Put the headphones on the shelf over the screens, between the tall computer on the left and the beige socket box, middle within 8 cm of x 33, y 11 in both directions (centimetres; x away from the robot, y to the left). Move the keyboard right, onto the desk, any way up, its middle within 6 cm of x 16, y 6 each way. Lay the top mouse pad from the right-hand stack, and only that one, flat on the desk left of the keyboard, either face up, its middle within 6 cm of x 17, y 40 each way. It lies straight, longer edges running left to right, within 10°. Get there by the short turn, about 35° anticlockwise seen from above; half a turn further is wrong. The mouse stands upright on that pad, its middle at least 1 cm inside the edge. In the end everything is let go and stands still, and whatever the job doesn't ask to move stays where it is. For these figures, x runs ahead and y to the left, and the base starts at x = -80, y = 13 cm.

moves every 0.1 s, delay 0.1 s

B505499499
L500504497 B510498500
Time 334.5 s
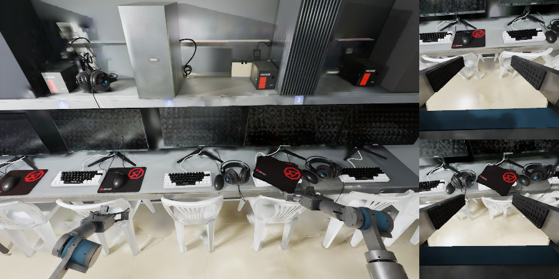C537 R600689402498567574600504500093e606642259 L399700388496567575600504502093e399644243 E500537

R499501499 L500504497 B514497500
L500503498 B517496500
L500502499 B518495500
B518495500
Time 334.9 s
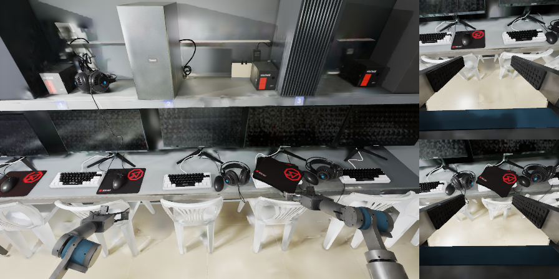C537 R600689399497567574600504500093e607641255 L400700385496567575600504502093e400644239 E500537

B519495501
B519495501
B519495501
B519495500
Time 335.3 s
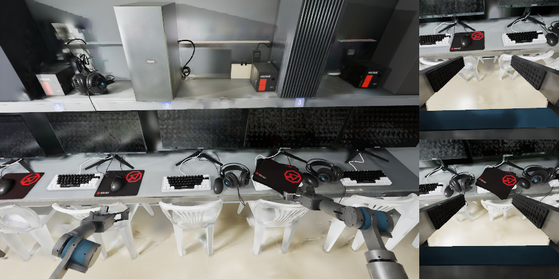C538 R598693396498567574600504498093e603646252 L397704384497567575600504501093e395648238 E500537

B518495500
B518495501
B518495501
B518495501
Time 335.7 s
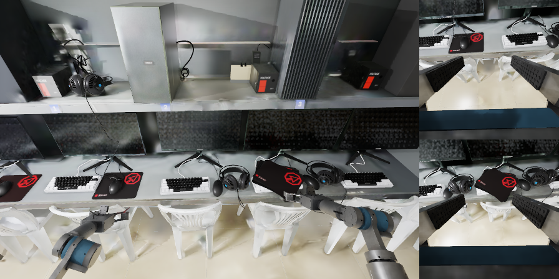C537 R600685397498567574600504499093e605638253 L399697385496567575600504501093e397640239 E500537

B519495500
B519495500
B519495501
B518495501
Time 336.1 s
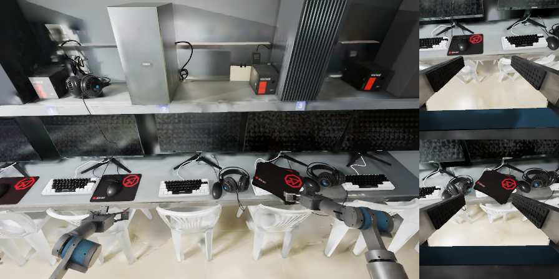C537 R598690398498567574600504499093e603643254 L397701385496567575600504502093e396645239 E500537

B518495501
B518495500
B518495500
B519495501
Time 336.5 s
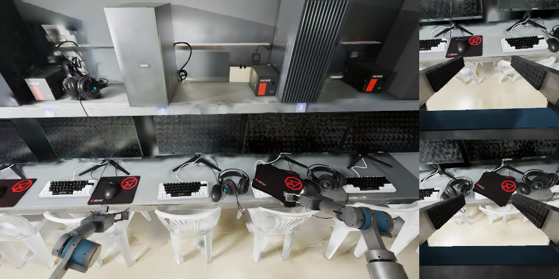C536 R598693402498567574600504499093e603646257 L397704389496567575600504501093e395648243 E500537

B519495501
B519495500
B518495501
B518495501
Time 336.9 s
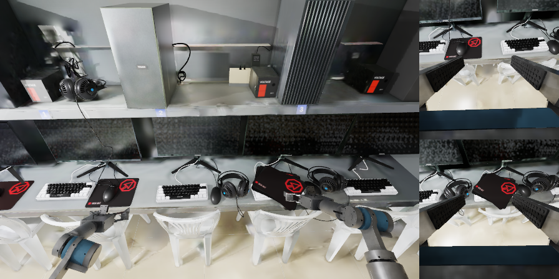C537 R599692398497567574600504500093e606645254 L399703383496567575600504502093e399647238 E500537

B518495501
B518495501
B519495500
B519495501
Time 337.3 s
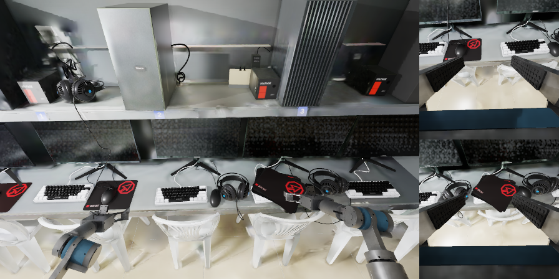C537 R597689397498567574600504499093e601641253 L396700385497567575600504501093e394644239 E500537

B519495501
B519495501
B518495501
B518495500
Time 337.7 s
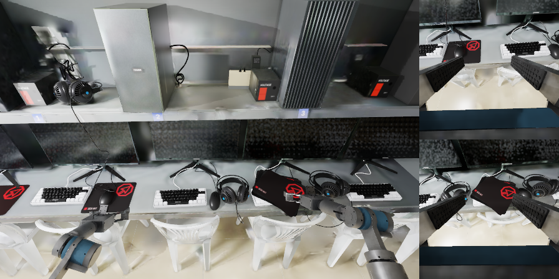C537 R598689399498567574600504500093e604642255 L397700385496567575600504502093e397644240 E500537

B518495500
B518495501
B518495501
B519495501
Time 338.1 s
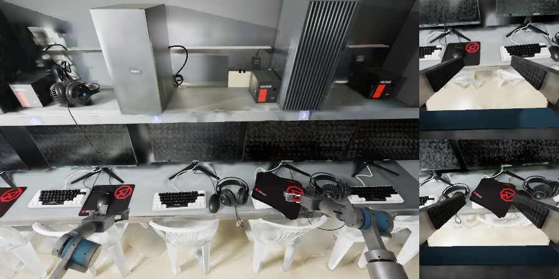C537 R596687398498567574600504499093e601640254 L395699386497567575600504501093e394642241 E500537

B519495501
B519495501
B519495501
B518495500
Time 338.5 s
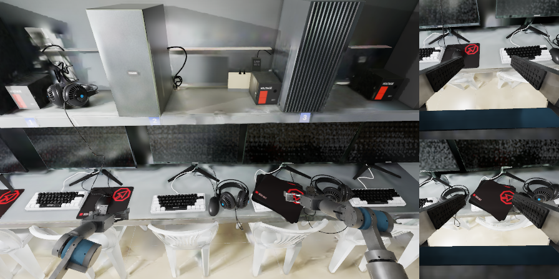C537 R600687400499567574600504498093e604640256 L399698389497567575600504501093e397642243 E500537

B518495501
B518495501
B518495501
B518495500
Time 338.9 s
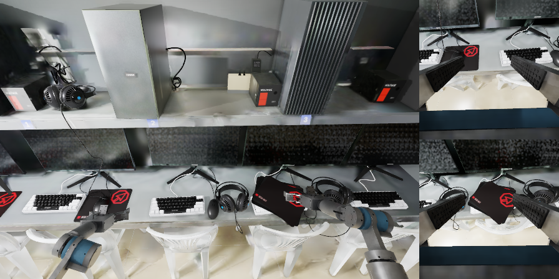C537 R596688394498567574600504498093e600641250 L395699382497567575600504501093e393643236 E500537

B518495501
B519495501
B519495501
B519495501
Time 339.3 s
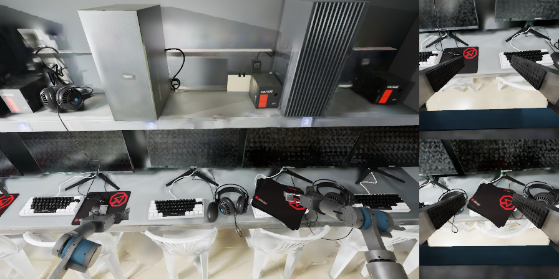C537 R604693401498567574600504499093e609646256 L403705388496567575600504501093e401648242 E500537

B519495501
B518495500
B518494500
B518495501
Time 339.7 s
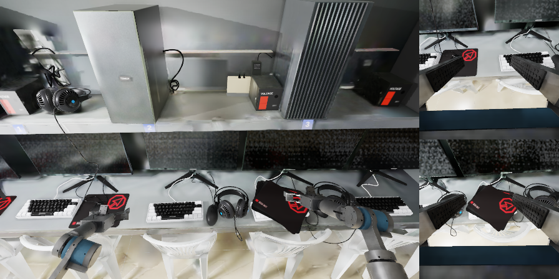C537 R600686399499567574600504498093e604639254 L399697388497567575600504501093e397641242 E500537

B518495501
B519495501
B519495501
B519495501
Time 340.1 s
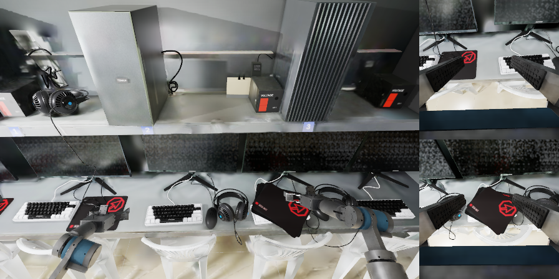C537 R603694399498567574600504499093e607647254 L402706387497567575600504501093e400649241 E500537

B518495500
B518495500
B518495501
B518495501
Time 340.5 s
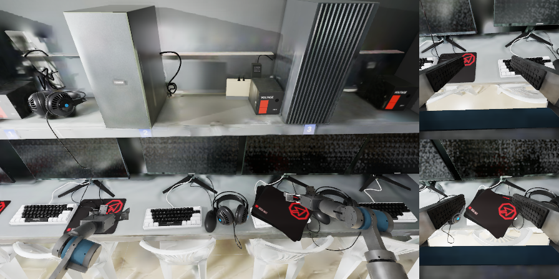C537 R597684399499567574600504498093e601636255 L396695388497567575600504501093e394639242 E500537

B519495501
B519495501
B519495501
B519495501
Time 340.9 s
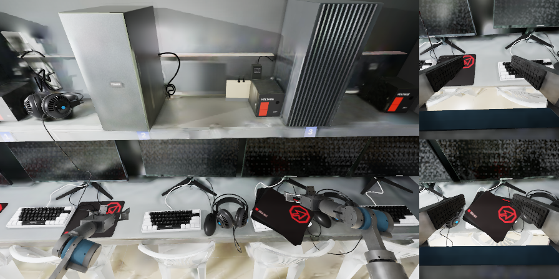C537 R598689399498567574600504499093e604642254 L397701385496567575600504502093e396644239 E500537

B518495500
B518495500
B518495501
B518495501
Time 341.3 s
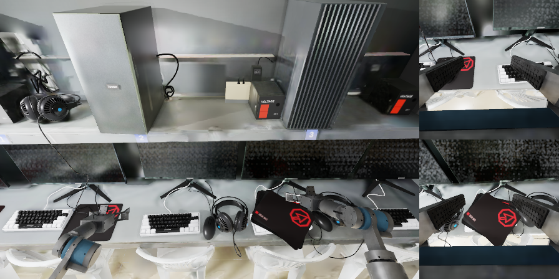C536 R598686399499567574600504498093e602639255 L397698388497567575600504501093e394641243 E500537

B518495501
B519495501
B519495501
B519495501
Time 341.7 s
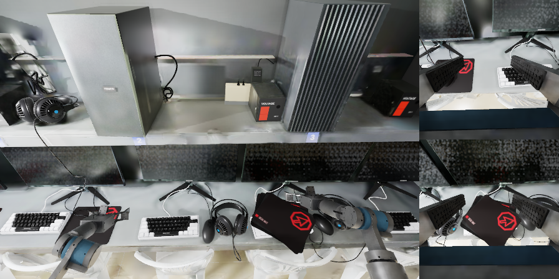C536 R597687402498567574600504499093e602640257 L396698389496567575600504502093e395642243 E500537

B518495500
B518495500
B518495501
B518495501
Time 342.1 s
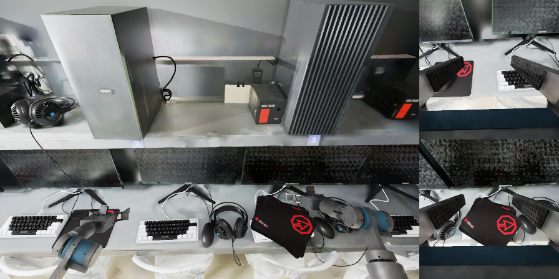C537 R597691397498567574600504498093e602644253 L396703385497567575600504501093e395646239 E500537

B519495501
B519495501
B519495501
B518495501
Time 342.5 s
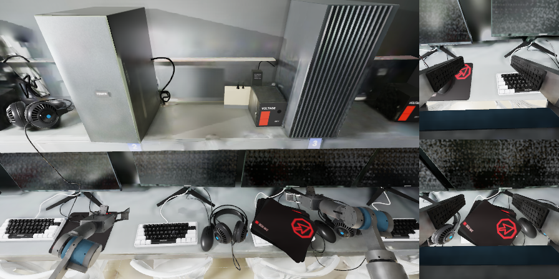C537 R600687400497567574600504500093e606640255 L399698385496567575600504502093e399642239 E500537

B518495500
B518495500
B518495501
B519495501
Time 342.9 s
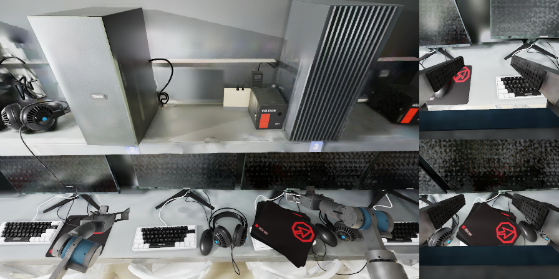C536 R596688399498567574600504499093e601641255 L395699387496567575600504501093e394643241 E500537

B519495501
B519495501
B518494501
B518494500
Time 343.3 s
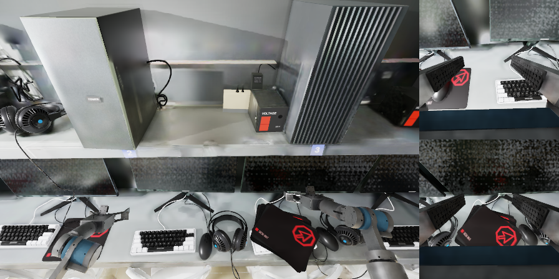C537 R596688401498567574600504499093e602641257 L395699388496567575600504502093e395643242 E500537

B518495500
B518495501
B514496501
B509497500
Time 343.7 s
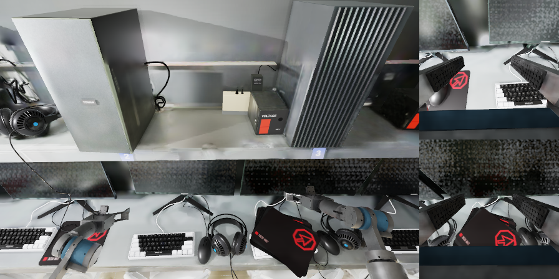C537 R599690397498567574600504499093e604643252 L398701384496567575600504502093e397645237 E500537

hold
hold
hold
hold
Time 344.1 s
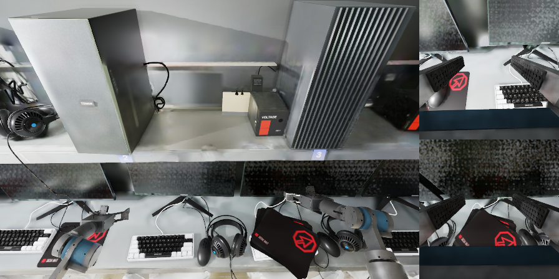C537 R598687398498567574600504499093e604640255 L397699385496567575600504502093e397642239 E500537

R498503500e500500501
R492508501499497500500e499499504
R483515503497493499500e497498509
R474522504496490499500e496497513
R467527503495488499500e495497516
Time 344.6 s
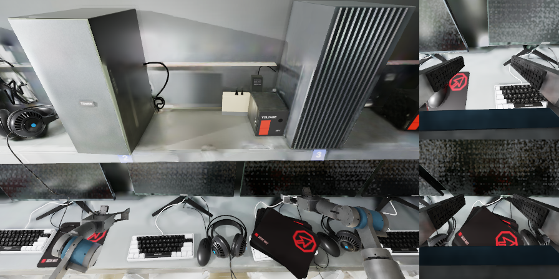C537 R592694399492570571600502509093e603639258 L397699385496567575600504502093e397642239 E500537

R462530503495486499500e494496519
R458532502495484499500e494494521
R456532500495484500500e493493523
R455532498495483499500e492492524
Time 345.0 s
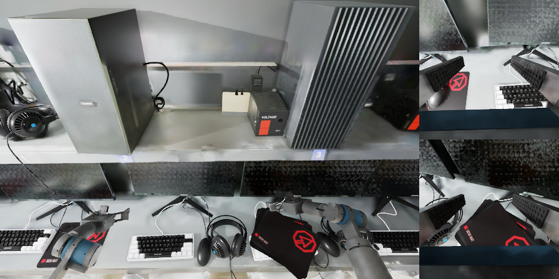C537 R574709399478576561595502532093e600637266 L397699385496567575600504502093e397642239 E500537

R456530496496482499500e492491525
R458528495497482499500e492490525
R462526493497483499500e492488525
R467523492498484499500e492488524
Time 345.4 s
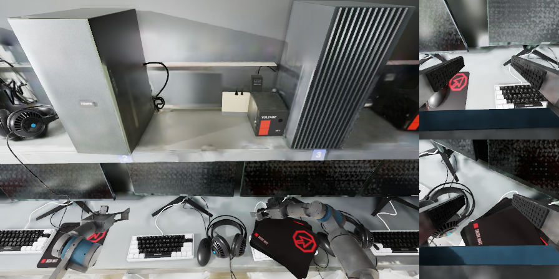C537 R556722396464580549582502557093e597633276 L397699385496567575600504502093e397642239 E500537

R472523491498485499500e493488522
R477519492499486499500e493487522
R482515493500488499500e494488518
R487513492500490499500e495490515
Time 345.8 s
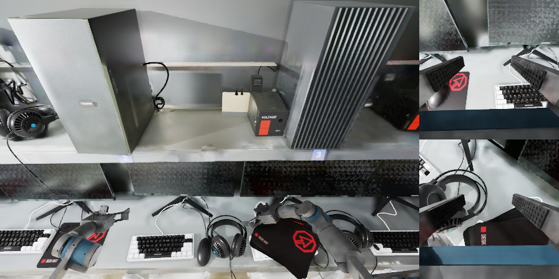C537 R546731392456581539567501574093e594628285 L397699385496567575600504502093e397642239 E500537

R491510494500492499500e495490514
R494508495500494499500e496492511
R497506496500496499500e497494508
R498503498500498499500e498496505
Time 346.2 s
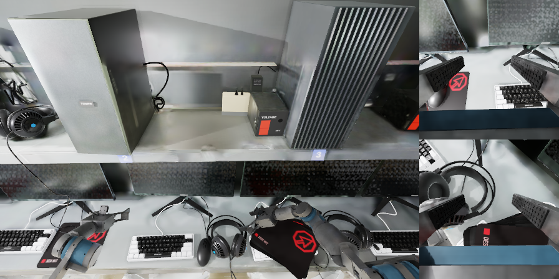C537 R543735390454582534559500580093e592625290 L397699385496567575600504502093e397642239 E500537

R499502499e500498503
hold
hold
hold
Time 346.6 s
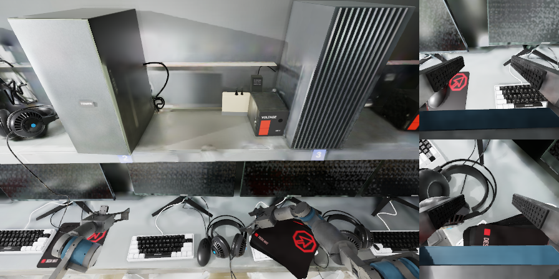C537 R543735390454582534559500581093e591624290 L397699385496567575600504502093e397642239 E500537

hold
hold
R497505501500503500485
R495510503500506500485
R493511503500507500490
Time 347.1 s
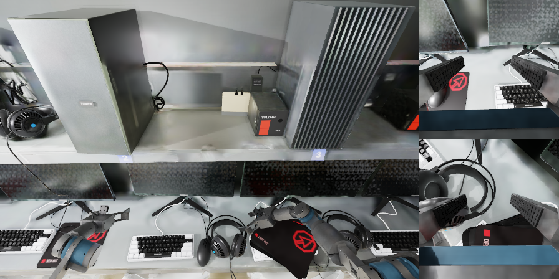C537 R542737390456582536562499578077e590624291 L397699385496567575600504502093e397642239 E500537

R496507503500505500500
R496507503500504500485
R494510504500506500485
R492511503500507501490
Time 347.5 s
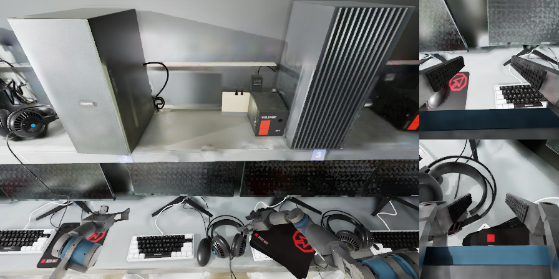C537 R540742391459582540569499572061e586622293 L397699385496567575600504502093e397643239 E500537

R495506503500505501500
R496506505
R495510506
R494513506
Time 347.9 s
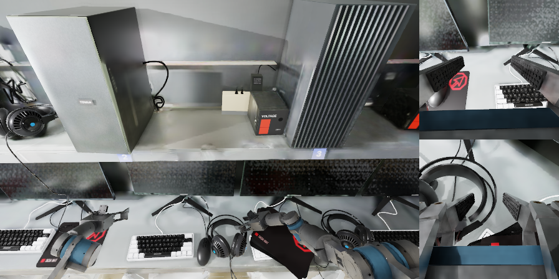C537 R538745395460582542572500569061e582621297 L397700386496567574600504502093e396646240 E500537

R494512506
R494512506
R494512506
R495511505
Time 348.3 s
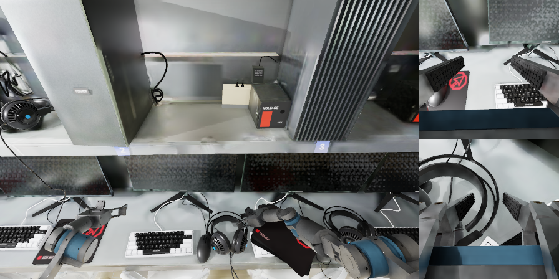C538 R535745394460581542572500569061e581622296 L397696381496567574600504503093e396649237 E500537

R498506502500500500460
R500502501500500500460
R500501500500500499460
R500501500500500499463
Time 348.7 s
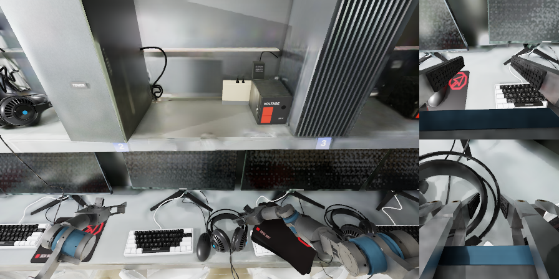C537 R532738396460582541572501569038e579614298 L395687382495567574600504503093e394642238 E500537

R500500500500500500463
R500500500500499500464
R500494500
R500488500
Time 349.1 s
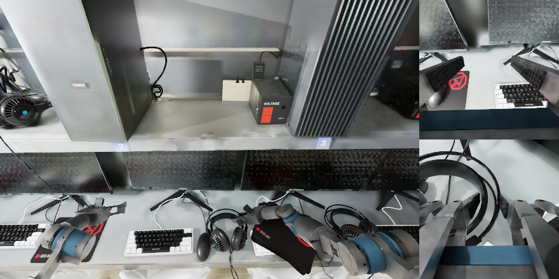C537 R532737396460582541572500569037e580616297 L395686382496567574600504503093e394642238 E500537

R501485500e517538467 Le500503500
R501485500e520549462 Le499508502
R499490492501497498466e513531473
R501489495500499499466
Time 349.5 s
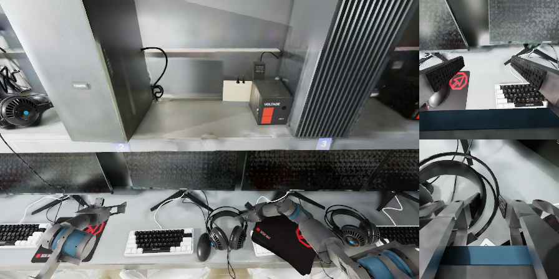C537 R532732394460582541571499571035e584624290 L395687382495567574600504503093e394642238 E500537

R502488499500500500467
R501491499
R501490499
R501488500
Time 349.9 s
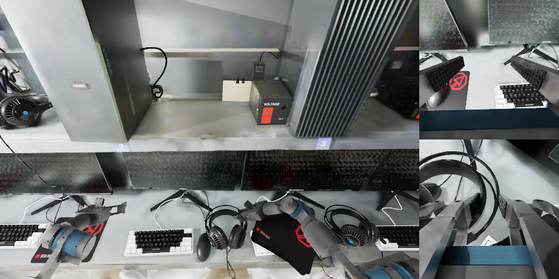C537 R532727395460582541571499570035e587627286 L394687382495567574600504503093e394642238 E500537

R501487500
R501487500
R501487500
R501487500
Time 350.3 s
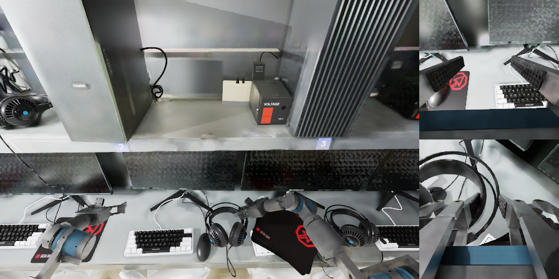C537 R532721395460582541571499571035e589628284 L394687382495567574600504503093e394642238 E500537

R501487500
R501490500
R501496500
R500499500
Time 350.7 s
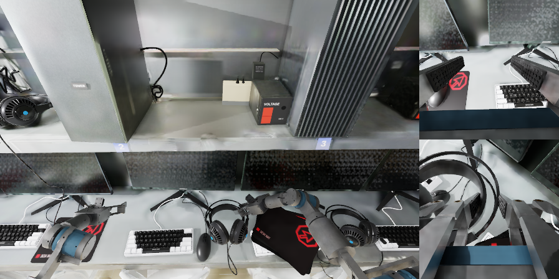C537 R533716395460582541571499571035e590629284 L394687382495567574600504503093e394642238 E500537

hold
hold
hold
hold
R493492499499501503490e500500500
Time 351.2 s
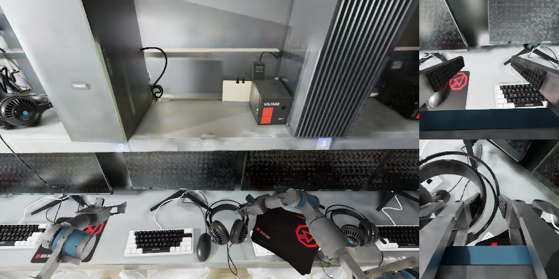C537 R533717395460582541571499571035e590629284 L394687382495567574600504503093e394642238 E500537

R474468497497501509490e500500500
R452437491495500517490e499500501
R438411481494498523490e499500500
R435393467493495524490e500500500
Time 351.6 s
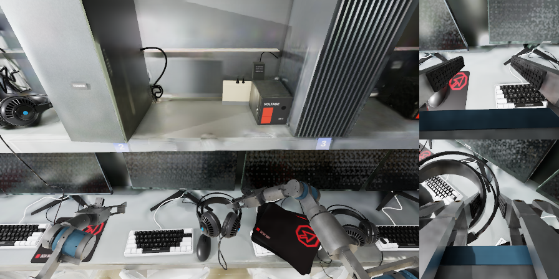C537 R515692390442573535569521569035e590628284 L394687382495567574600504503093e394642238 E500537

R441387451492492523490e499499501
R453393440492489520490e499499501
R468410437494488515490e499499501
R481433445496489509490e499499501
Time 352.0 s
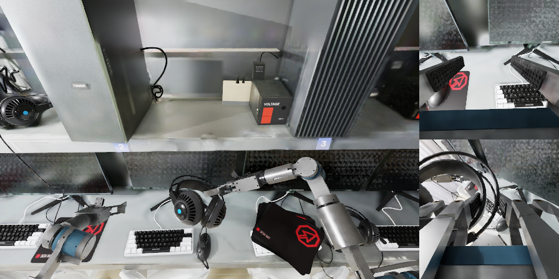C537 R494646366419556517548548573035e590628284 L394687382495567574600504503093e394642238 E500537

R491463465498493505490e499499501
R497488487499497502490e500500500
R499498498
hold
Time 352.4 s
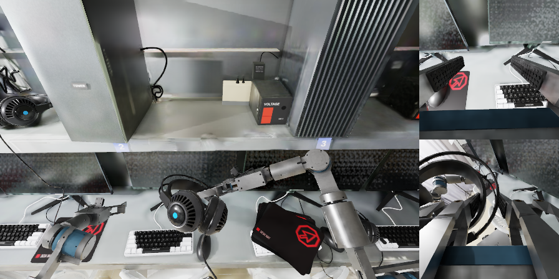C537 R492637357416553510541551575035e590628284 L394687382495567574600504503093e394642238 E500537

hold
hold
R499489501502500498490e497496506
R499463502508499492490e490484521
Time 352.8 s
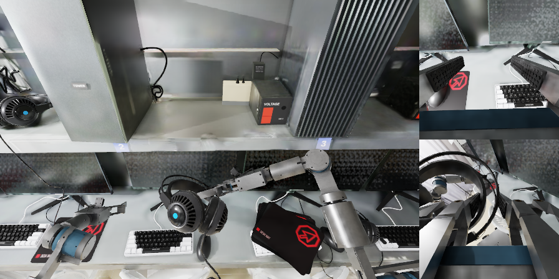C537 R492636357416554511542550576035e588625288 L395687382495567574600504503093e394642238 E500537

R501434503515501486490e483469536
R508416506519505483490e478457543
R515414506520510484490e477451541
R518424504518512489490e480457531
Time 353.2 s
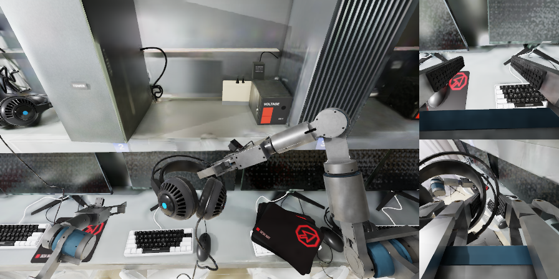C537 R495603359432566532557519580035e582613300 L394687382495567574600504503093e394642238 E500537

R513449502512509494490e487471519
R505481501504504498490e495488507
R501497500
hold
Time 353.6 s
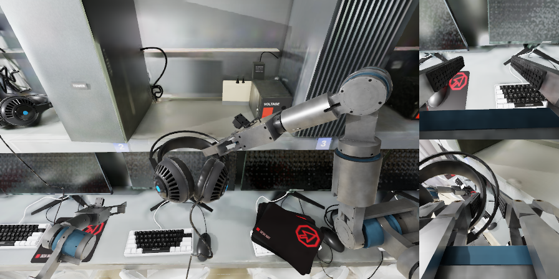C537 R498590359438565544563508577035e577603307 L394687382495567574600504503093e394642238 E500537

hold
hold
hold
R500497509500502502490e499500500
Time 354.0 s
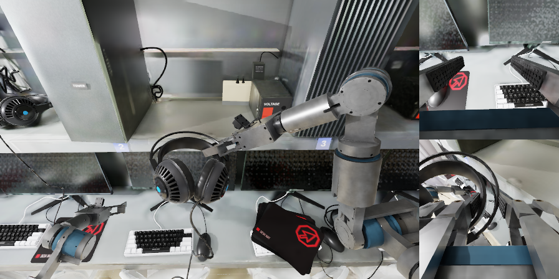C537 R498591359438565544563508577035e577603306 L394687382495567574600504503093e394642238 E500537

R499489533500509506490e496498501
R501481560500517509490e492494502
R508478580500523511490e489491502
R516480588501525512490e487491502
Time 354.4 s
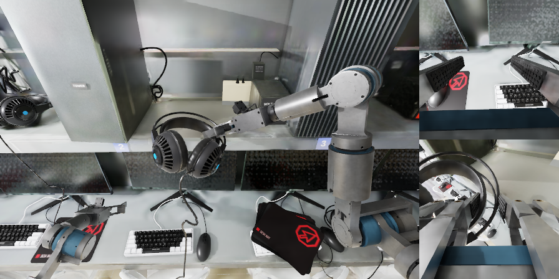C537 R499583383443558558578517560034e574601307 L394687382495567574600504503093e394642238 E500537

R523486585502524510490e487492501
R526492575503522506490e488491501
R522495556503517504490e490493501
R514497532502509502490e494495501
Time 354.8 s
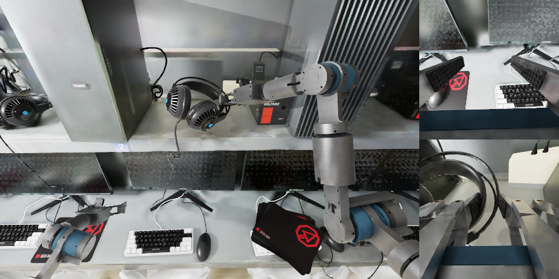C537 R510579415459549577591525533034e570598307 L394687382495567574600504503093e394642238 E500537

R505499511501503500490e498498501
hold
hold
hold
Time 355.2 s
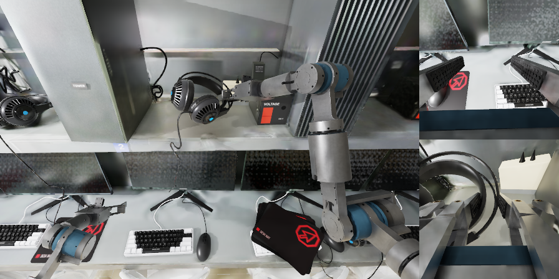C537 R511579418461549578592525531034e569597307 L394687382495567574600504503093e394642238 E500537

hold
hold
hold
hold
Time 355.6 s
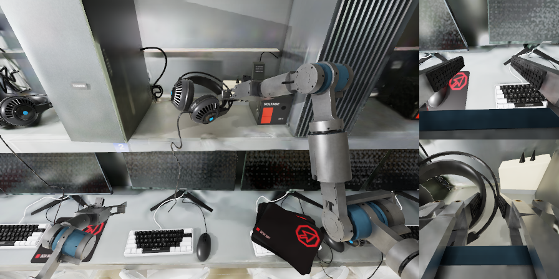C537 R511579418461549578592525531034e569597308 L394687382495567574600504503093e394642238 E500537

hold
hold
hold
hold
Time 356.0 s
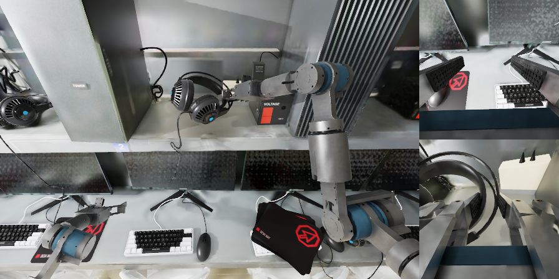C537 R511579418461549578592525531034e569597308 L394687382495567574600504503093e394642238 E500537

hold
hold
hold
hold
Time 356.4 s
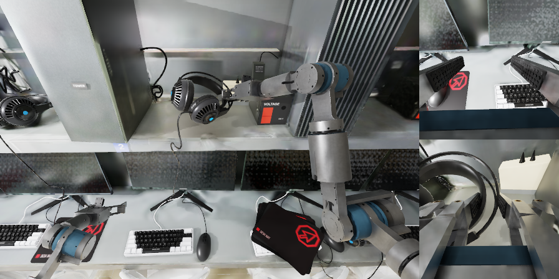C537 R511579418461549578592525531034e569597308 L394687382495567574600504503093e394642238 E500537

hold
hold
hold
hold
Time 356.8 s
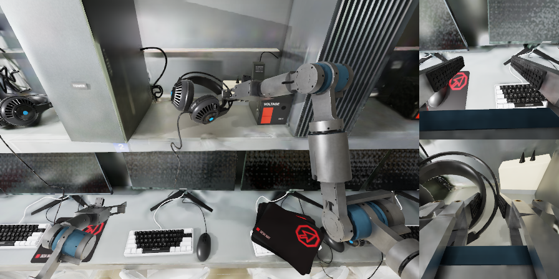C537 R511579418461549578592525531034e569597308 L394687382495567574600504503093e394642238 E500537

hold
hold
hold
hold
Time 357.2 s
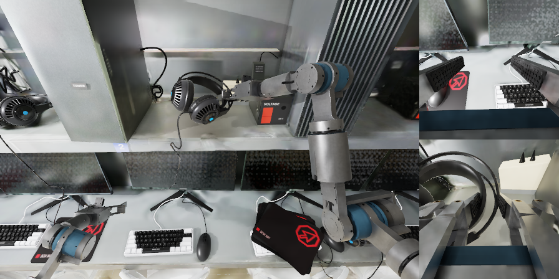C537 R511579418461549578592525531034e569597308 L394687382495567574600504503093e394642238 E500537

hold
hold
hold
hold
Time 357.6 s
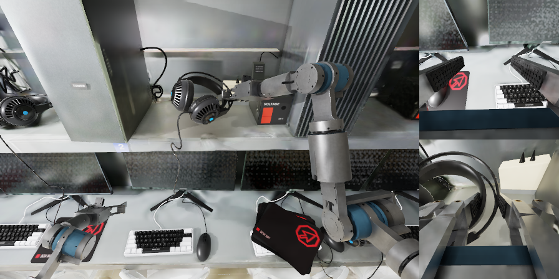C537 R511579418461549578592525531034e569597308 L394687382495567574600504503093e394642238 E500537

hold
hold
hold
hold
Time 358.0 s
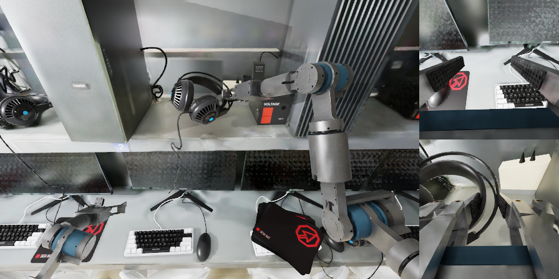C537 R511579418461549578592525531034e569597308 L394687382495567574600504503093e394642238 E500537

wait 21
R500506500498500500490
R500512500497499499490
R500515500497499499490
R500515500497499499490
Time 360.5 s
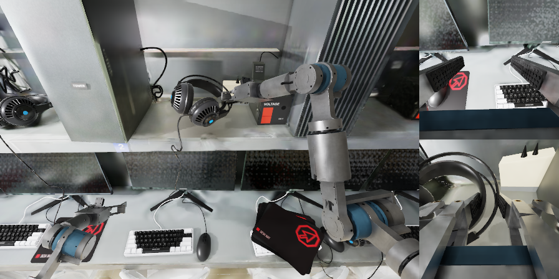C537 R510583418460552576592525531034e569597308 L394687382495567574600504503093e394642238 E500537

R500515499496499499490
R500514499496499499490
R500514500497499499490
R500512500498499499490
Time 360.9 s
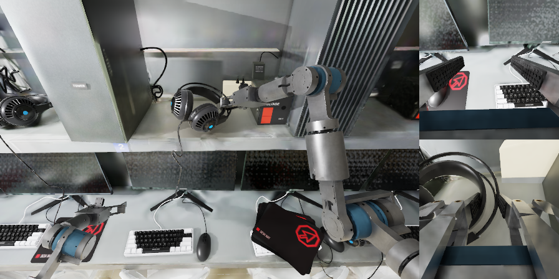C537 R510589418460556572592525531034e569597308 L394687382495567574600504503093e394642238 E500537

R500507500499500499529
R500503500499500500529
R500503500500499500525
R501503500500500499507
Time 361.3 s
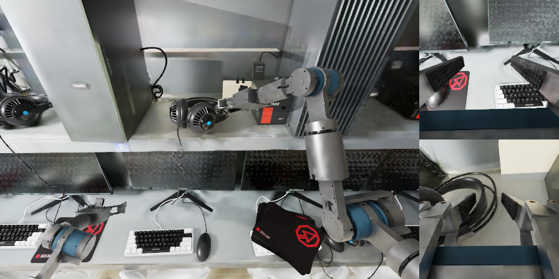C537 R510590418460556572591526531061e569597307 L394687382495567574600504503093e394642238 E500537

R501497498501500500510
R501490496502500500510
R502489495502501500506
R500488494
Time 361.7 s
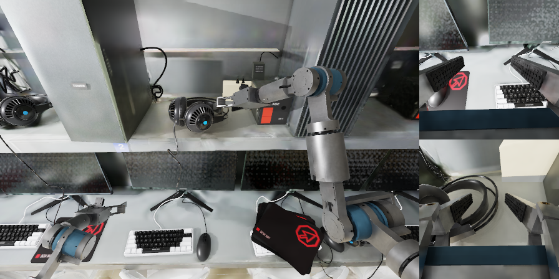C537 R510586417460554574592526530069e569597307 L394687382495567574600504503093e394642238 E500537

R501489495502500500500
R502488495503500500500
R501488495
R500489495502500500500
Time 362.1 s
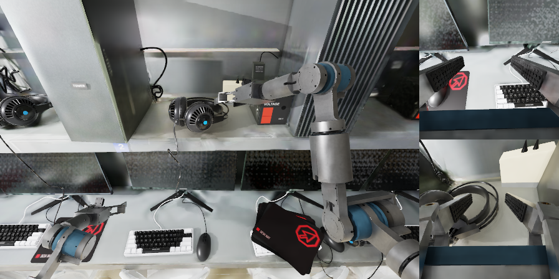C537 R511581415460552575592526531069e569597307 L394687382495567574600504503093e394642238 E500537

R500493497
hold
hold
hold
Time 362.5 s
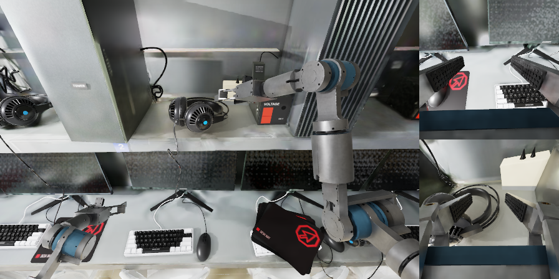C537 R511579414460551576591526531069e569597308 L394687382495567574600504503093e394642238 E500537

hold
hold
hold
hold
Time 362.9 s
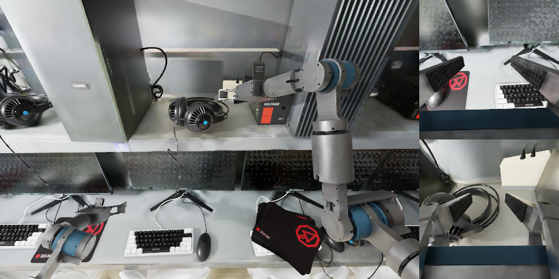C537 R511579414460551576592526531069e569597308 L394687382495567574600504503093e394642238 E500537

hold
R500497496e502501500
R498490486502497501500e509503502
R494484472504494500500e519506503
R491484456505491498500e527506504
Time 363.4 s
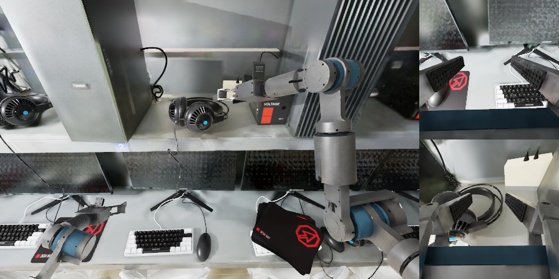C537 R509575407456549575590526536069e573598308 L394687382495567574600504503093e394642238 E500537

R488493441505488496500e533508504
R487508429504485492500e536508503
R489527420502484488500e538507502
R495542417501484485500e538506500
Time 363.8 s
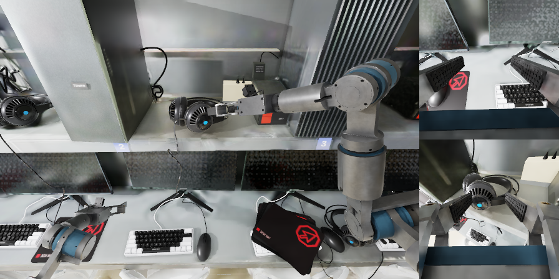C537 R503577376446550568582514556069e587601309 L394687382495567574600504503093e394642238 E500537

R504553421500484483500e536505498
R511555432498487484500e531504497
R514547448498491486500e523502498
R511528470499495491500e514501499
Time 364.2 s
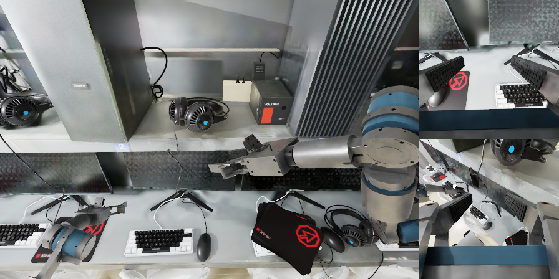C537 R507599347447563556570497571069e599602309 L395687382495567574600504503093e394642238 E500537

R505510490500498497500e506501499
R501502499
hold
hold
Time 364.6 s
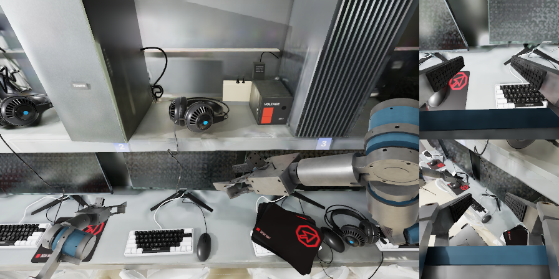C537 R508603344448566555569494572069e602603308 L395687382495567574600504503093e394642238 E500537

hold
R500502502499500500500e501502499
R501509508497500500500e505506496
R503519516494499501500e512512491
R507530524492499502500e518517485
R513540532491500502500e522520481
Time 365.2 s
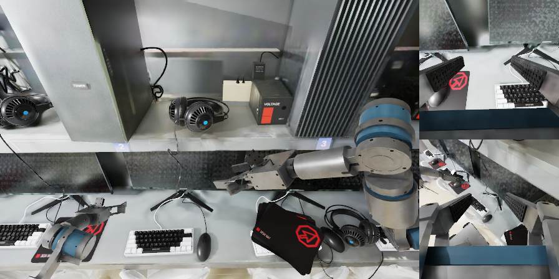C537 R509609351446568549568501573070e606607304 L395687382495567574600504503093e394642238 E500537

R521551539490502502500e525522477
R532562544489504503500e527523472
R545574546490506503500e530523467
R560587546491508502500e532522463
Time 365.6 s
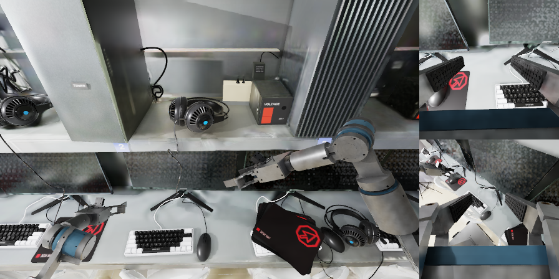C537 R522635370445573541571514569070e618616293 L394687382495567574600504503093e394642238 E500537

R576596541493510500500e531519461
R589600531494512498500e530515460
R601603518495513495500e529511460
R609599506496513493500e527508462
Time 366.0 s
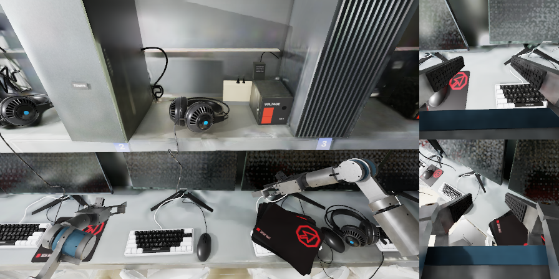C537 R559678385455578543581516556070e630623277 L395687382495567574600504503093e394642238 E500537

R610591494496512492500e524505465
R604579484496510491500e520502469
R590562480497509491500e516500475
R569545480498507492500e512500480
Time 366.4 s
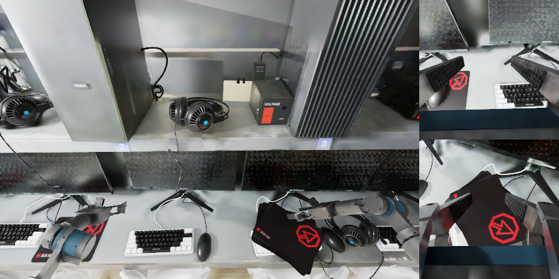C537 R604712380472585545591507542070e639624265 L395687382495567574600504503093e394642238 E500537

R540525487499503495500e507500489
R515509495e503500496
R502501500
hold
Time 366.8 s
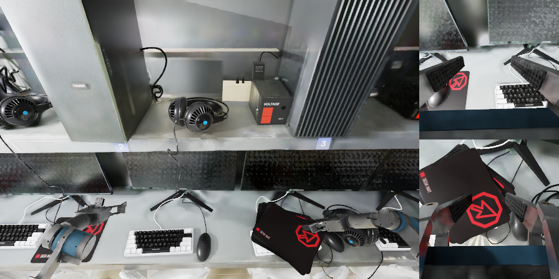C537 R614719377478587545592504540070e642624261 L395687382495567574600504503093e394642238 E500537

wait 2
L510510495498500500500e504501499
L535535480493499499500e514502496
L563555465488499498500e524504493
L581560453487500499500e531503491
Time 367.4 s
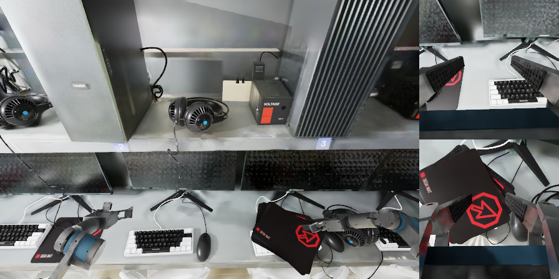C537 R614719377478587545592503540070e642624261 L409700375496574567600502504093e399643237 E500537

L584549452490500500500e533502490
L572532460493500501500e529501492
L546515476497500501500e520500495
L517505491e508500497
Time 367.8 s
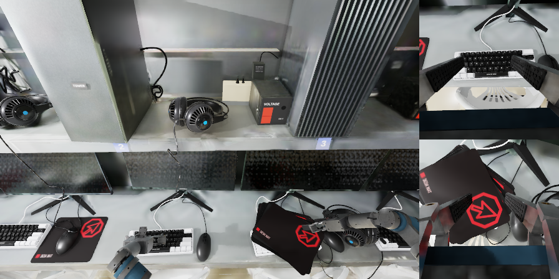C537 R614719377478587545592503540070e642624261 L439715358496581559600502504093e410644234 E500537

L503501498
hold
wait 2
L505502500e501500502
L519508499499500499500e505500507
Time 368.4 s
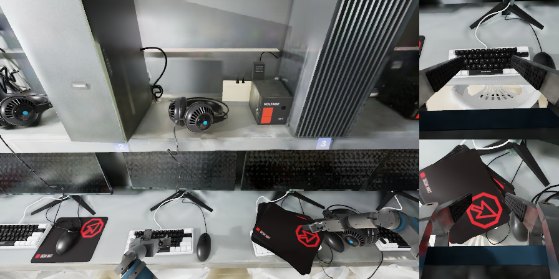C537 R614719377478587545592503540070e642624261 L440715358495581559600503504093e412644235 E500537

L537514497498500498500e511499513
L551517496499500498500e516498518
L559516496500500499500e520497522
L562514496e523495524
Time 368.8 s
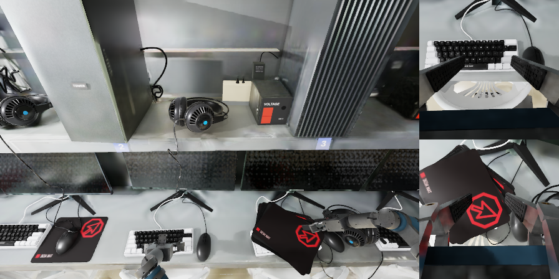C537 R614719377478587545592503540070e642624261 L460723355497582557600500506093e418643241 E500537

L561510498502501500500e524493525
L556506499504501500500e522493523
L548502500505502500500e520492521
L538499502505502501500e517492517
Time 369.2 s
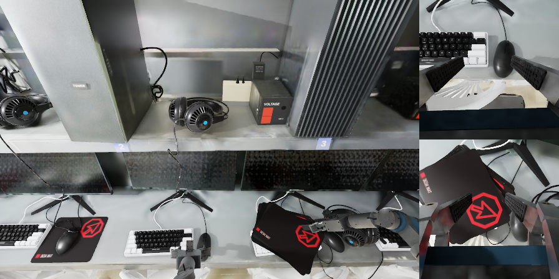C537 R614719377478587545592503540070e642624261 L484727354497580560600499505093e427640250 E500537

L526498503505501501500e513493514
L515497502503501500500e507496508
L506499501e502499502
hold
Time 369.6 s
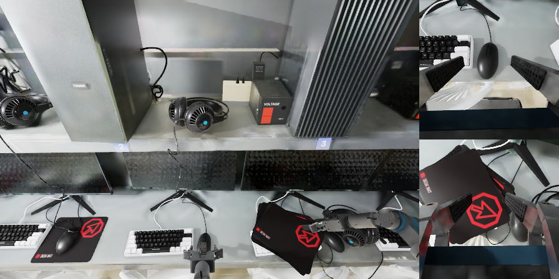C537 R614719377478587545592503540070e642624261 L492727355498577564600500504093e431638255 E500537

hold
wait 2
L500503505500500500490
L500507510500501500490
L501507512500501500493
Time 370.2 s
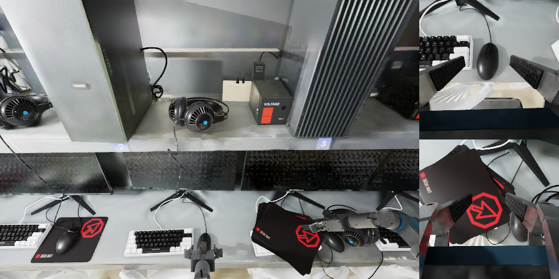C537 R614719377478587545592503540070e642624261 L492728357498577564600500503083e432637257 E500537

L501508511
L501508511
L500506510
L500508505
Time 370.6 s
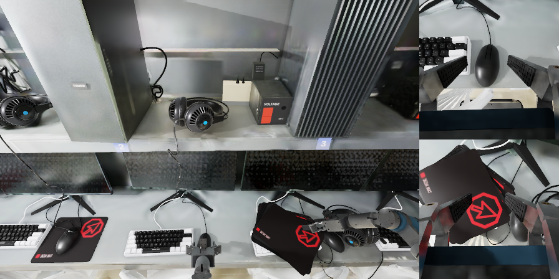C537 R614719377478587545592503540070e642624261 L492731361498577564600500503082e433635261 E500537

L500512501
L500513501
L500512501
L501511500
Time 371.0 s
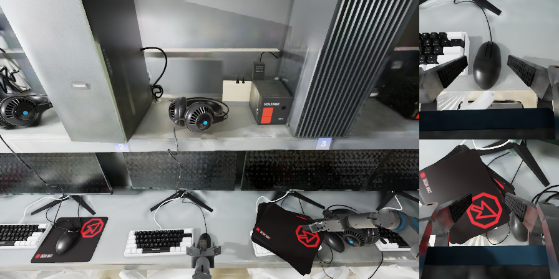C537 R614719377478587545592503540070e642624261 L492737362498577564600499503082e435633265 E500537

L501511500
L499509501
R500504501 L500503501
R500507502 L500501500
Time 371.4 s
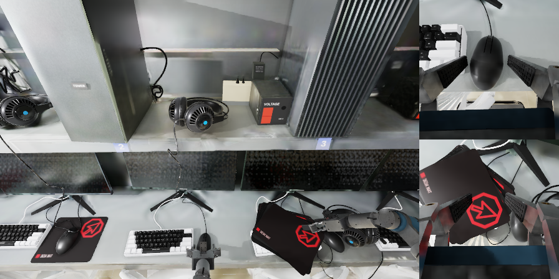C537 R615719377478587545592503539070e641625261 L492740362498577564600500503082e436631269 E500537

R500507502
R499506502
R499506502
R499505502
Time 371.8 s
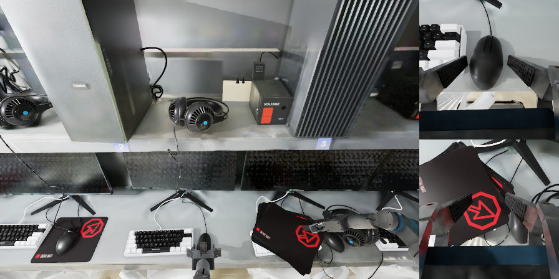C537 R615722378478587545592503539070e640625262 L492740362498577564600500503082e436631269 E500537

R500504502
R500504501
R499504501
R499504501
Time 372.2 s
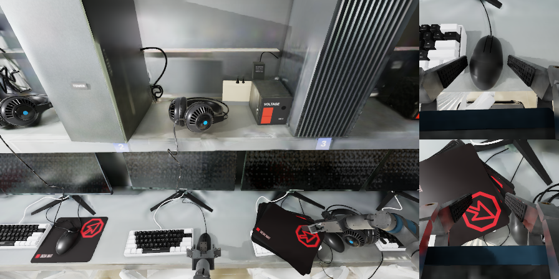C537 R615723378478587545592503539070e639625263 L492740362498577564600500503082e436631269 E500537

R500504501
R500504502
R499503502
R499503501
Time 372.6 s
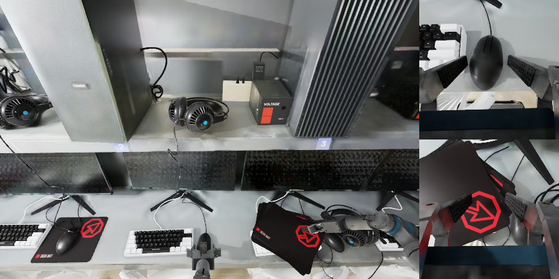C537 R615725379478587545592503539070e638626264 L492740362498577564600500503082e436631269 E500537

R500504501
R500504502
R499503502
R499503501
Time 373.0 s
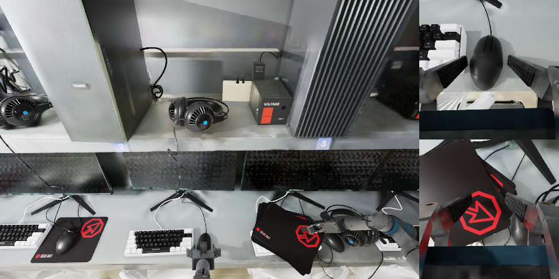C537 R615727380478587545592503539070e637626264 L492740362498577564600500503082e436631269 E500537

hold
hold
hold
hold
R497505500 L500500500500501500460
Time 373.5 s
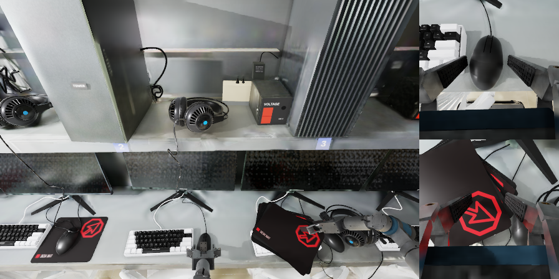C537 R615727380478587545592503539070e636626265 L492740362498577564600500503082e436631269 E500537

R495509500 L500500500500501500460
R496506500 L499500500500500500460
L500500500500500500460
R499500498 L500500500500500500460
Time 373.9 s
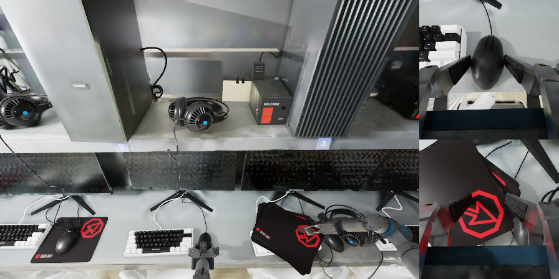C537 R614729380478587545592503539070e635627265 L492740362499577564600500503069e435631269 E500537

R497500497 L500500500500500500460
R497501497
R497501496
R496501494
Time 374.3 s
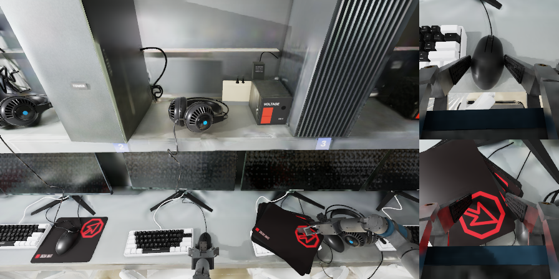C537 R611729379477586545592503539070e635627264 L492740362499577564600500503069e435631269 E500537

R494501493
R493501492
R494501492
R497501495 L503495501500502500490
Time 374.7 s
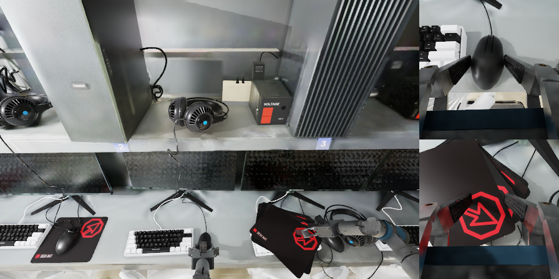C537 R608729376477586545592504539070e636628261 L492740362499577564600500503069e435632269 E500537

L506490502500504500490
L507490501500504500490
L507490500500504500490e496506489
L507489500500505500490e496506488
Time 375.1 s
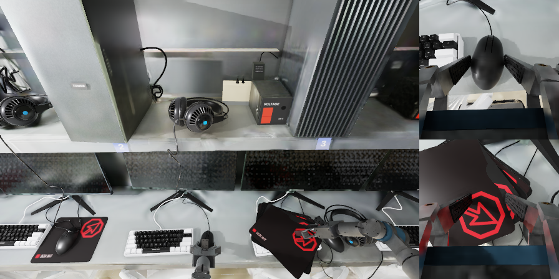C537 R608729376477586545592503539070e636628261 L494736363502577564600501495069e433633267 E500537

L505491500500504500490
R501494502 L505492500500503500490
R503489503 L505492501500503500490
R504487503 L505492501500503499490
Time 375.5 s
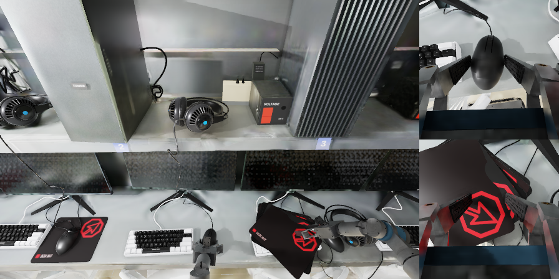C537 R608728375477587545592504539070e637628261 L498731363507577564599500489069e431635265 E500537

R503487503 L505492501500503500490
R503487504 L504492500500504500490
R503487504 L505492501500504500490
R503486503 L505493501500503500490
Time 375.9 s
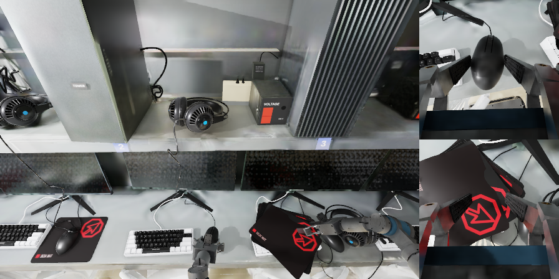C537 R609722376477587544592504540070e639626261 L499728363510577563599501484069e429636264 E500537

R503487503 L505492501500503500490
R502493502 L503495500
hold
hold
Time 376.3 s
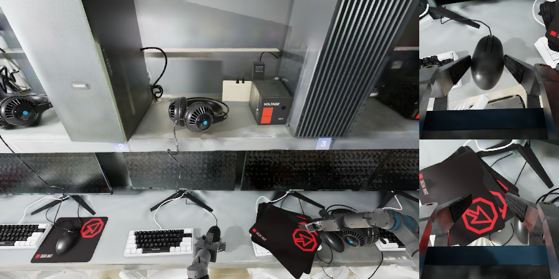C537 R610719377477587545592504540070e640625261 L501726363512577563598500481069e428636264 E500537

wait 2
B501505500
B501510501
B501515501
B502518500
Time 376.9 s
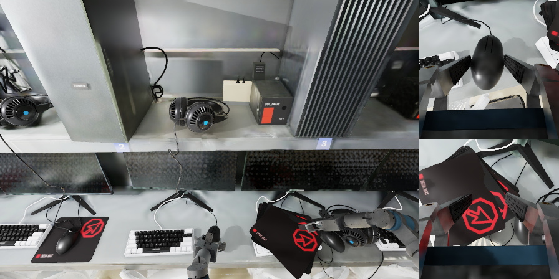C537 R611720377478587545592504539070e640626261 L501727363512577563598500481069e428637264 E500537

B502519500
B502519500
B502519500
B502519500
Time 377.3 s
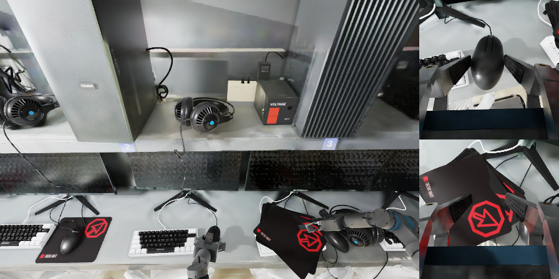C537 R612719374478587545592504539070e641625257 L502726361512577563598500480069e428636262 E500537

B502518500
B502518501
B502518501
B502519500
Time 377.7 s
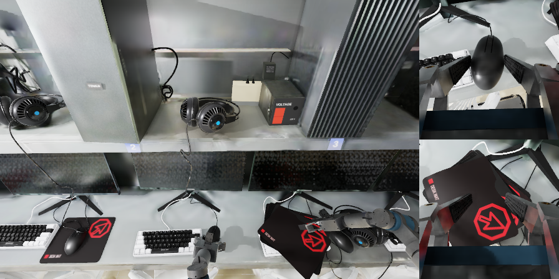C537 R610720378478587545592504539070e639626262 L500727365512577563598500480069e426637267 E500537

B502519500
B502519500
B503519500
B503519500
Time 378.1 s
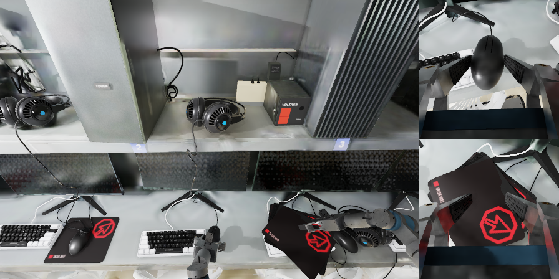C537 R611721380477587544591504540070e642627264 L502728365511577563598500482069e430638266 E500537

B503519500
B502519500
B502519500
B502519501
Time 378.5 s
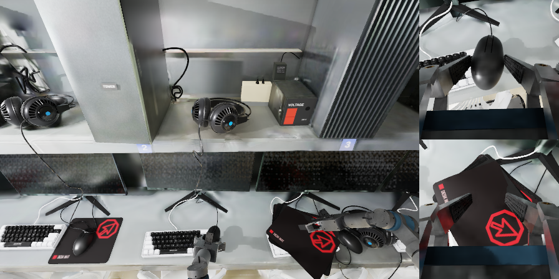C537 R612719378478587545592504539070e641625261 L503726365512577563598500480069e428636267 E500537

B502519501
B502519500
B502519500
B502518500
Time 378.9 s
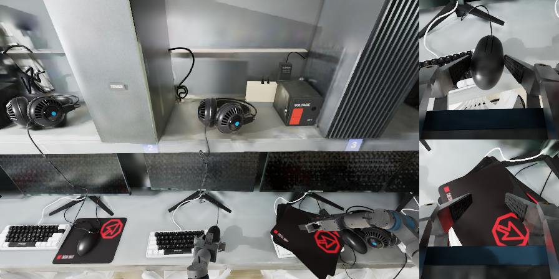C537 R606722375478587545592504539070e636628259 L497729362512577563598500481069e423639263 E500537

B502518500
B502518500
B502519500
B502519500
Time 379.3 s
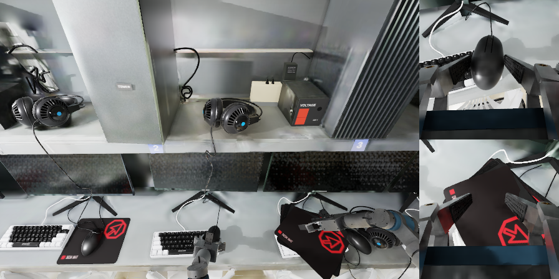C537 R611720378478587545592504539070e640626262 L502727366512577563598500480069e428637267 E500537

B503519501
B503519500
B503519500
B502519500
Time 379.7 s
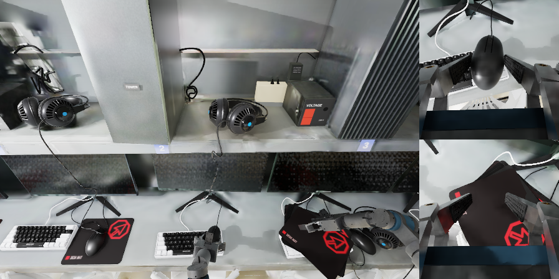C537 R612721377477587545592504540070e642627261 L503727363512577563598500481069e429638264 E500537

B502519501
B502519501
B502519500
B502519500
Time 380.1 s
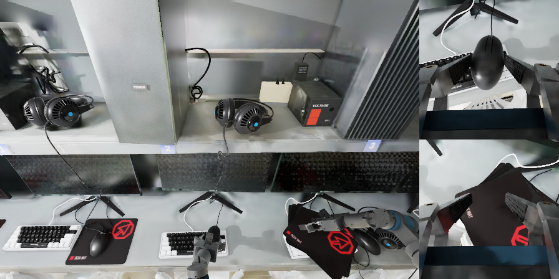C538 R613723374478587545592504539070e643630258 L504730361512577563598500481068e430640262 E500537

B502519500
B502518500
B502518500
B502518500
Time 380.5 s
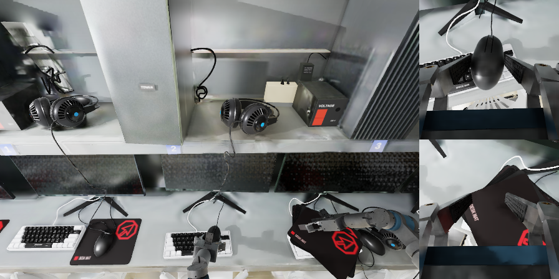C537 R611720380476587544591503542070e644626265 L502727364510577563599500483068e431637263 E500537

B502519500
B503519500
B503519500
B503519501
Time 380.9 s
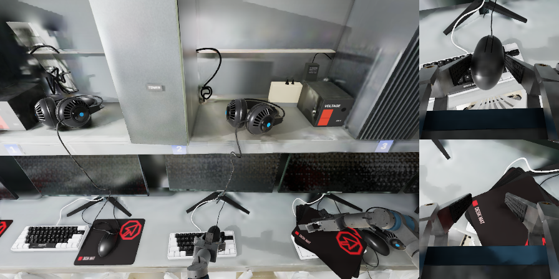C536 R611718379478587545592504539070e640624263 L502725366512577563598500481068e428635267 E500537

B502519501
B502519500
B502519500
B502519500
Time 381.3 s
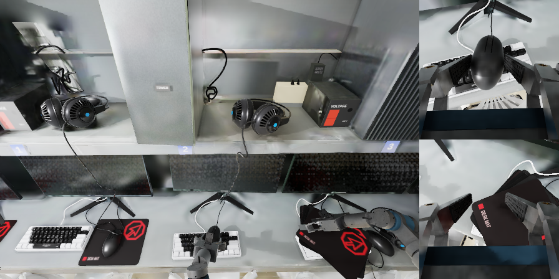C537 R614720375478587545592503539070e643627259 L505727362512577563598500480068e431637263 E500537

B502519500
B502519500
B502519500
B502518501
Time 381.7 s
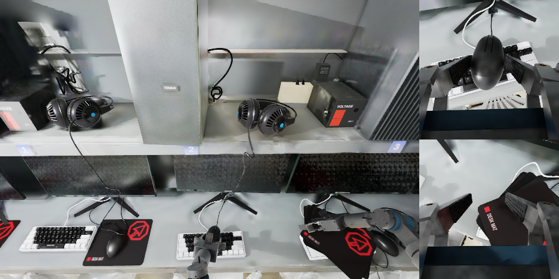C537 R614720378477587545592503539070e644626262 L505727365512577563598500481068e432637266 E500537

B502518500
B502518500
B502519500
B503519500
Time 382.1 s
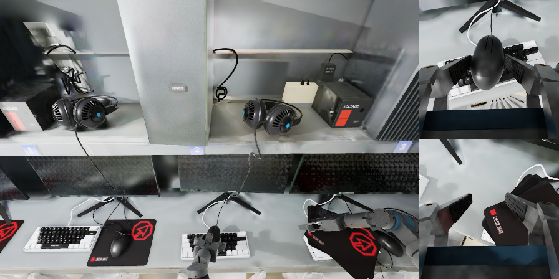C537 R613721376477587545592503540070e643627260 L504728362512577563598500481068e431638263 E500537

B503519501
B503519500
B502519500
B502519500
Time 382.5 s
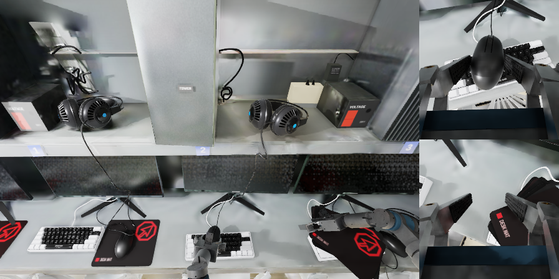C537 R609720377478587545592503538070e637626260 L500727364513577563598500480068e425637266 E500537

B502519500
B502519500
B502519500
B502519501
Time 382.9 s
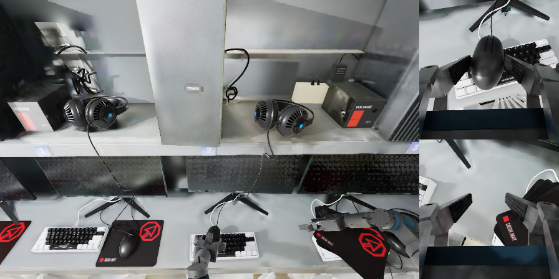C537 R609721376478587545592503538070e637627259 L499728364513577563598500480068e424638266 E500537

B502519500
B502519500
B502518500
B502513501
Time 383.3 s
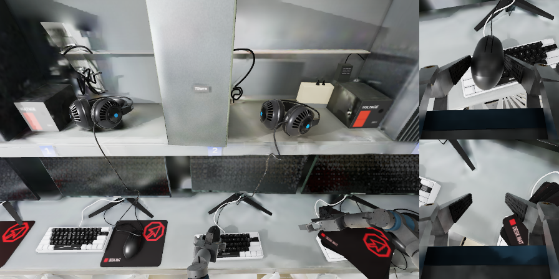C536 R611718379478587545592503539070e641624262 L502725366512577563598500480068e428635267 E500537

B502508500
hold
hold
hold
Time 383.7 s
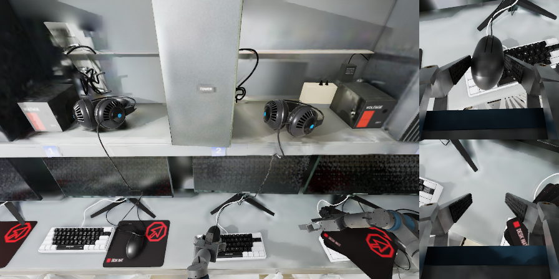C537 R608721376478587545592503539070e637627259 L498727363512577563598500480068e424638265 E500537

hold
L499501501e498500501
L497502503499502500490e495500504
L495503506498505501490e492499509
L494503510497507502490e489497514
L493502513496509502490e487496518
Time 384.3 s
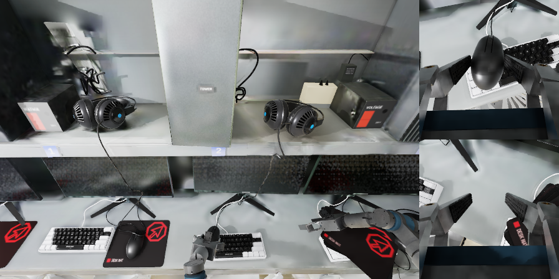C537 R608721376478587545592503539070e637627259 L497729365515579559596502473068e421637268 E500537

L493499515497510501490e484494520
L493497517497511501490e482493522
L493493519497512501490e481491524
L494488520498512499490e479489525
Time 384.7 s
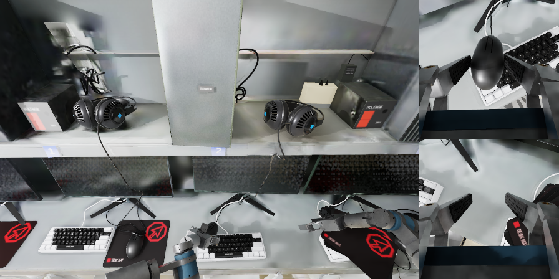C537 R608721376478587545592503539070e637627259 L494728371523582552590502456068e413634277 E500537

L495484521499513499490e477488525
L495480522500513499490e479486524
L497477522501512497490e479486522
L497475522502510497490e479485520
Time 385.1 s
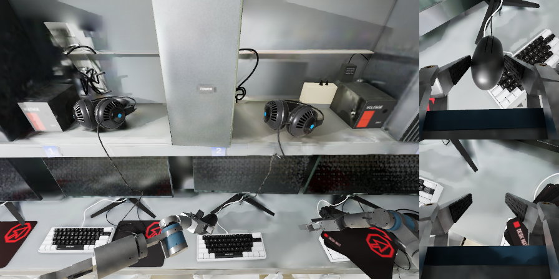C537 R608721376478587545592503539070e637627259 L493719380535582546579500438068e405628287 E500537

L498474519503509497490e482486518
L499474517503508497490e484487515
L499479514502507497490e488489512
L500483511502505498490e491491509
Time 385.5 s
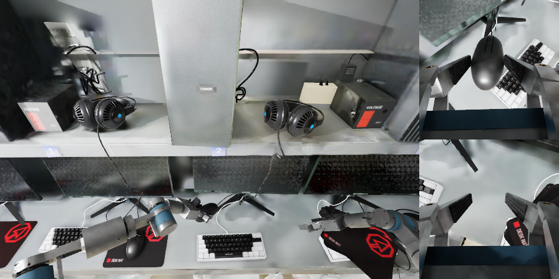C537 R608721376478587545592503539070e637627259 L493709387545578543570500428068e398623293 E500537

L499490507e495495505
L499496503e498498502
hold
hold
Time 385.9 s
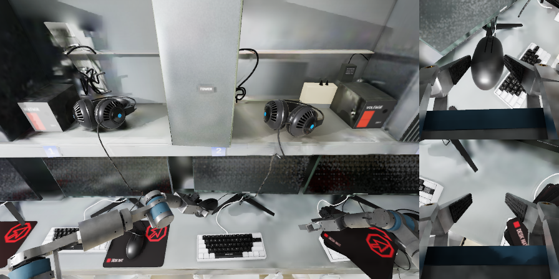C537 R608721376478587545592503539070e636627259 L492706389546577544569500427068e396621295 E500537

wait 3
R486505496501498501500e496504497
R448516484502494502500e486513487
R403523467504491505500e474523475
R366519449507489510500e464529460
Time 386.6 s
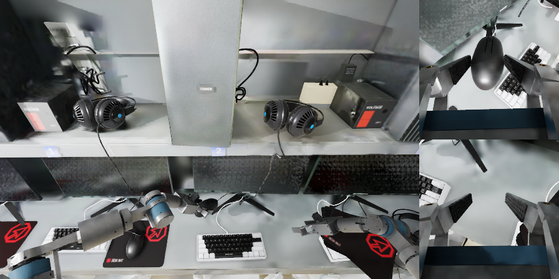C537 R587725370471584547589505546070e630632252 L492706389546577544569500427068e396621295 E500537

R348504435508490514500e458529449
R349482430508492517500e456523444
R368463437508495518500e459515446
R399458450507499517500e466508454
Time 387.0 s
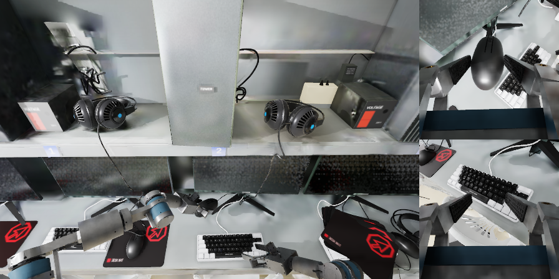C537 R524720341447568551579519558070e615641234 L492706389546577544569500427068e396621295 E500537

R443470471504500510500e479503471
R479488489501500504500e492501490
R497498498
hold
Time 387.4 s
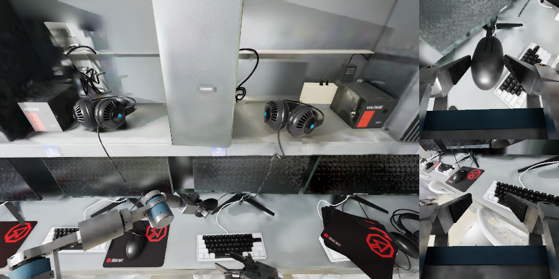C537 R508711334441560553577524559070e608643224 L492706389546577544569500427068e396621295 E500537

hold
hold
R497503503501499498500e496501503
R489511509503496494500e486504513
R477520517505493490500e474507524
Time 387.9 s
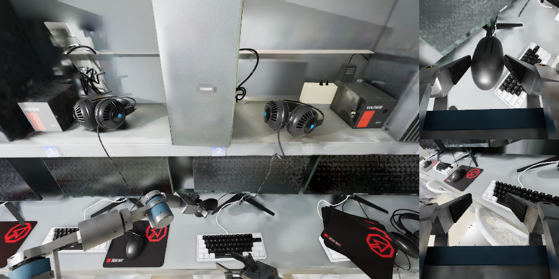C537 R508714337443562554577519560070e604644228 L492706389546577544569500427068e396621295 E500537

R466525523507489485500e462507535
R458525526509485481500e454504543
R453521529511483479500e449499547
R451515529512481477500e446493547
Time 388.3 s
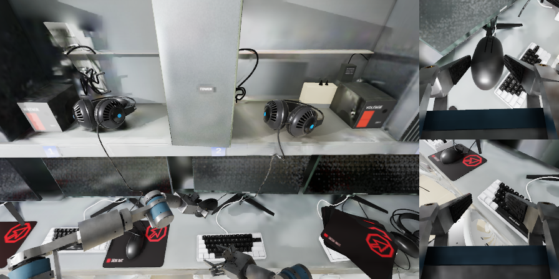C537 R492725347450570551564490576070e587644243 L492706389546577544569500427068e396621295 E500537

R455508527513480476500e447487544
R461500526513480477500e453483538
R469495523512483480500e460482531
R478493518510487484500e470485522
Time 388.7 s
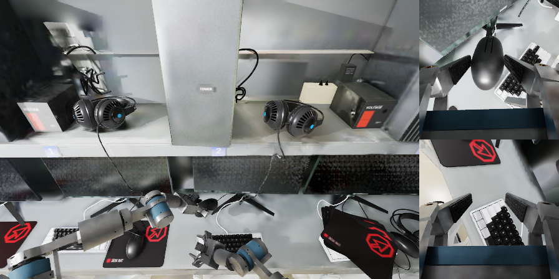C537 R476727359461576552531458585070e569639259 L492706389546577544569500427068e396621295 E500537

R487494511506492490500e482490513
R495496505502498497500e493496505
R498499502
hold
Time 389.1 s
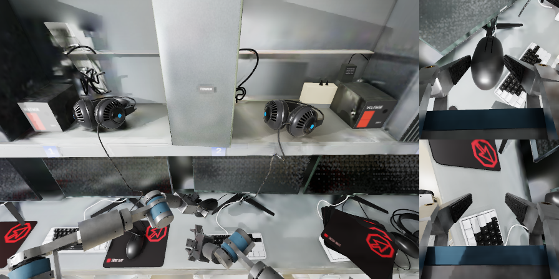C537 R473726361464577553522451585070e562636263 L492706389546577544569500427068e396621295 E500537

hold
hold
hold
R500506499500499500473
R499512499500499500473
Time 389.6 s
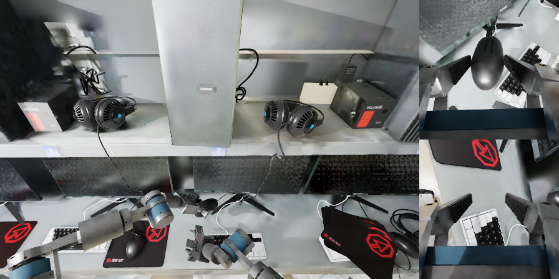C537 R473727361464577553521451585060e562636264 L492706389546577544569500427068e396621295 E500537

R499513499500499500483
R498511500
R499512500500500500474
R499513500500500500474
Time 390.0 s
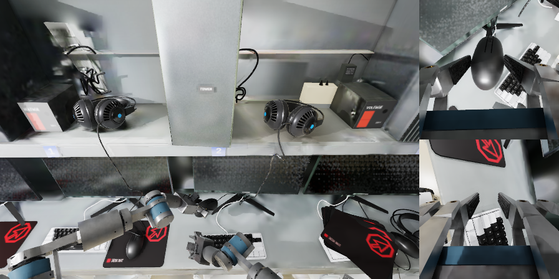C537 R473733361464577553520451585031e560635265 L492706389546577544569500427068e396621295 E500537

R499513499500499500485
R500512499
R505507500500500500495
R511504501500500500495
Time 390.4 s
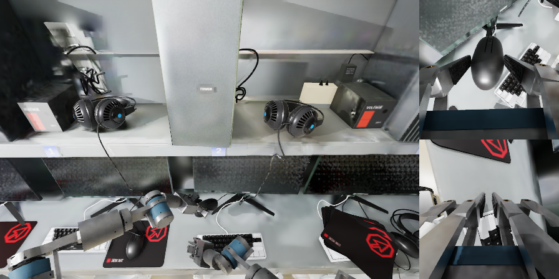C537 R472737360463577553520451585013e560634266 L492706389546577544569500427068e396621295 E500537

R512504500e516506501
R512504500e515505502
R512502499
R513500500
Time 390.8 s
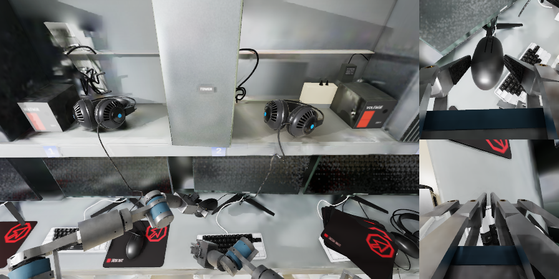C537 R477738361463576553519451585008e564636266 L492706389546577544569500427068e396621295 E500537

R514500500
R514501500
R514501500
R516501500
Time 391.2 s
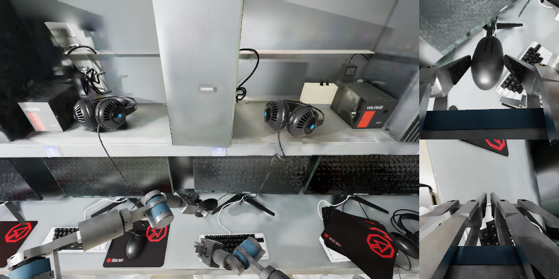C537 R482737361462576553519451585008e570638265 L492706389546577544569500428068e396621295 E500537

R516502500
R514501501500501500500
R515501500
R515501499
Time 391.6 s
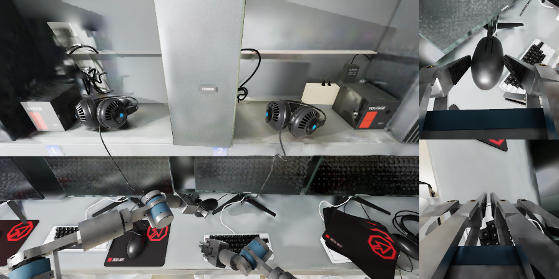C537 R487737361462576553520451585008e575640263 L492706389546577544569500427068e396621295 E500537

R516501500
R515502500
R515502500
R515501500
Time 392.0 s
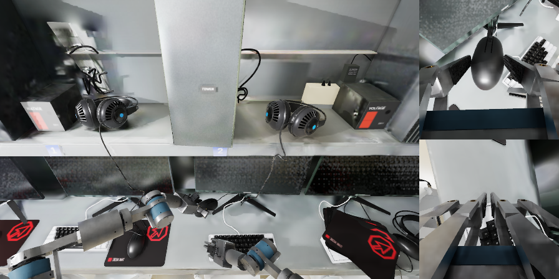C537 R493737361462576553520451585008e581641262 L492706389546577544569500427068e396621295 E500537

R515501500
R515501500500501500500
R515501500
R516502500
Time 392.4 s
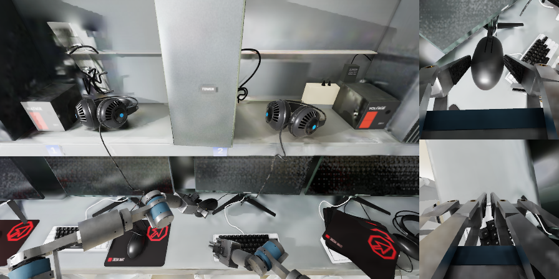C537 R499737361462576553520450584008e586642261 L492706389546577544569500427068e396621295 E500537

R516501501
R515501500
R514501500
R515501500500501499500
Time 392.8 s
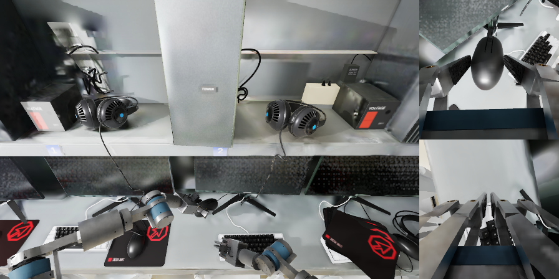C537 R505736361462576554521451584008e590642260 L492706389546577544569500427068e396621295 E500537

R516501500
R514501499e513499501
R515501500e514499502
R515501501
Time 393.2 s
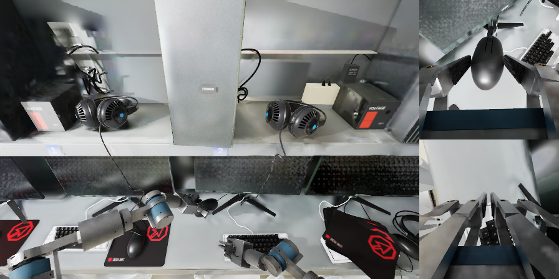C537 R510736361463576554521450584008e595642260 L492706389546577544569500427068e396621295 E500537

R516501500
R514500500
R514501500500501500500
R516501500
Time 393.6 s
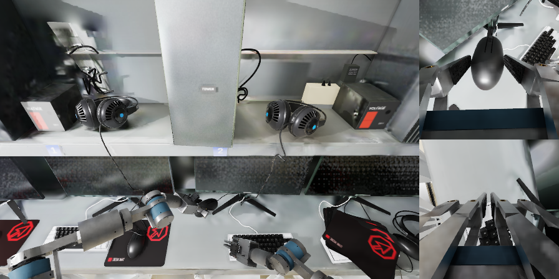C537 R516736362463576554522450584008e600642259 L492706389546577544569500427068e396621295 E500537

R516501500
R515501500
R515501500
R516501500
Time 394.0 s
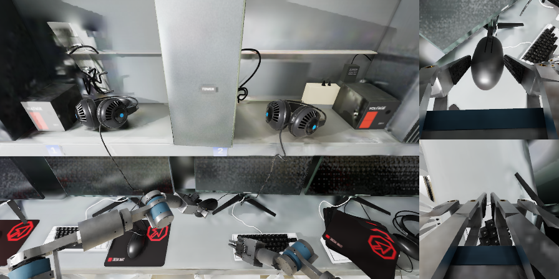C537 R522736362463576554522450584008e604641258 L492706389546577544569500427068e396621295 E500537

R516501500
R515501500499501500500
R514501500
R515501500
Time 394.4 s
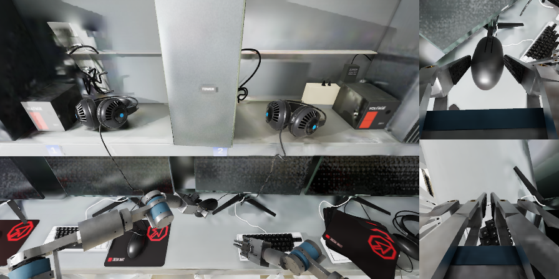C537 R527736362464576554523451584008e609640258 L492706389546577544569500427068e396621295 E500537

R516501500
R514500500
R509501500
R502495499500501500520
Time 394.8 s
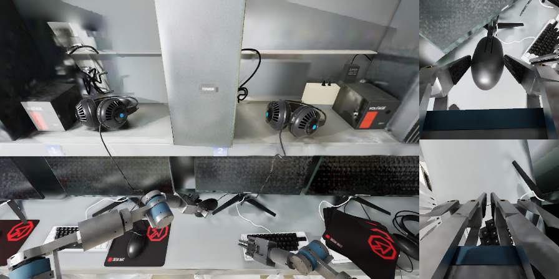C537 R532736362464576554523451584008e613640257 L492706389546577544569500427068e396621295 E500537

R499489497500501500520
R498488496500500500513
R498488497
R498488497
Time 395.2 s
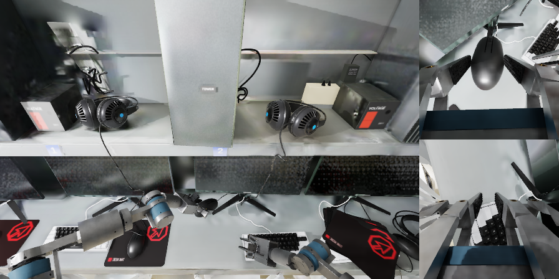C537 R532732360464576554523451584027e614640255 L492706389546577544569500427068e396621295 E500537

R498488497
R497487497
R498491497
R500497499
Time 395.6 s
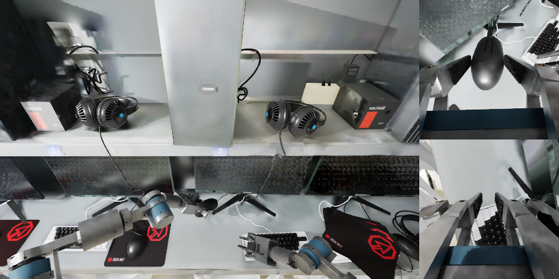C537 R530726359464576554523451584027e614640254 L492706389546577544569500427068e396621295 E500537

hold
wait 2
R500499500501501501500e499502495
R501497500503503504500e497505482
R508494501506506507500e494507466
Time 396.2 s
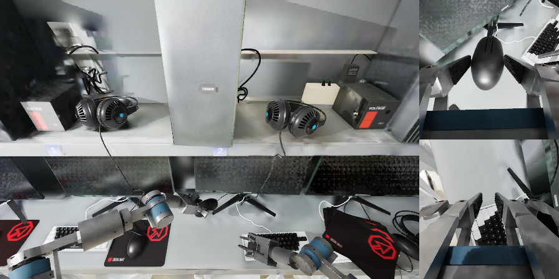C537 R531726359464574556526450583028e614641249 L492706389546577544569500427068e396621295 E500537

R521494501509510508500e492507452
R541496498511514506500e491505442
R565498493512517503500e491500435
R587502483512518498500e491494433
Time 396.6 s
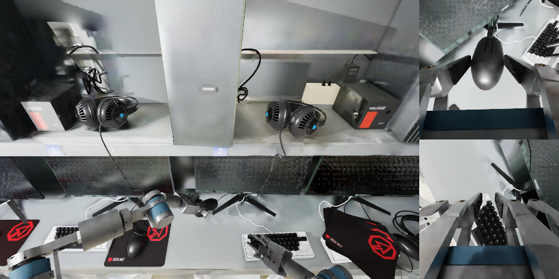C537 R549723360471560574545440566028e611642227 L492706389546577544569500427068e396621295 E500537

R603504472510519494500e492488435
R606502463509518491500e493484441
R597500458507515489500e495483450
R579499461504511490500e497484462
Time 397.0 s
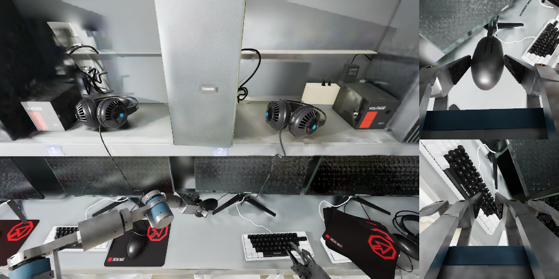C537 R592723346498550586550426544028e608637204 L492706389546577544569500427068e396621295 E500537

R547499475502506493500e498490478
R517499490501502496500e498496492
R502500497
hold
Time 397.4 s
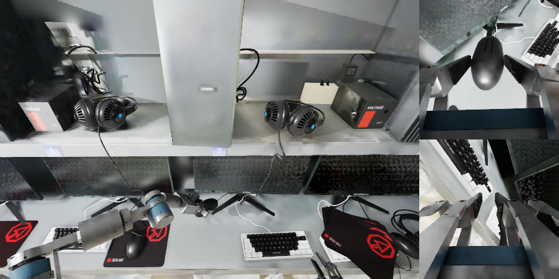C537 R605721340507548588547421539028e607634197 L492706389546577544569500427068e396621295 E500537

hold
hold
R519502500501502496500e498501501
R566507494502508487500e492503503
R609513476502514478500e485504504
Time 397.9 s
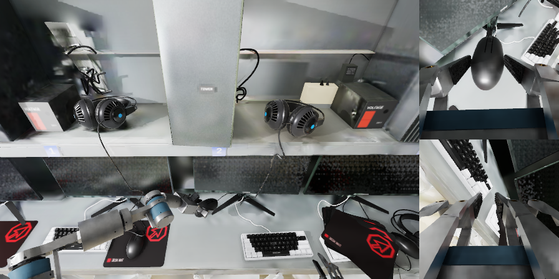C537 R617723339515545588542417536028e605634197 L492706389546577544569500427068e396621295 E500537

R619516456500517474500e481505506
R600515446497515477500e483504506
R559510458497510486500e489502503
R520505482498504495500e495501501
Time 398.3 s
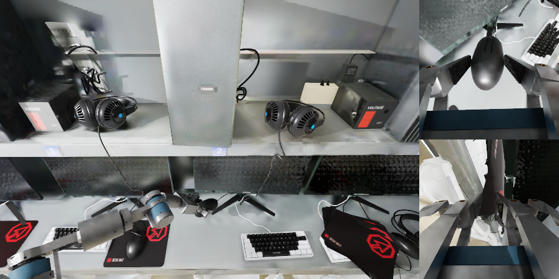C537 R659729320547537580519407532028e600636199 L492706389546577544569500427068e396621295 E500537

R502502497
hold
hold
hold
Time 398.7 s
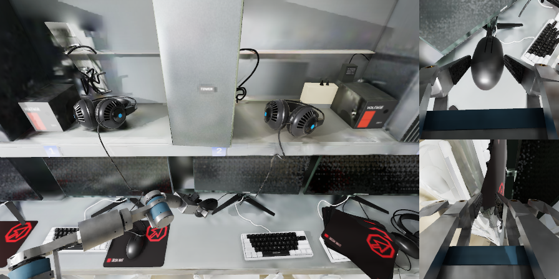C537 R659729319547537580519407532028e599636200 L492706389546577544569500427068e396621295 E500537

R503502505
R505504510
R505505512
R505505512
R505505512
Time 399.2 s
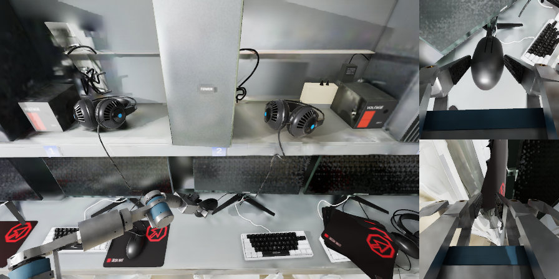C537 R661731323548537580520407532028e600638204 L492706389546577544569500427068e396621295 E500537

R505505512
R506504513
R505503510
R502501505500499500473
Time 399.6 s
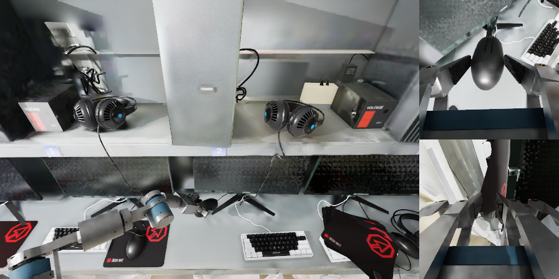C537 R664733328548537580520407532028e602639209 L492706389546577544569500427068e396621295 E500537

R500500501500499500473
R500500500500500499485
R500500500500500499493
R500500500500500499493
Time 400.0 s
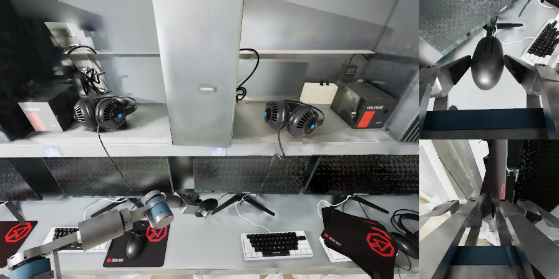C537 R664732329547536580520407530008e602639210 L492706389546577544569500427068e396621295 E500537

R500501500499499499493
R500494500503499497493
R501487500508500495494
R500486500509500495494
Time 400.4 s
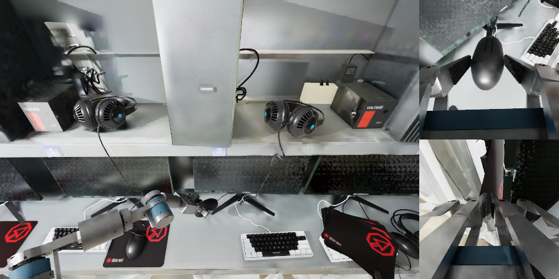C537 R665730328549530582516405525006e602640211 L492706389546577544569500427068e396621295 E500537

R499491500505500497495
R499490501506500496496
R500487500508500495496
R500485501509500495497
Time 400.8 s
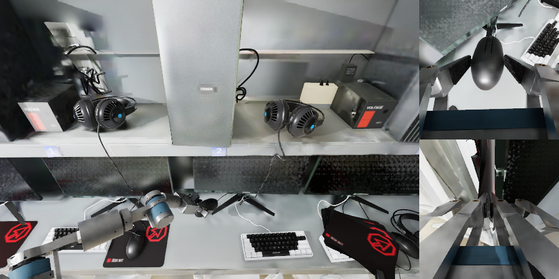C537 R664725328550518585510402515003e602641216 L492706389546577544569500427068e396621295 E500537

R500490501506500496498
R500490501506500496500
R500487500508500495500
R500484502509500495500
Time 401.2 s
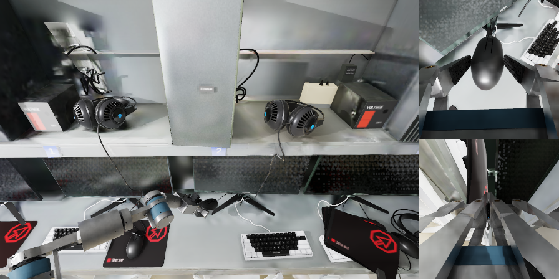C537 R664721327551506586503400505000e603642225 L492706389546577544569500427068e396621295 E500537

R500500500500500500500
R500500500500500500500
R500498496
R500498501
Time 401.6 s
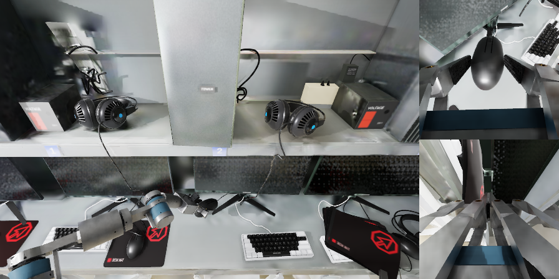C537 R663720327551503586502400502000e604643231 L492706389546577544569500427068e396621295 E500537

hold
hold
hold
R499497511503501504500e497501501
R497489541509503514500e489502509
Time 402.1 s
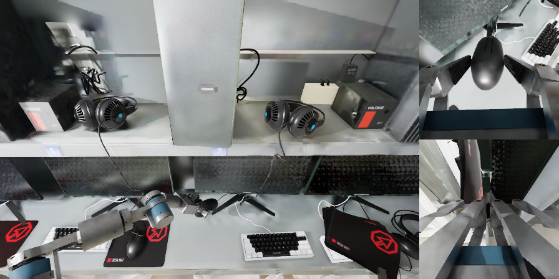C537 R664719329552502586504400500000e603643234 L492706389546577544569500427068e396621295 E500537

R497476570516506524500e480502518
R502464581520507528500e475501525
R509457575520507528500e476500527
R513458557517507523500e478499521
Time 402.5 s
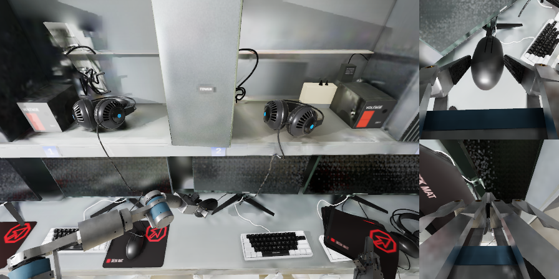C537 R665704362559500581541414471000e596643241 L492706389546577544569500428068e396621295 E500537

R512471532511505513500e487499514
R505490511503502505500e495499505
R501498502
hold
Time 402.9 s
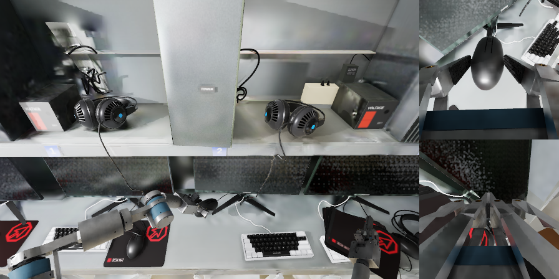C537 R668697369562501578550422461000e591643245 L492706389546577544569500427068e396621295 E500537

hold
hold
R500501502e501500502
R499504506500499503500e501500504
R499507512499499506500e500499505
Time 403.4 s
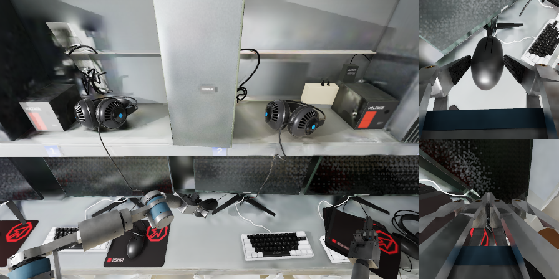C537 R667698370561502579552423462000e591643246 L492706389546577544569500427068e396621295 E500537

R498510518498499507500e500499508
R499512521498499510500e501498511
R499513525498499513500e500498512
R497515526497499514500e500497515
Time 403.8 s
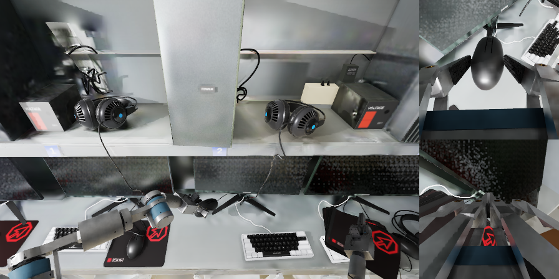C537 R666704379559514579564431465000e591642250 L492706389546577544569500427068e396621295 E500537

R497516526496499515500e500497516
R496516525496500516500e500496517
R496515523495501517500e500495519
R495515520494502518500e500494519
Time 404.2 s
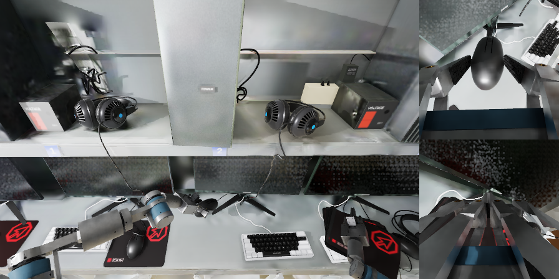C537 R665711390553534578579448469000e591640257 L492706389546577544569500427068e396621295 E500537

R495514516493504517500e500494520
R495513512493505518500e500493521
R494510507493505517500e501493519
R493508502493507518500e501492519
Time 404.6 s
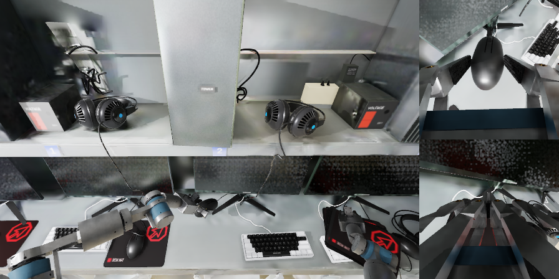C537 R663717395546555570589467468000e591637266 L492706389546577544569500427068e396621295 E500537

R494506498492508517500e501492519
R494503494492508515500e501492518
R494501491492509514500e500492516
R494500489493509513500e500492516
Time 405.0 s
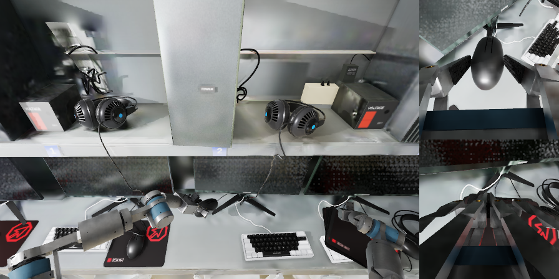C537 R659720392538573556590485458000e591634273 L492706389546577544569500427068e396621295 E500537

R494498488494508511500e500493513
R493497487494508510500e500493512
R493497488494507509500e500494511
R495497490495506507500e501495509
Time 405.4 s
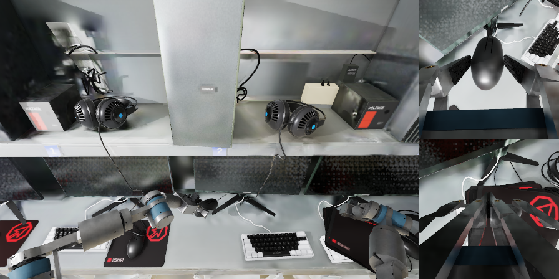C537 R657719386532584545586494449000e591631278 L492706389546577544569500427068e396621295 E500537

R497497492497504505500e500497505
R498498496499502502500e499499502
Re500500501
hold
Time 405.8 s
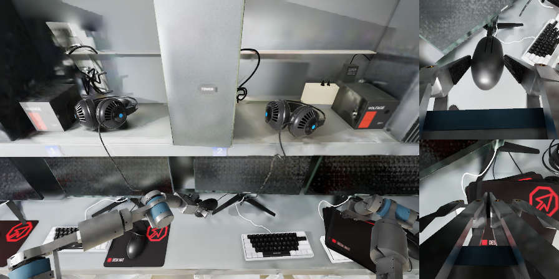C537 R657718384530586541583497445000e591630280 L492706389546577544569500427068e396621295 E500537

hold
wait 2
R501504499500500500540
R501508498500500500540
R501508498500500500540
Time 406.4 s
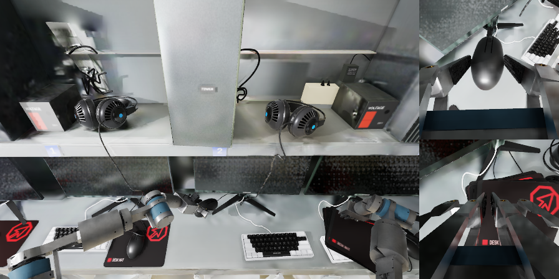C537 R656719384530586541584497445028e591630279 L492706389546577544569500427068e396621295 E500537

R501507498500500500540
R501506498500500500529
R501505498500500500515
R501505499
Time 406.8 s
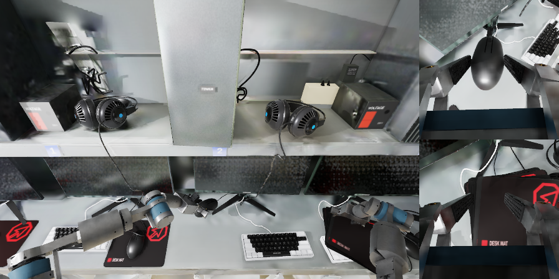C537 R656722384530586541584497446069e592630279 L492706389546577544569500427068e396621295 E500537

R500505499
R501504499
R501503499
R501504500
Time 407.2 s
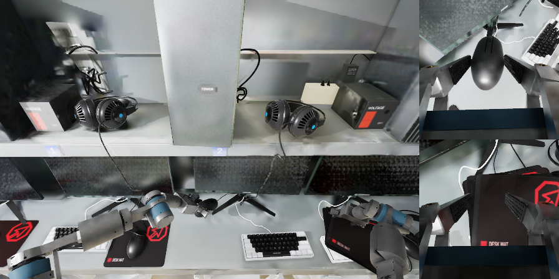C537 R656724383530586541584497446069e592631279 L492706389546577544569500427068e396621295 E500537

R500504500
R500504500
R501504500
R501504500
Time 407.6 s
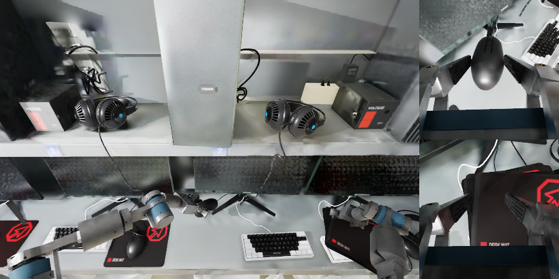C537 R656726383530586541584497446069e593631279 L492706389546577544569500427068e396621295 E500537

R500504500
R500504500
R501504500
R501502500
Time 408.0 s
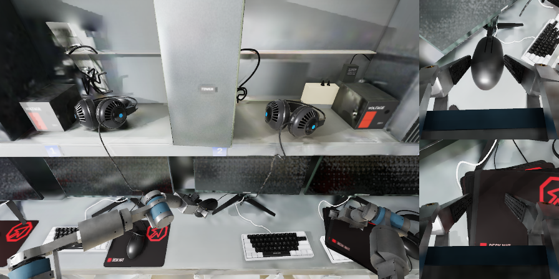C537 R656728383530586541584497446069e594631279 L492706389546577544569500427068e396621295 E500537

hold
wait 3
R501502500
R502504500
R503504500
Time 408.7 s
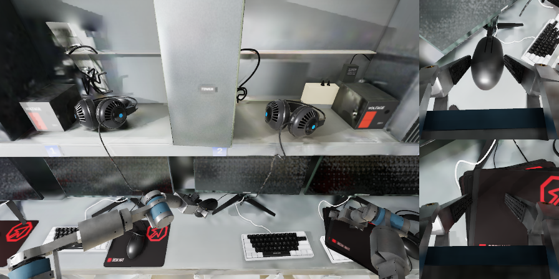C537 R656729383530586541584497446069e594630279 L492706389546577544569500427068e396621295 E500537

R503504500
R502503500500501500500
hold
hold
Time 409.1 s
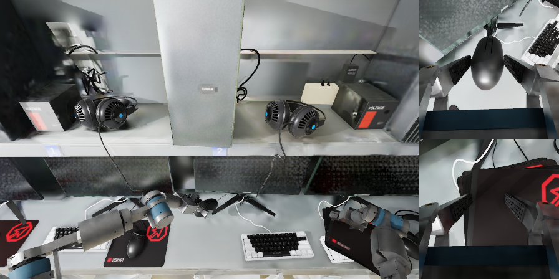C537 R657730383530586541583497445069e595630279 L492706389546577544569500427068e396621295 E500537

R502500499
R503500498
R503500498
R503500498
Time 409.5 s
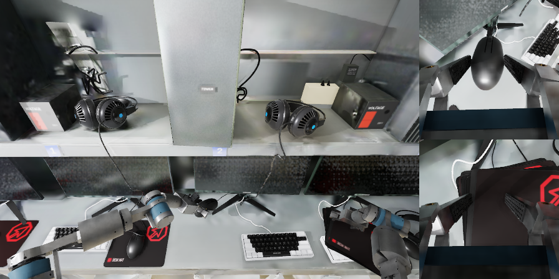C537 R658730383530586541583497445069e596630279 L492706389546577544569500427068e396621295 E500537

R504500498
R503501498
R503501497
R503500497
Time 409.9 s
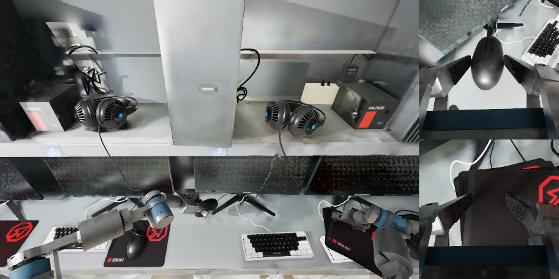C537 R659729382530586541583497445069e596630279 L492706389546577544569500427068e396621295 E500537

R503500497
R501501498
R500501500
hold
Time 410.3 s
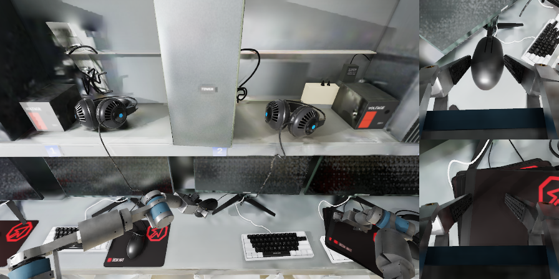C537 R660730381530586541583497445070e597631278 L492706389546577544569500427068e396621295 E500537

hold
R504500497
R507500494
R508501493
R508501493
R509500494
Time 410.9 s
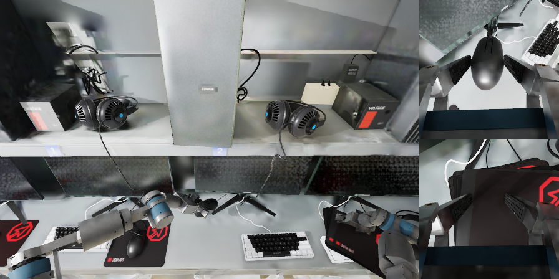C537 R663730379530586541583497445070e598631277 L492706389546577544569500427068e396621295 E500537

R509501494
R505501496
hold
R498494501
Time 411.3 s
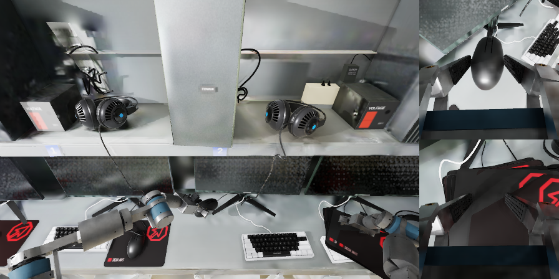C537 R666730377530586541583497445070e598632276 L492706389546577544569500427068e396621295 E500537

R497489502
R496487503
R495487503
R497487502500500500460
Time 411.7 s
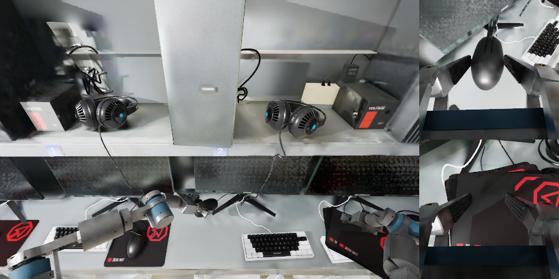C537 R666725377531586541583497444070e597632276 L492706389546577544569500427068e396621295 E500537

R499487500500500500460
R500487500500500500471
R499487500500500500491
R499489500
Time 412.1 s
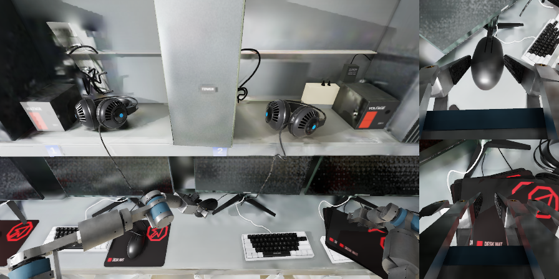C537 R666719377531586541583497444027e596632276 L492706389546577544569500427068e396621295 E500537

R499495500
hold
hold
hold
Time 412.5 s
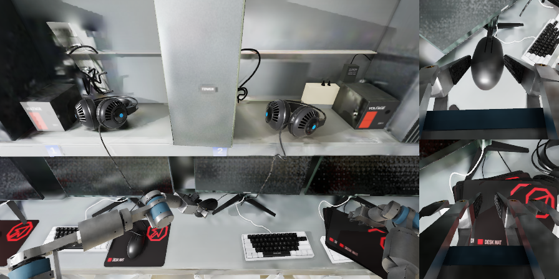C537 R666717377531586541583497444027e597633275 L492706389546577544569500427068e396621295 E500537

Re513503493
Re526506486
R502500499e531505484
R502500499e532502486
R502500499e533500487
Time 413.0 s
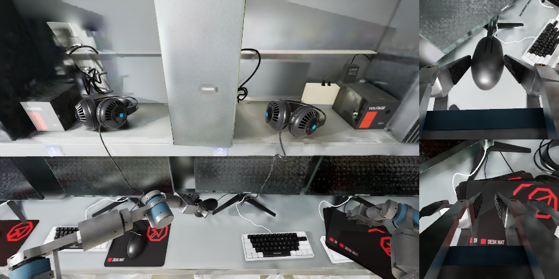C537 R664717378530586541583498444027e605634270 L492706389546577544569500427068e396621295 E500537

R503500499e534497489
R502500499e505499499
R502500499e504499499
Re496500502
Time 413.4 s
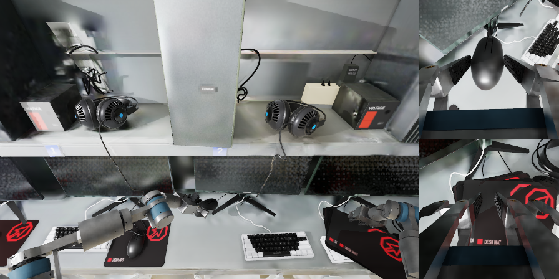C537 R664718378530586541583497444027e613634267 L492706389546577544569500427068e396621295 E500537

R502500499e505499499
Re496500502
Re504499499
Re496500502
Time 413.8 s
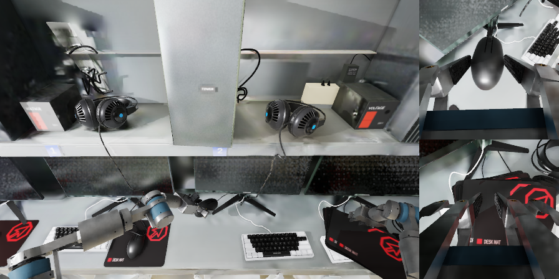C537 R664718378530586541583497444027e613634267 L492706389546577544569500427068e396621295 E500537

Re504499499
Re496500502
Re505499499
Re496500502
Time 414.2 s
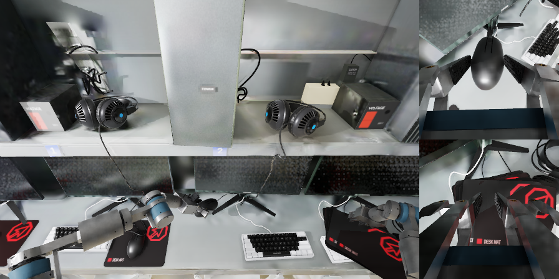C537 R664718378530586541583497444027e613634267 L492706389546577544569500427068e396621295 E500537

Re504499500
Re496500502
Re505499499
Re496500502
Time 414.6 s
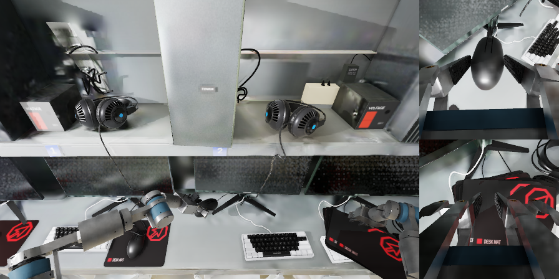C537 R664718378530586541583497444027e613634267 L492706389546577544569500427068e396621295 E500537

Re504499499
Re496500502
Re504499500
Re496500502
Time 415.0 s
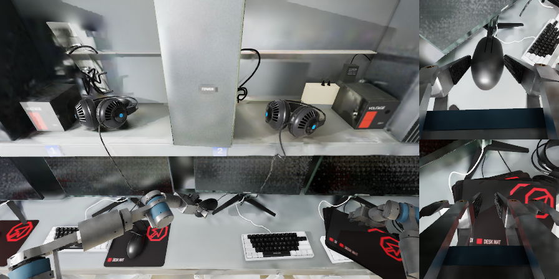C537 R664718378530586541583497444027e613634267 L492706389546577544569500427068e396621295 E500537

Re505499499
Re496500502
Re504499499
Re496500502
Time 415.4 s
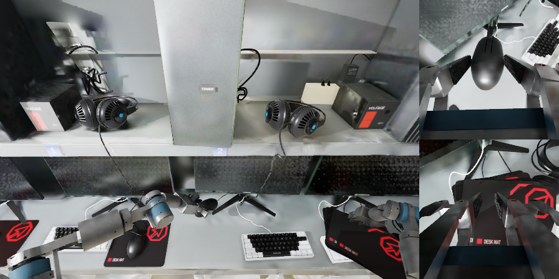C537 R664718378530586541583497444027e613634267 L492706389546577544569500427068e396621295 E500537

Re505499499
Re496500502
Re504499499
Re496500502
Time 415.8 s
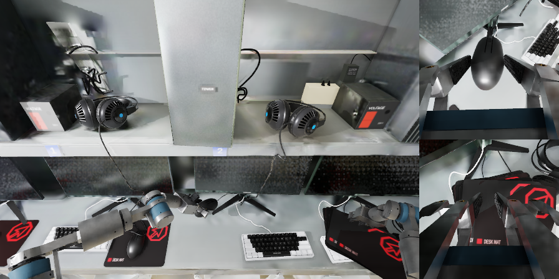C537 R664718378530586541583497444027e613634267 L492706389546577544569500427068e396621295 E500537

Re504499500
Re496500502
Re505499499
Re496500502
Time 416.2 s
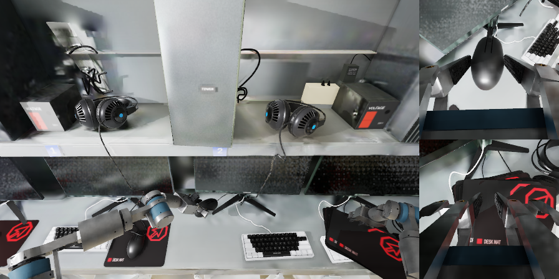C537 R664718378530586541583497444027e613634267 L492706389546577544569500427068e396621295 E500537

Re504499499
Re496500502
Re505499499
Re496500502
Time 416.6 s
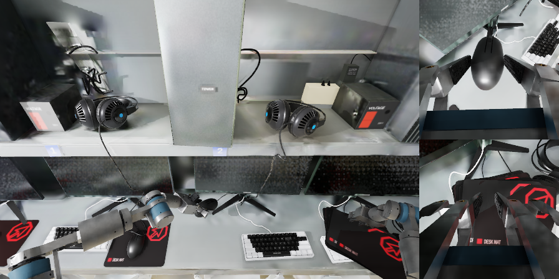C537 R664718378530586541583497444027e613634267 L492706389546577544569500427068e396621295 E500537

Re504499499
Re496500502
Re505499499
Re496500502
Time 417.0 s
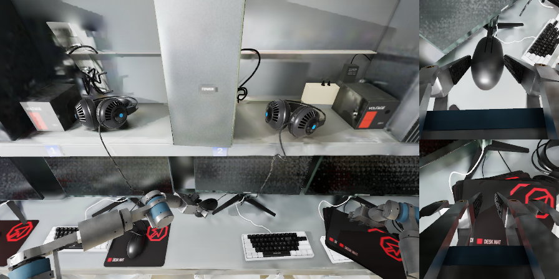C537 R664718378530586541583497444027e613634267 L492706389546577544569500427068e396621295 E500537

Re504499500
Re496500502
Re504499499
Re496500502
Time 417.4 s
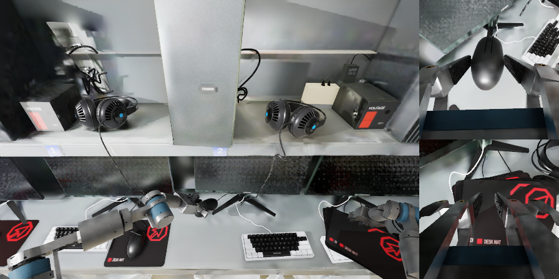C537 R664718378530586541583497444027e613634267 L492706389546577544569500427068e396621295 E500537

Re505499499
Re496500502
Re504499499
Re496500502
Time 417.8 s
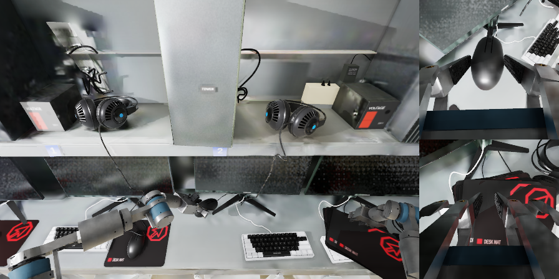C537 R664718378530586541583497444027e613634267 L492706389546577544569500427068e396621295 E500537

Re505499499
Re496500502
Re504499499
Re496500502
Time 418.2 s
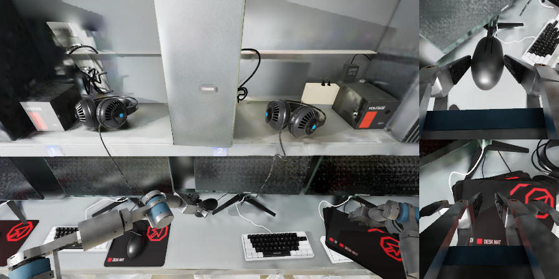C537 R664718378530586541583497444028e613634267 L492706389546577544569500427068e396621295 E500537

R502500499e505499499
Re496500502
Re504499500
hold
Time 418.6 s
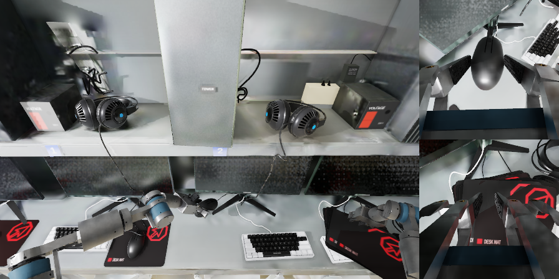C537 R664718378530586541583497444028e613634267 L492706389546577544569500427068e396621295 E500537

hold
hold
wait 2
R500501499500498498500e499502497
R500505495501494493500e493508487
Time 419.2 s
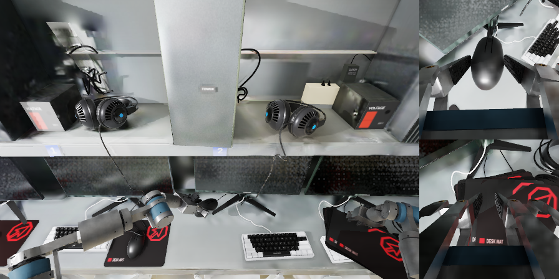C537 R664718378531586541584496445028e613635264 L492706389546577544569500427068e396621295 E500537

R499508490502488487500e485515472
R495508484502483481500e478518459
R491504477502481477500e474519447
R486496471502479474500e470515438
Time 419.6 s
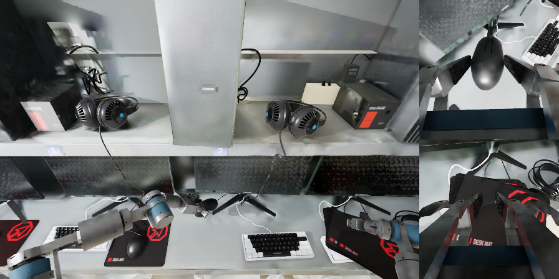C537 R663719372542574553590473466028e606640248 L492706389546577544569500427068e396621295 E500537

R483490463501477472500e468510430
R480480460501478472500e467502429
R478474456500480473500e468495430
R478469460500482475500e471489438
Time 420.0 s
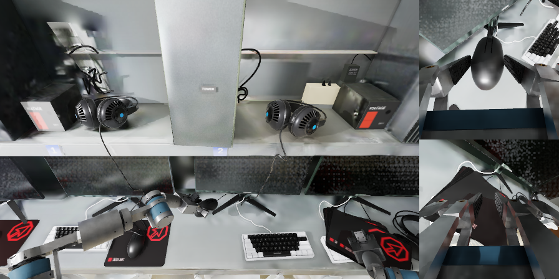C537 R655709357549552570576436495028e593642221 L492706389546577544569500427068e396621295 E500537

R480470464500486479500e476486448
R484478470499490484500e482487461
R491486483499494490500e489491478
R497496493500498497500e496497492
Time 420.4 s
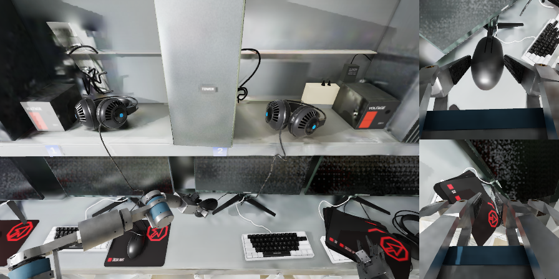C537 R648699345548540578558419506028e585638204 L492706389546577544569500427068e396621295 E500537

hold
hold
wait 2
R498505499499498499500e503500499
R495517498497495498500e510500497
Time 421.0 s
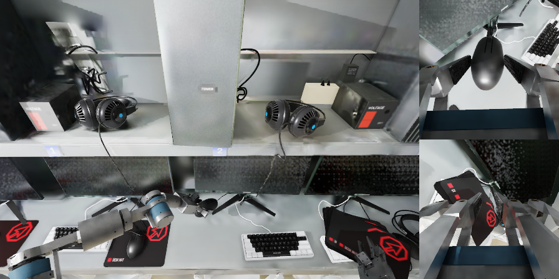C537 R648699345547540579557418507028e586638202 L492706389546577544569500427068e396621295 E500537

R493532493496491498500e517499495
R498541486495488495500e524498493
R506545476496489494500e528496493
R520542467495490491500e531495493
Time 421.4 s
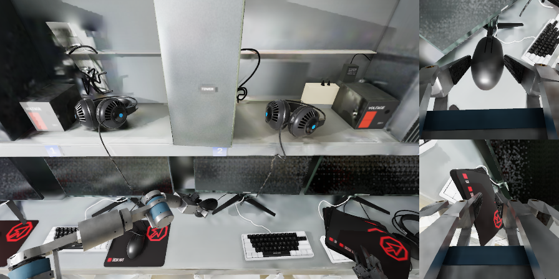C537 R647715339538542582549415521028e595636200 L492706389546577544569500427068e396621295 E500537

R535536459496493489500e535493492
R550526452497497488500e534492493
R558514450497500486500e531491494
R559506453497501486500e526491495
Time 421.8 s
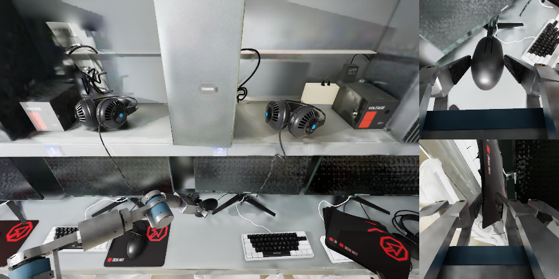C537 R667728319541540582529409530028e607633197 L492706389546577544569500427068e396621295 E500537

R550500462498502489500e520493497
R530499476498501492500e512495498
R511499491e504498499
R502499498
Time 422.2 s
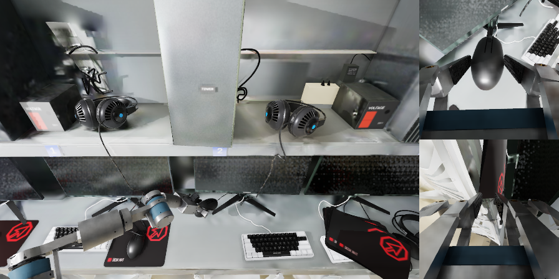C537 R681728308546537580519407532028e614631196 L492706389546577544569500427068e396621295 E500537

hold
hold
hold
R502504504
R505507509
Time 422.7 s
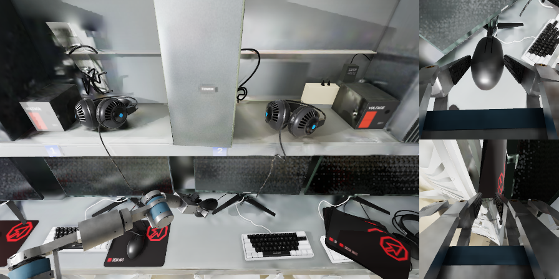C537 R681728308547537580519407532028e614632197 L492706389546577544569500427068e396621295 E500537

R506507511
R506507511
R506507511
R505506510
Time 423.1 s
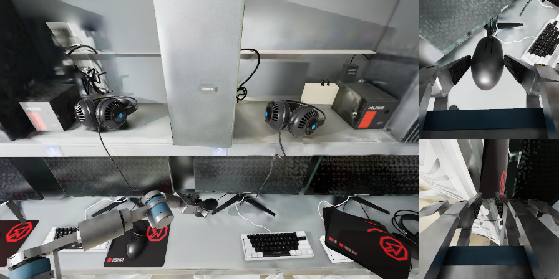C537 R684732313547537580519407532028e616634203 L492706389546577544569500427068e396621295 E500537

R506504511
R507502512
R507501512
R507502512
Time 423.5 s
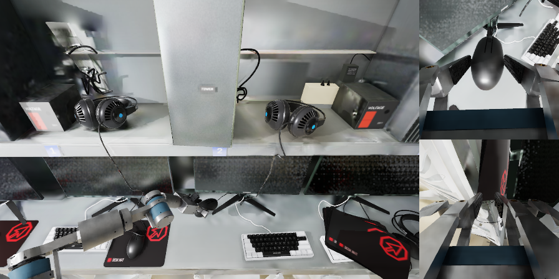C537 R686733318546537580519407532028e618635209 L492706389546577544569500427068e396621295 E500537

R507502513
R506501511
R503496505504500498496
R500492500508500496500
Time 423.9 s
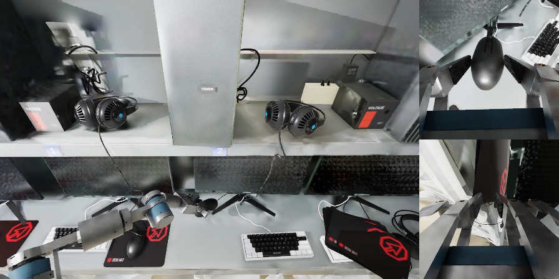C537 R689733322547535581517406530027e619637215 L492706389546577544569500427068e396621295 E500537

R499491500508500495492
R499491500508500495494
R499489500509500496494
R499487501509500496500
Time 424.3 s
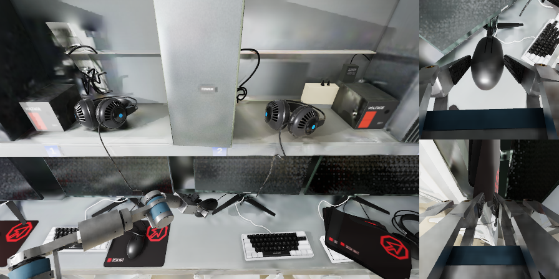C537 R688729320549521585511402518018e619639226 L492706389546577544569500427068e396622295 E500537

R499486502509500495495
R501486502509500494500
R500495501505500497486 L499503500
R500501499501500500488 L499503500
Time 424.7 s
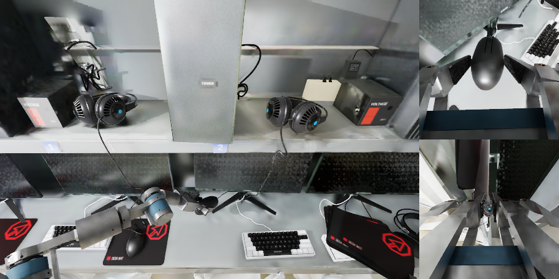C537 R695721321550508586504400507003e626639235 L499703390546577544568500427068e401621297 E500537

L501500500
Re501499506
Re501499507
hold
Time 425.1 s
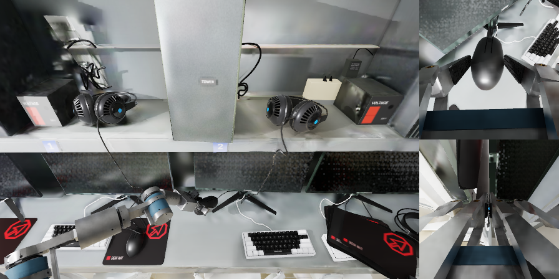C537 R694720320550508586505400507002e626639235 L499702390546577543569500427068e401620297 E500537

R501494500501500499499
R501488500503500498499
R500486500504500498499e497501498
R500486500504500498499
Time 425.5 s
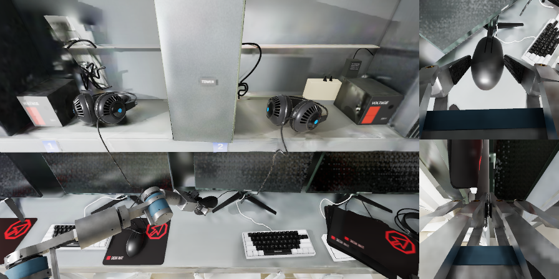C537 R695716321550504587502400503002e626639234 L499702390546577543569500427068e401620297 E500537

R500486500504500498499
R500490500502500498499
R500496500
hold
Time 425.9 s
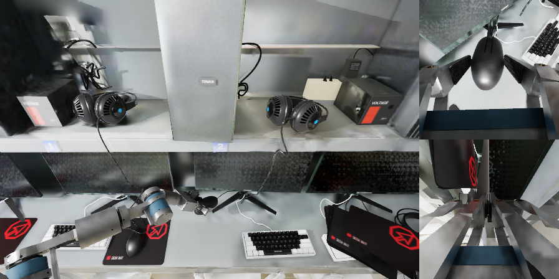C537 R695711321550499587499400500002e626638232 L499702390546577543569500427068e401620297 E500537

Re500500506
Re501500507
hold
hold
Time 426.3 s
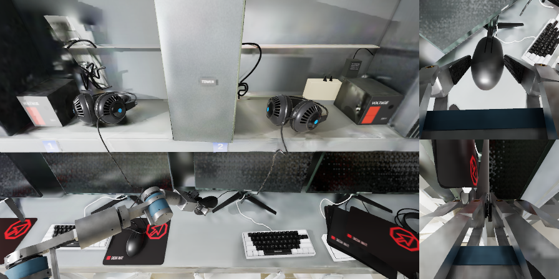C537 R695712321550500587500400500002e624639232 L499702390546577543569500427068e401620297 E500537

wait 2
R474506509499496499499e492503502
R406517533497485497499e469511497
R330519552498475495499e443516489
R386511529500484498499e463510493
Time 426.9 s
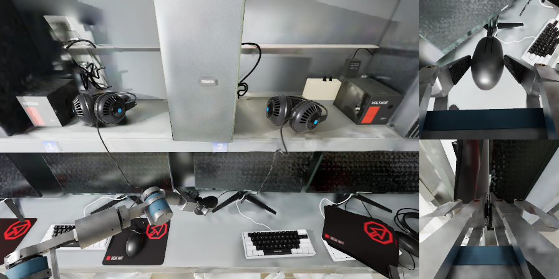C537 R657716334531500595492400502002e615641231 L499702390546577543568500427068e401620297 E500537

R373496527503483499499e461507491
R328479533506478496499e446505486
R390484517504487500499e464502490
R445488506502494501499e482500492
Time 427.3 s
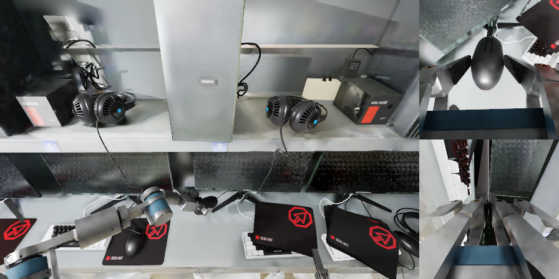C537 R602712344507494600492400495002e598644227 L498702390546577544569500427068e401620297 E500537

R470493503501497500499e491500497
R489499500
hold
hold
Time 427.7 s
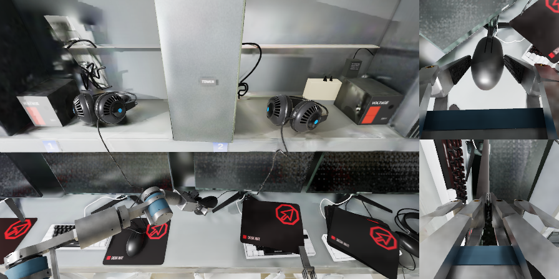C537 R595710345505494600492401494002e593644225 L499702390546577543569500427068e401620297 E500537

hold
R483506501498499501499e493500502
R436520503493498503499e472499501
R385527502487496504499e451496500
R352521499485492506499e441491496
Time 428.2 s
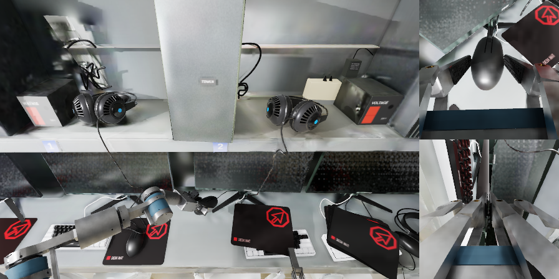C537 R571718346502505600493400505002e584643225 L499702390546577543569500427068e401620297 E500537

R358508495487491507499e447488499
R404499494492493505499e465491499
R461497498497497502499e486496501
R494500500
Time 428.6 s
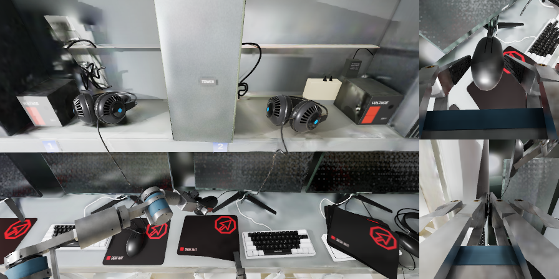C537 R528719344491517598498402517002e568640224 L499702390546577543569500427068e401620297 E500537

hold
hold
hold
hold
R500505500498500500514 L500504496500498499490
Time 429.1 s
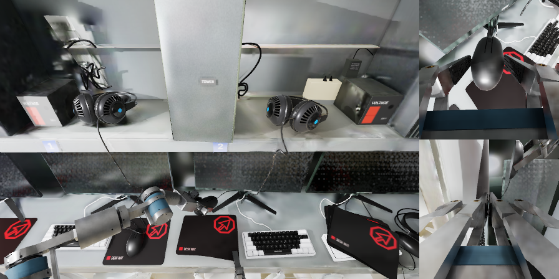C537 R528719344491517598498402517002e568639224 L499702390546577543569500427068e402622295 E500537

R500511500496500500506 L500509493500496499490
R500512500495500500500 L500512491500496501490e512521478
R500512500494500499500 L500512491500495501490e516523474
R500513500494500499500 L501512489500495500490
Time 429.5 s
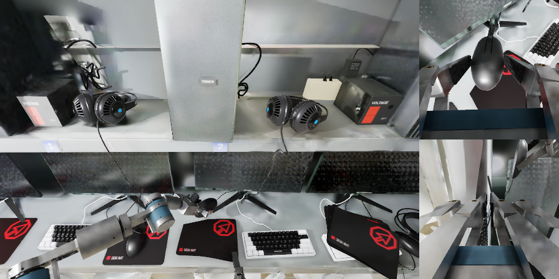C537 R528724344491524597498403524005e568639222 L499705387543577547573500432068e404626290 E500537

R500512499495500500500 L500511491500496500490
R500508500495500500510 L500511492500496500490
R500506500494500499510 L500511491500495500490
R500505499493500499507 L500512490500495500490e512512481
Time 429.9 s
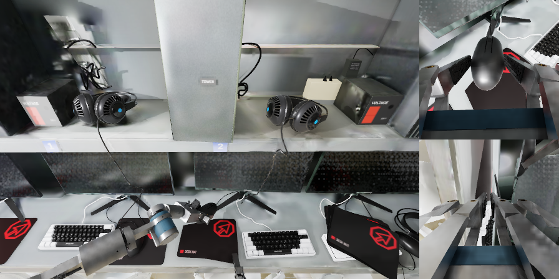C537 R529728345491532594497405532013e567639219 L499710384540577550578500438068e408632283 E500537

R499505499493500500500 L501512490500496500490e512511481
R500506499493500499500 L501512490500495500490
R500505499494500499500 L500510492500495500490
R499504499494500500511e501500495 L501510491500496500490
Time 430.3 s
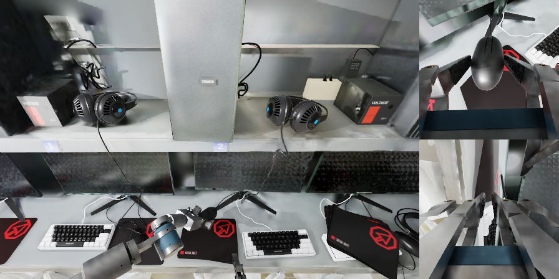C537 R529730344492542591496409541014e566637215 L499713380537576553582500443068e412636276 E500537

R499505500494500500511e500500496 L500511491500496500490
R500506500494500500506 L500511491500495500490
R500505500494500499500 L501511491500495500490
R499504499493500500500 L501511490500496501490e503503495
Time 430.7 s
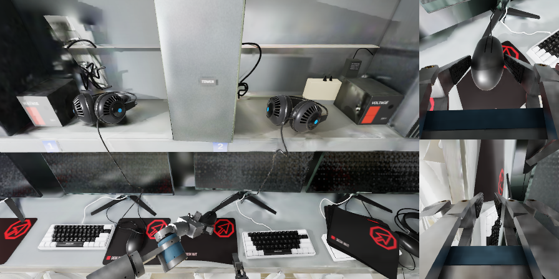C537 R529732345492550586495413550024e564636213 L499718377532576556586500450068e415638271 E500537

R499504499494500500500 L500510491500496500490e501502497
R500502495 L500508494500497500490
R500500491 L500507495500497501490
R500500490 L501505495
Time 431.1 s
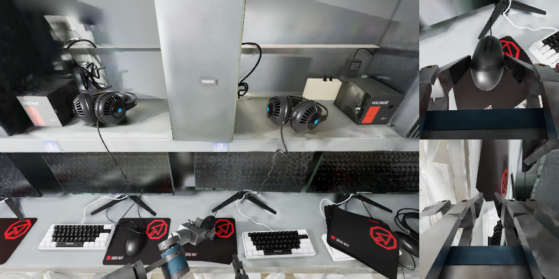C537 R529733343493555583495416554024e562634212 L499722373529577557589500455068e417639268 E500537

R501499492 L501505496500498500490e499501500
R501499493 L500505497
R501500493 L499504497500499500490
R500500493 L499504497
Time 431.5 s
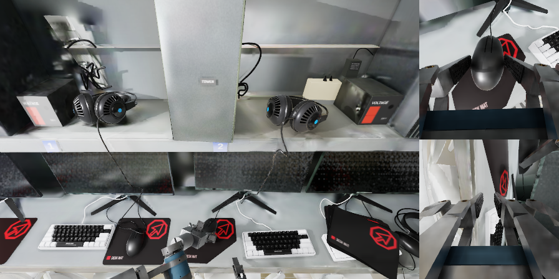C537 R529732339492555583496416555024e562633209 L500723372528577558590500457068e418639267 E500537

R500500494 L500504497500498500490
R500500495 L500503498
R501500495e506502496 L501503498
R501500495e507502497 L500503498500499500490
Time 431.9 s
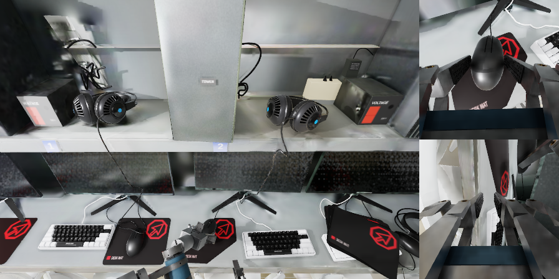C537 R529731337492555583495416554024e562633207 L499725371527577558591500459068e419640266 E500537

R500500496 L500503498
R500500496 L500502498500499500490e499500503
R501500496 L500502498e498500503
R500500496 L500503497500499501490
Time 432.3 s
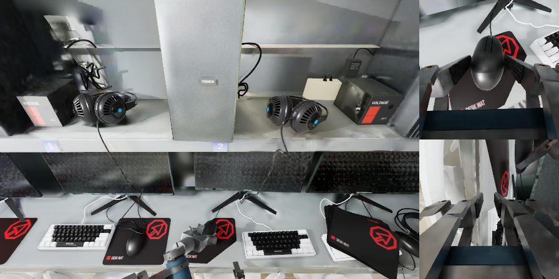C537 R529731335492555583496416555024e564633205 L500726369526577558592499460068e419640266 E500537

R500500496 L500503498
R501500496 L500503498
R501500496 L500503498500499500490
R500500496 L500502498
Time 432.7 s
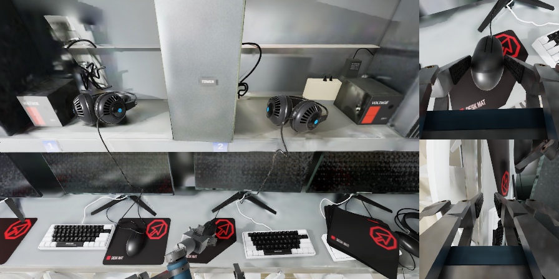C537 R529731334492555583496416555024e564633204 L499727370524577559592500462068e420640265 E500537

R500500497 L500502498500499500490
hold
hold
hold
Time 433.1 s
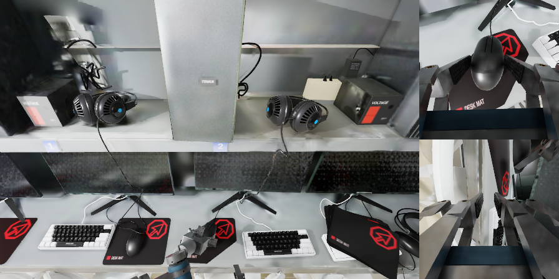C537 R529731333492555583496416555024e564632203 L499727369524577560593500463068e420640265 E500537

hold
R500498498500500500520 L499506501
R500496497500500500520 L499512502
R500496496500500500512 L498514501
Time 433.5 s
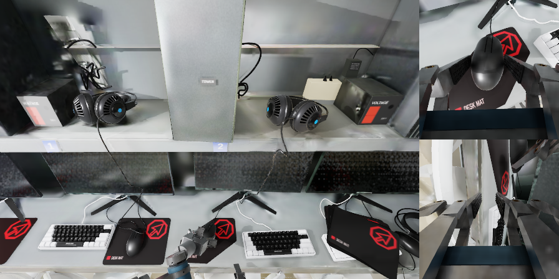C537 R530730333493554584496416554041e564632202 L499730369524577559593500463068e421640265 E500537

R500496496 L499514501
R500495496 L499514502
R500495496 L499513502e499497509
R500498497 L500507501e497498508
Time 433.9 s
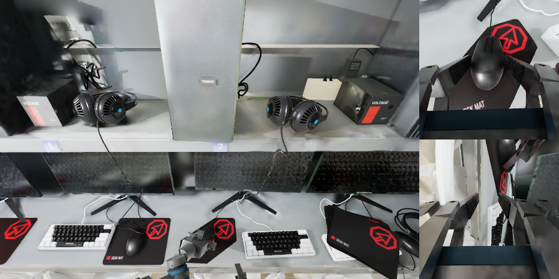C537 R531728331493554584495416554042e564631199 L499736369524577559593499464068e422639266 E500537

R500495496500500500518 L500502501500501500522
R500490493500500500518 L500501501500501500522
R500490492499500500511 L500501500500500500519
R500492494499500500519 L500494500500500500507
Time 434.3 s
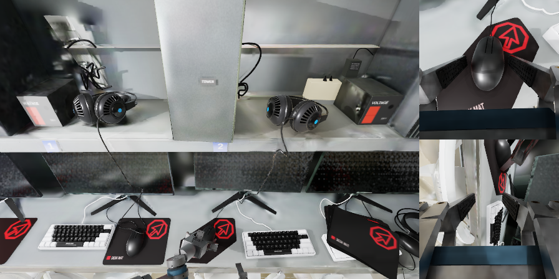C537 R530724329493555583495416554059e564629196 L499736370524577559593499463088e421639268 E500537

R501493495500500500518e503498493 L499488499
R501494494500500500511e504498493 L499487499
R500493494 L499487499
R500496496 L499492499
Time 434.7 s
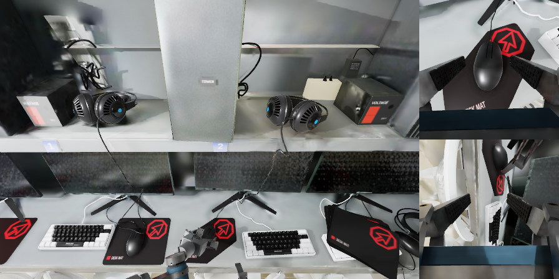C537 R530721326493555583496416554076e563627193 L499731370524577559593500462089e419639268 E500537

R500496496500500500518 L499493499
R500494495500500500518 L500489499
R500493495500500500512 L500487499
R501493495 L499487499
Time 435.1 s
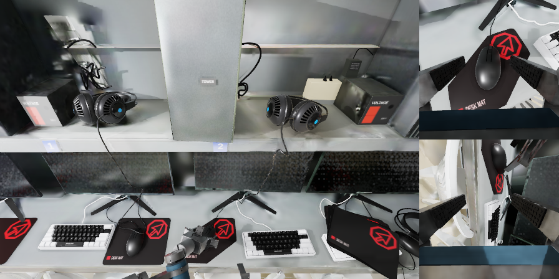C537 R531719324493555583496416554093e563625190 L499726369524577559593499462089e418639267 E500537

R500496496 L499493499
Le502502494
Le503502495
hold
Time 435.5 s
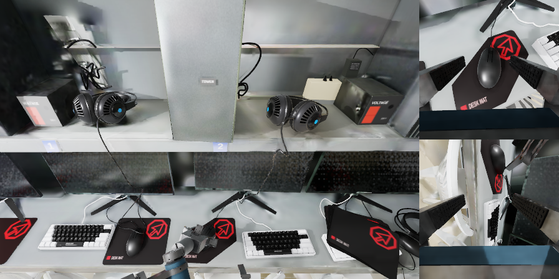C537 R531718323493555583496416555093e563624189 L498725369524577559593500463089e417640266 E500537

hold
hold
hold
hold
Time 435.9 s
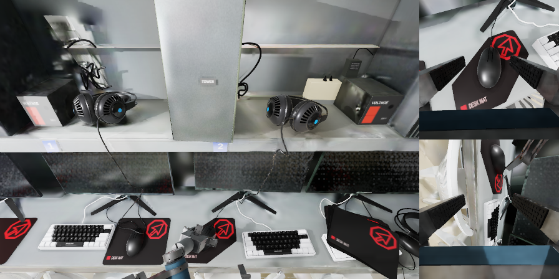C537 R531718323493555583496416555093e563624189 L498725369524577559593500463089e417640266 E500537

hold
hold
hold
hold
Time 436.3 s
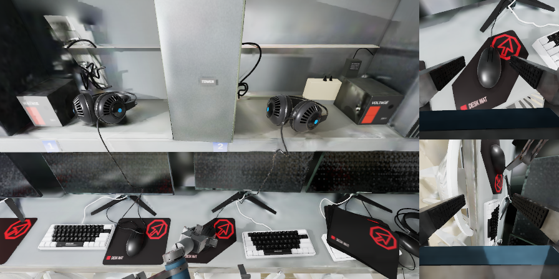C537 R531718323493555583496416555093e563624189 L498725369524577559593500463089e417640266 E500537

hold
hold
hold
hold
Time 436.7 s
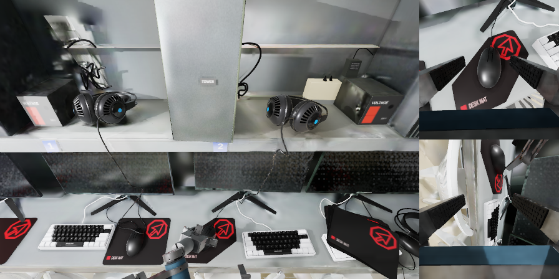C537 R531718323493555583496416555093e563624189 L498725369524577559593500463089e417640266 E500537

done
